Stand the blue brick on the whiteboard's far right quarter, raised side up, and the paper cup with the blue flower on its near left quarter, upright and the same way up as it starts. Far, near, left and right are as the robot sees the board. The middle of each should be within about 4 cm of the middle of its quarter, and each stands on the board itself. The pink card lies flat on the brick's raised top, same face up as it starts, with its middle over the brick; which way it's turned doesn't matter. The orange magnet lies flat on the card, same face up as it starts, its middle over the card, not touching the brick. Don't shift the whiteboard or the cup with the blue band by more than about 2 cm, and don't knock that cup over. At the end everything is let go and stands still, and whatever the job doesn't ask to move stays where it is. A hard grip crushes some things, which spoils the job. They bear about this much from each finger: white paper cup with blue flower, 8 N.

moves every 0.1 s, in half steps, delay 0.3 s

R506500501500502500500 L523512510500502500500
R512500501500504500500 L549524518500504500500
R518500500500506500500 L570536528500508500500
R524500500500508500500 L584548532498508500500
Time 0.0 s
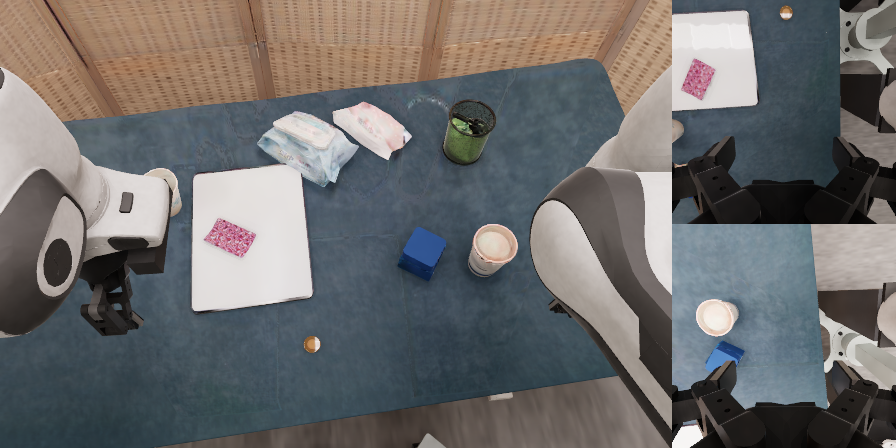C563 R563648307498600498499498400085e566563190 L438648303502600498506498400085e441563186

R526500500500510500500 L587556534496508500500
R528500500500510498500 L587558534496508500500
R528500498500510498500 L585558534496508500500
R530500499500510498500 L585556536496508500500
R530500499500510498500 L587552536496508500500
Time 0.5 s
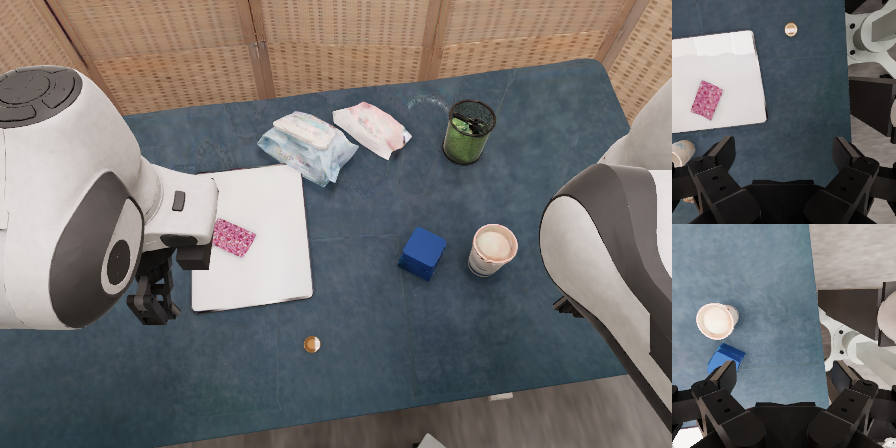C563 R565647307497600498497498400085e566563190 L449652307501600500499500400085e441560191

R532500499500510496500 L587550538496510500500
R532500499500510496500 L589548540496510500500
R530500499500510496500 L589550540496510500500
R530500497500510496500 L591550542496510498500
R530500497500510496500 L591552540496512498500
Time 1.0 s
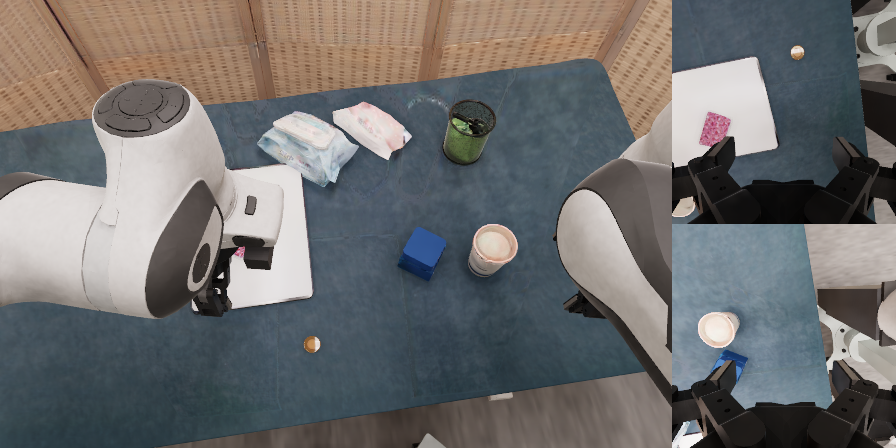C563 R568648307496600498492498400085e565563190 L464660312501600500491500400085e442557201

R532500497500510496500 L591552540494512497500
R532500497500510496500 L591554540494512499500
R532500497500510498500 L593554540496512500500
R530500497500510498500 L591554542496512500500
R530500497500510496500 L589556542496512502500
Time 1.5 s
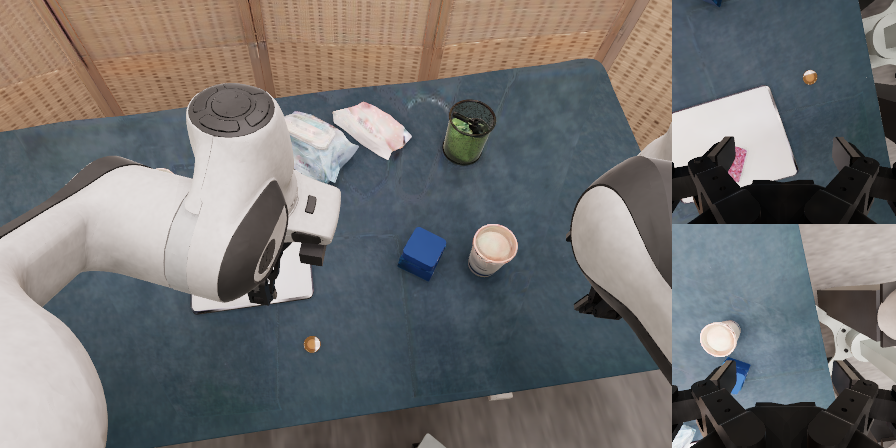C563 R572648307497600498488498401085e564563190 L478667318501600501482501402085e444555215

R531500495500510496500 L586556544498514502500
R531500495500510496500 L586556544498514502500
R531500495500510496500 L586556544498514502500
R533500495500510496500 L586556544498512502500
R533500495500510496500 L588558544498512502500
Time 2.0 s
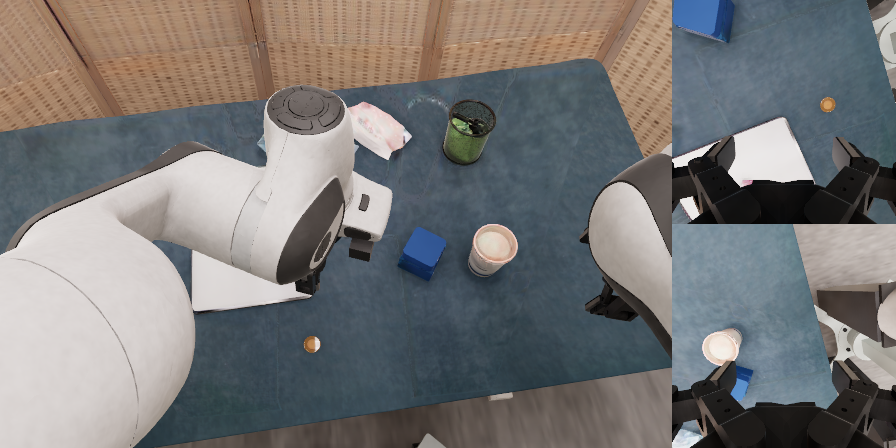C563 R575648307496600498483498401085e564563190 L494674324502600500473501404085e448555229

R531500495500510496500 L588558544498512502500
R531498493500510496500 L588560544498512502500
R531498493500510496500 L590560544498512502500
R531498493500510496500 L590560544498512502500
R531500493500510498500 L590560544500510502500
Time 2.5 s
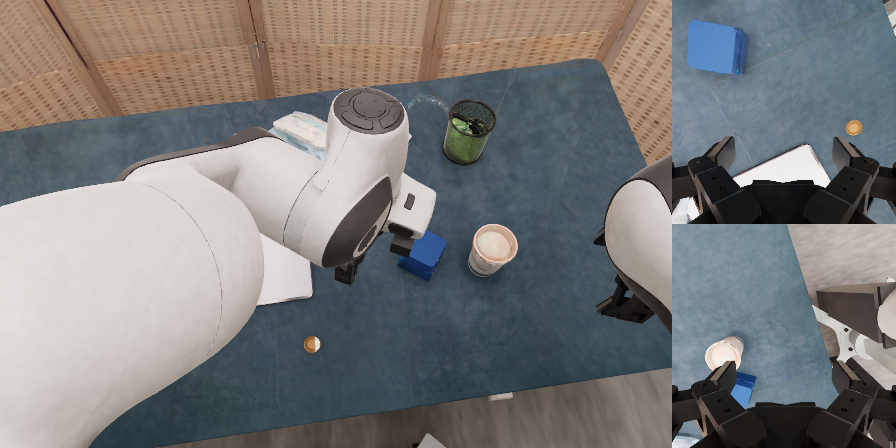C563 R579648306496600499479498402085e563563190 L508682330501600500464501407085e452559244

R531500491500510498500 L590560544500510502500
R529500491500510496500 L587558542500508502500
R527500492498510496500 L579554539498506502500
R523498492498508496500 L567548534
R519498494500506496500 L544538528
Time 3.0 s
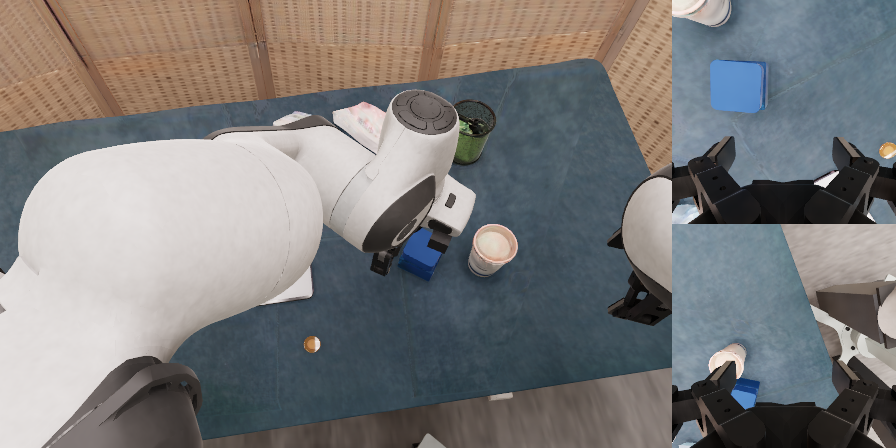C563 R583648306496600499474498403085e562563190 L523689336501600500456501410085e457565257

R519500494500506496500 L534532523500500504500
R517500493500506498500 L526528520
R517500493 L524526518
R517500493 L525526514
R517500493 L523526514498500504500
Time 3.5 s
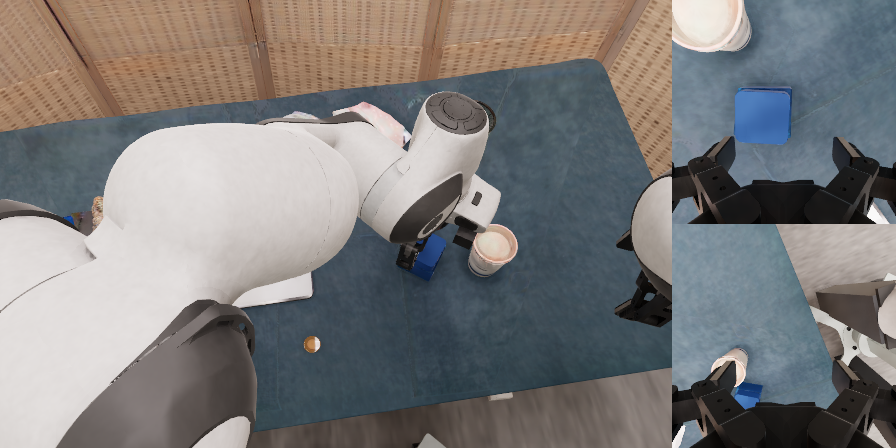C563 R585648305496600499471498404085e562563190 L533694340502600500453501412085e462571265

R515500493 L521526512
R515500493498504496500 L519526514
R515500493 L517524512497500506500
R515500493 L513522509499500506500
R515500493 L509520507499500506500
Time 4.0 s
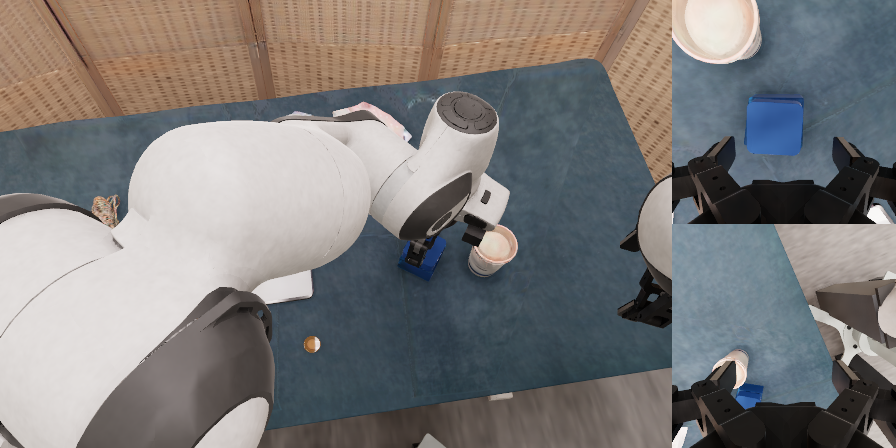C563 R586648305496600499470498405085e562563190 L537696342503600500453502412085e464573268

R510498495 L505518507499500506500
R506498497 L501516506499498506500
L502514504499498506500
L500514504499498506500
L502514502
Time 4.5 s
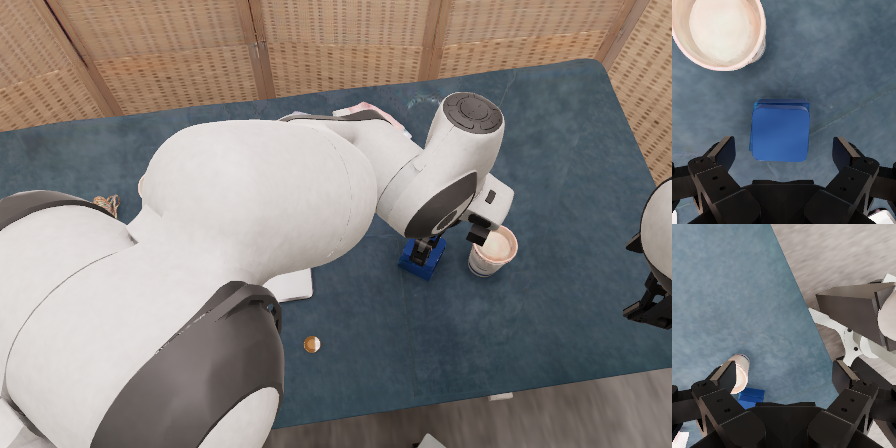C563 R587648305497600499469498405085e562563190 L538697343503600500452502412085e465575269

L504510502
L502506502
hold
hold
L498496500
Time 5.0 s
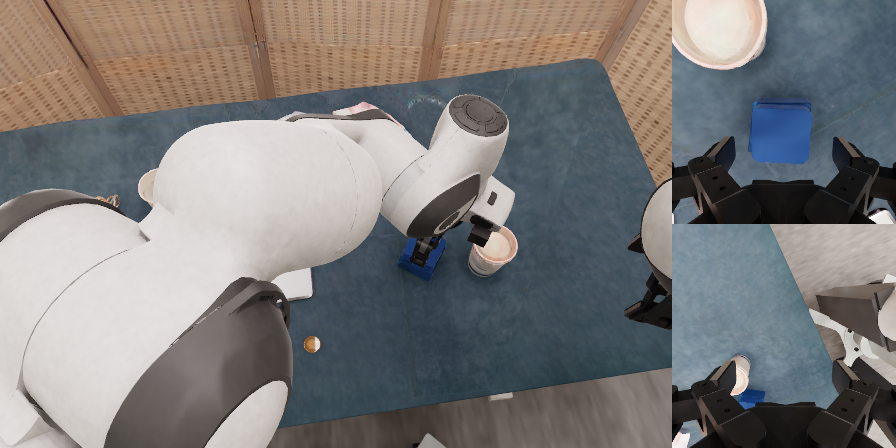C563 R588648305498600499468498405085e561563190 L538699343500600500453500412085e466576270

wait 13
L498520500500504500500
L496542504500508500500
L496554504498508500500
L499562506498506498500
L505556508500506496500
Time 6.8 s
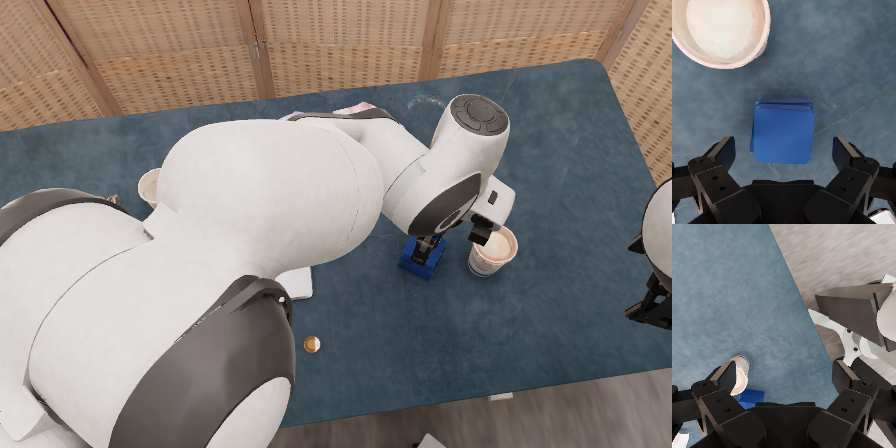C563 R588647304498600498468498405085e561563190 L538699343500600500452500412085e466577271

L509546511500506496500
L509532511502504496491
L511522511502504496491
L511516513502504496494
L511516513502504496500
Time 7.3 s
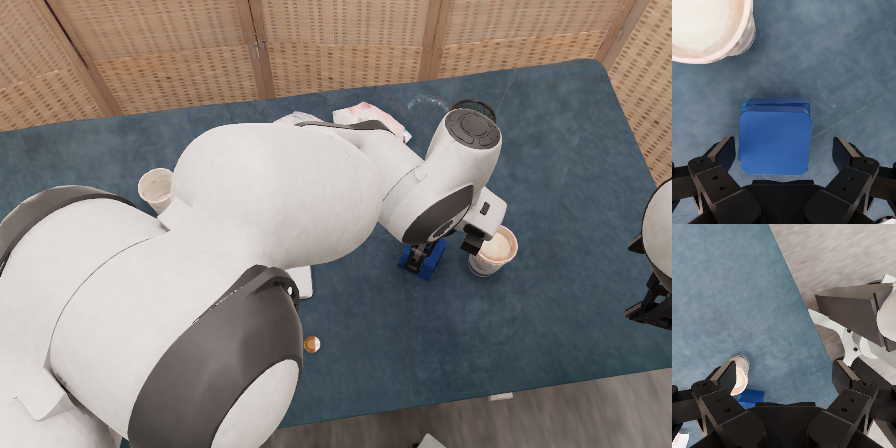C563 R588647304498600498468498405085e561563190 L537706342498600499451498413084e467579273

L511516513502504496500
L511516513502504496500
L509514511
L507512509
L505508507
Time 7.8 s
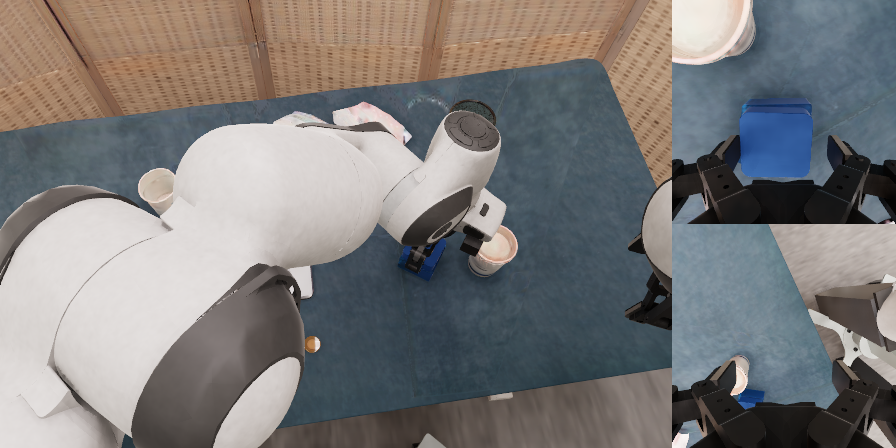C563 R588647304498600498468498405085e561563190 L537707343499600499451499413076e467580273

L506502505
L504498502500500500460
L502496502500500500460
L500496500500500500460
L498498498500500500460
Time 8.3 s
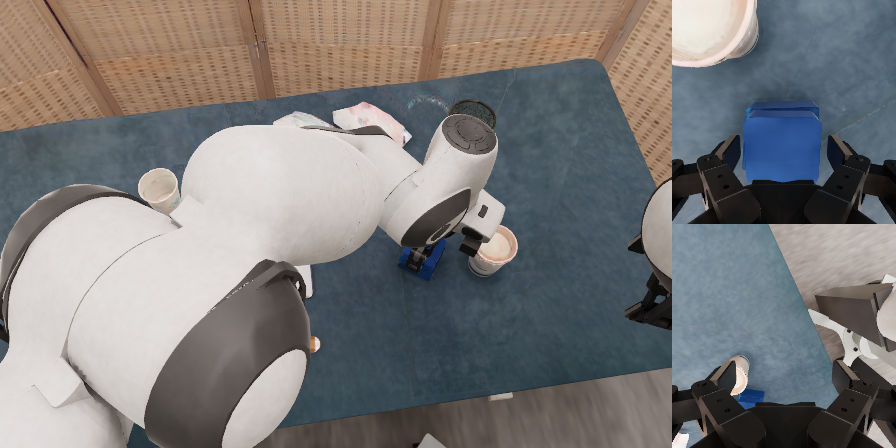C563 R588647304498600498469498405085e561563190 L538709344500600500450500414075e468581275

L496500498500500500460
L496500496500500500460
L496500496500500500460
L496500496
L496500496
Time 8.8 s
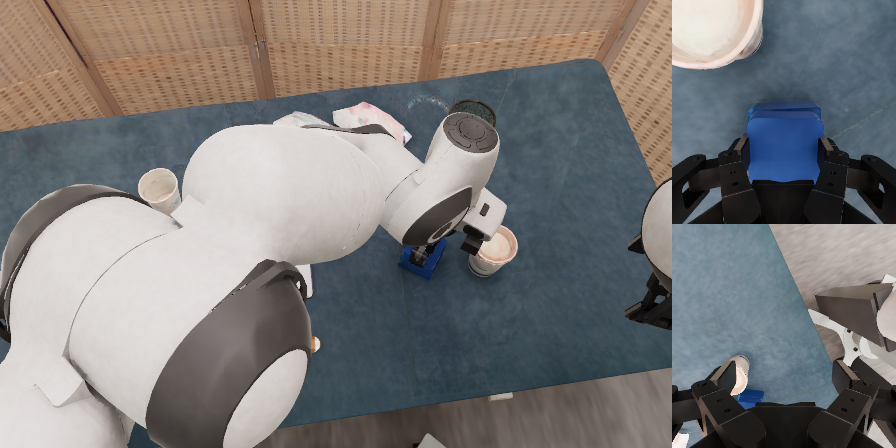C563 R588647304498600498469498405085e561563190 L539708344500600500449500414054e468581274

L496500496
L496500496
L496480496
L496460496
L496426496
L496392496
L495404492
L495428490
L495460488494498499490
L495484484492498499490
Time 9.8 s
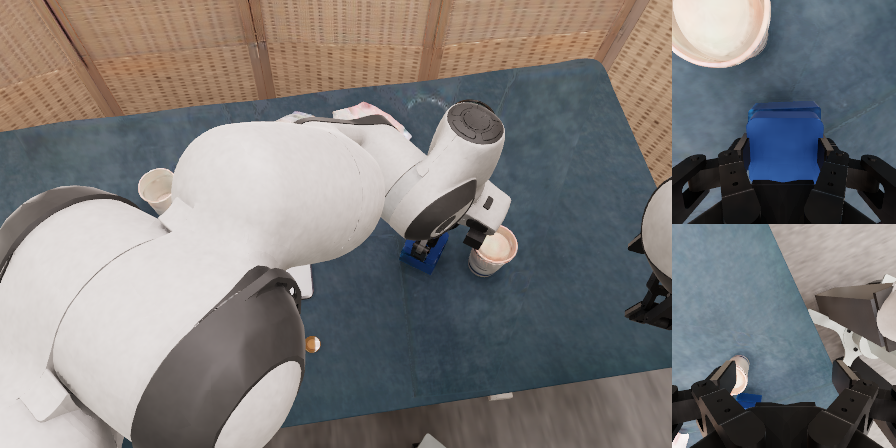C563 R588647304498600498469498405085e561563190 L539702345500600502449502414054e467579273

L495494484492498499490
L497492488
L499492494
L500490498
L500492498
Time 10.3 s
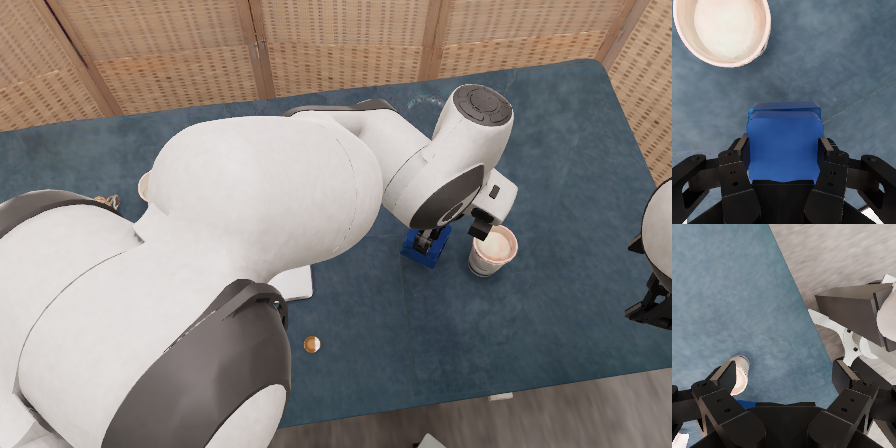C563 R588647304498600498469498405085e561563190 L538696344500600500449500414054e466576270

L500494500
hold
hold
hold
hold
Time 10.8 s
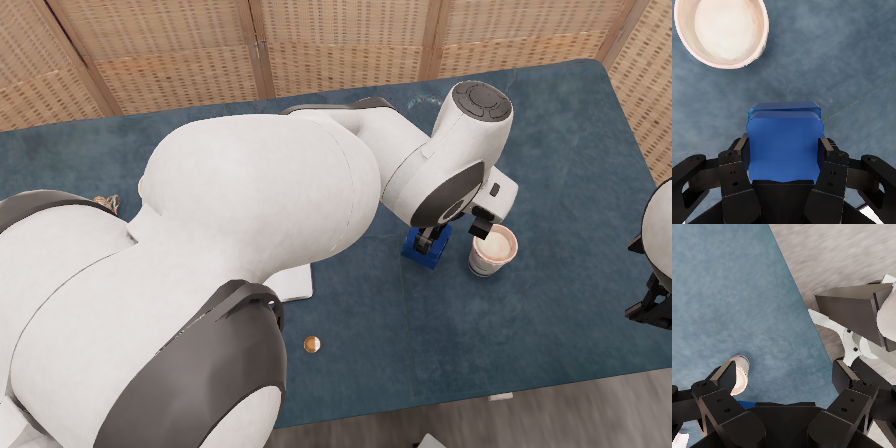C563 R588647304498600498469498405085e561563190 L538695344500600499450500414054e465575269

L475504512
L450506526
L428506538
L416508545
L416506545
L420508543
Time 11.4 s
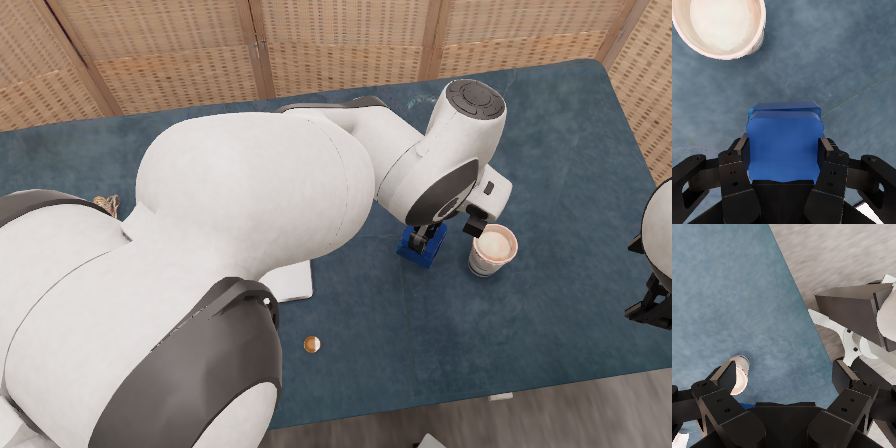C563 R588647304498600498469498405085e561563190 L535695345500600499449499414054e464575270

L424508541
L426508542
L426508542
L426508544
L426508546
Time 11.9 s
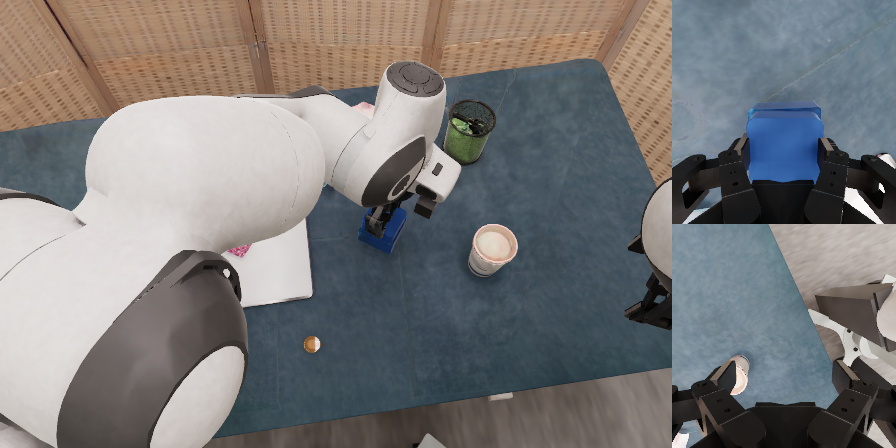C563 R588647304498600498469498405085e561563190 L518696353499600498450497414054e458574271

L426508546
L426508546
L428510546
L427510548
L427512548
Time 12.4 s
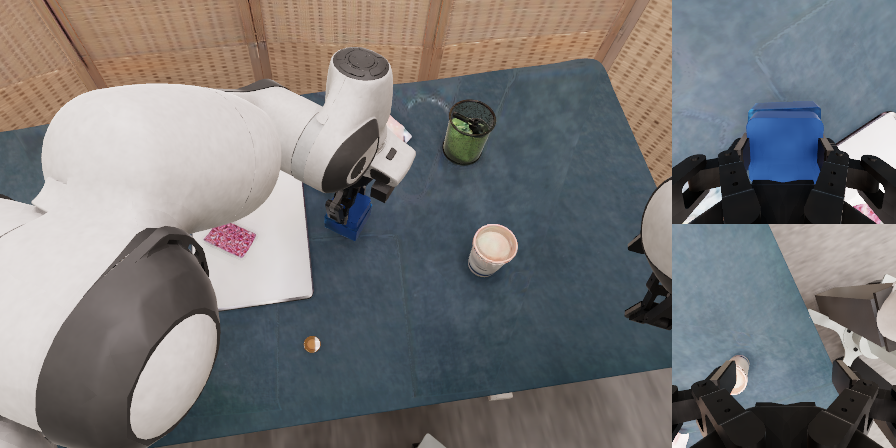C563 R588647304498600498469498405085e561563190 L502697360499600498450497414054e453574273

L429514550
L429516554
L431518556
L432520560
L457520552
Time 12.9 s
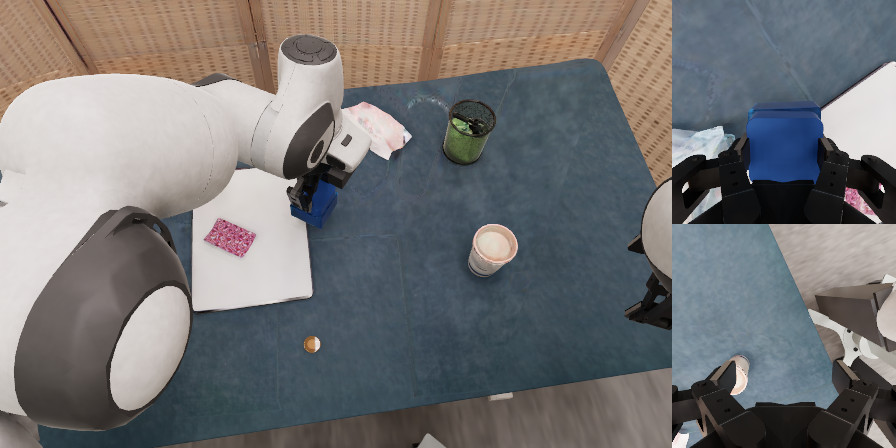C563 R588647304498600498469498405085e561563190 L487698367499600498450498414054e449574274

L463522551
L472524550
L472524550
L476524546
L482530541
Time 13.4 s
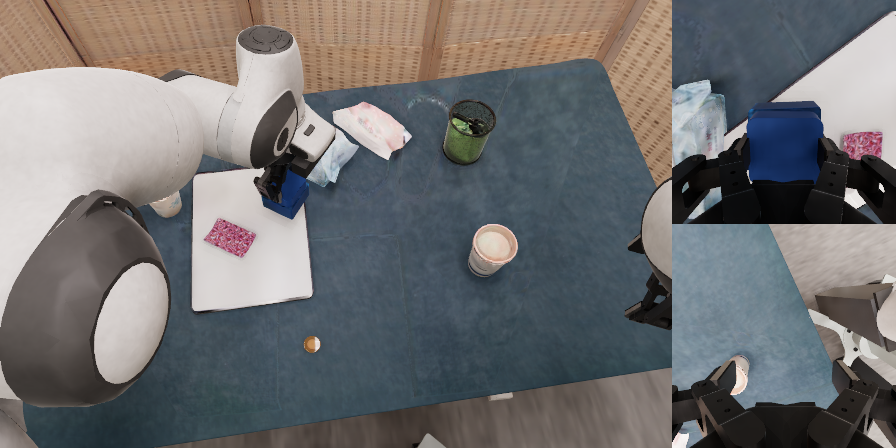C563 R588647304498600498469498405085e561563190 L474698372499600498450498414054e445575275

L491534537
L497536534
L499536534
L499534534
L497534536
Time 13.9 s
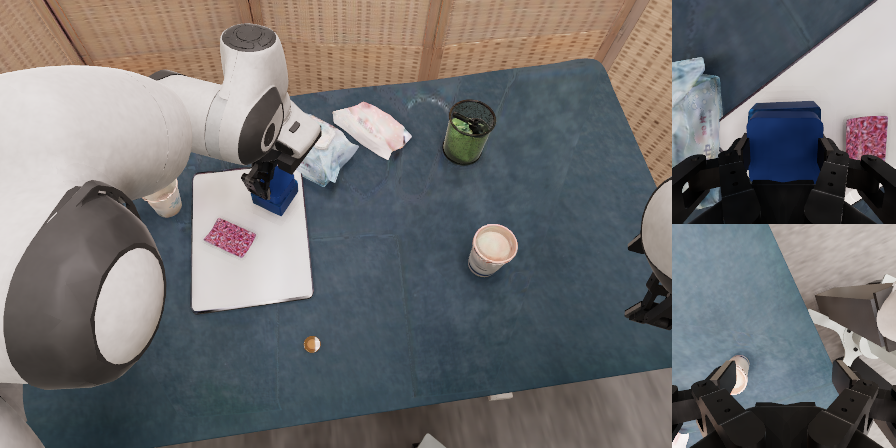C563 R588647304498600498469498405085e561563190 L469701374499600498450498414054e443577277

L495532536
L497528534
L499524532
L501520530
L501516530
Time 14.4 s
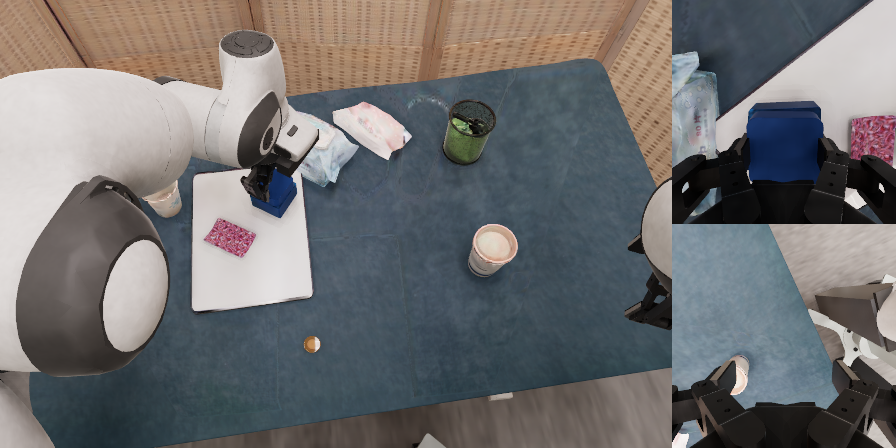C563 R588647304498600498469498405085e561563190 L468704375500600498450498414054e443579279

L502514526
L500512518
L501508510
L502502504
hold
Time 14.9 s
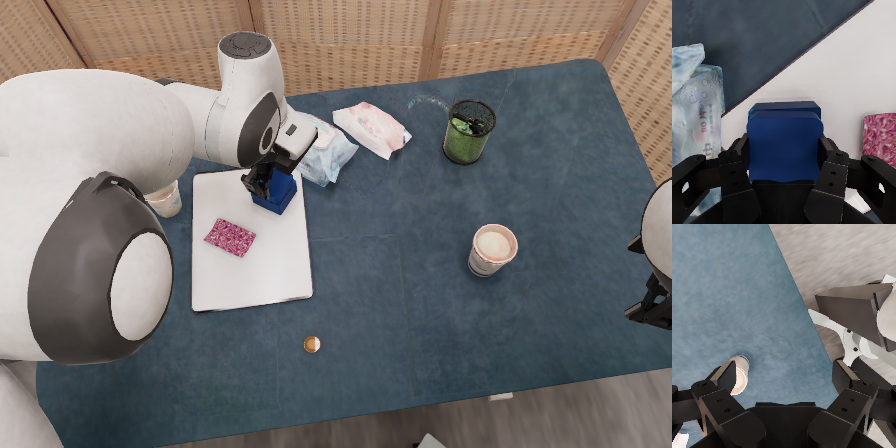C563 R588647304498600498469498405085e561563190 L468706378501600499450499413054e443581281

hold
L498498496
L498498496
L498498496
L498498496
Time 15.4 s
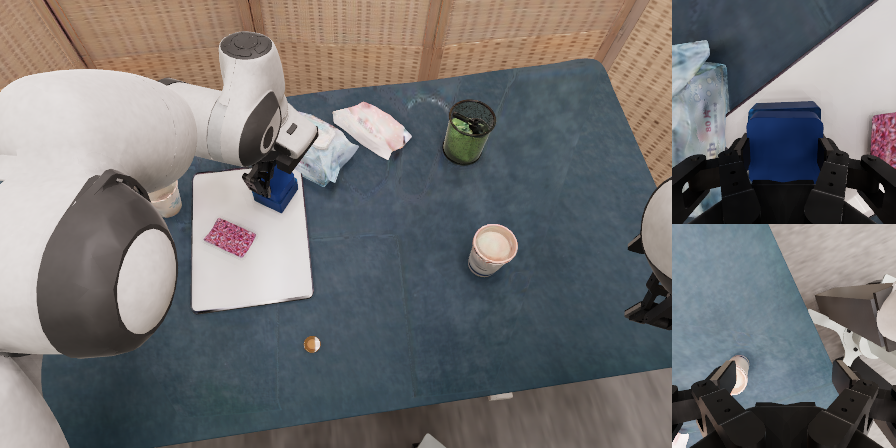C563 R588647304498600498469498405085e561563190 L468707379501600499450500414054e443582282

L498498496
L498498496
L498498496
L498498496
L498498496
L498498496
L498498496
L498498496
L498498496
L498498496
L498498496
L498498496500498500520
L498498496500498500520
L498498496500500500520
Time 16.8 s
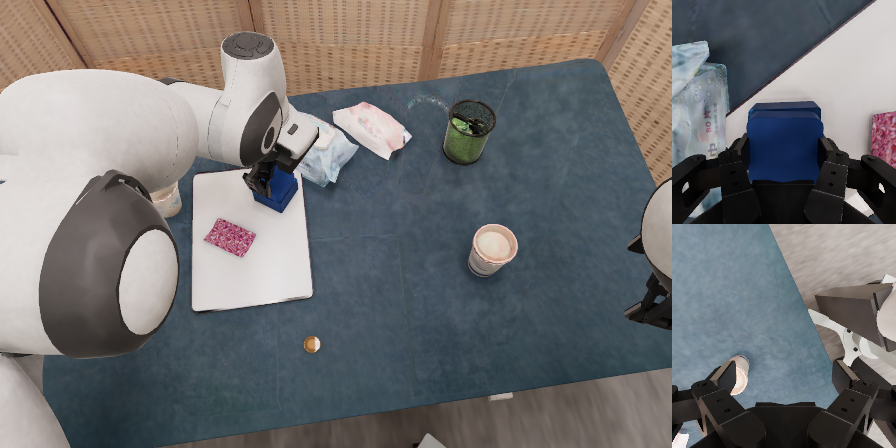C563 R588647304498600498469498405085e561563190 L468707380500600500449500414054e443582282

L500498498500500500513
hold
hold
hold
hold
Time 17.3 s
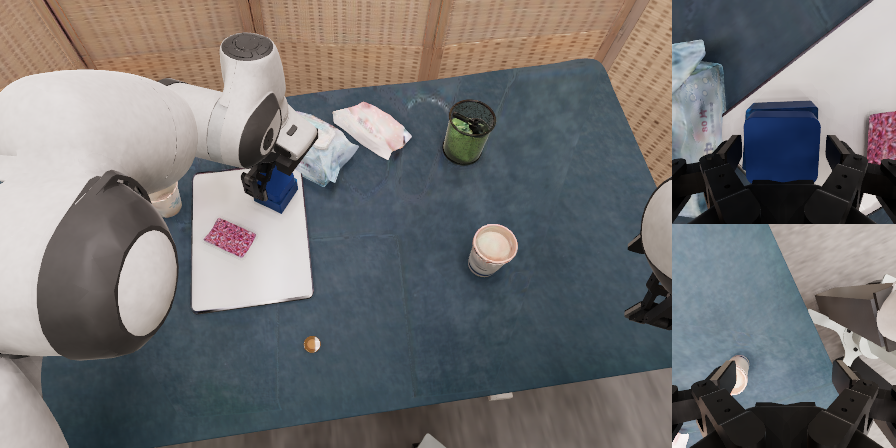C563 R588647304498600498469498405085e561563190 L468707379500600499450499414074e443581282

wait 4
L500472498500500500511
L496446496500500500511
L485430483500498500509
L475422466
L459448442496496498500
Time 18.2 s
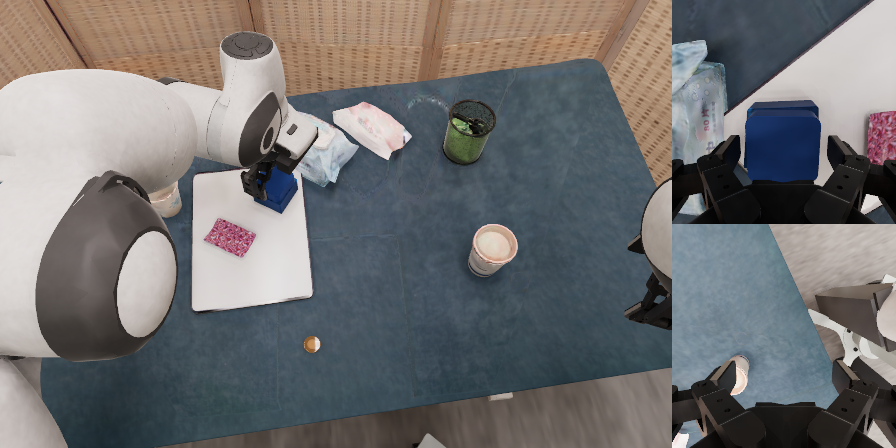C563 R588647304498600498469498405085e561563190 L468706379500600500450500414080e443581281

L448476427496494496500
L441502418494492495500
L443516419497494494500
L445520421499494494500
L446520425501496494500
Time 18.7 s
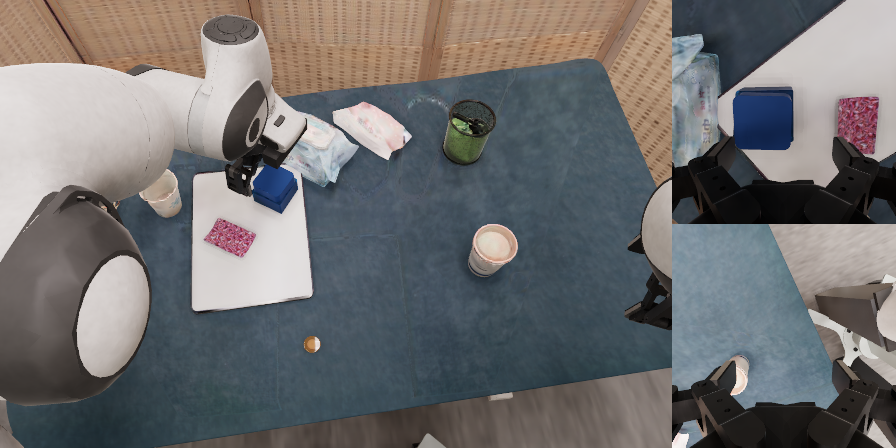C563 R588647304498600498469498405085e561563190 L462696374498600501452499412085e442573273

L450528431501496494500
L453538438503496494500
L466550453503498494500
L479556468501498494500
L488554481
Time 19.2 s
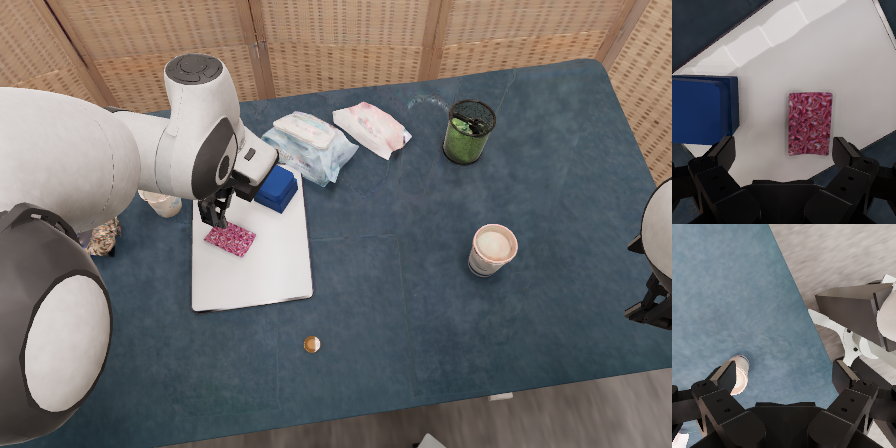C563 R588647304498600498469498405085e561563190 L451701360498600499457498410085e439569268

L494540495
L497540506
L497538510
L497538512
L497538512
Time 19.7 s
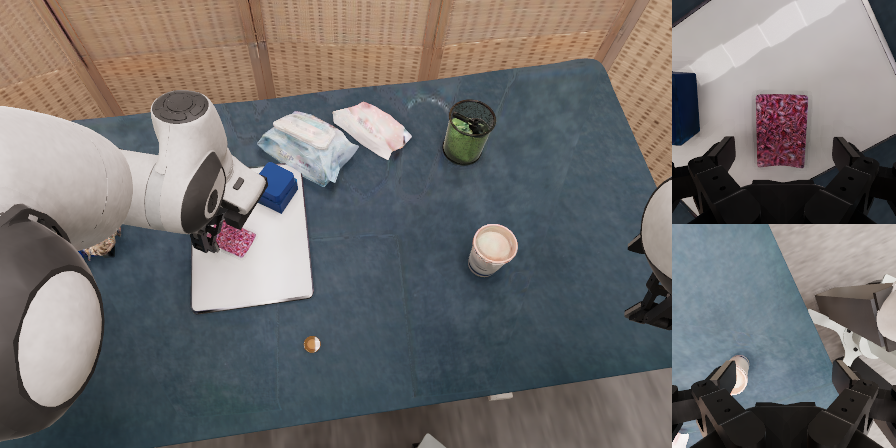C563 R588647304498600498469498405085e561563190 L447709353498600499459498409085e438569267

L497538512
L497536512
L497536512
L495534512
L497528512
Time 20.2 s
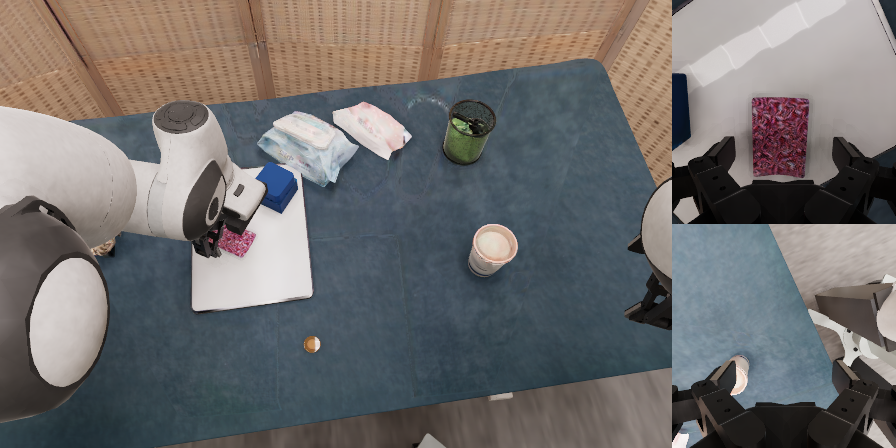C563 R588647304498600498469498405085e561563190 L447713353499600499459499409085e437571270

L497522514
L497516514
L497514514
L497514514
L497514514
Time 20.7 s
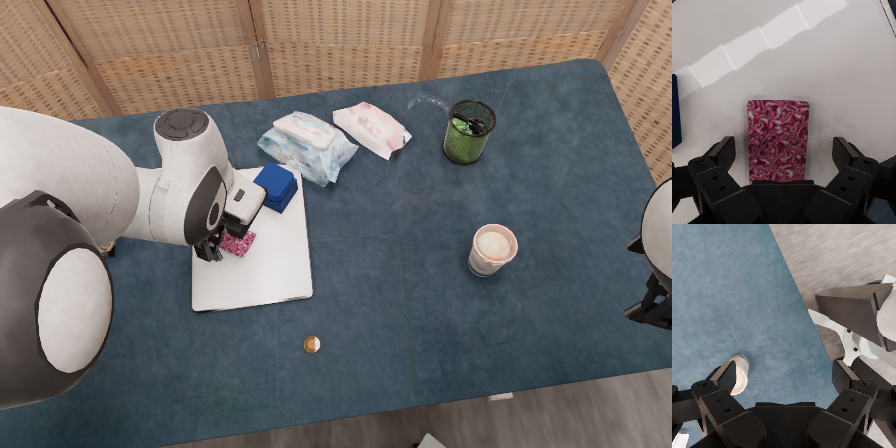C563 R588647304498600498469498405085e561563190 L447716353500600499459499409085e437572272

L497512514
L499510512
L499506512
L501502508
L502500504
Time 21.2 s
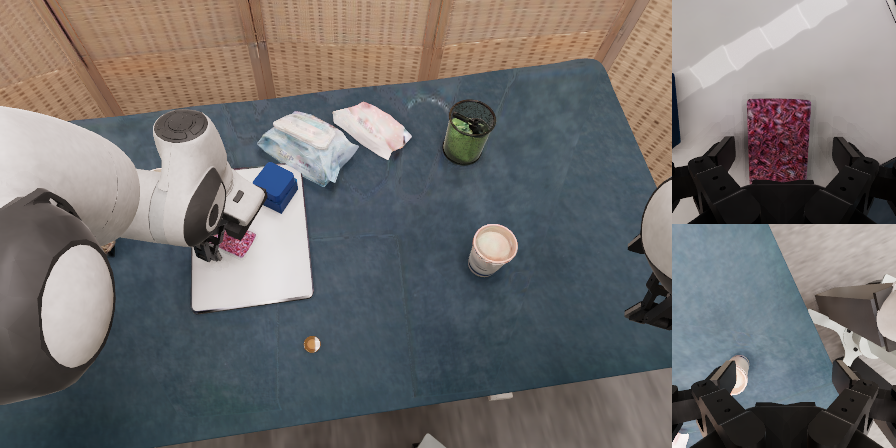C563 R588647304498600498469498405085e561563190 L446717353500600499458499409085e437573272

hold
hold
hold
hold
hold
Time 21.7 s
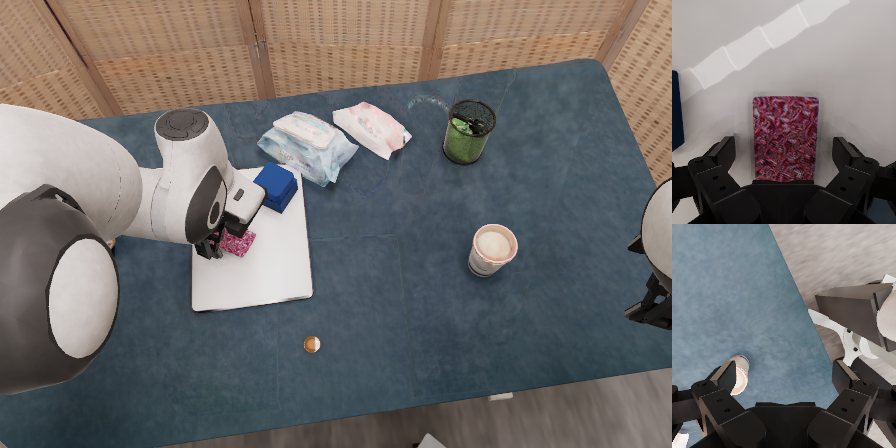C563 R588647304498600498469498405085e561563190 L446718355500600500458500409085e437574274

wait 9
L498500498
L498502496
L498502496500500500460
L498502496500500500460
L500502496500500500460
L500502496500500500460
L500502496500500500460
L500502496500500500460
L500504496500500500460
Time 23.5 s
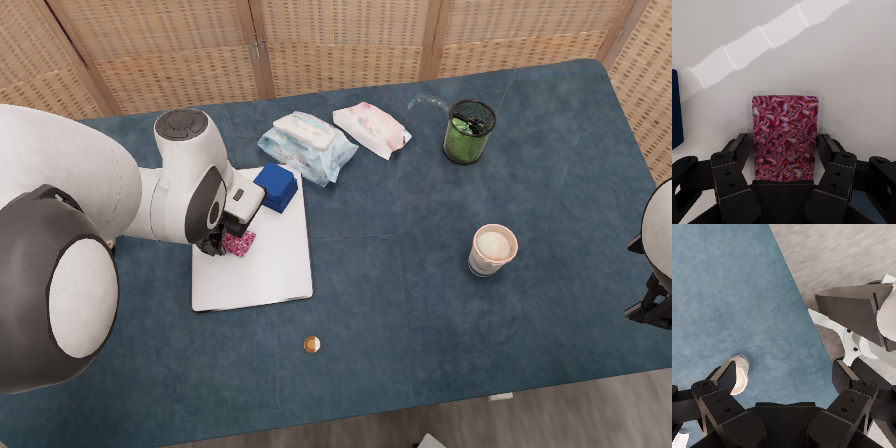C563 R588647304498600498469498405085e561563190 L446718355500600500458500409057e437574274

L500504496500500500460
L500504496
L500504496
L500504496
L500504496
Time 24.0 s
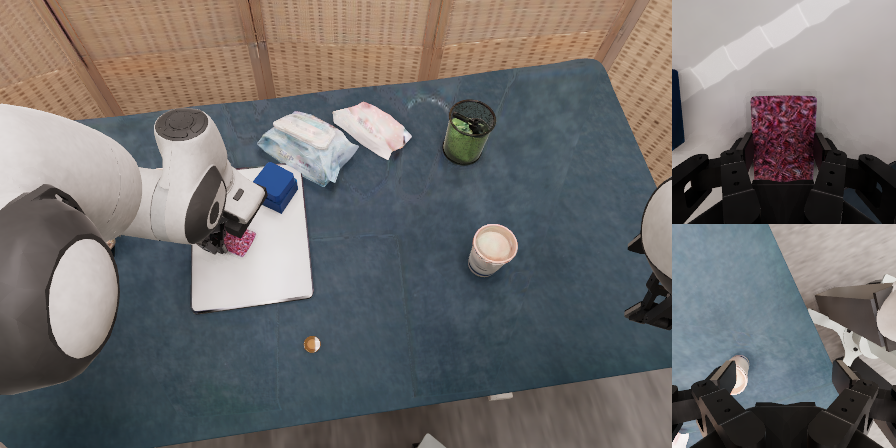C563 R588647304498600498469498405085e561563190 L446718355500600500458500409051e437573273

L500484496
L500464496
L500428498
L500394500
L502402502
L502426500
L502456496
L502480496
L502490498
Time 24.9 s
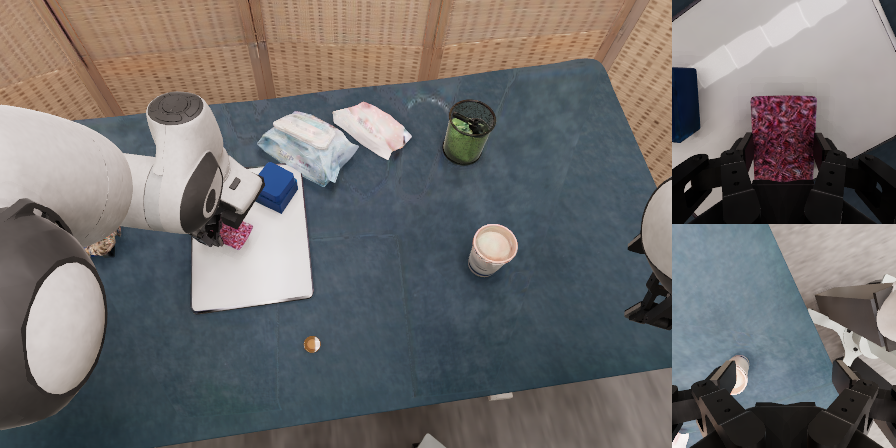C563 R588647304498600498469498405085e561563190 L446707355499600500458500409051e437569268

L502490502
L502488504
L499488506
L499490506
L499492506
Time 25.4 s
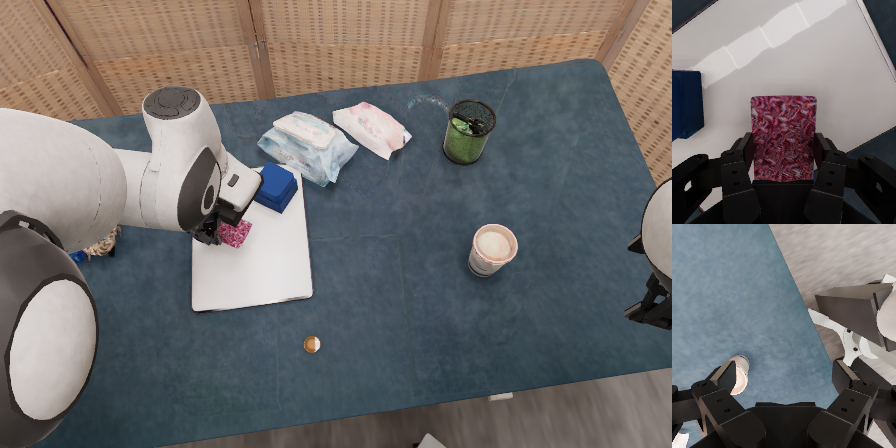C563 R588647304498600498469498405085e561563190 L446706354500600500458500409051e438568265

L499496506
L502500504
hold
hold
hold
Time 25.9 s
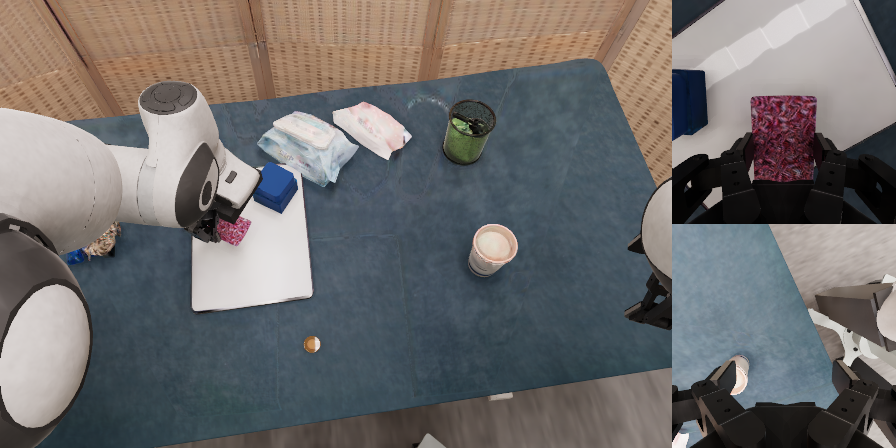C563 R588647304498600498469498405085e561563190 L446704354500600500458500409051e437567265

hold
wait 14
L515486517500496500490
L529474535500492500490
L544464550500488500490
L553462559500484500490
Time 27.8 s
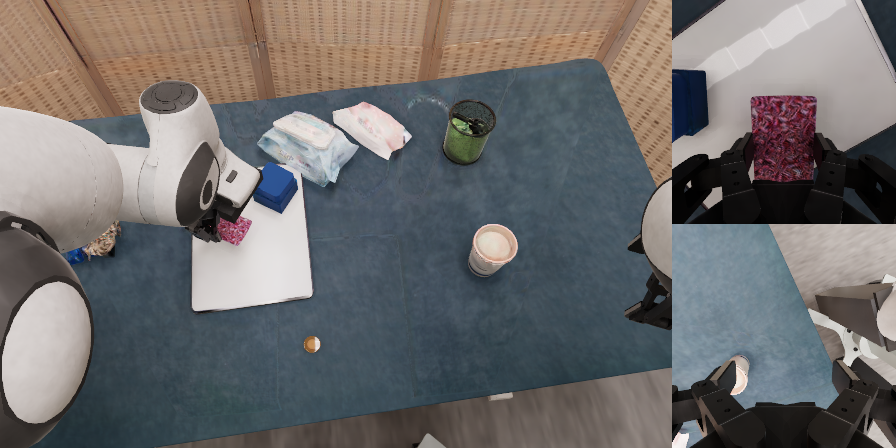C563 R588647304498600498469498405085e561563190 L446704355500600500458500409051e438567265

L557468563500480500490
L557474563498478500490
L556488567498478500490
L554498569498480500490
L538504552498484500490
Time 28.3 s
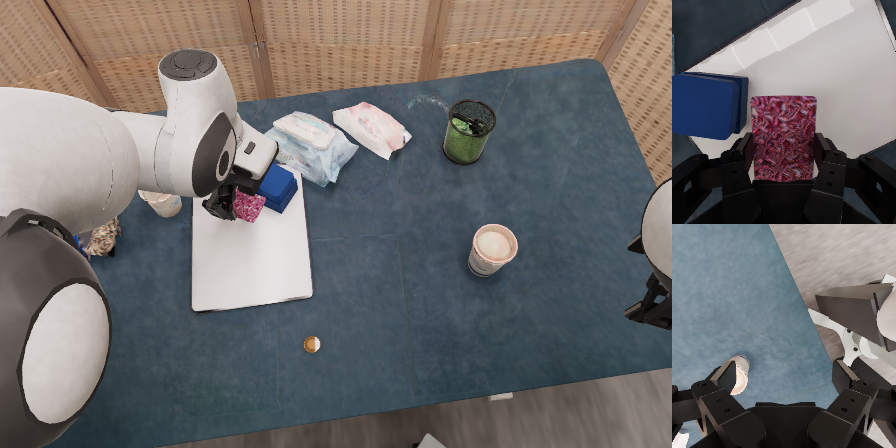C563 R588647304498600498469498405085e561563190 L454697363500600500464501407051e440569267

L532512547498488502490
L526516542498490502490
L524514542500490502490
L519512536500492504490
L512516527500494504490
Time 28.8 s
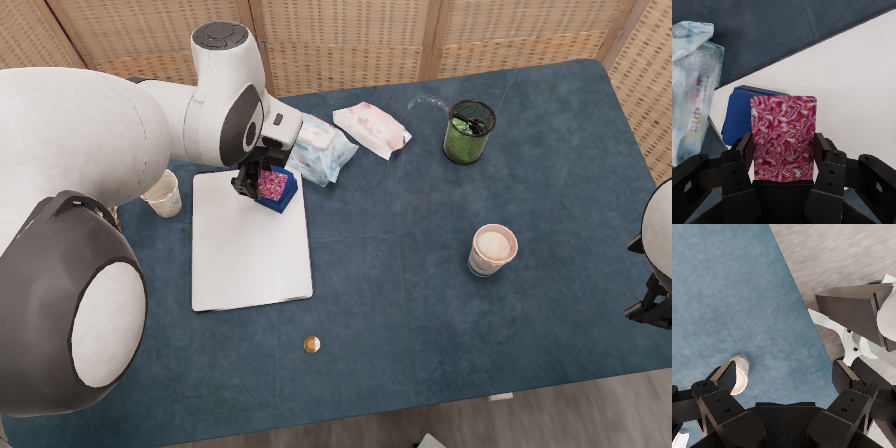C563 R588647304498600498469498405085e561563190 L463696373502600500472500404051e442573273

L504518520500496504490
L499520516500496504490
L497518514502496504490
L497518514502496504490
L499516514501496506490
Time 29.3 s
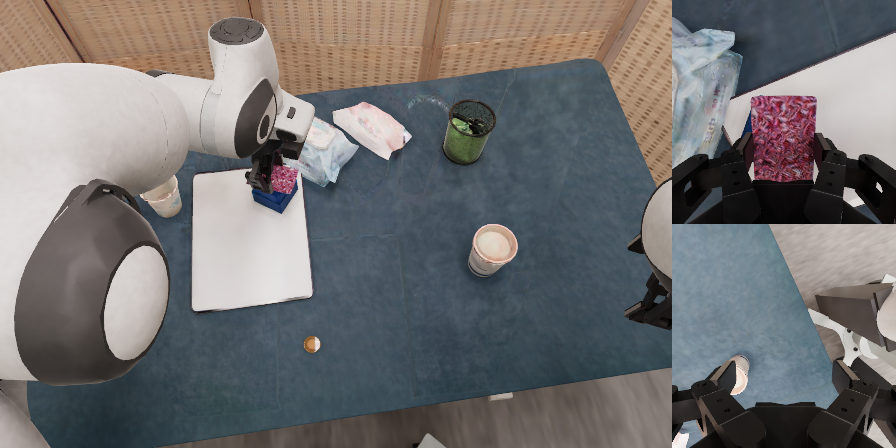C563 R588647304498600498469498405085e561563190 L468700377502600499474500404051e443577278

L499516514503496506490
L499512514504498504490
L497506514504498504490
L495504512504498504490
L495504512504498504490
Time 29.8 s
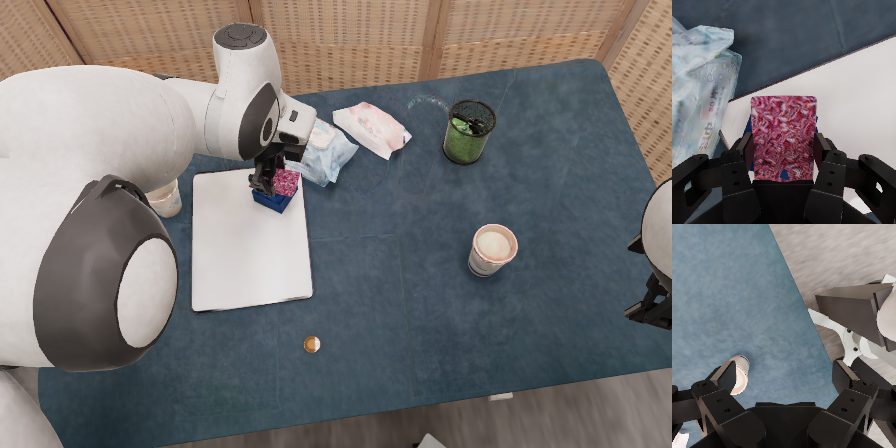C563 R588647304498600498469498405085e561563190 L468703378502600498475499403051e444579280

L495504510504498504490
L495504510504498504490
L495504510504498504490
L495504508
L495504506
L498504504
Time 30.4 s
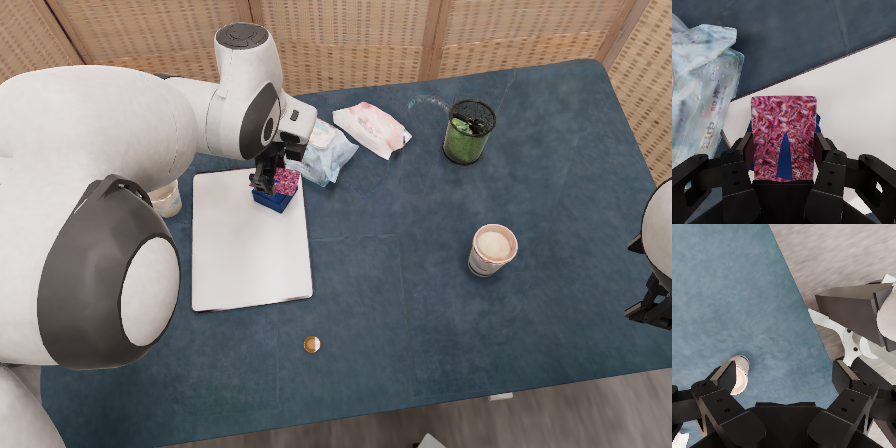C563 R588647304498600498469498405085e561563190 L468703379502600498475499403051e444580280

L498504502
hold
hold
L500504500500500500520
L500504500500500500520
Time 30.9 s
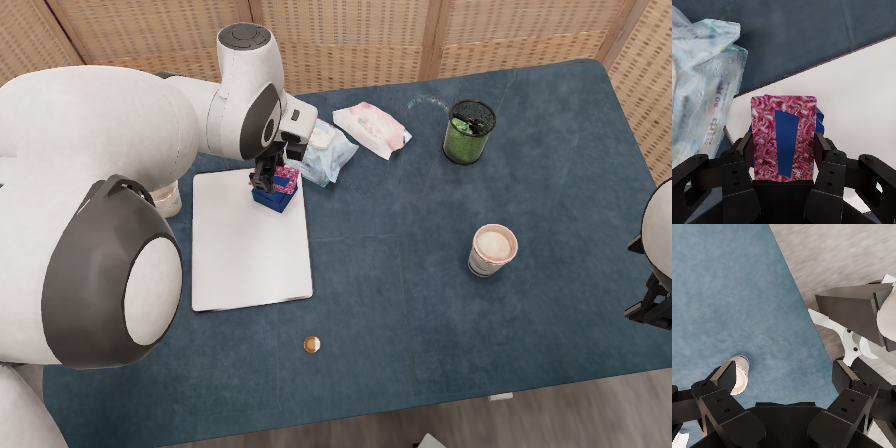C563 R588647304498600498469498405085e561563190 L468703380500600500476500403051e444580280

L500504500500500500520
L500500498500500500513
L500494498
L500488500
L500486500
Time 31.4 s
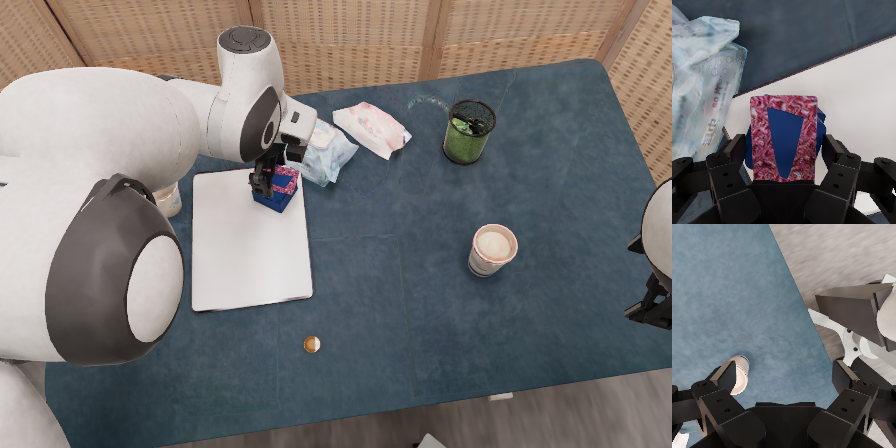C563 R588647304498600498469498405085e561563190 L468705380500600500476500403069e444581281

L500488496
L501492494
L499492492
L499494492
L499494492
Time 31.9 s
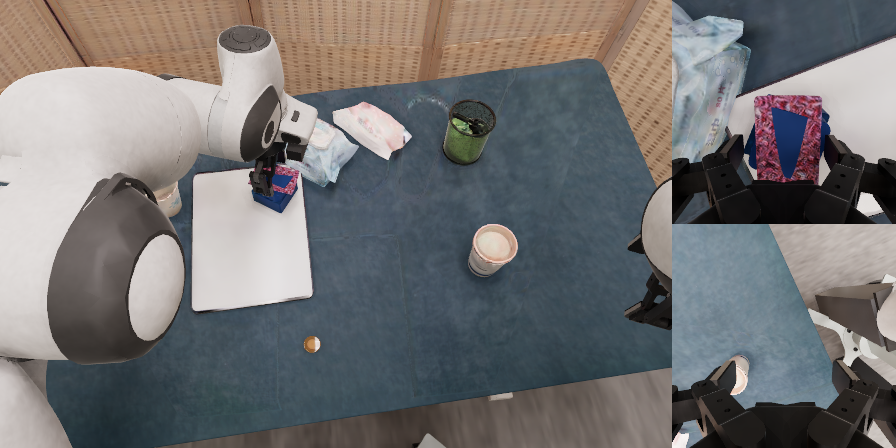C563 R588647304498600498469498405085e561563190 L468704381501600501476501403071e444581281

L502476478498500502514
L505458466498498502514
L511454441498494500512
L517458419498488500500
L521468401498484500500
L524476392498480498500
L526480390500478496500
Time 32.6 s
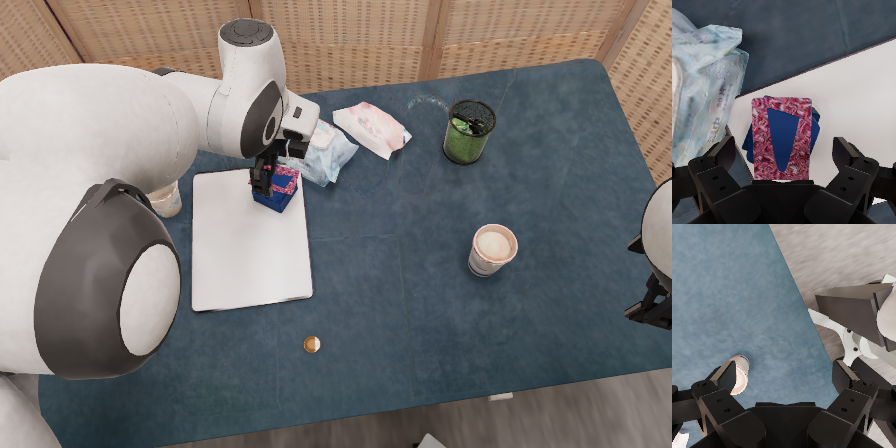C563 R588647304498600498469498405085e561563190 L469700378500600500477500403085e445577278

L526484392502474496500
L525488394503472494500
L525490394503472494500
L527496396503470494500
L527500396503468494500
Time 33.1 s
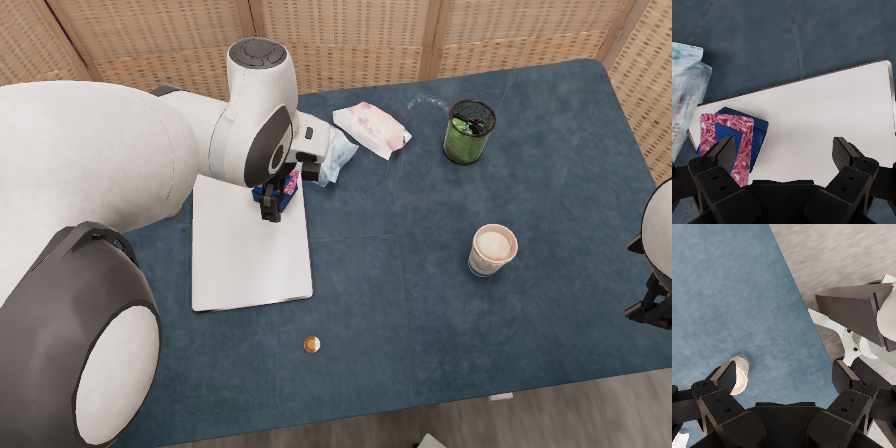C563 R588647304498600498469498405085e561563190 L473695361498600499489498401085e446569266

L527508398505468494500
L527512398505468494500
L525518400505468494500
L525522402502468496500
L524528406502468496500
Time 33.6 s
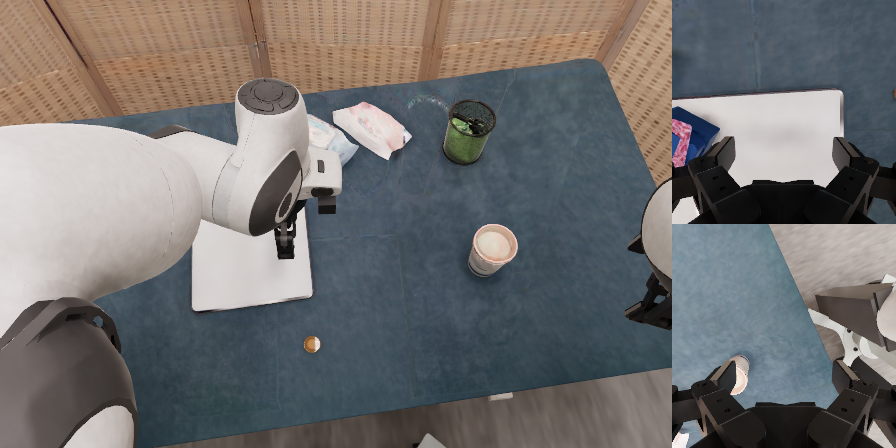C563 R588647304498600498469498405085e561563190 L477695344498600499507499400085e448563256

L524532408503468494500
L524536412505470494500
L524538412505472494500
L522540414502474496500
L522540416502476496500
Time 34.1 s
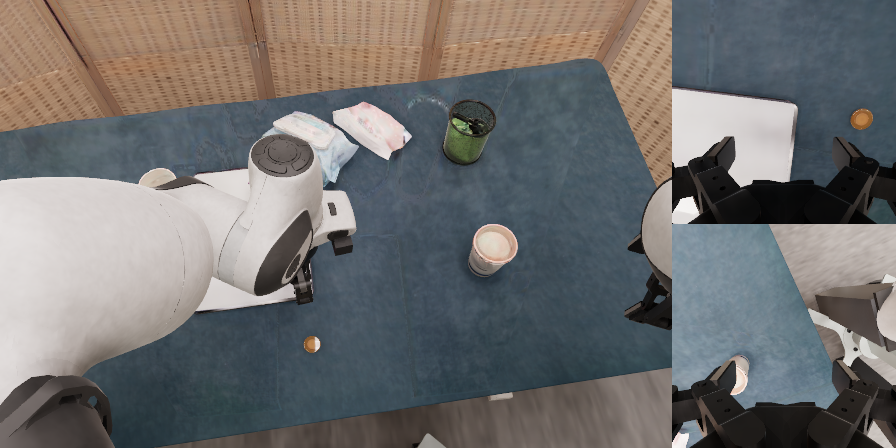C563 R588647304498600498469498405085e561563190 L481701327498600499526499403085e449560249

L515526439502482496500
L515524447504486496500
L514522455504488496500
L514522457504490496500
L511518465504492496500
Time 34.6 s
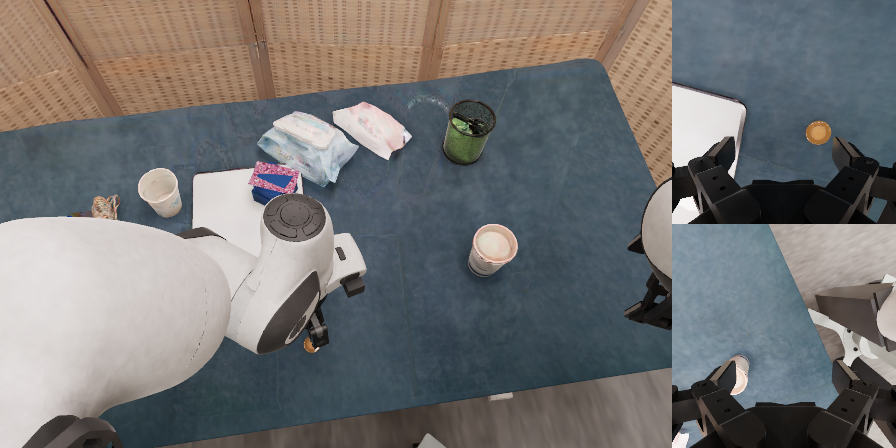C563 R588647304498600498469498405085e561563190 L485708312499600498539499408085e450559247

L508522475502496498500
L505524484
L505526490
L507530493
L507532493
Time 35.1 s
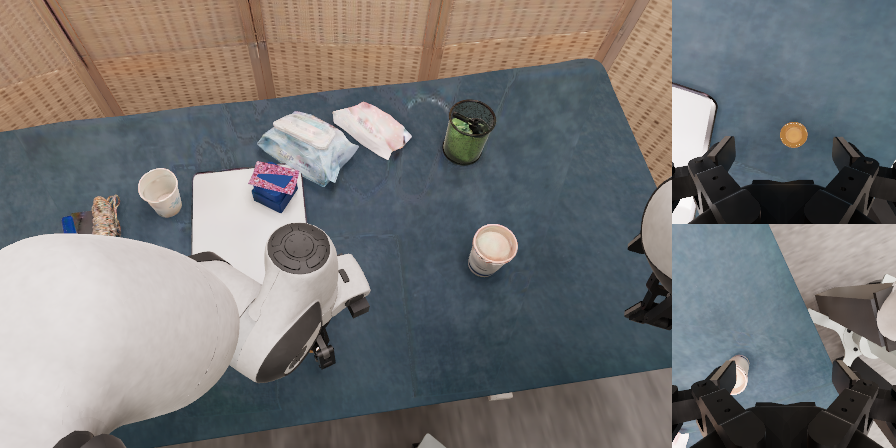C563 R588647304498600498469498405085e561563190 L486712306499600499543499410085e451559246

L507534493
L507534495
L504530496
L504524498
L504520500
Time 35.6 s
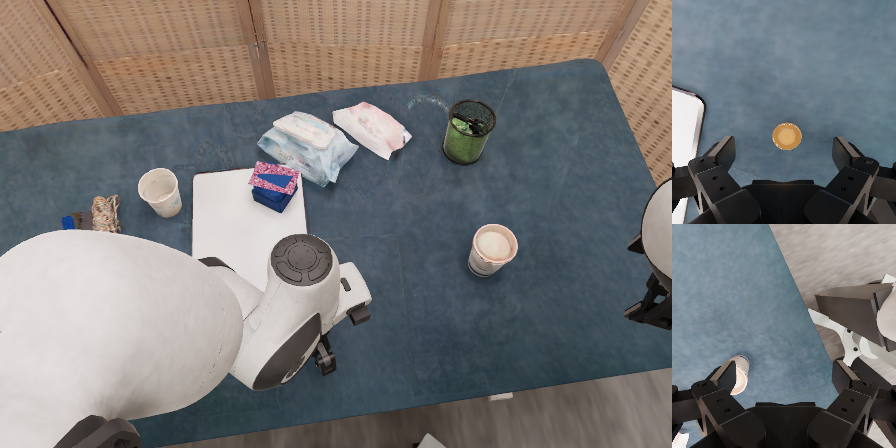C563 R588647304498600498469498405085e561563190 L487714304499600499543500410085e452560248

L504516500
L504514502
L504512500
L502510500
L502506500
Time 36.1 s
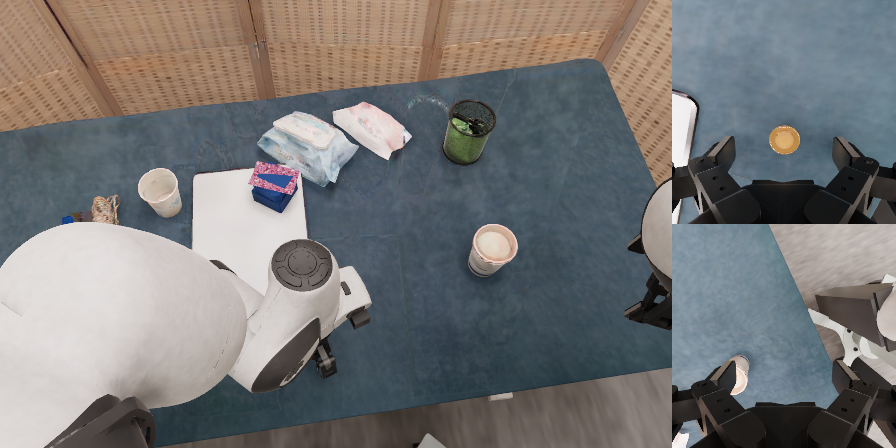C563 R588647304498600498469498405085e561563190 L487716303499600499543500410085e453561250

hold
hold
L502496502
L502496502
L500496502
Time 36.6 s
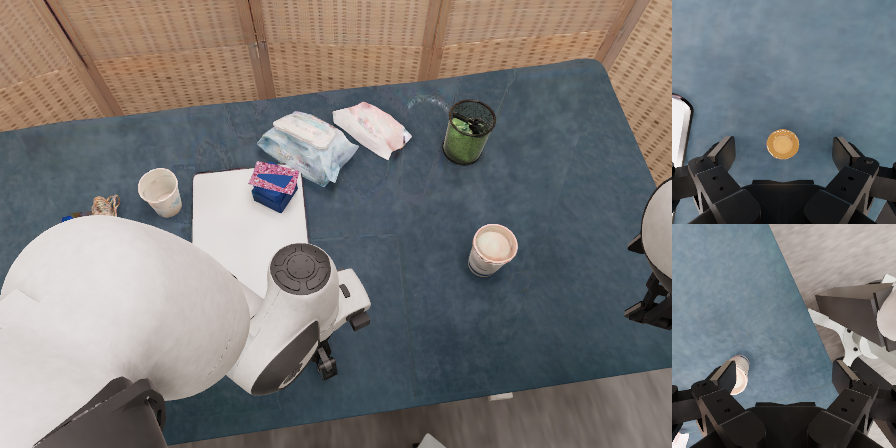C563 R588647304498600498469498405085e561563190 L487718303500600499543499410085e453562252

L500496502
L500496502
L500496502
L500496502
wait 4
L498498500500500500460
L498498500500500500460
L498498500500500500460
L498498500500500500460
L498498498500500500460
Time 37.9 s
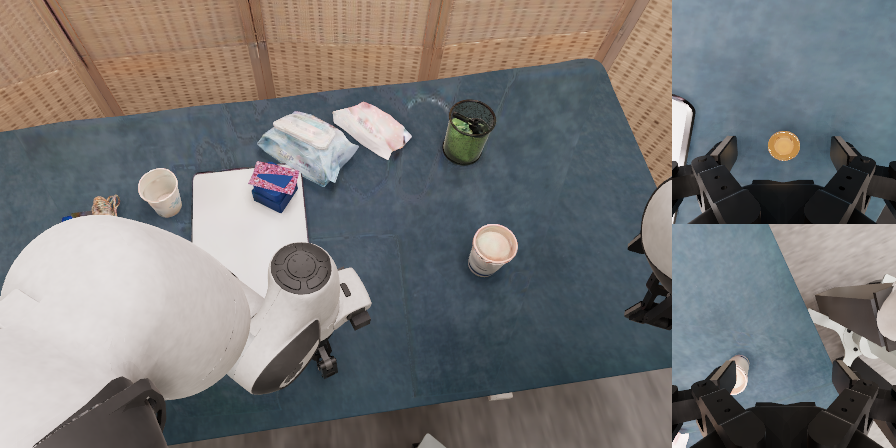C563 R588647304498600498469498405085e561563190 L488718304500600500543500410077e453562252

L498500498500500500460
L498500498500500500460
L498500498500500500467
L498502496500500500473
L498502496500500500473
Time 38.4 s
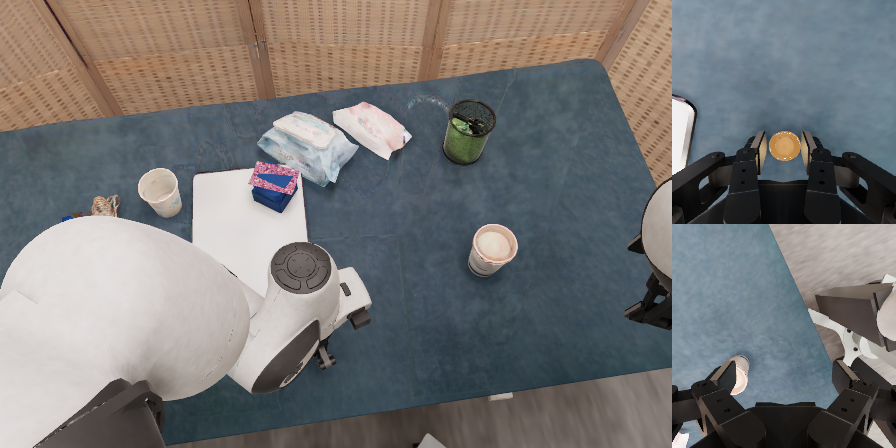C563 R588647304498600498469498405085e561563190 L488718304500600500543500410030e453562252

L498502496500500500473
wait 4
L498480498
L500460498
L500426500
L500398500
L498412502
L496438500
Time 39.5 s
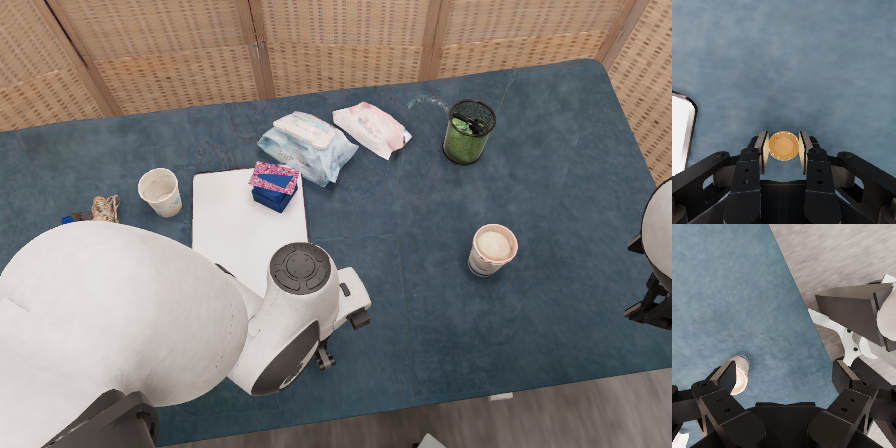C563 R588647304498600498469498405085e561563190 L488716303500600500544500410027e453561249

L494468495
L495490493
L499498494
hold
hold
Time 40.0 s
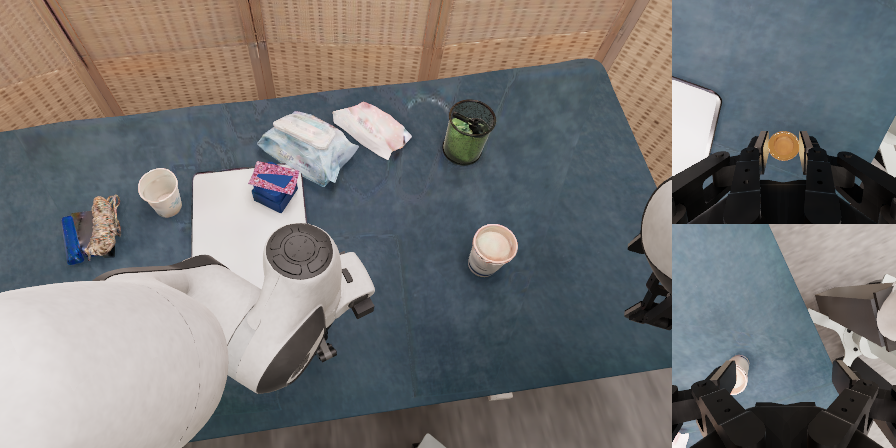C563 R588647304498600498469498405085e561563190 L488704304500600501544501410027e450557237

L502498502
L502498504
L502496504
L502496504
L504498504
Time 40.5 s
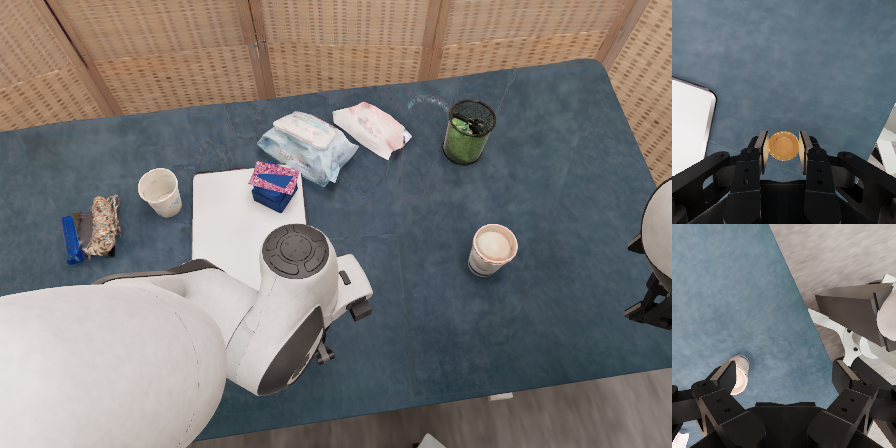C563 R588647304498600498469498405085e561563190 L487704303500600500543500410027e449556236

L504498504
hold
hold
hold
hold
hold
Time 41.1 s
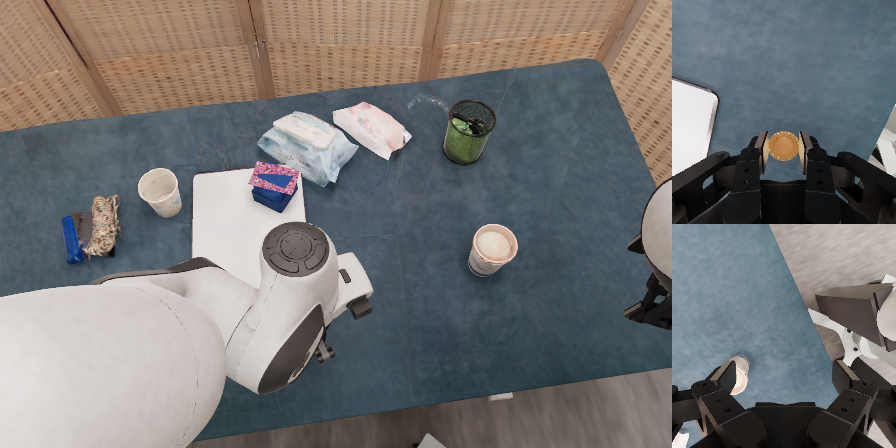C563 R588647304498600498469498405085e561563190 L487704304500600500543500410027e449556236

L494500526500494500490
L487496553500490500490
L479494576500484500490
L476498592498480500490
L475504596498478502490
L475508598498476502490
L477512596498474504490
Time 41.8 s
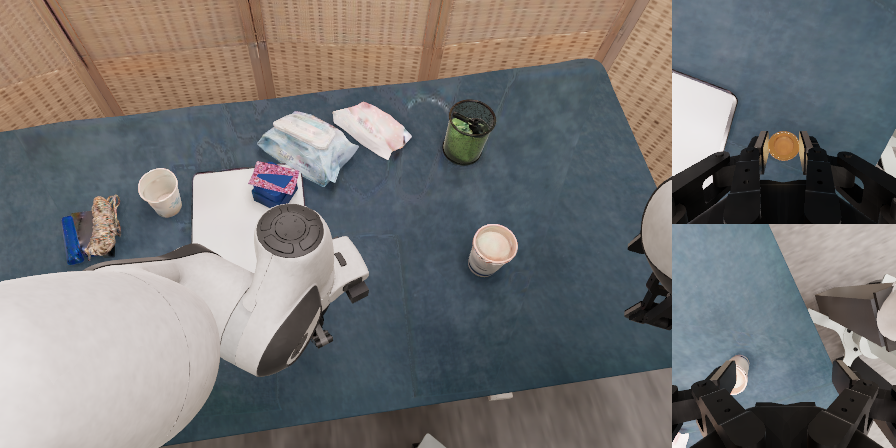C563 R588647304498600498469498405085e561563190 L486701310501600501547500412027e449557237

L479512597498472504490
L479512599498470504490
L479512599498468504490
L477512600498468504490
L475512600500468504490
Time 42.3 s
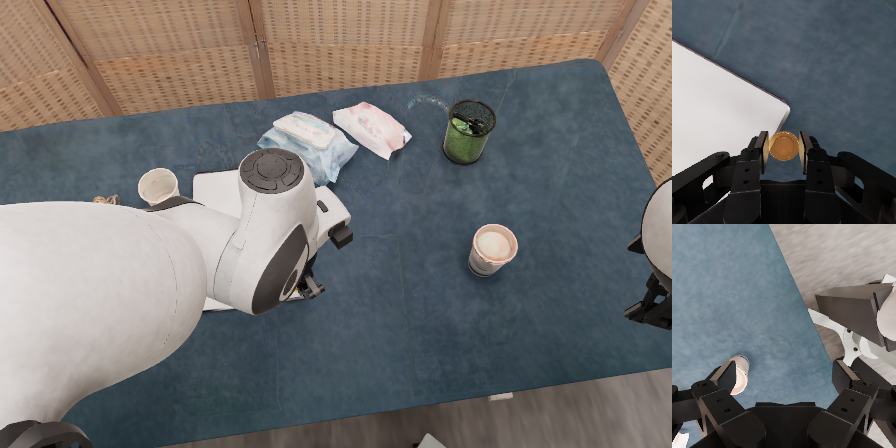C563 R588647304498600498469498405085e561563190 L481699326502600501560499420027e448559246

L475512602500468504490
L475510600500466504490
L475510602500468504490
L475510602497468506490
L475512602497470506490
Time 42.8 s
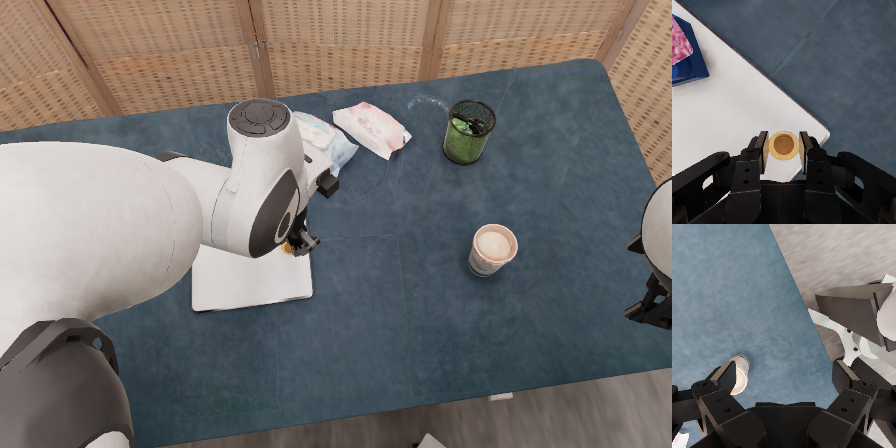C563 R588647304498600498469498405085e561563190 L477697343502600501574499433027e448562255

L475512604499470506490
L475514606500472504490
L473516602500474504490
L479518578500482504490
L484518571500486504490
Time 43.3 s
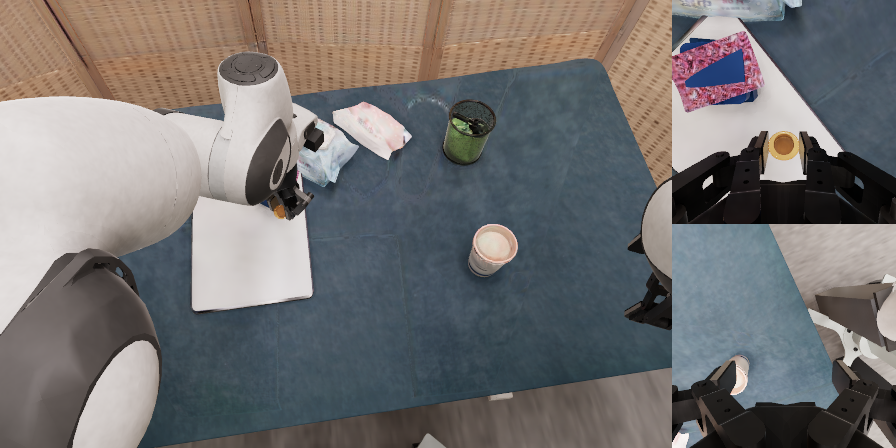C563 R588647304498600498469498405085e561563190 L473695359502600500585498448027e448567264

L486518565500488504490
L487516561500488504490
L487516555500490504490
L490524545500492504490
L491532535500492504490
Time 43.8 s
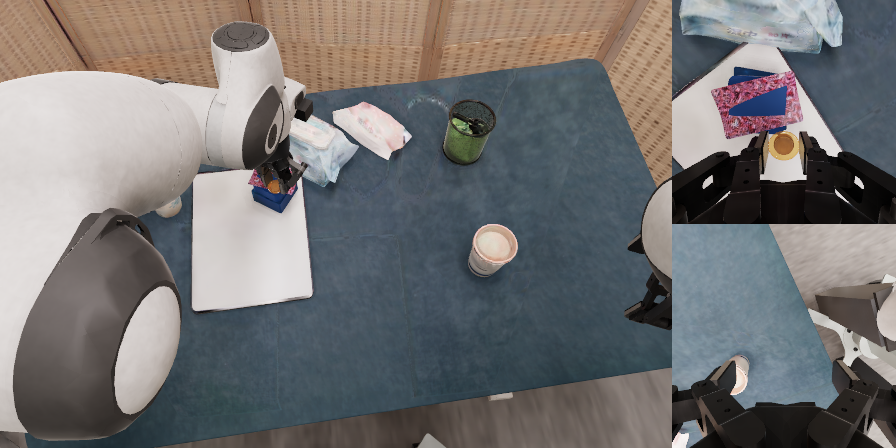C563 R588647304498600498469498405085e561563190 L470695372502600500589498455027e448572271

L493536530500494504490
L494536526500494504490
L492534525500496504490
L492532525
L492530523
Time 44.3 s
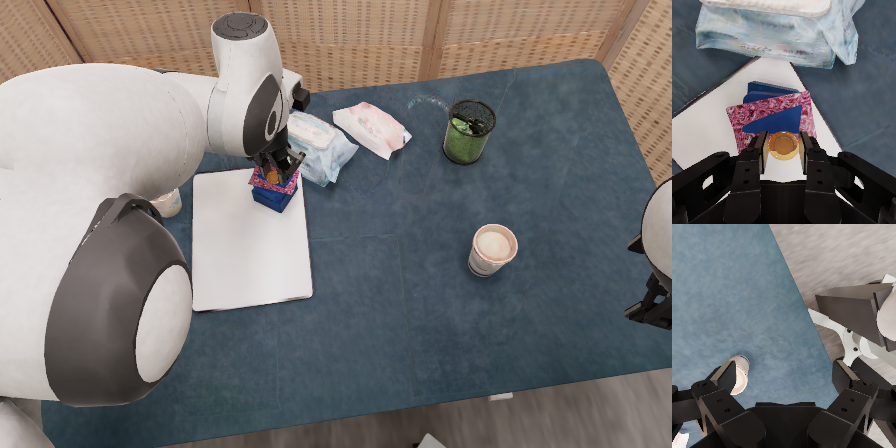C563 R588647304498600498469498405085e561563190 L469696377502600500590498457027e448575275

L492526521
L492520517
L493518515
L493514515
L493514513
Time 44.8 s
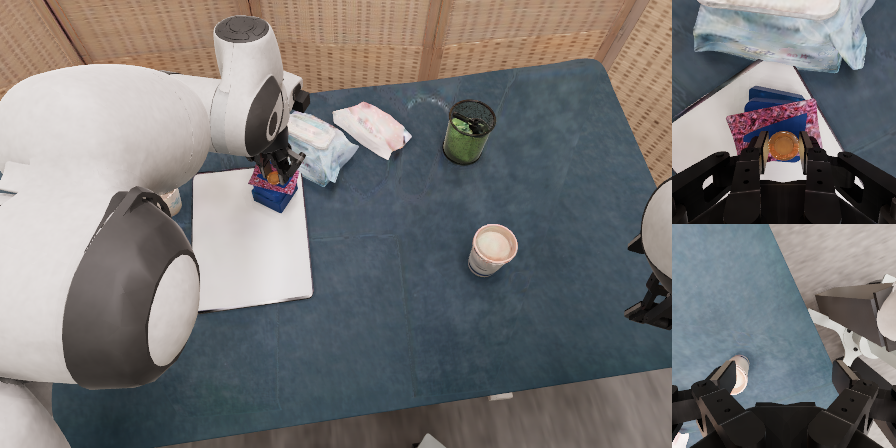C563 R588647304498600498469498405085e561563190 L468699378502600499590498457027e448578277

L493514513
L495514512
L497512510
L499508506
L500502504
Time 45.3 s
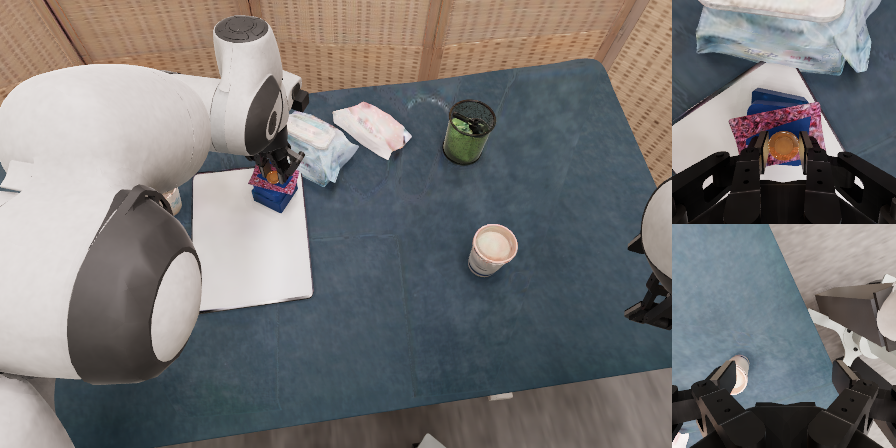C563 R588647304498600498469498405085e561563190 L468700379502600499591498458027e448578278

hold
hold
hold
hold
hold
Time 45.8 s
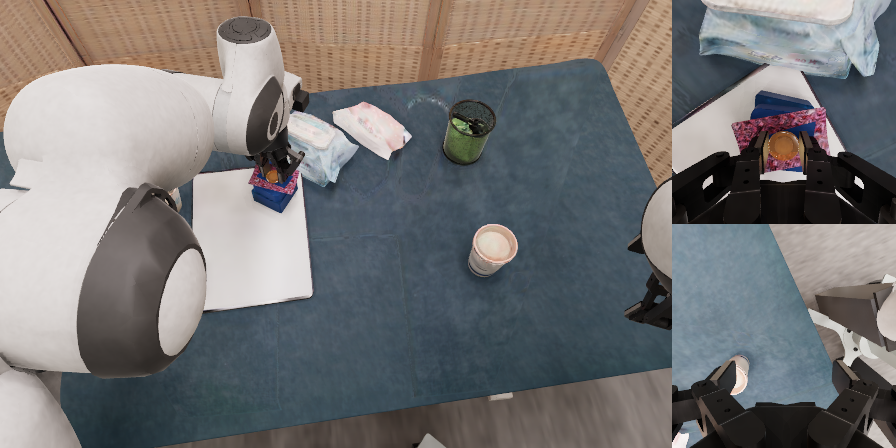C563 R588647304498600498469498405085e561563190 L468701380500600500591500459027e449579279

L500502500500500500520
L500502500500500500520
L500502500500500500520
L500500500500500500512
hold
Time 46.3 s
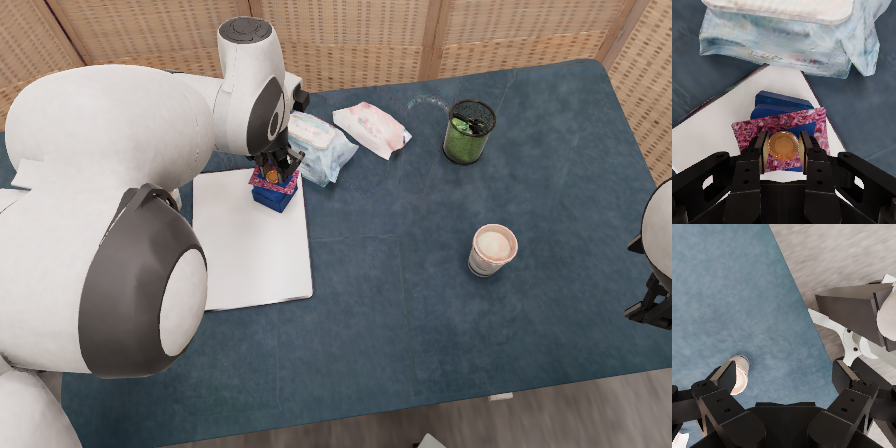C563 R588647304498600498469498405085e561563190 L468701380500600500591500459031e449579279

L500494500
L502494500
L500494500
L500496498
L500496498
L500496498
L500496498
L488478495502500498538
L477458492502500498538
L451456486510504495535
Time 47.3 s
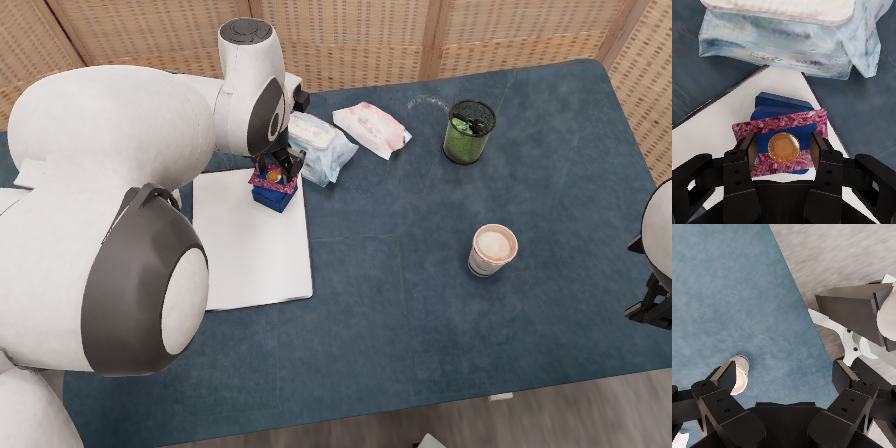C563 R588647304498600498469498405085e561563190 L468702381500600500591500459047e449579279

L430458478515506491526
L413470466521510486516
L405480457526512482507
L408484452530516479500
L414486450532516479500
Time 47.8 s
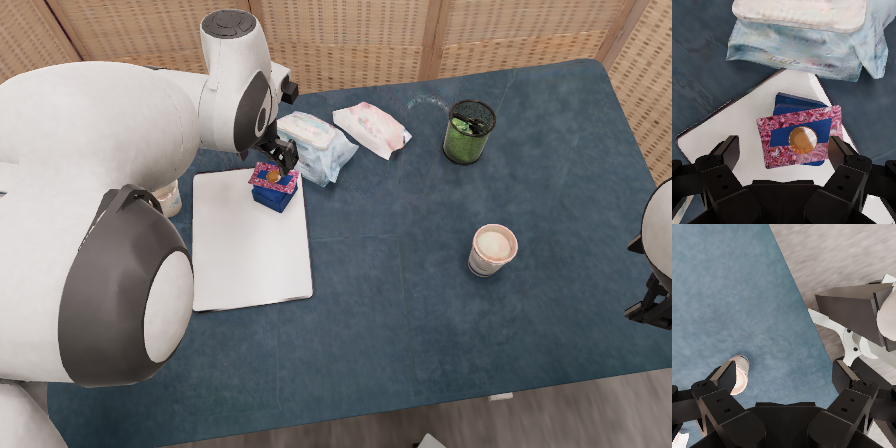C563 R588647304498600498469498405085e561563190 L461697383501600506591502458081e446577276

L418484451536518477500
L420482451538518477500
L418482453538518477500
L414482454538518479500
L411482458538518481500
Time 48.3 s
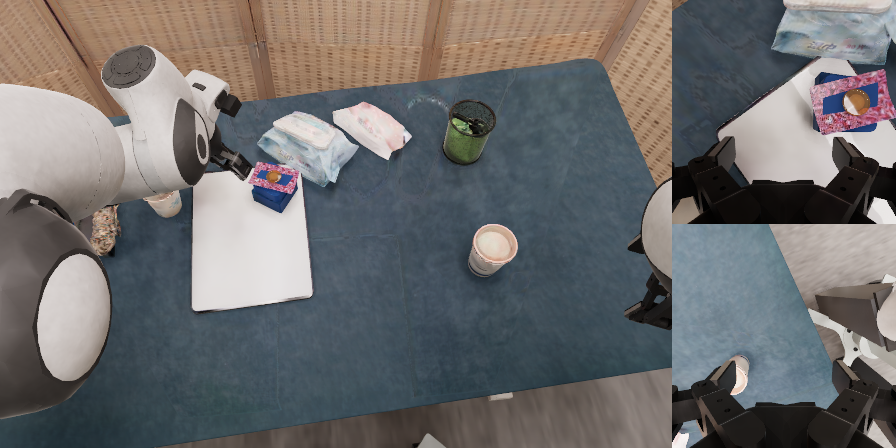C563 R588647304498600498469498405085e561563190 L444695380515596525588499452085e436570269

L411484460538518481500
L413484464536516481500
L419488467534516481500
L448494477523514486500
L457500482521512488500
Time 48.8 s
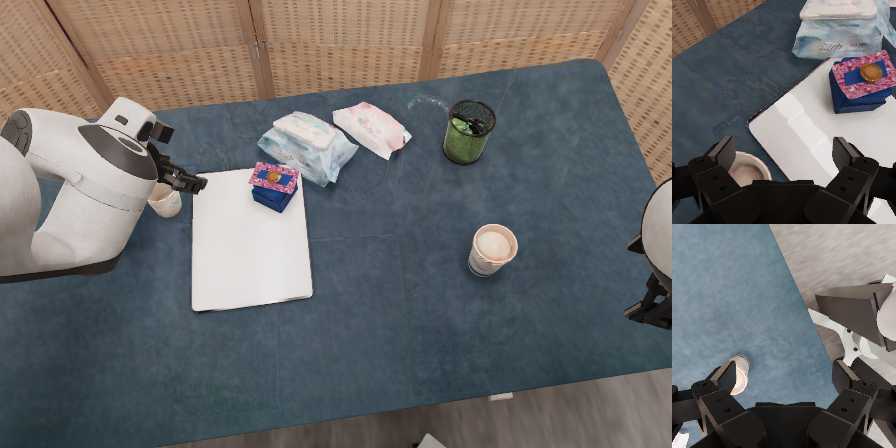C563 R588647304498600498469498405085e561563190 L427691374532584545583498444085e421568262

L469502487517510487500
L473500490517510487500
L476500494515508489500
L480506498513506491500
L486512503513504493500
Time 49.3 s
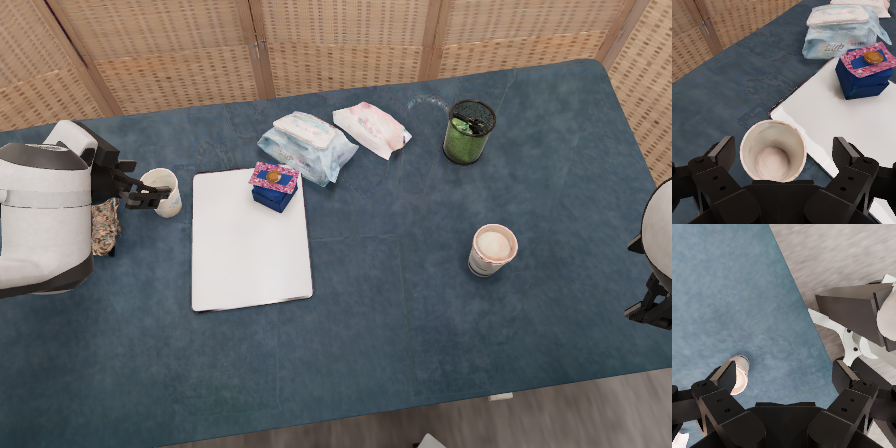C563 R588647304498600498469498405085e561563190 L414690370541574552579499438085e412568257

L492516503511502493500
L494518503511502493500
L494518503509502493500
L492516505509502493500
L492514505509502493500
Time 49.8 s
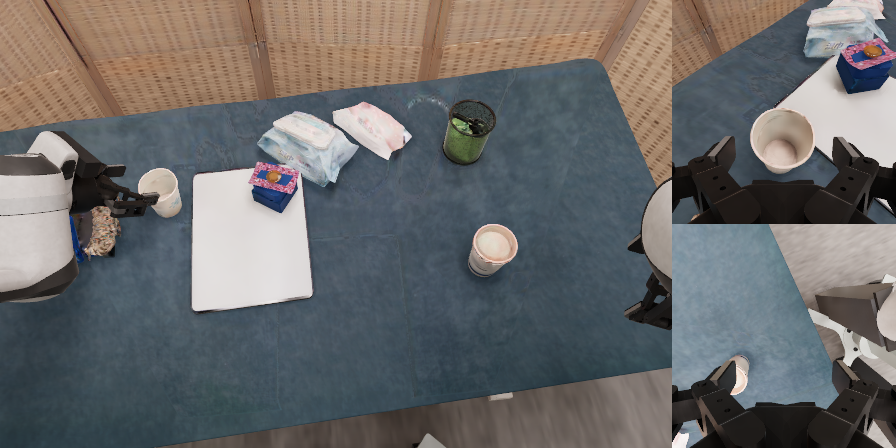C563 R588647304498600498469498405085e561563190 L410691368545571554577500437085e409569256

L493510505508502495500
L495506506508502495500
L498504504508502497500
L500502504506502497500
L500500504506502497500
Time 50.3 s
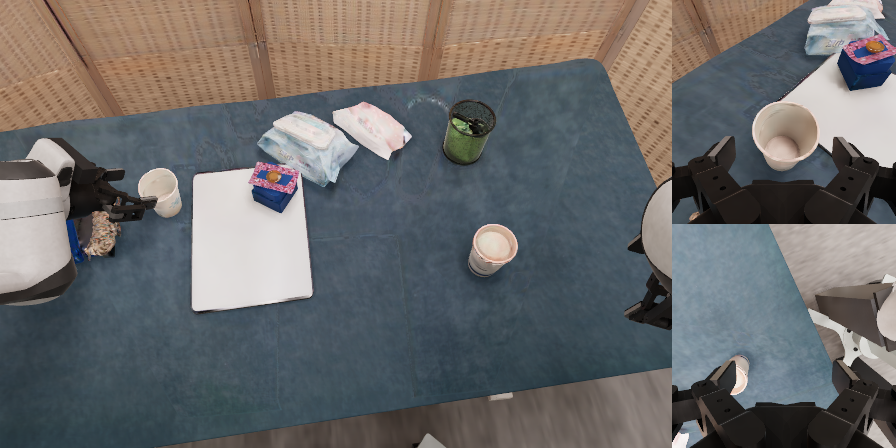C563 R588647304498600498469498405085e561563190 L409694368547569555577499436085e406571256

L502500504506500497500
L500502502506500497500
hold
hold
hold
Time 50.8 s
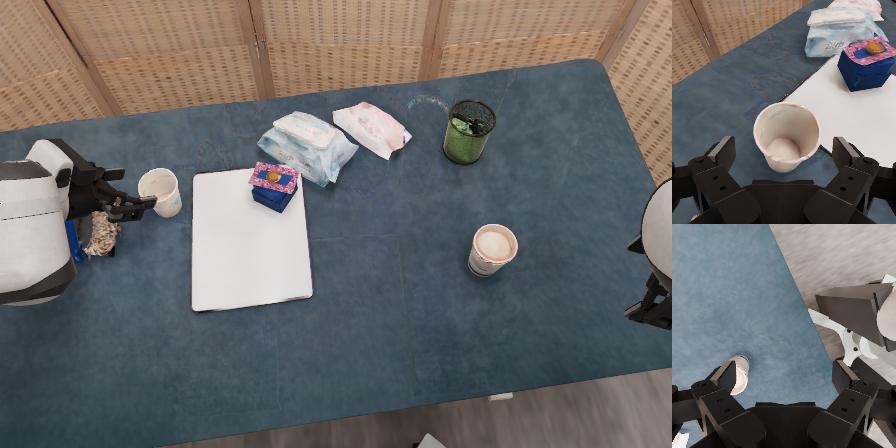C563 R588647304498600498469498405085e561563190 L408694369547568556577500436085e405571256

L502498502
hold
hold
hold
hold
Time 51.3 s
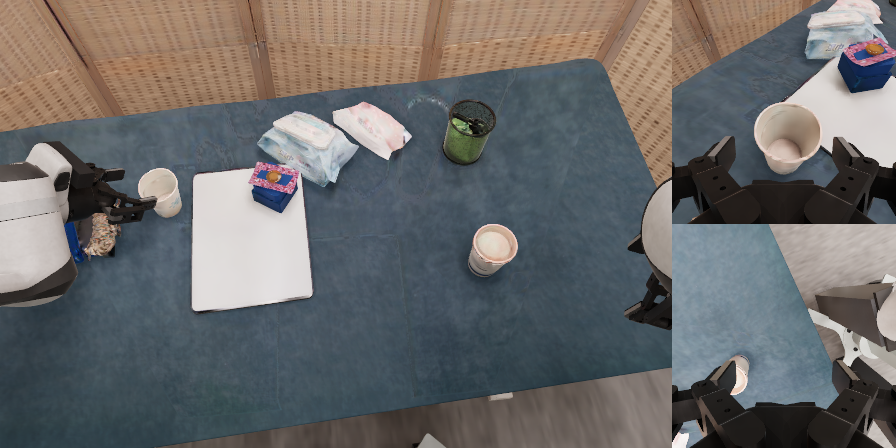C563 R588647304498600498469498405085e561563190 L408694369548566557576500435085e403572257

hold
L496526496
L493552491
L494570495
L494580501
L499574512
L504564522
L504546522
L508534525
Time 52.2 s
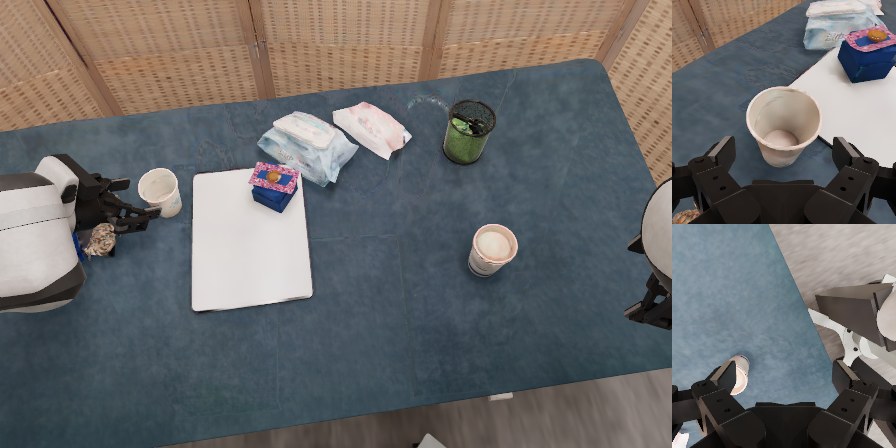C563 R588647304498600498469498405085e561563190 L409701367549566557576499435085e399576259

L510528525
L508522523497500506500
L508518521497500506500
L508516519497500506500
L507514517497498506500
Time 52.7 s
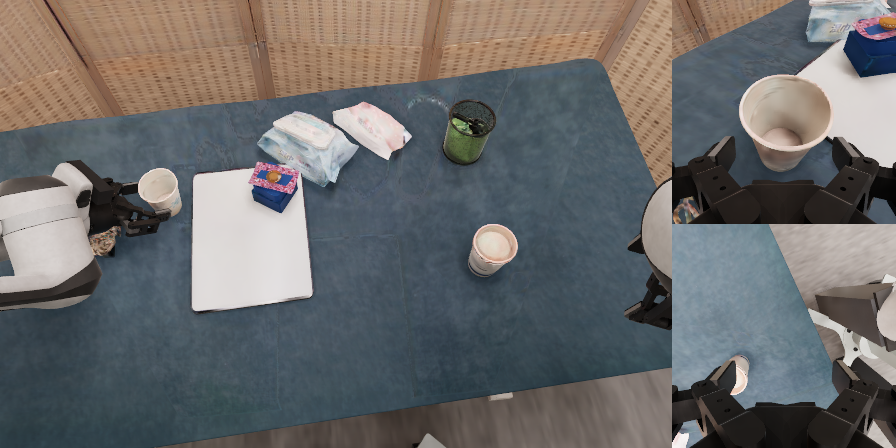C563 R588647304498600498469498405085e561563190 L411708370550565557576499435085e395582263

L507512515497498506500
L509512513
L507510509
L505510507
L502510504
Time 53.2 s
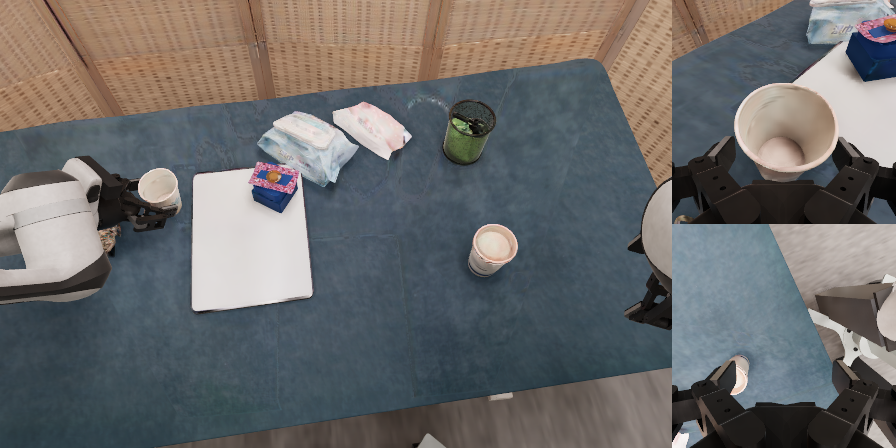C563 R588647304498600498469498405085e561563190 L413709373550565557576499435085e395583265

L500510504
L500510504
L500510504
L500508504
L500506504
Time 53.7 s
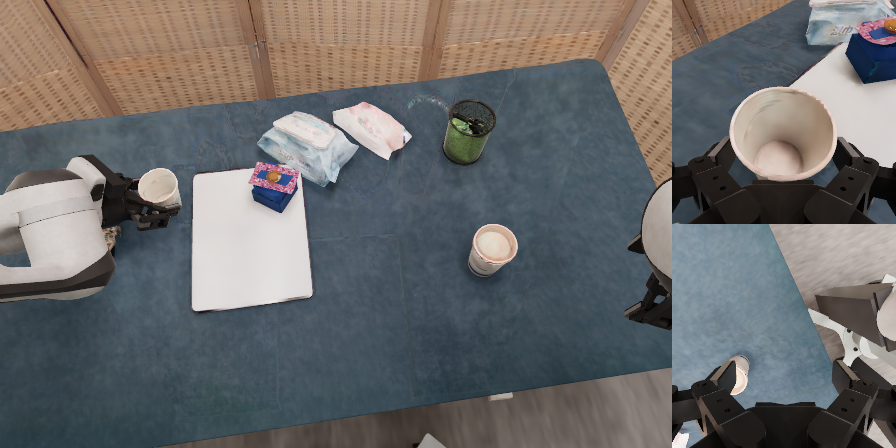C563 R588647304498600498469498405085e561563190 L414709373549565557576499435085e396583265

L498504502
L496502500
hold
hold
hold
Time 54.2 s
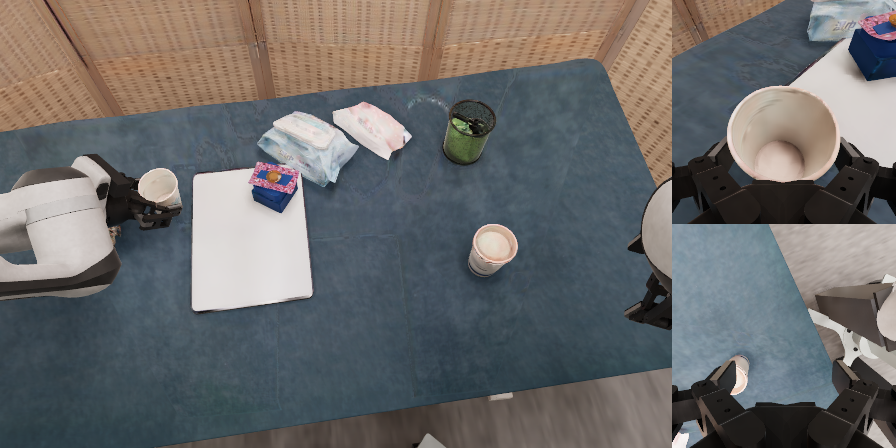C563 R588647304498600498469498405085e561563190 L414710374548567557576500435085e396584266

hold
hold
L502498500500500498485
L502498500500500498485
L502498500500500498488
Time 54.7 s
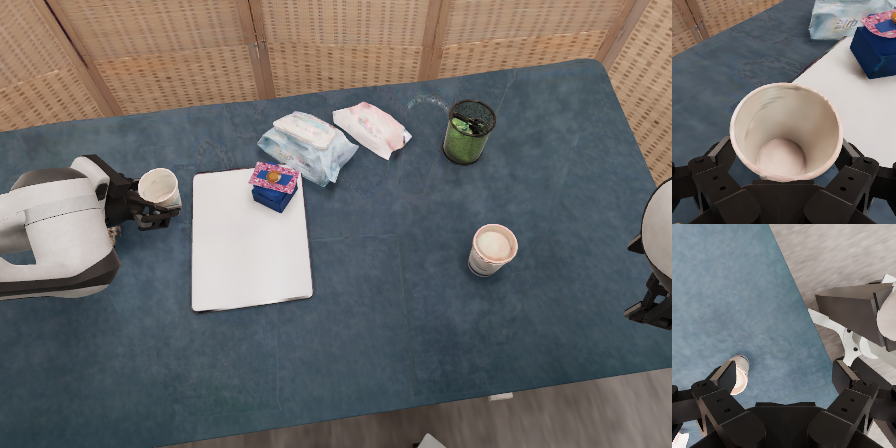C563 R588647304498600498469498405085e561563190 L414710374548567557577500436085e396584266

hold
hold
hold
hold
hold
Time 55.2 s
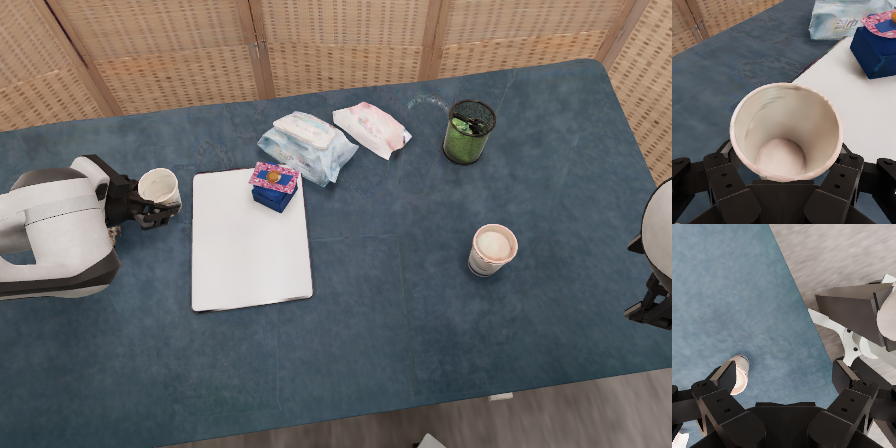C563 R588647304498600498469498405085e561563190 L414710374548567557577500436070e396584266

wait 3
L500490502
L502480502
L502464502
L502450500
L502430496
L503416492
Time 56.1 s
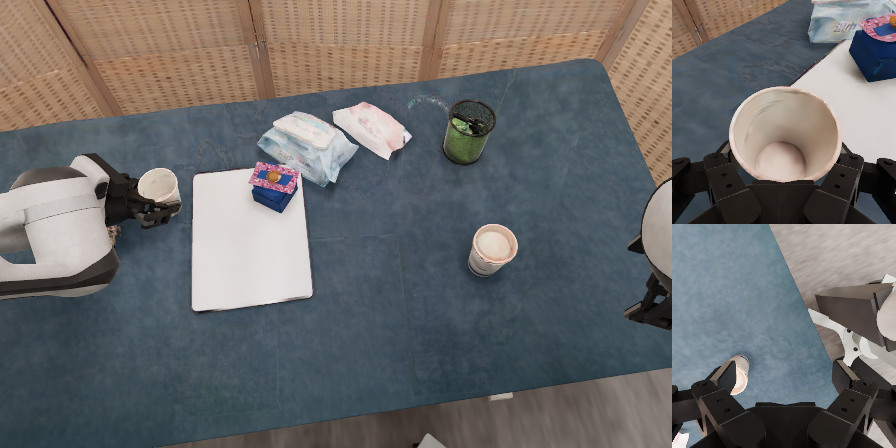C563 R588647304498600498469498405085e561563190 L414709375548566557576500435070e397583266

L503408486
L506406478494502503500
L506434472493504505500
L507460468492504505500
L507486466492502505500
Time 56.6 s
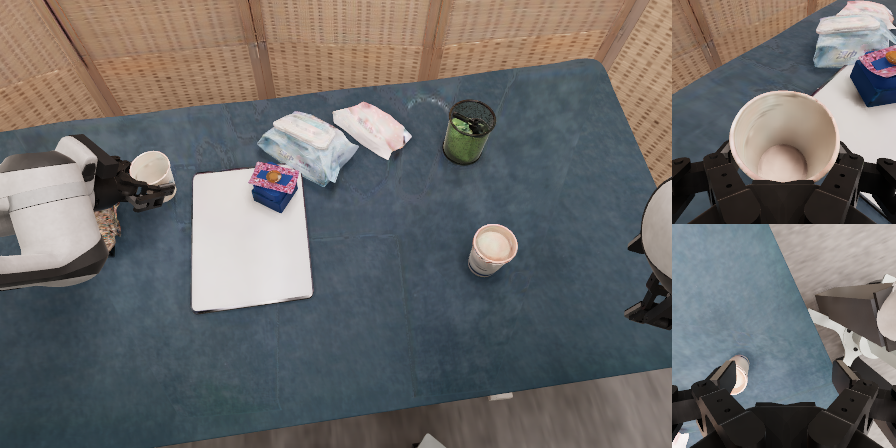C563 R588647304498600498469498405085e561563190 L414698378549564560577500437070e401578264

L507498468492502503500
L507502470492502503500
L504500474494502503500
L502498478496502504500
L499496486
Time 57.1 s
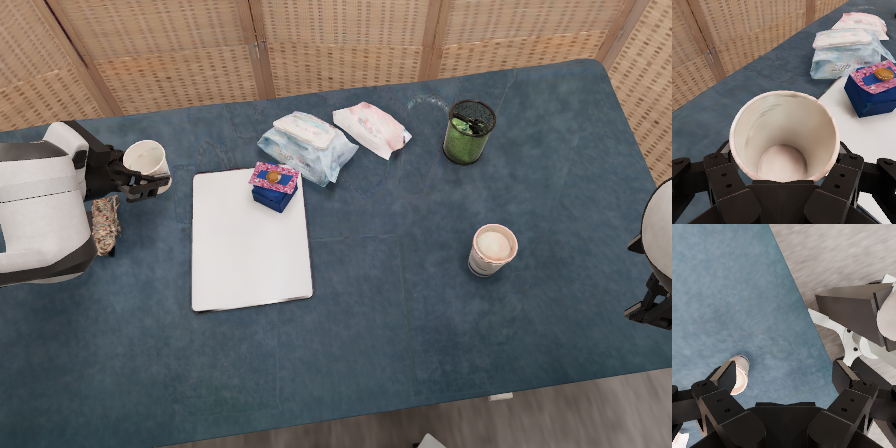C563 R588647304498600498469498405085e561563190 L414691377548565559577501436070e405573260

L499496492
L498496496
hold
hold
L502502504
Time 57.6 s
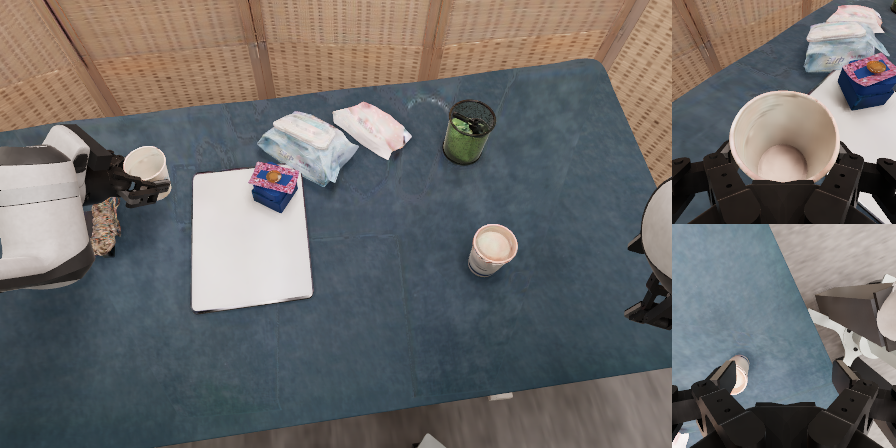C563 R588647304498600498469498405085e561563190 L414691374548567557576500436070e407572259

L502502504
L502502504
L502502504
L500502504
L500502504
L500502504
L500502504
L500502504
L500502504
L500502504
L500502504
L500502504
L500500504
L498500504
L498500504
hold
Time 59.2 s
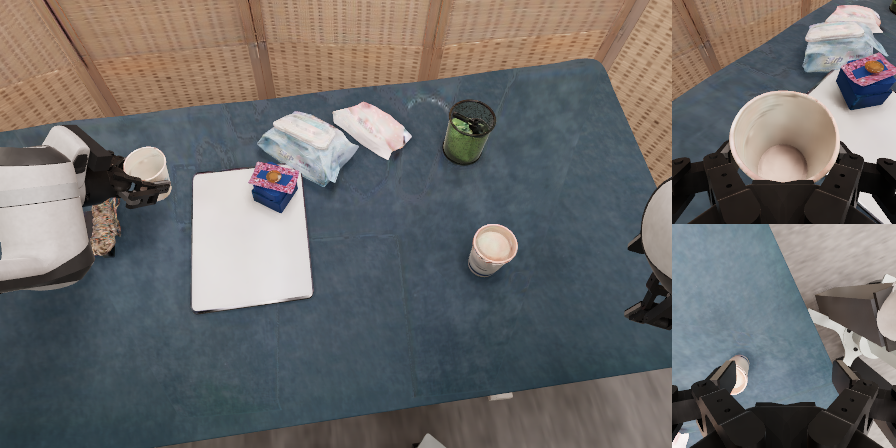C563 R588647304498600498469498405085e561563190 L415691374548567557576500435070e407572259

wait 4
L516504479
L534510459
L548516438
L555518421
L554516412
L550512408497498506500
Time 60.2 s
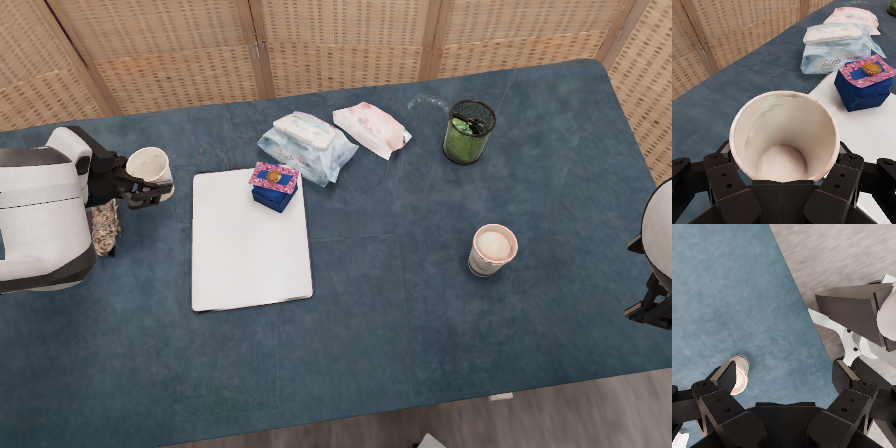C563 R588647304498600498469498405085e561563190 L418692373550565557576499435070e407571258

L548510406497496508500
L547508404497496510500
L547508404497496510500
L547510404497498510500
L545510404497498508500
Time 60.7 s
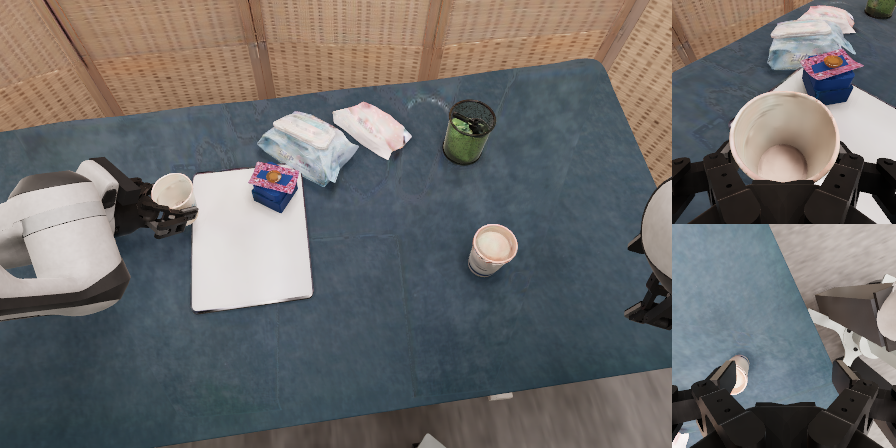C563 R588647304498600498469498405085e561563190 L428696362551564557576498435070e410569256

L545510406497498508500
L527506426499498506500
L524508432499498506500
L519510439499496506500
L521512442499496506500
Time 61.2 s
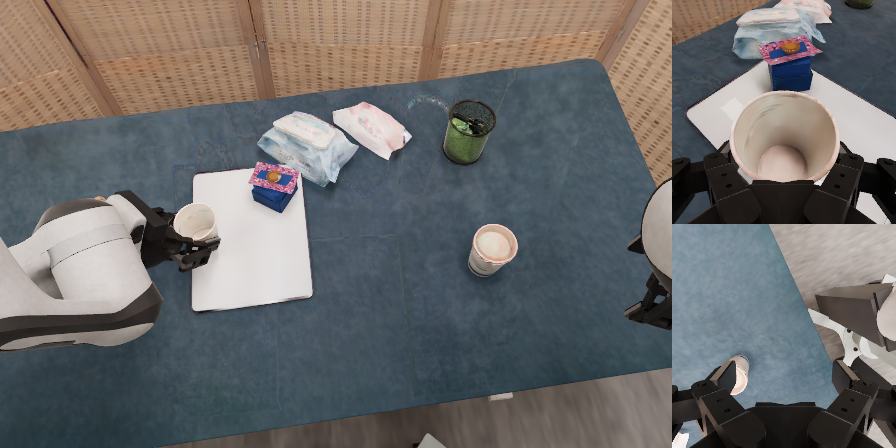C563 R588647304498600498469498405085e561563190 L439699349551565556575498434070e416565253

L516508453499498506500
L509512465499498506500
L500516474501498506500
L498520480501496506500
L496524482499496506500
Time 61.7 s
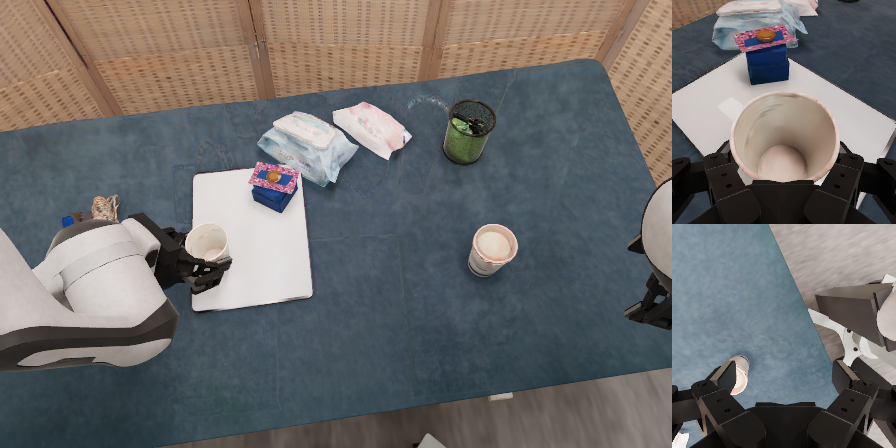C563 R588647304498600498469498405085e561563190 L444702341551565556575498434070e419563252

L496528482
L496532482
L495534484
L495530488
L495524490
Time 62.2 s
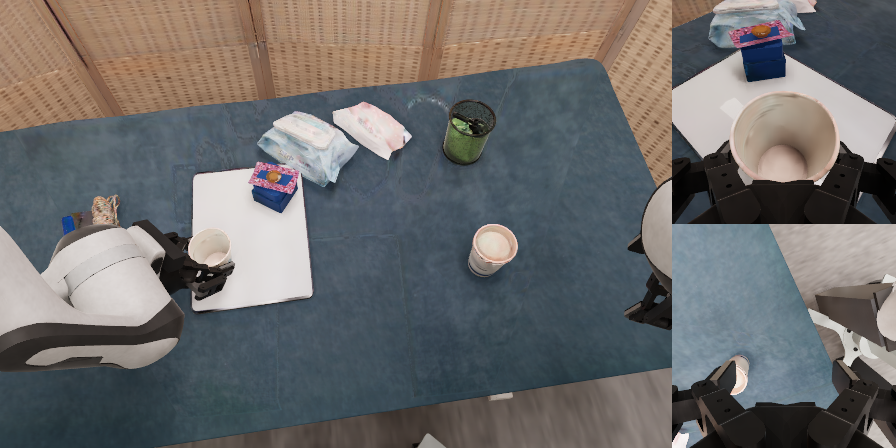C563 R588647304498600498469498405085e561563190 L444704340550565557576500435070e418564253

L493518493498496504500
L491514493497496506500
L490512495497496506500
L493512493497496506500
L494510495
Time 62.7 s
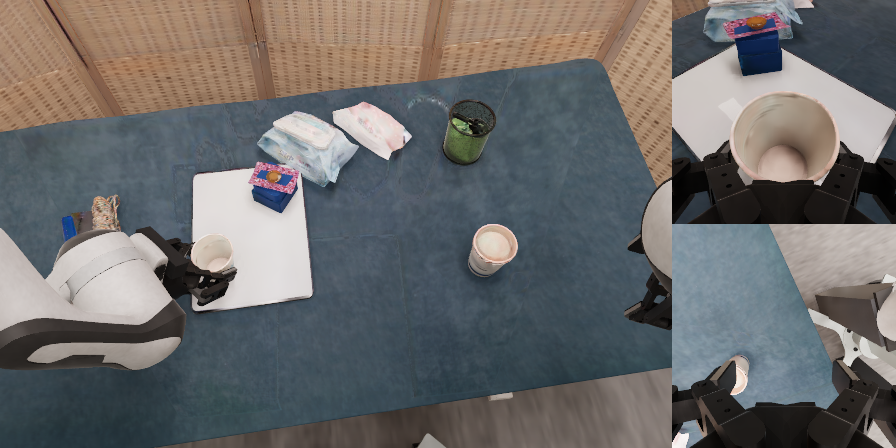C563 R588647304498600498469498405085e561563190 L445707339550565557575499434070e416565255

L496506496
L496504498
hold
hold
hold
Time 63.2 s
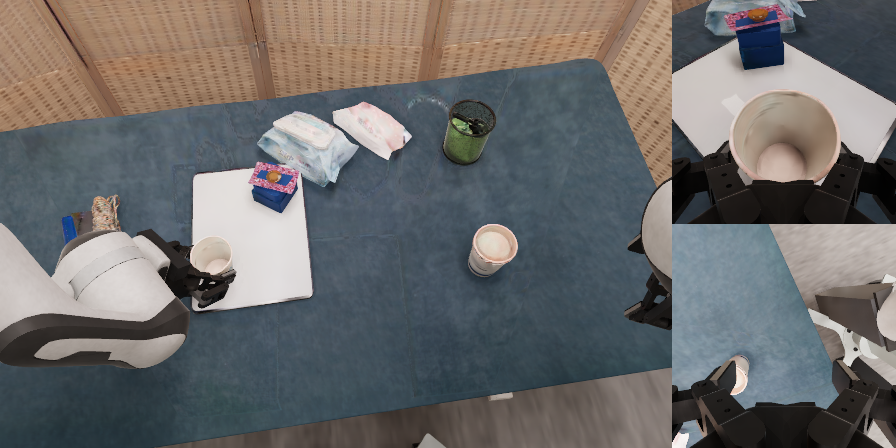C563 R588647304498600498469498405085e561563190 L444708338548566557576500435070e416566255

hold
hold
L500498500500500500515
L500498500500500500515
L500498500500500500512
hold
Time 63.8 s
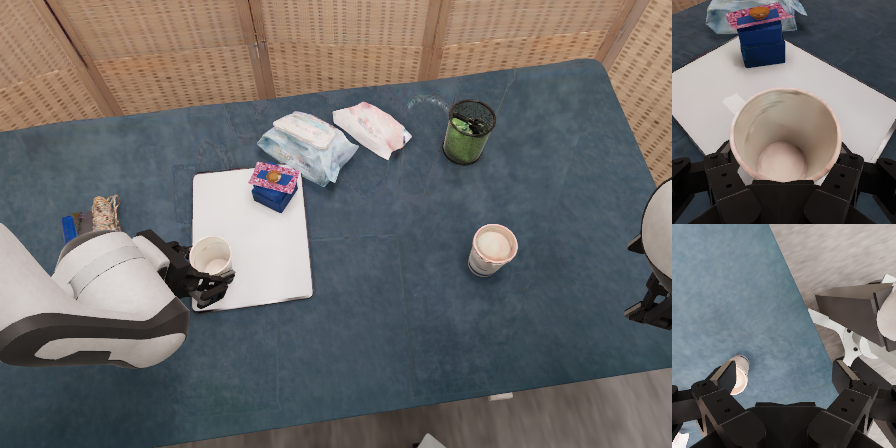C563 R588647304498600498469498405085e561563190 L444708338548567557577500436071e416566255

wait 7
L484496476
L468492455
L461466444
L463440443
L476412454
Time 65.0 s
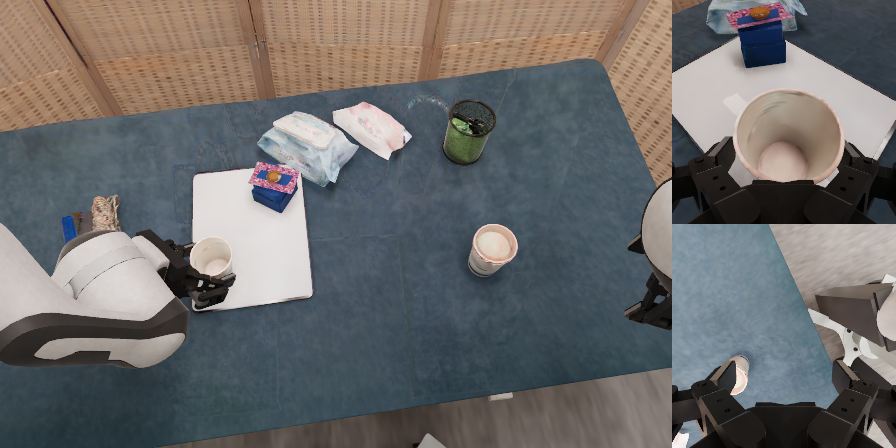C563 R588647304498600498469498405085e561563190 L443708338547567557577500436085e417565254

L489396461
L499388464
L503388462
L503392462494502501500
L505394462494502501500
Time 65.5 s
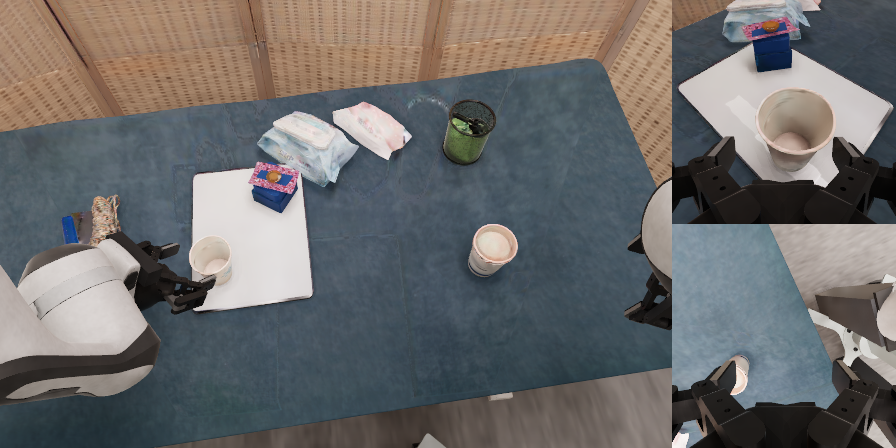C563 R588647304498600498469498405085e561563190 L437698334548565559577501436085e428559245

L505424464
L507454466
L509482467
L509496469494502497500
L508500473494502495500
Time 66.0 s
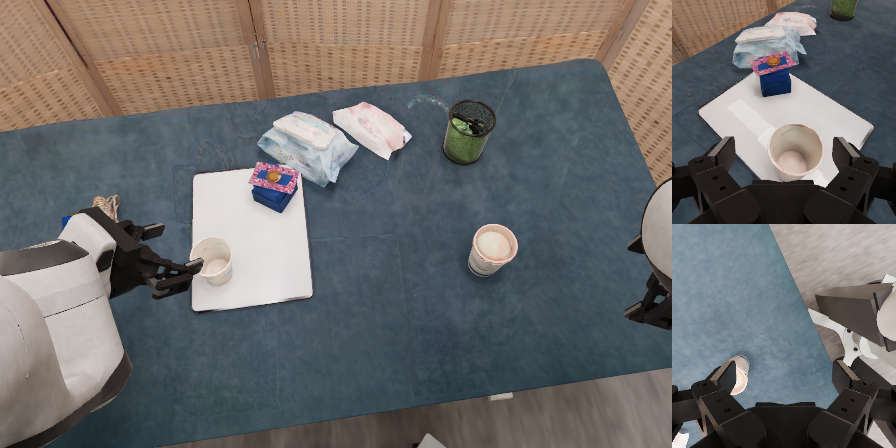C563 R588647304498600498469498405085e561563190 L436681333547566559577502436085e452556230

L508500477494502495500
L508500481
L505498488
L505498494
hold
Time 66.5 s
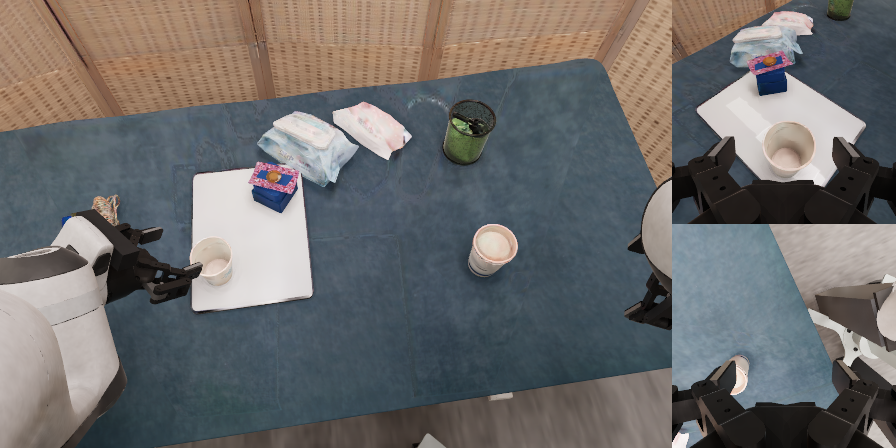C563 R588647304498600498469498405085e561563190 L437680330548566557576501435085e457557227

hold
hold
hold
hold
hold
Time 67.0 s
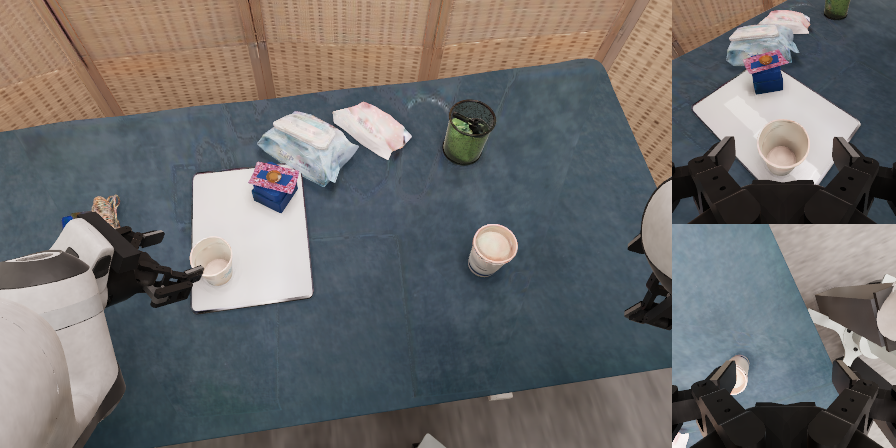C563 R588647304498600498469498405085e561563190 L438679329548567557576500435085e459557226

hold
hold
hold
hold
hold
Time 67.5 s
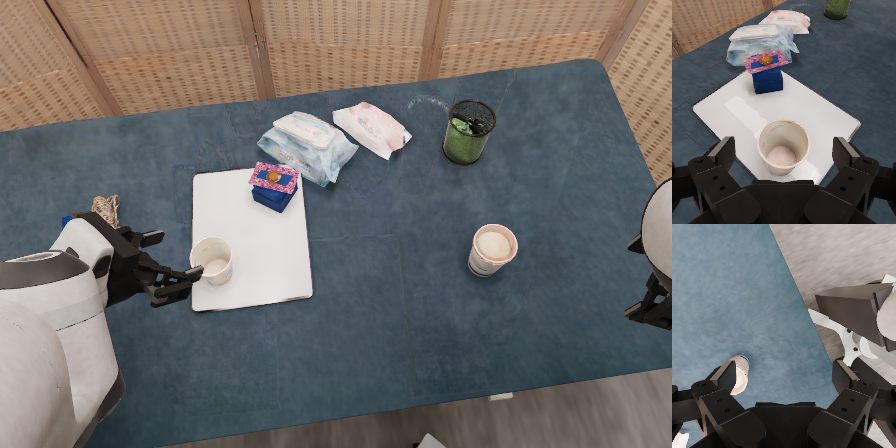C563 R588647304498600498469498405085e561563190 L438679329548567557576500435085e459557226

hold
hold
hold
hold
hold
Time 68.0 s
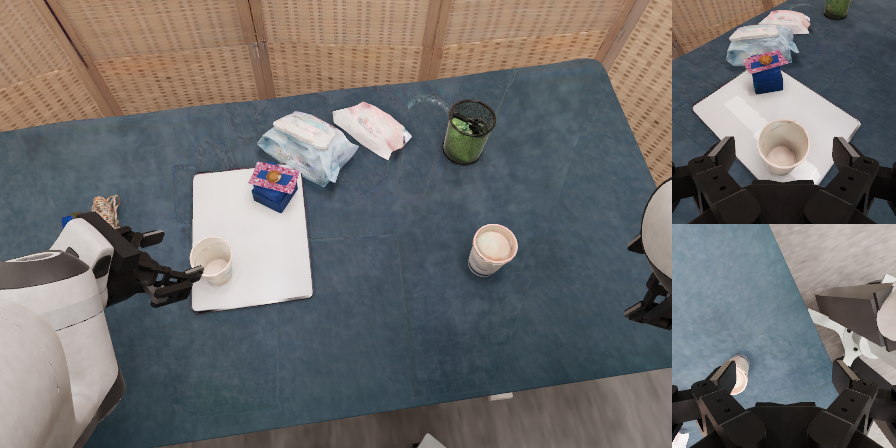C563 R588647304498600498469498405085e561563190 L438679329548567557576500435085e459557226

done
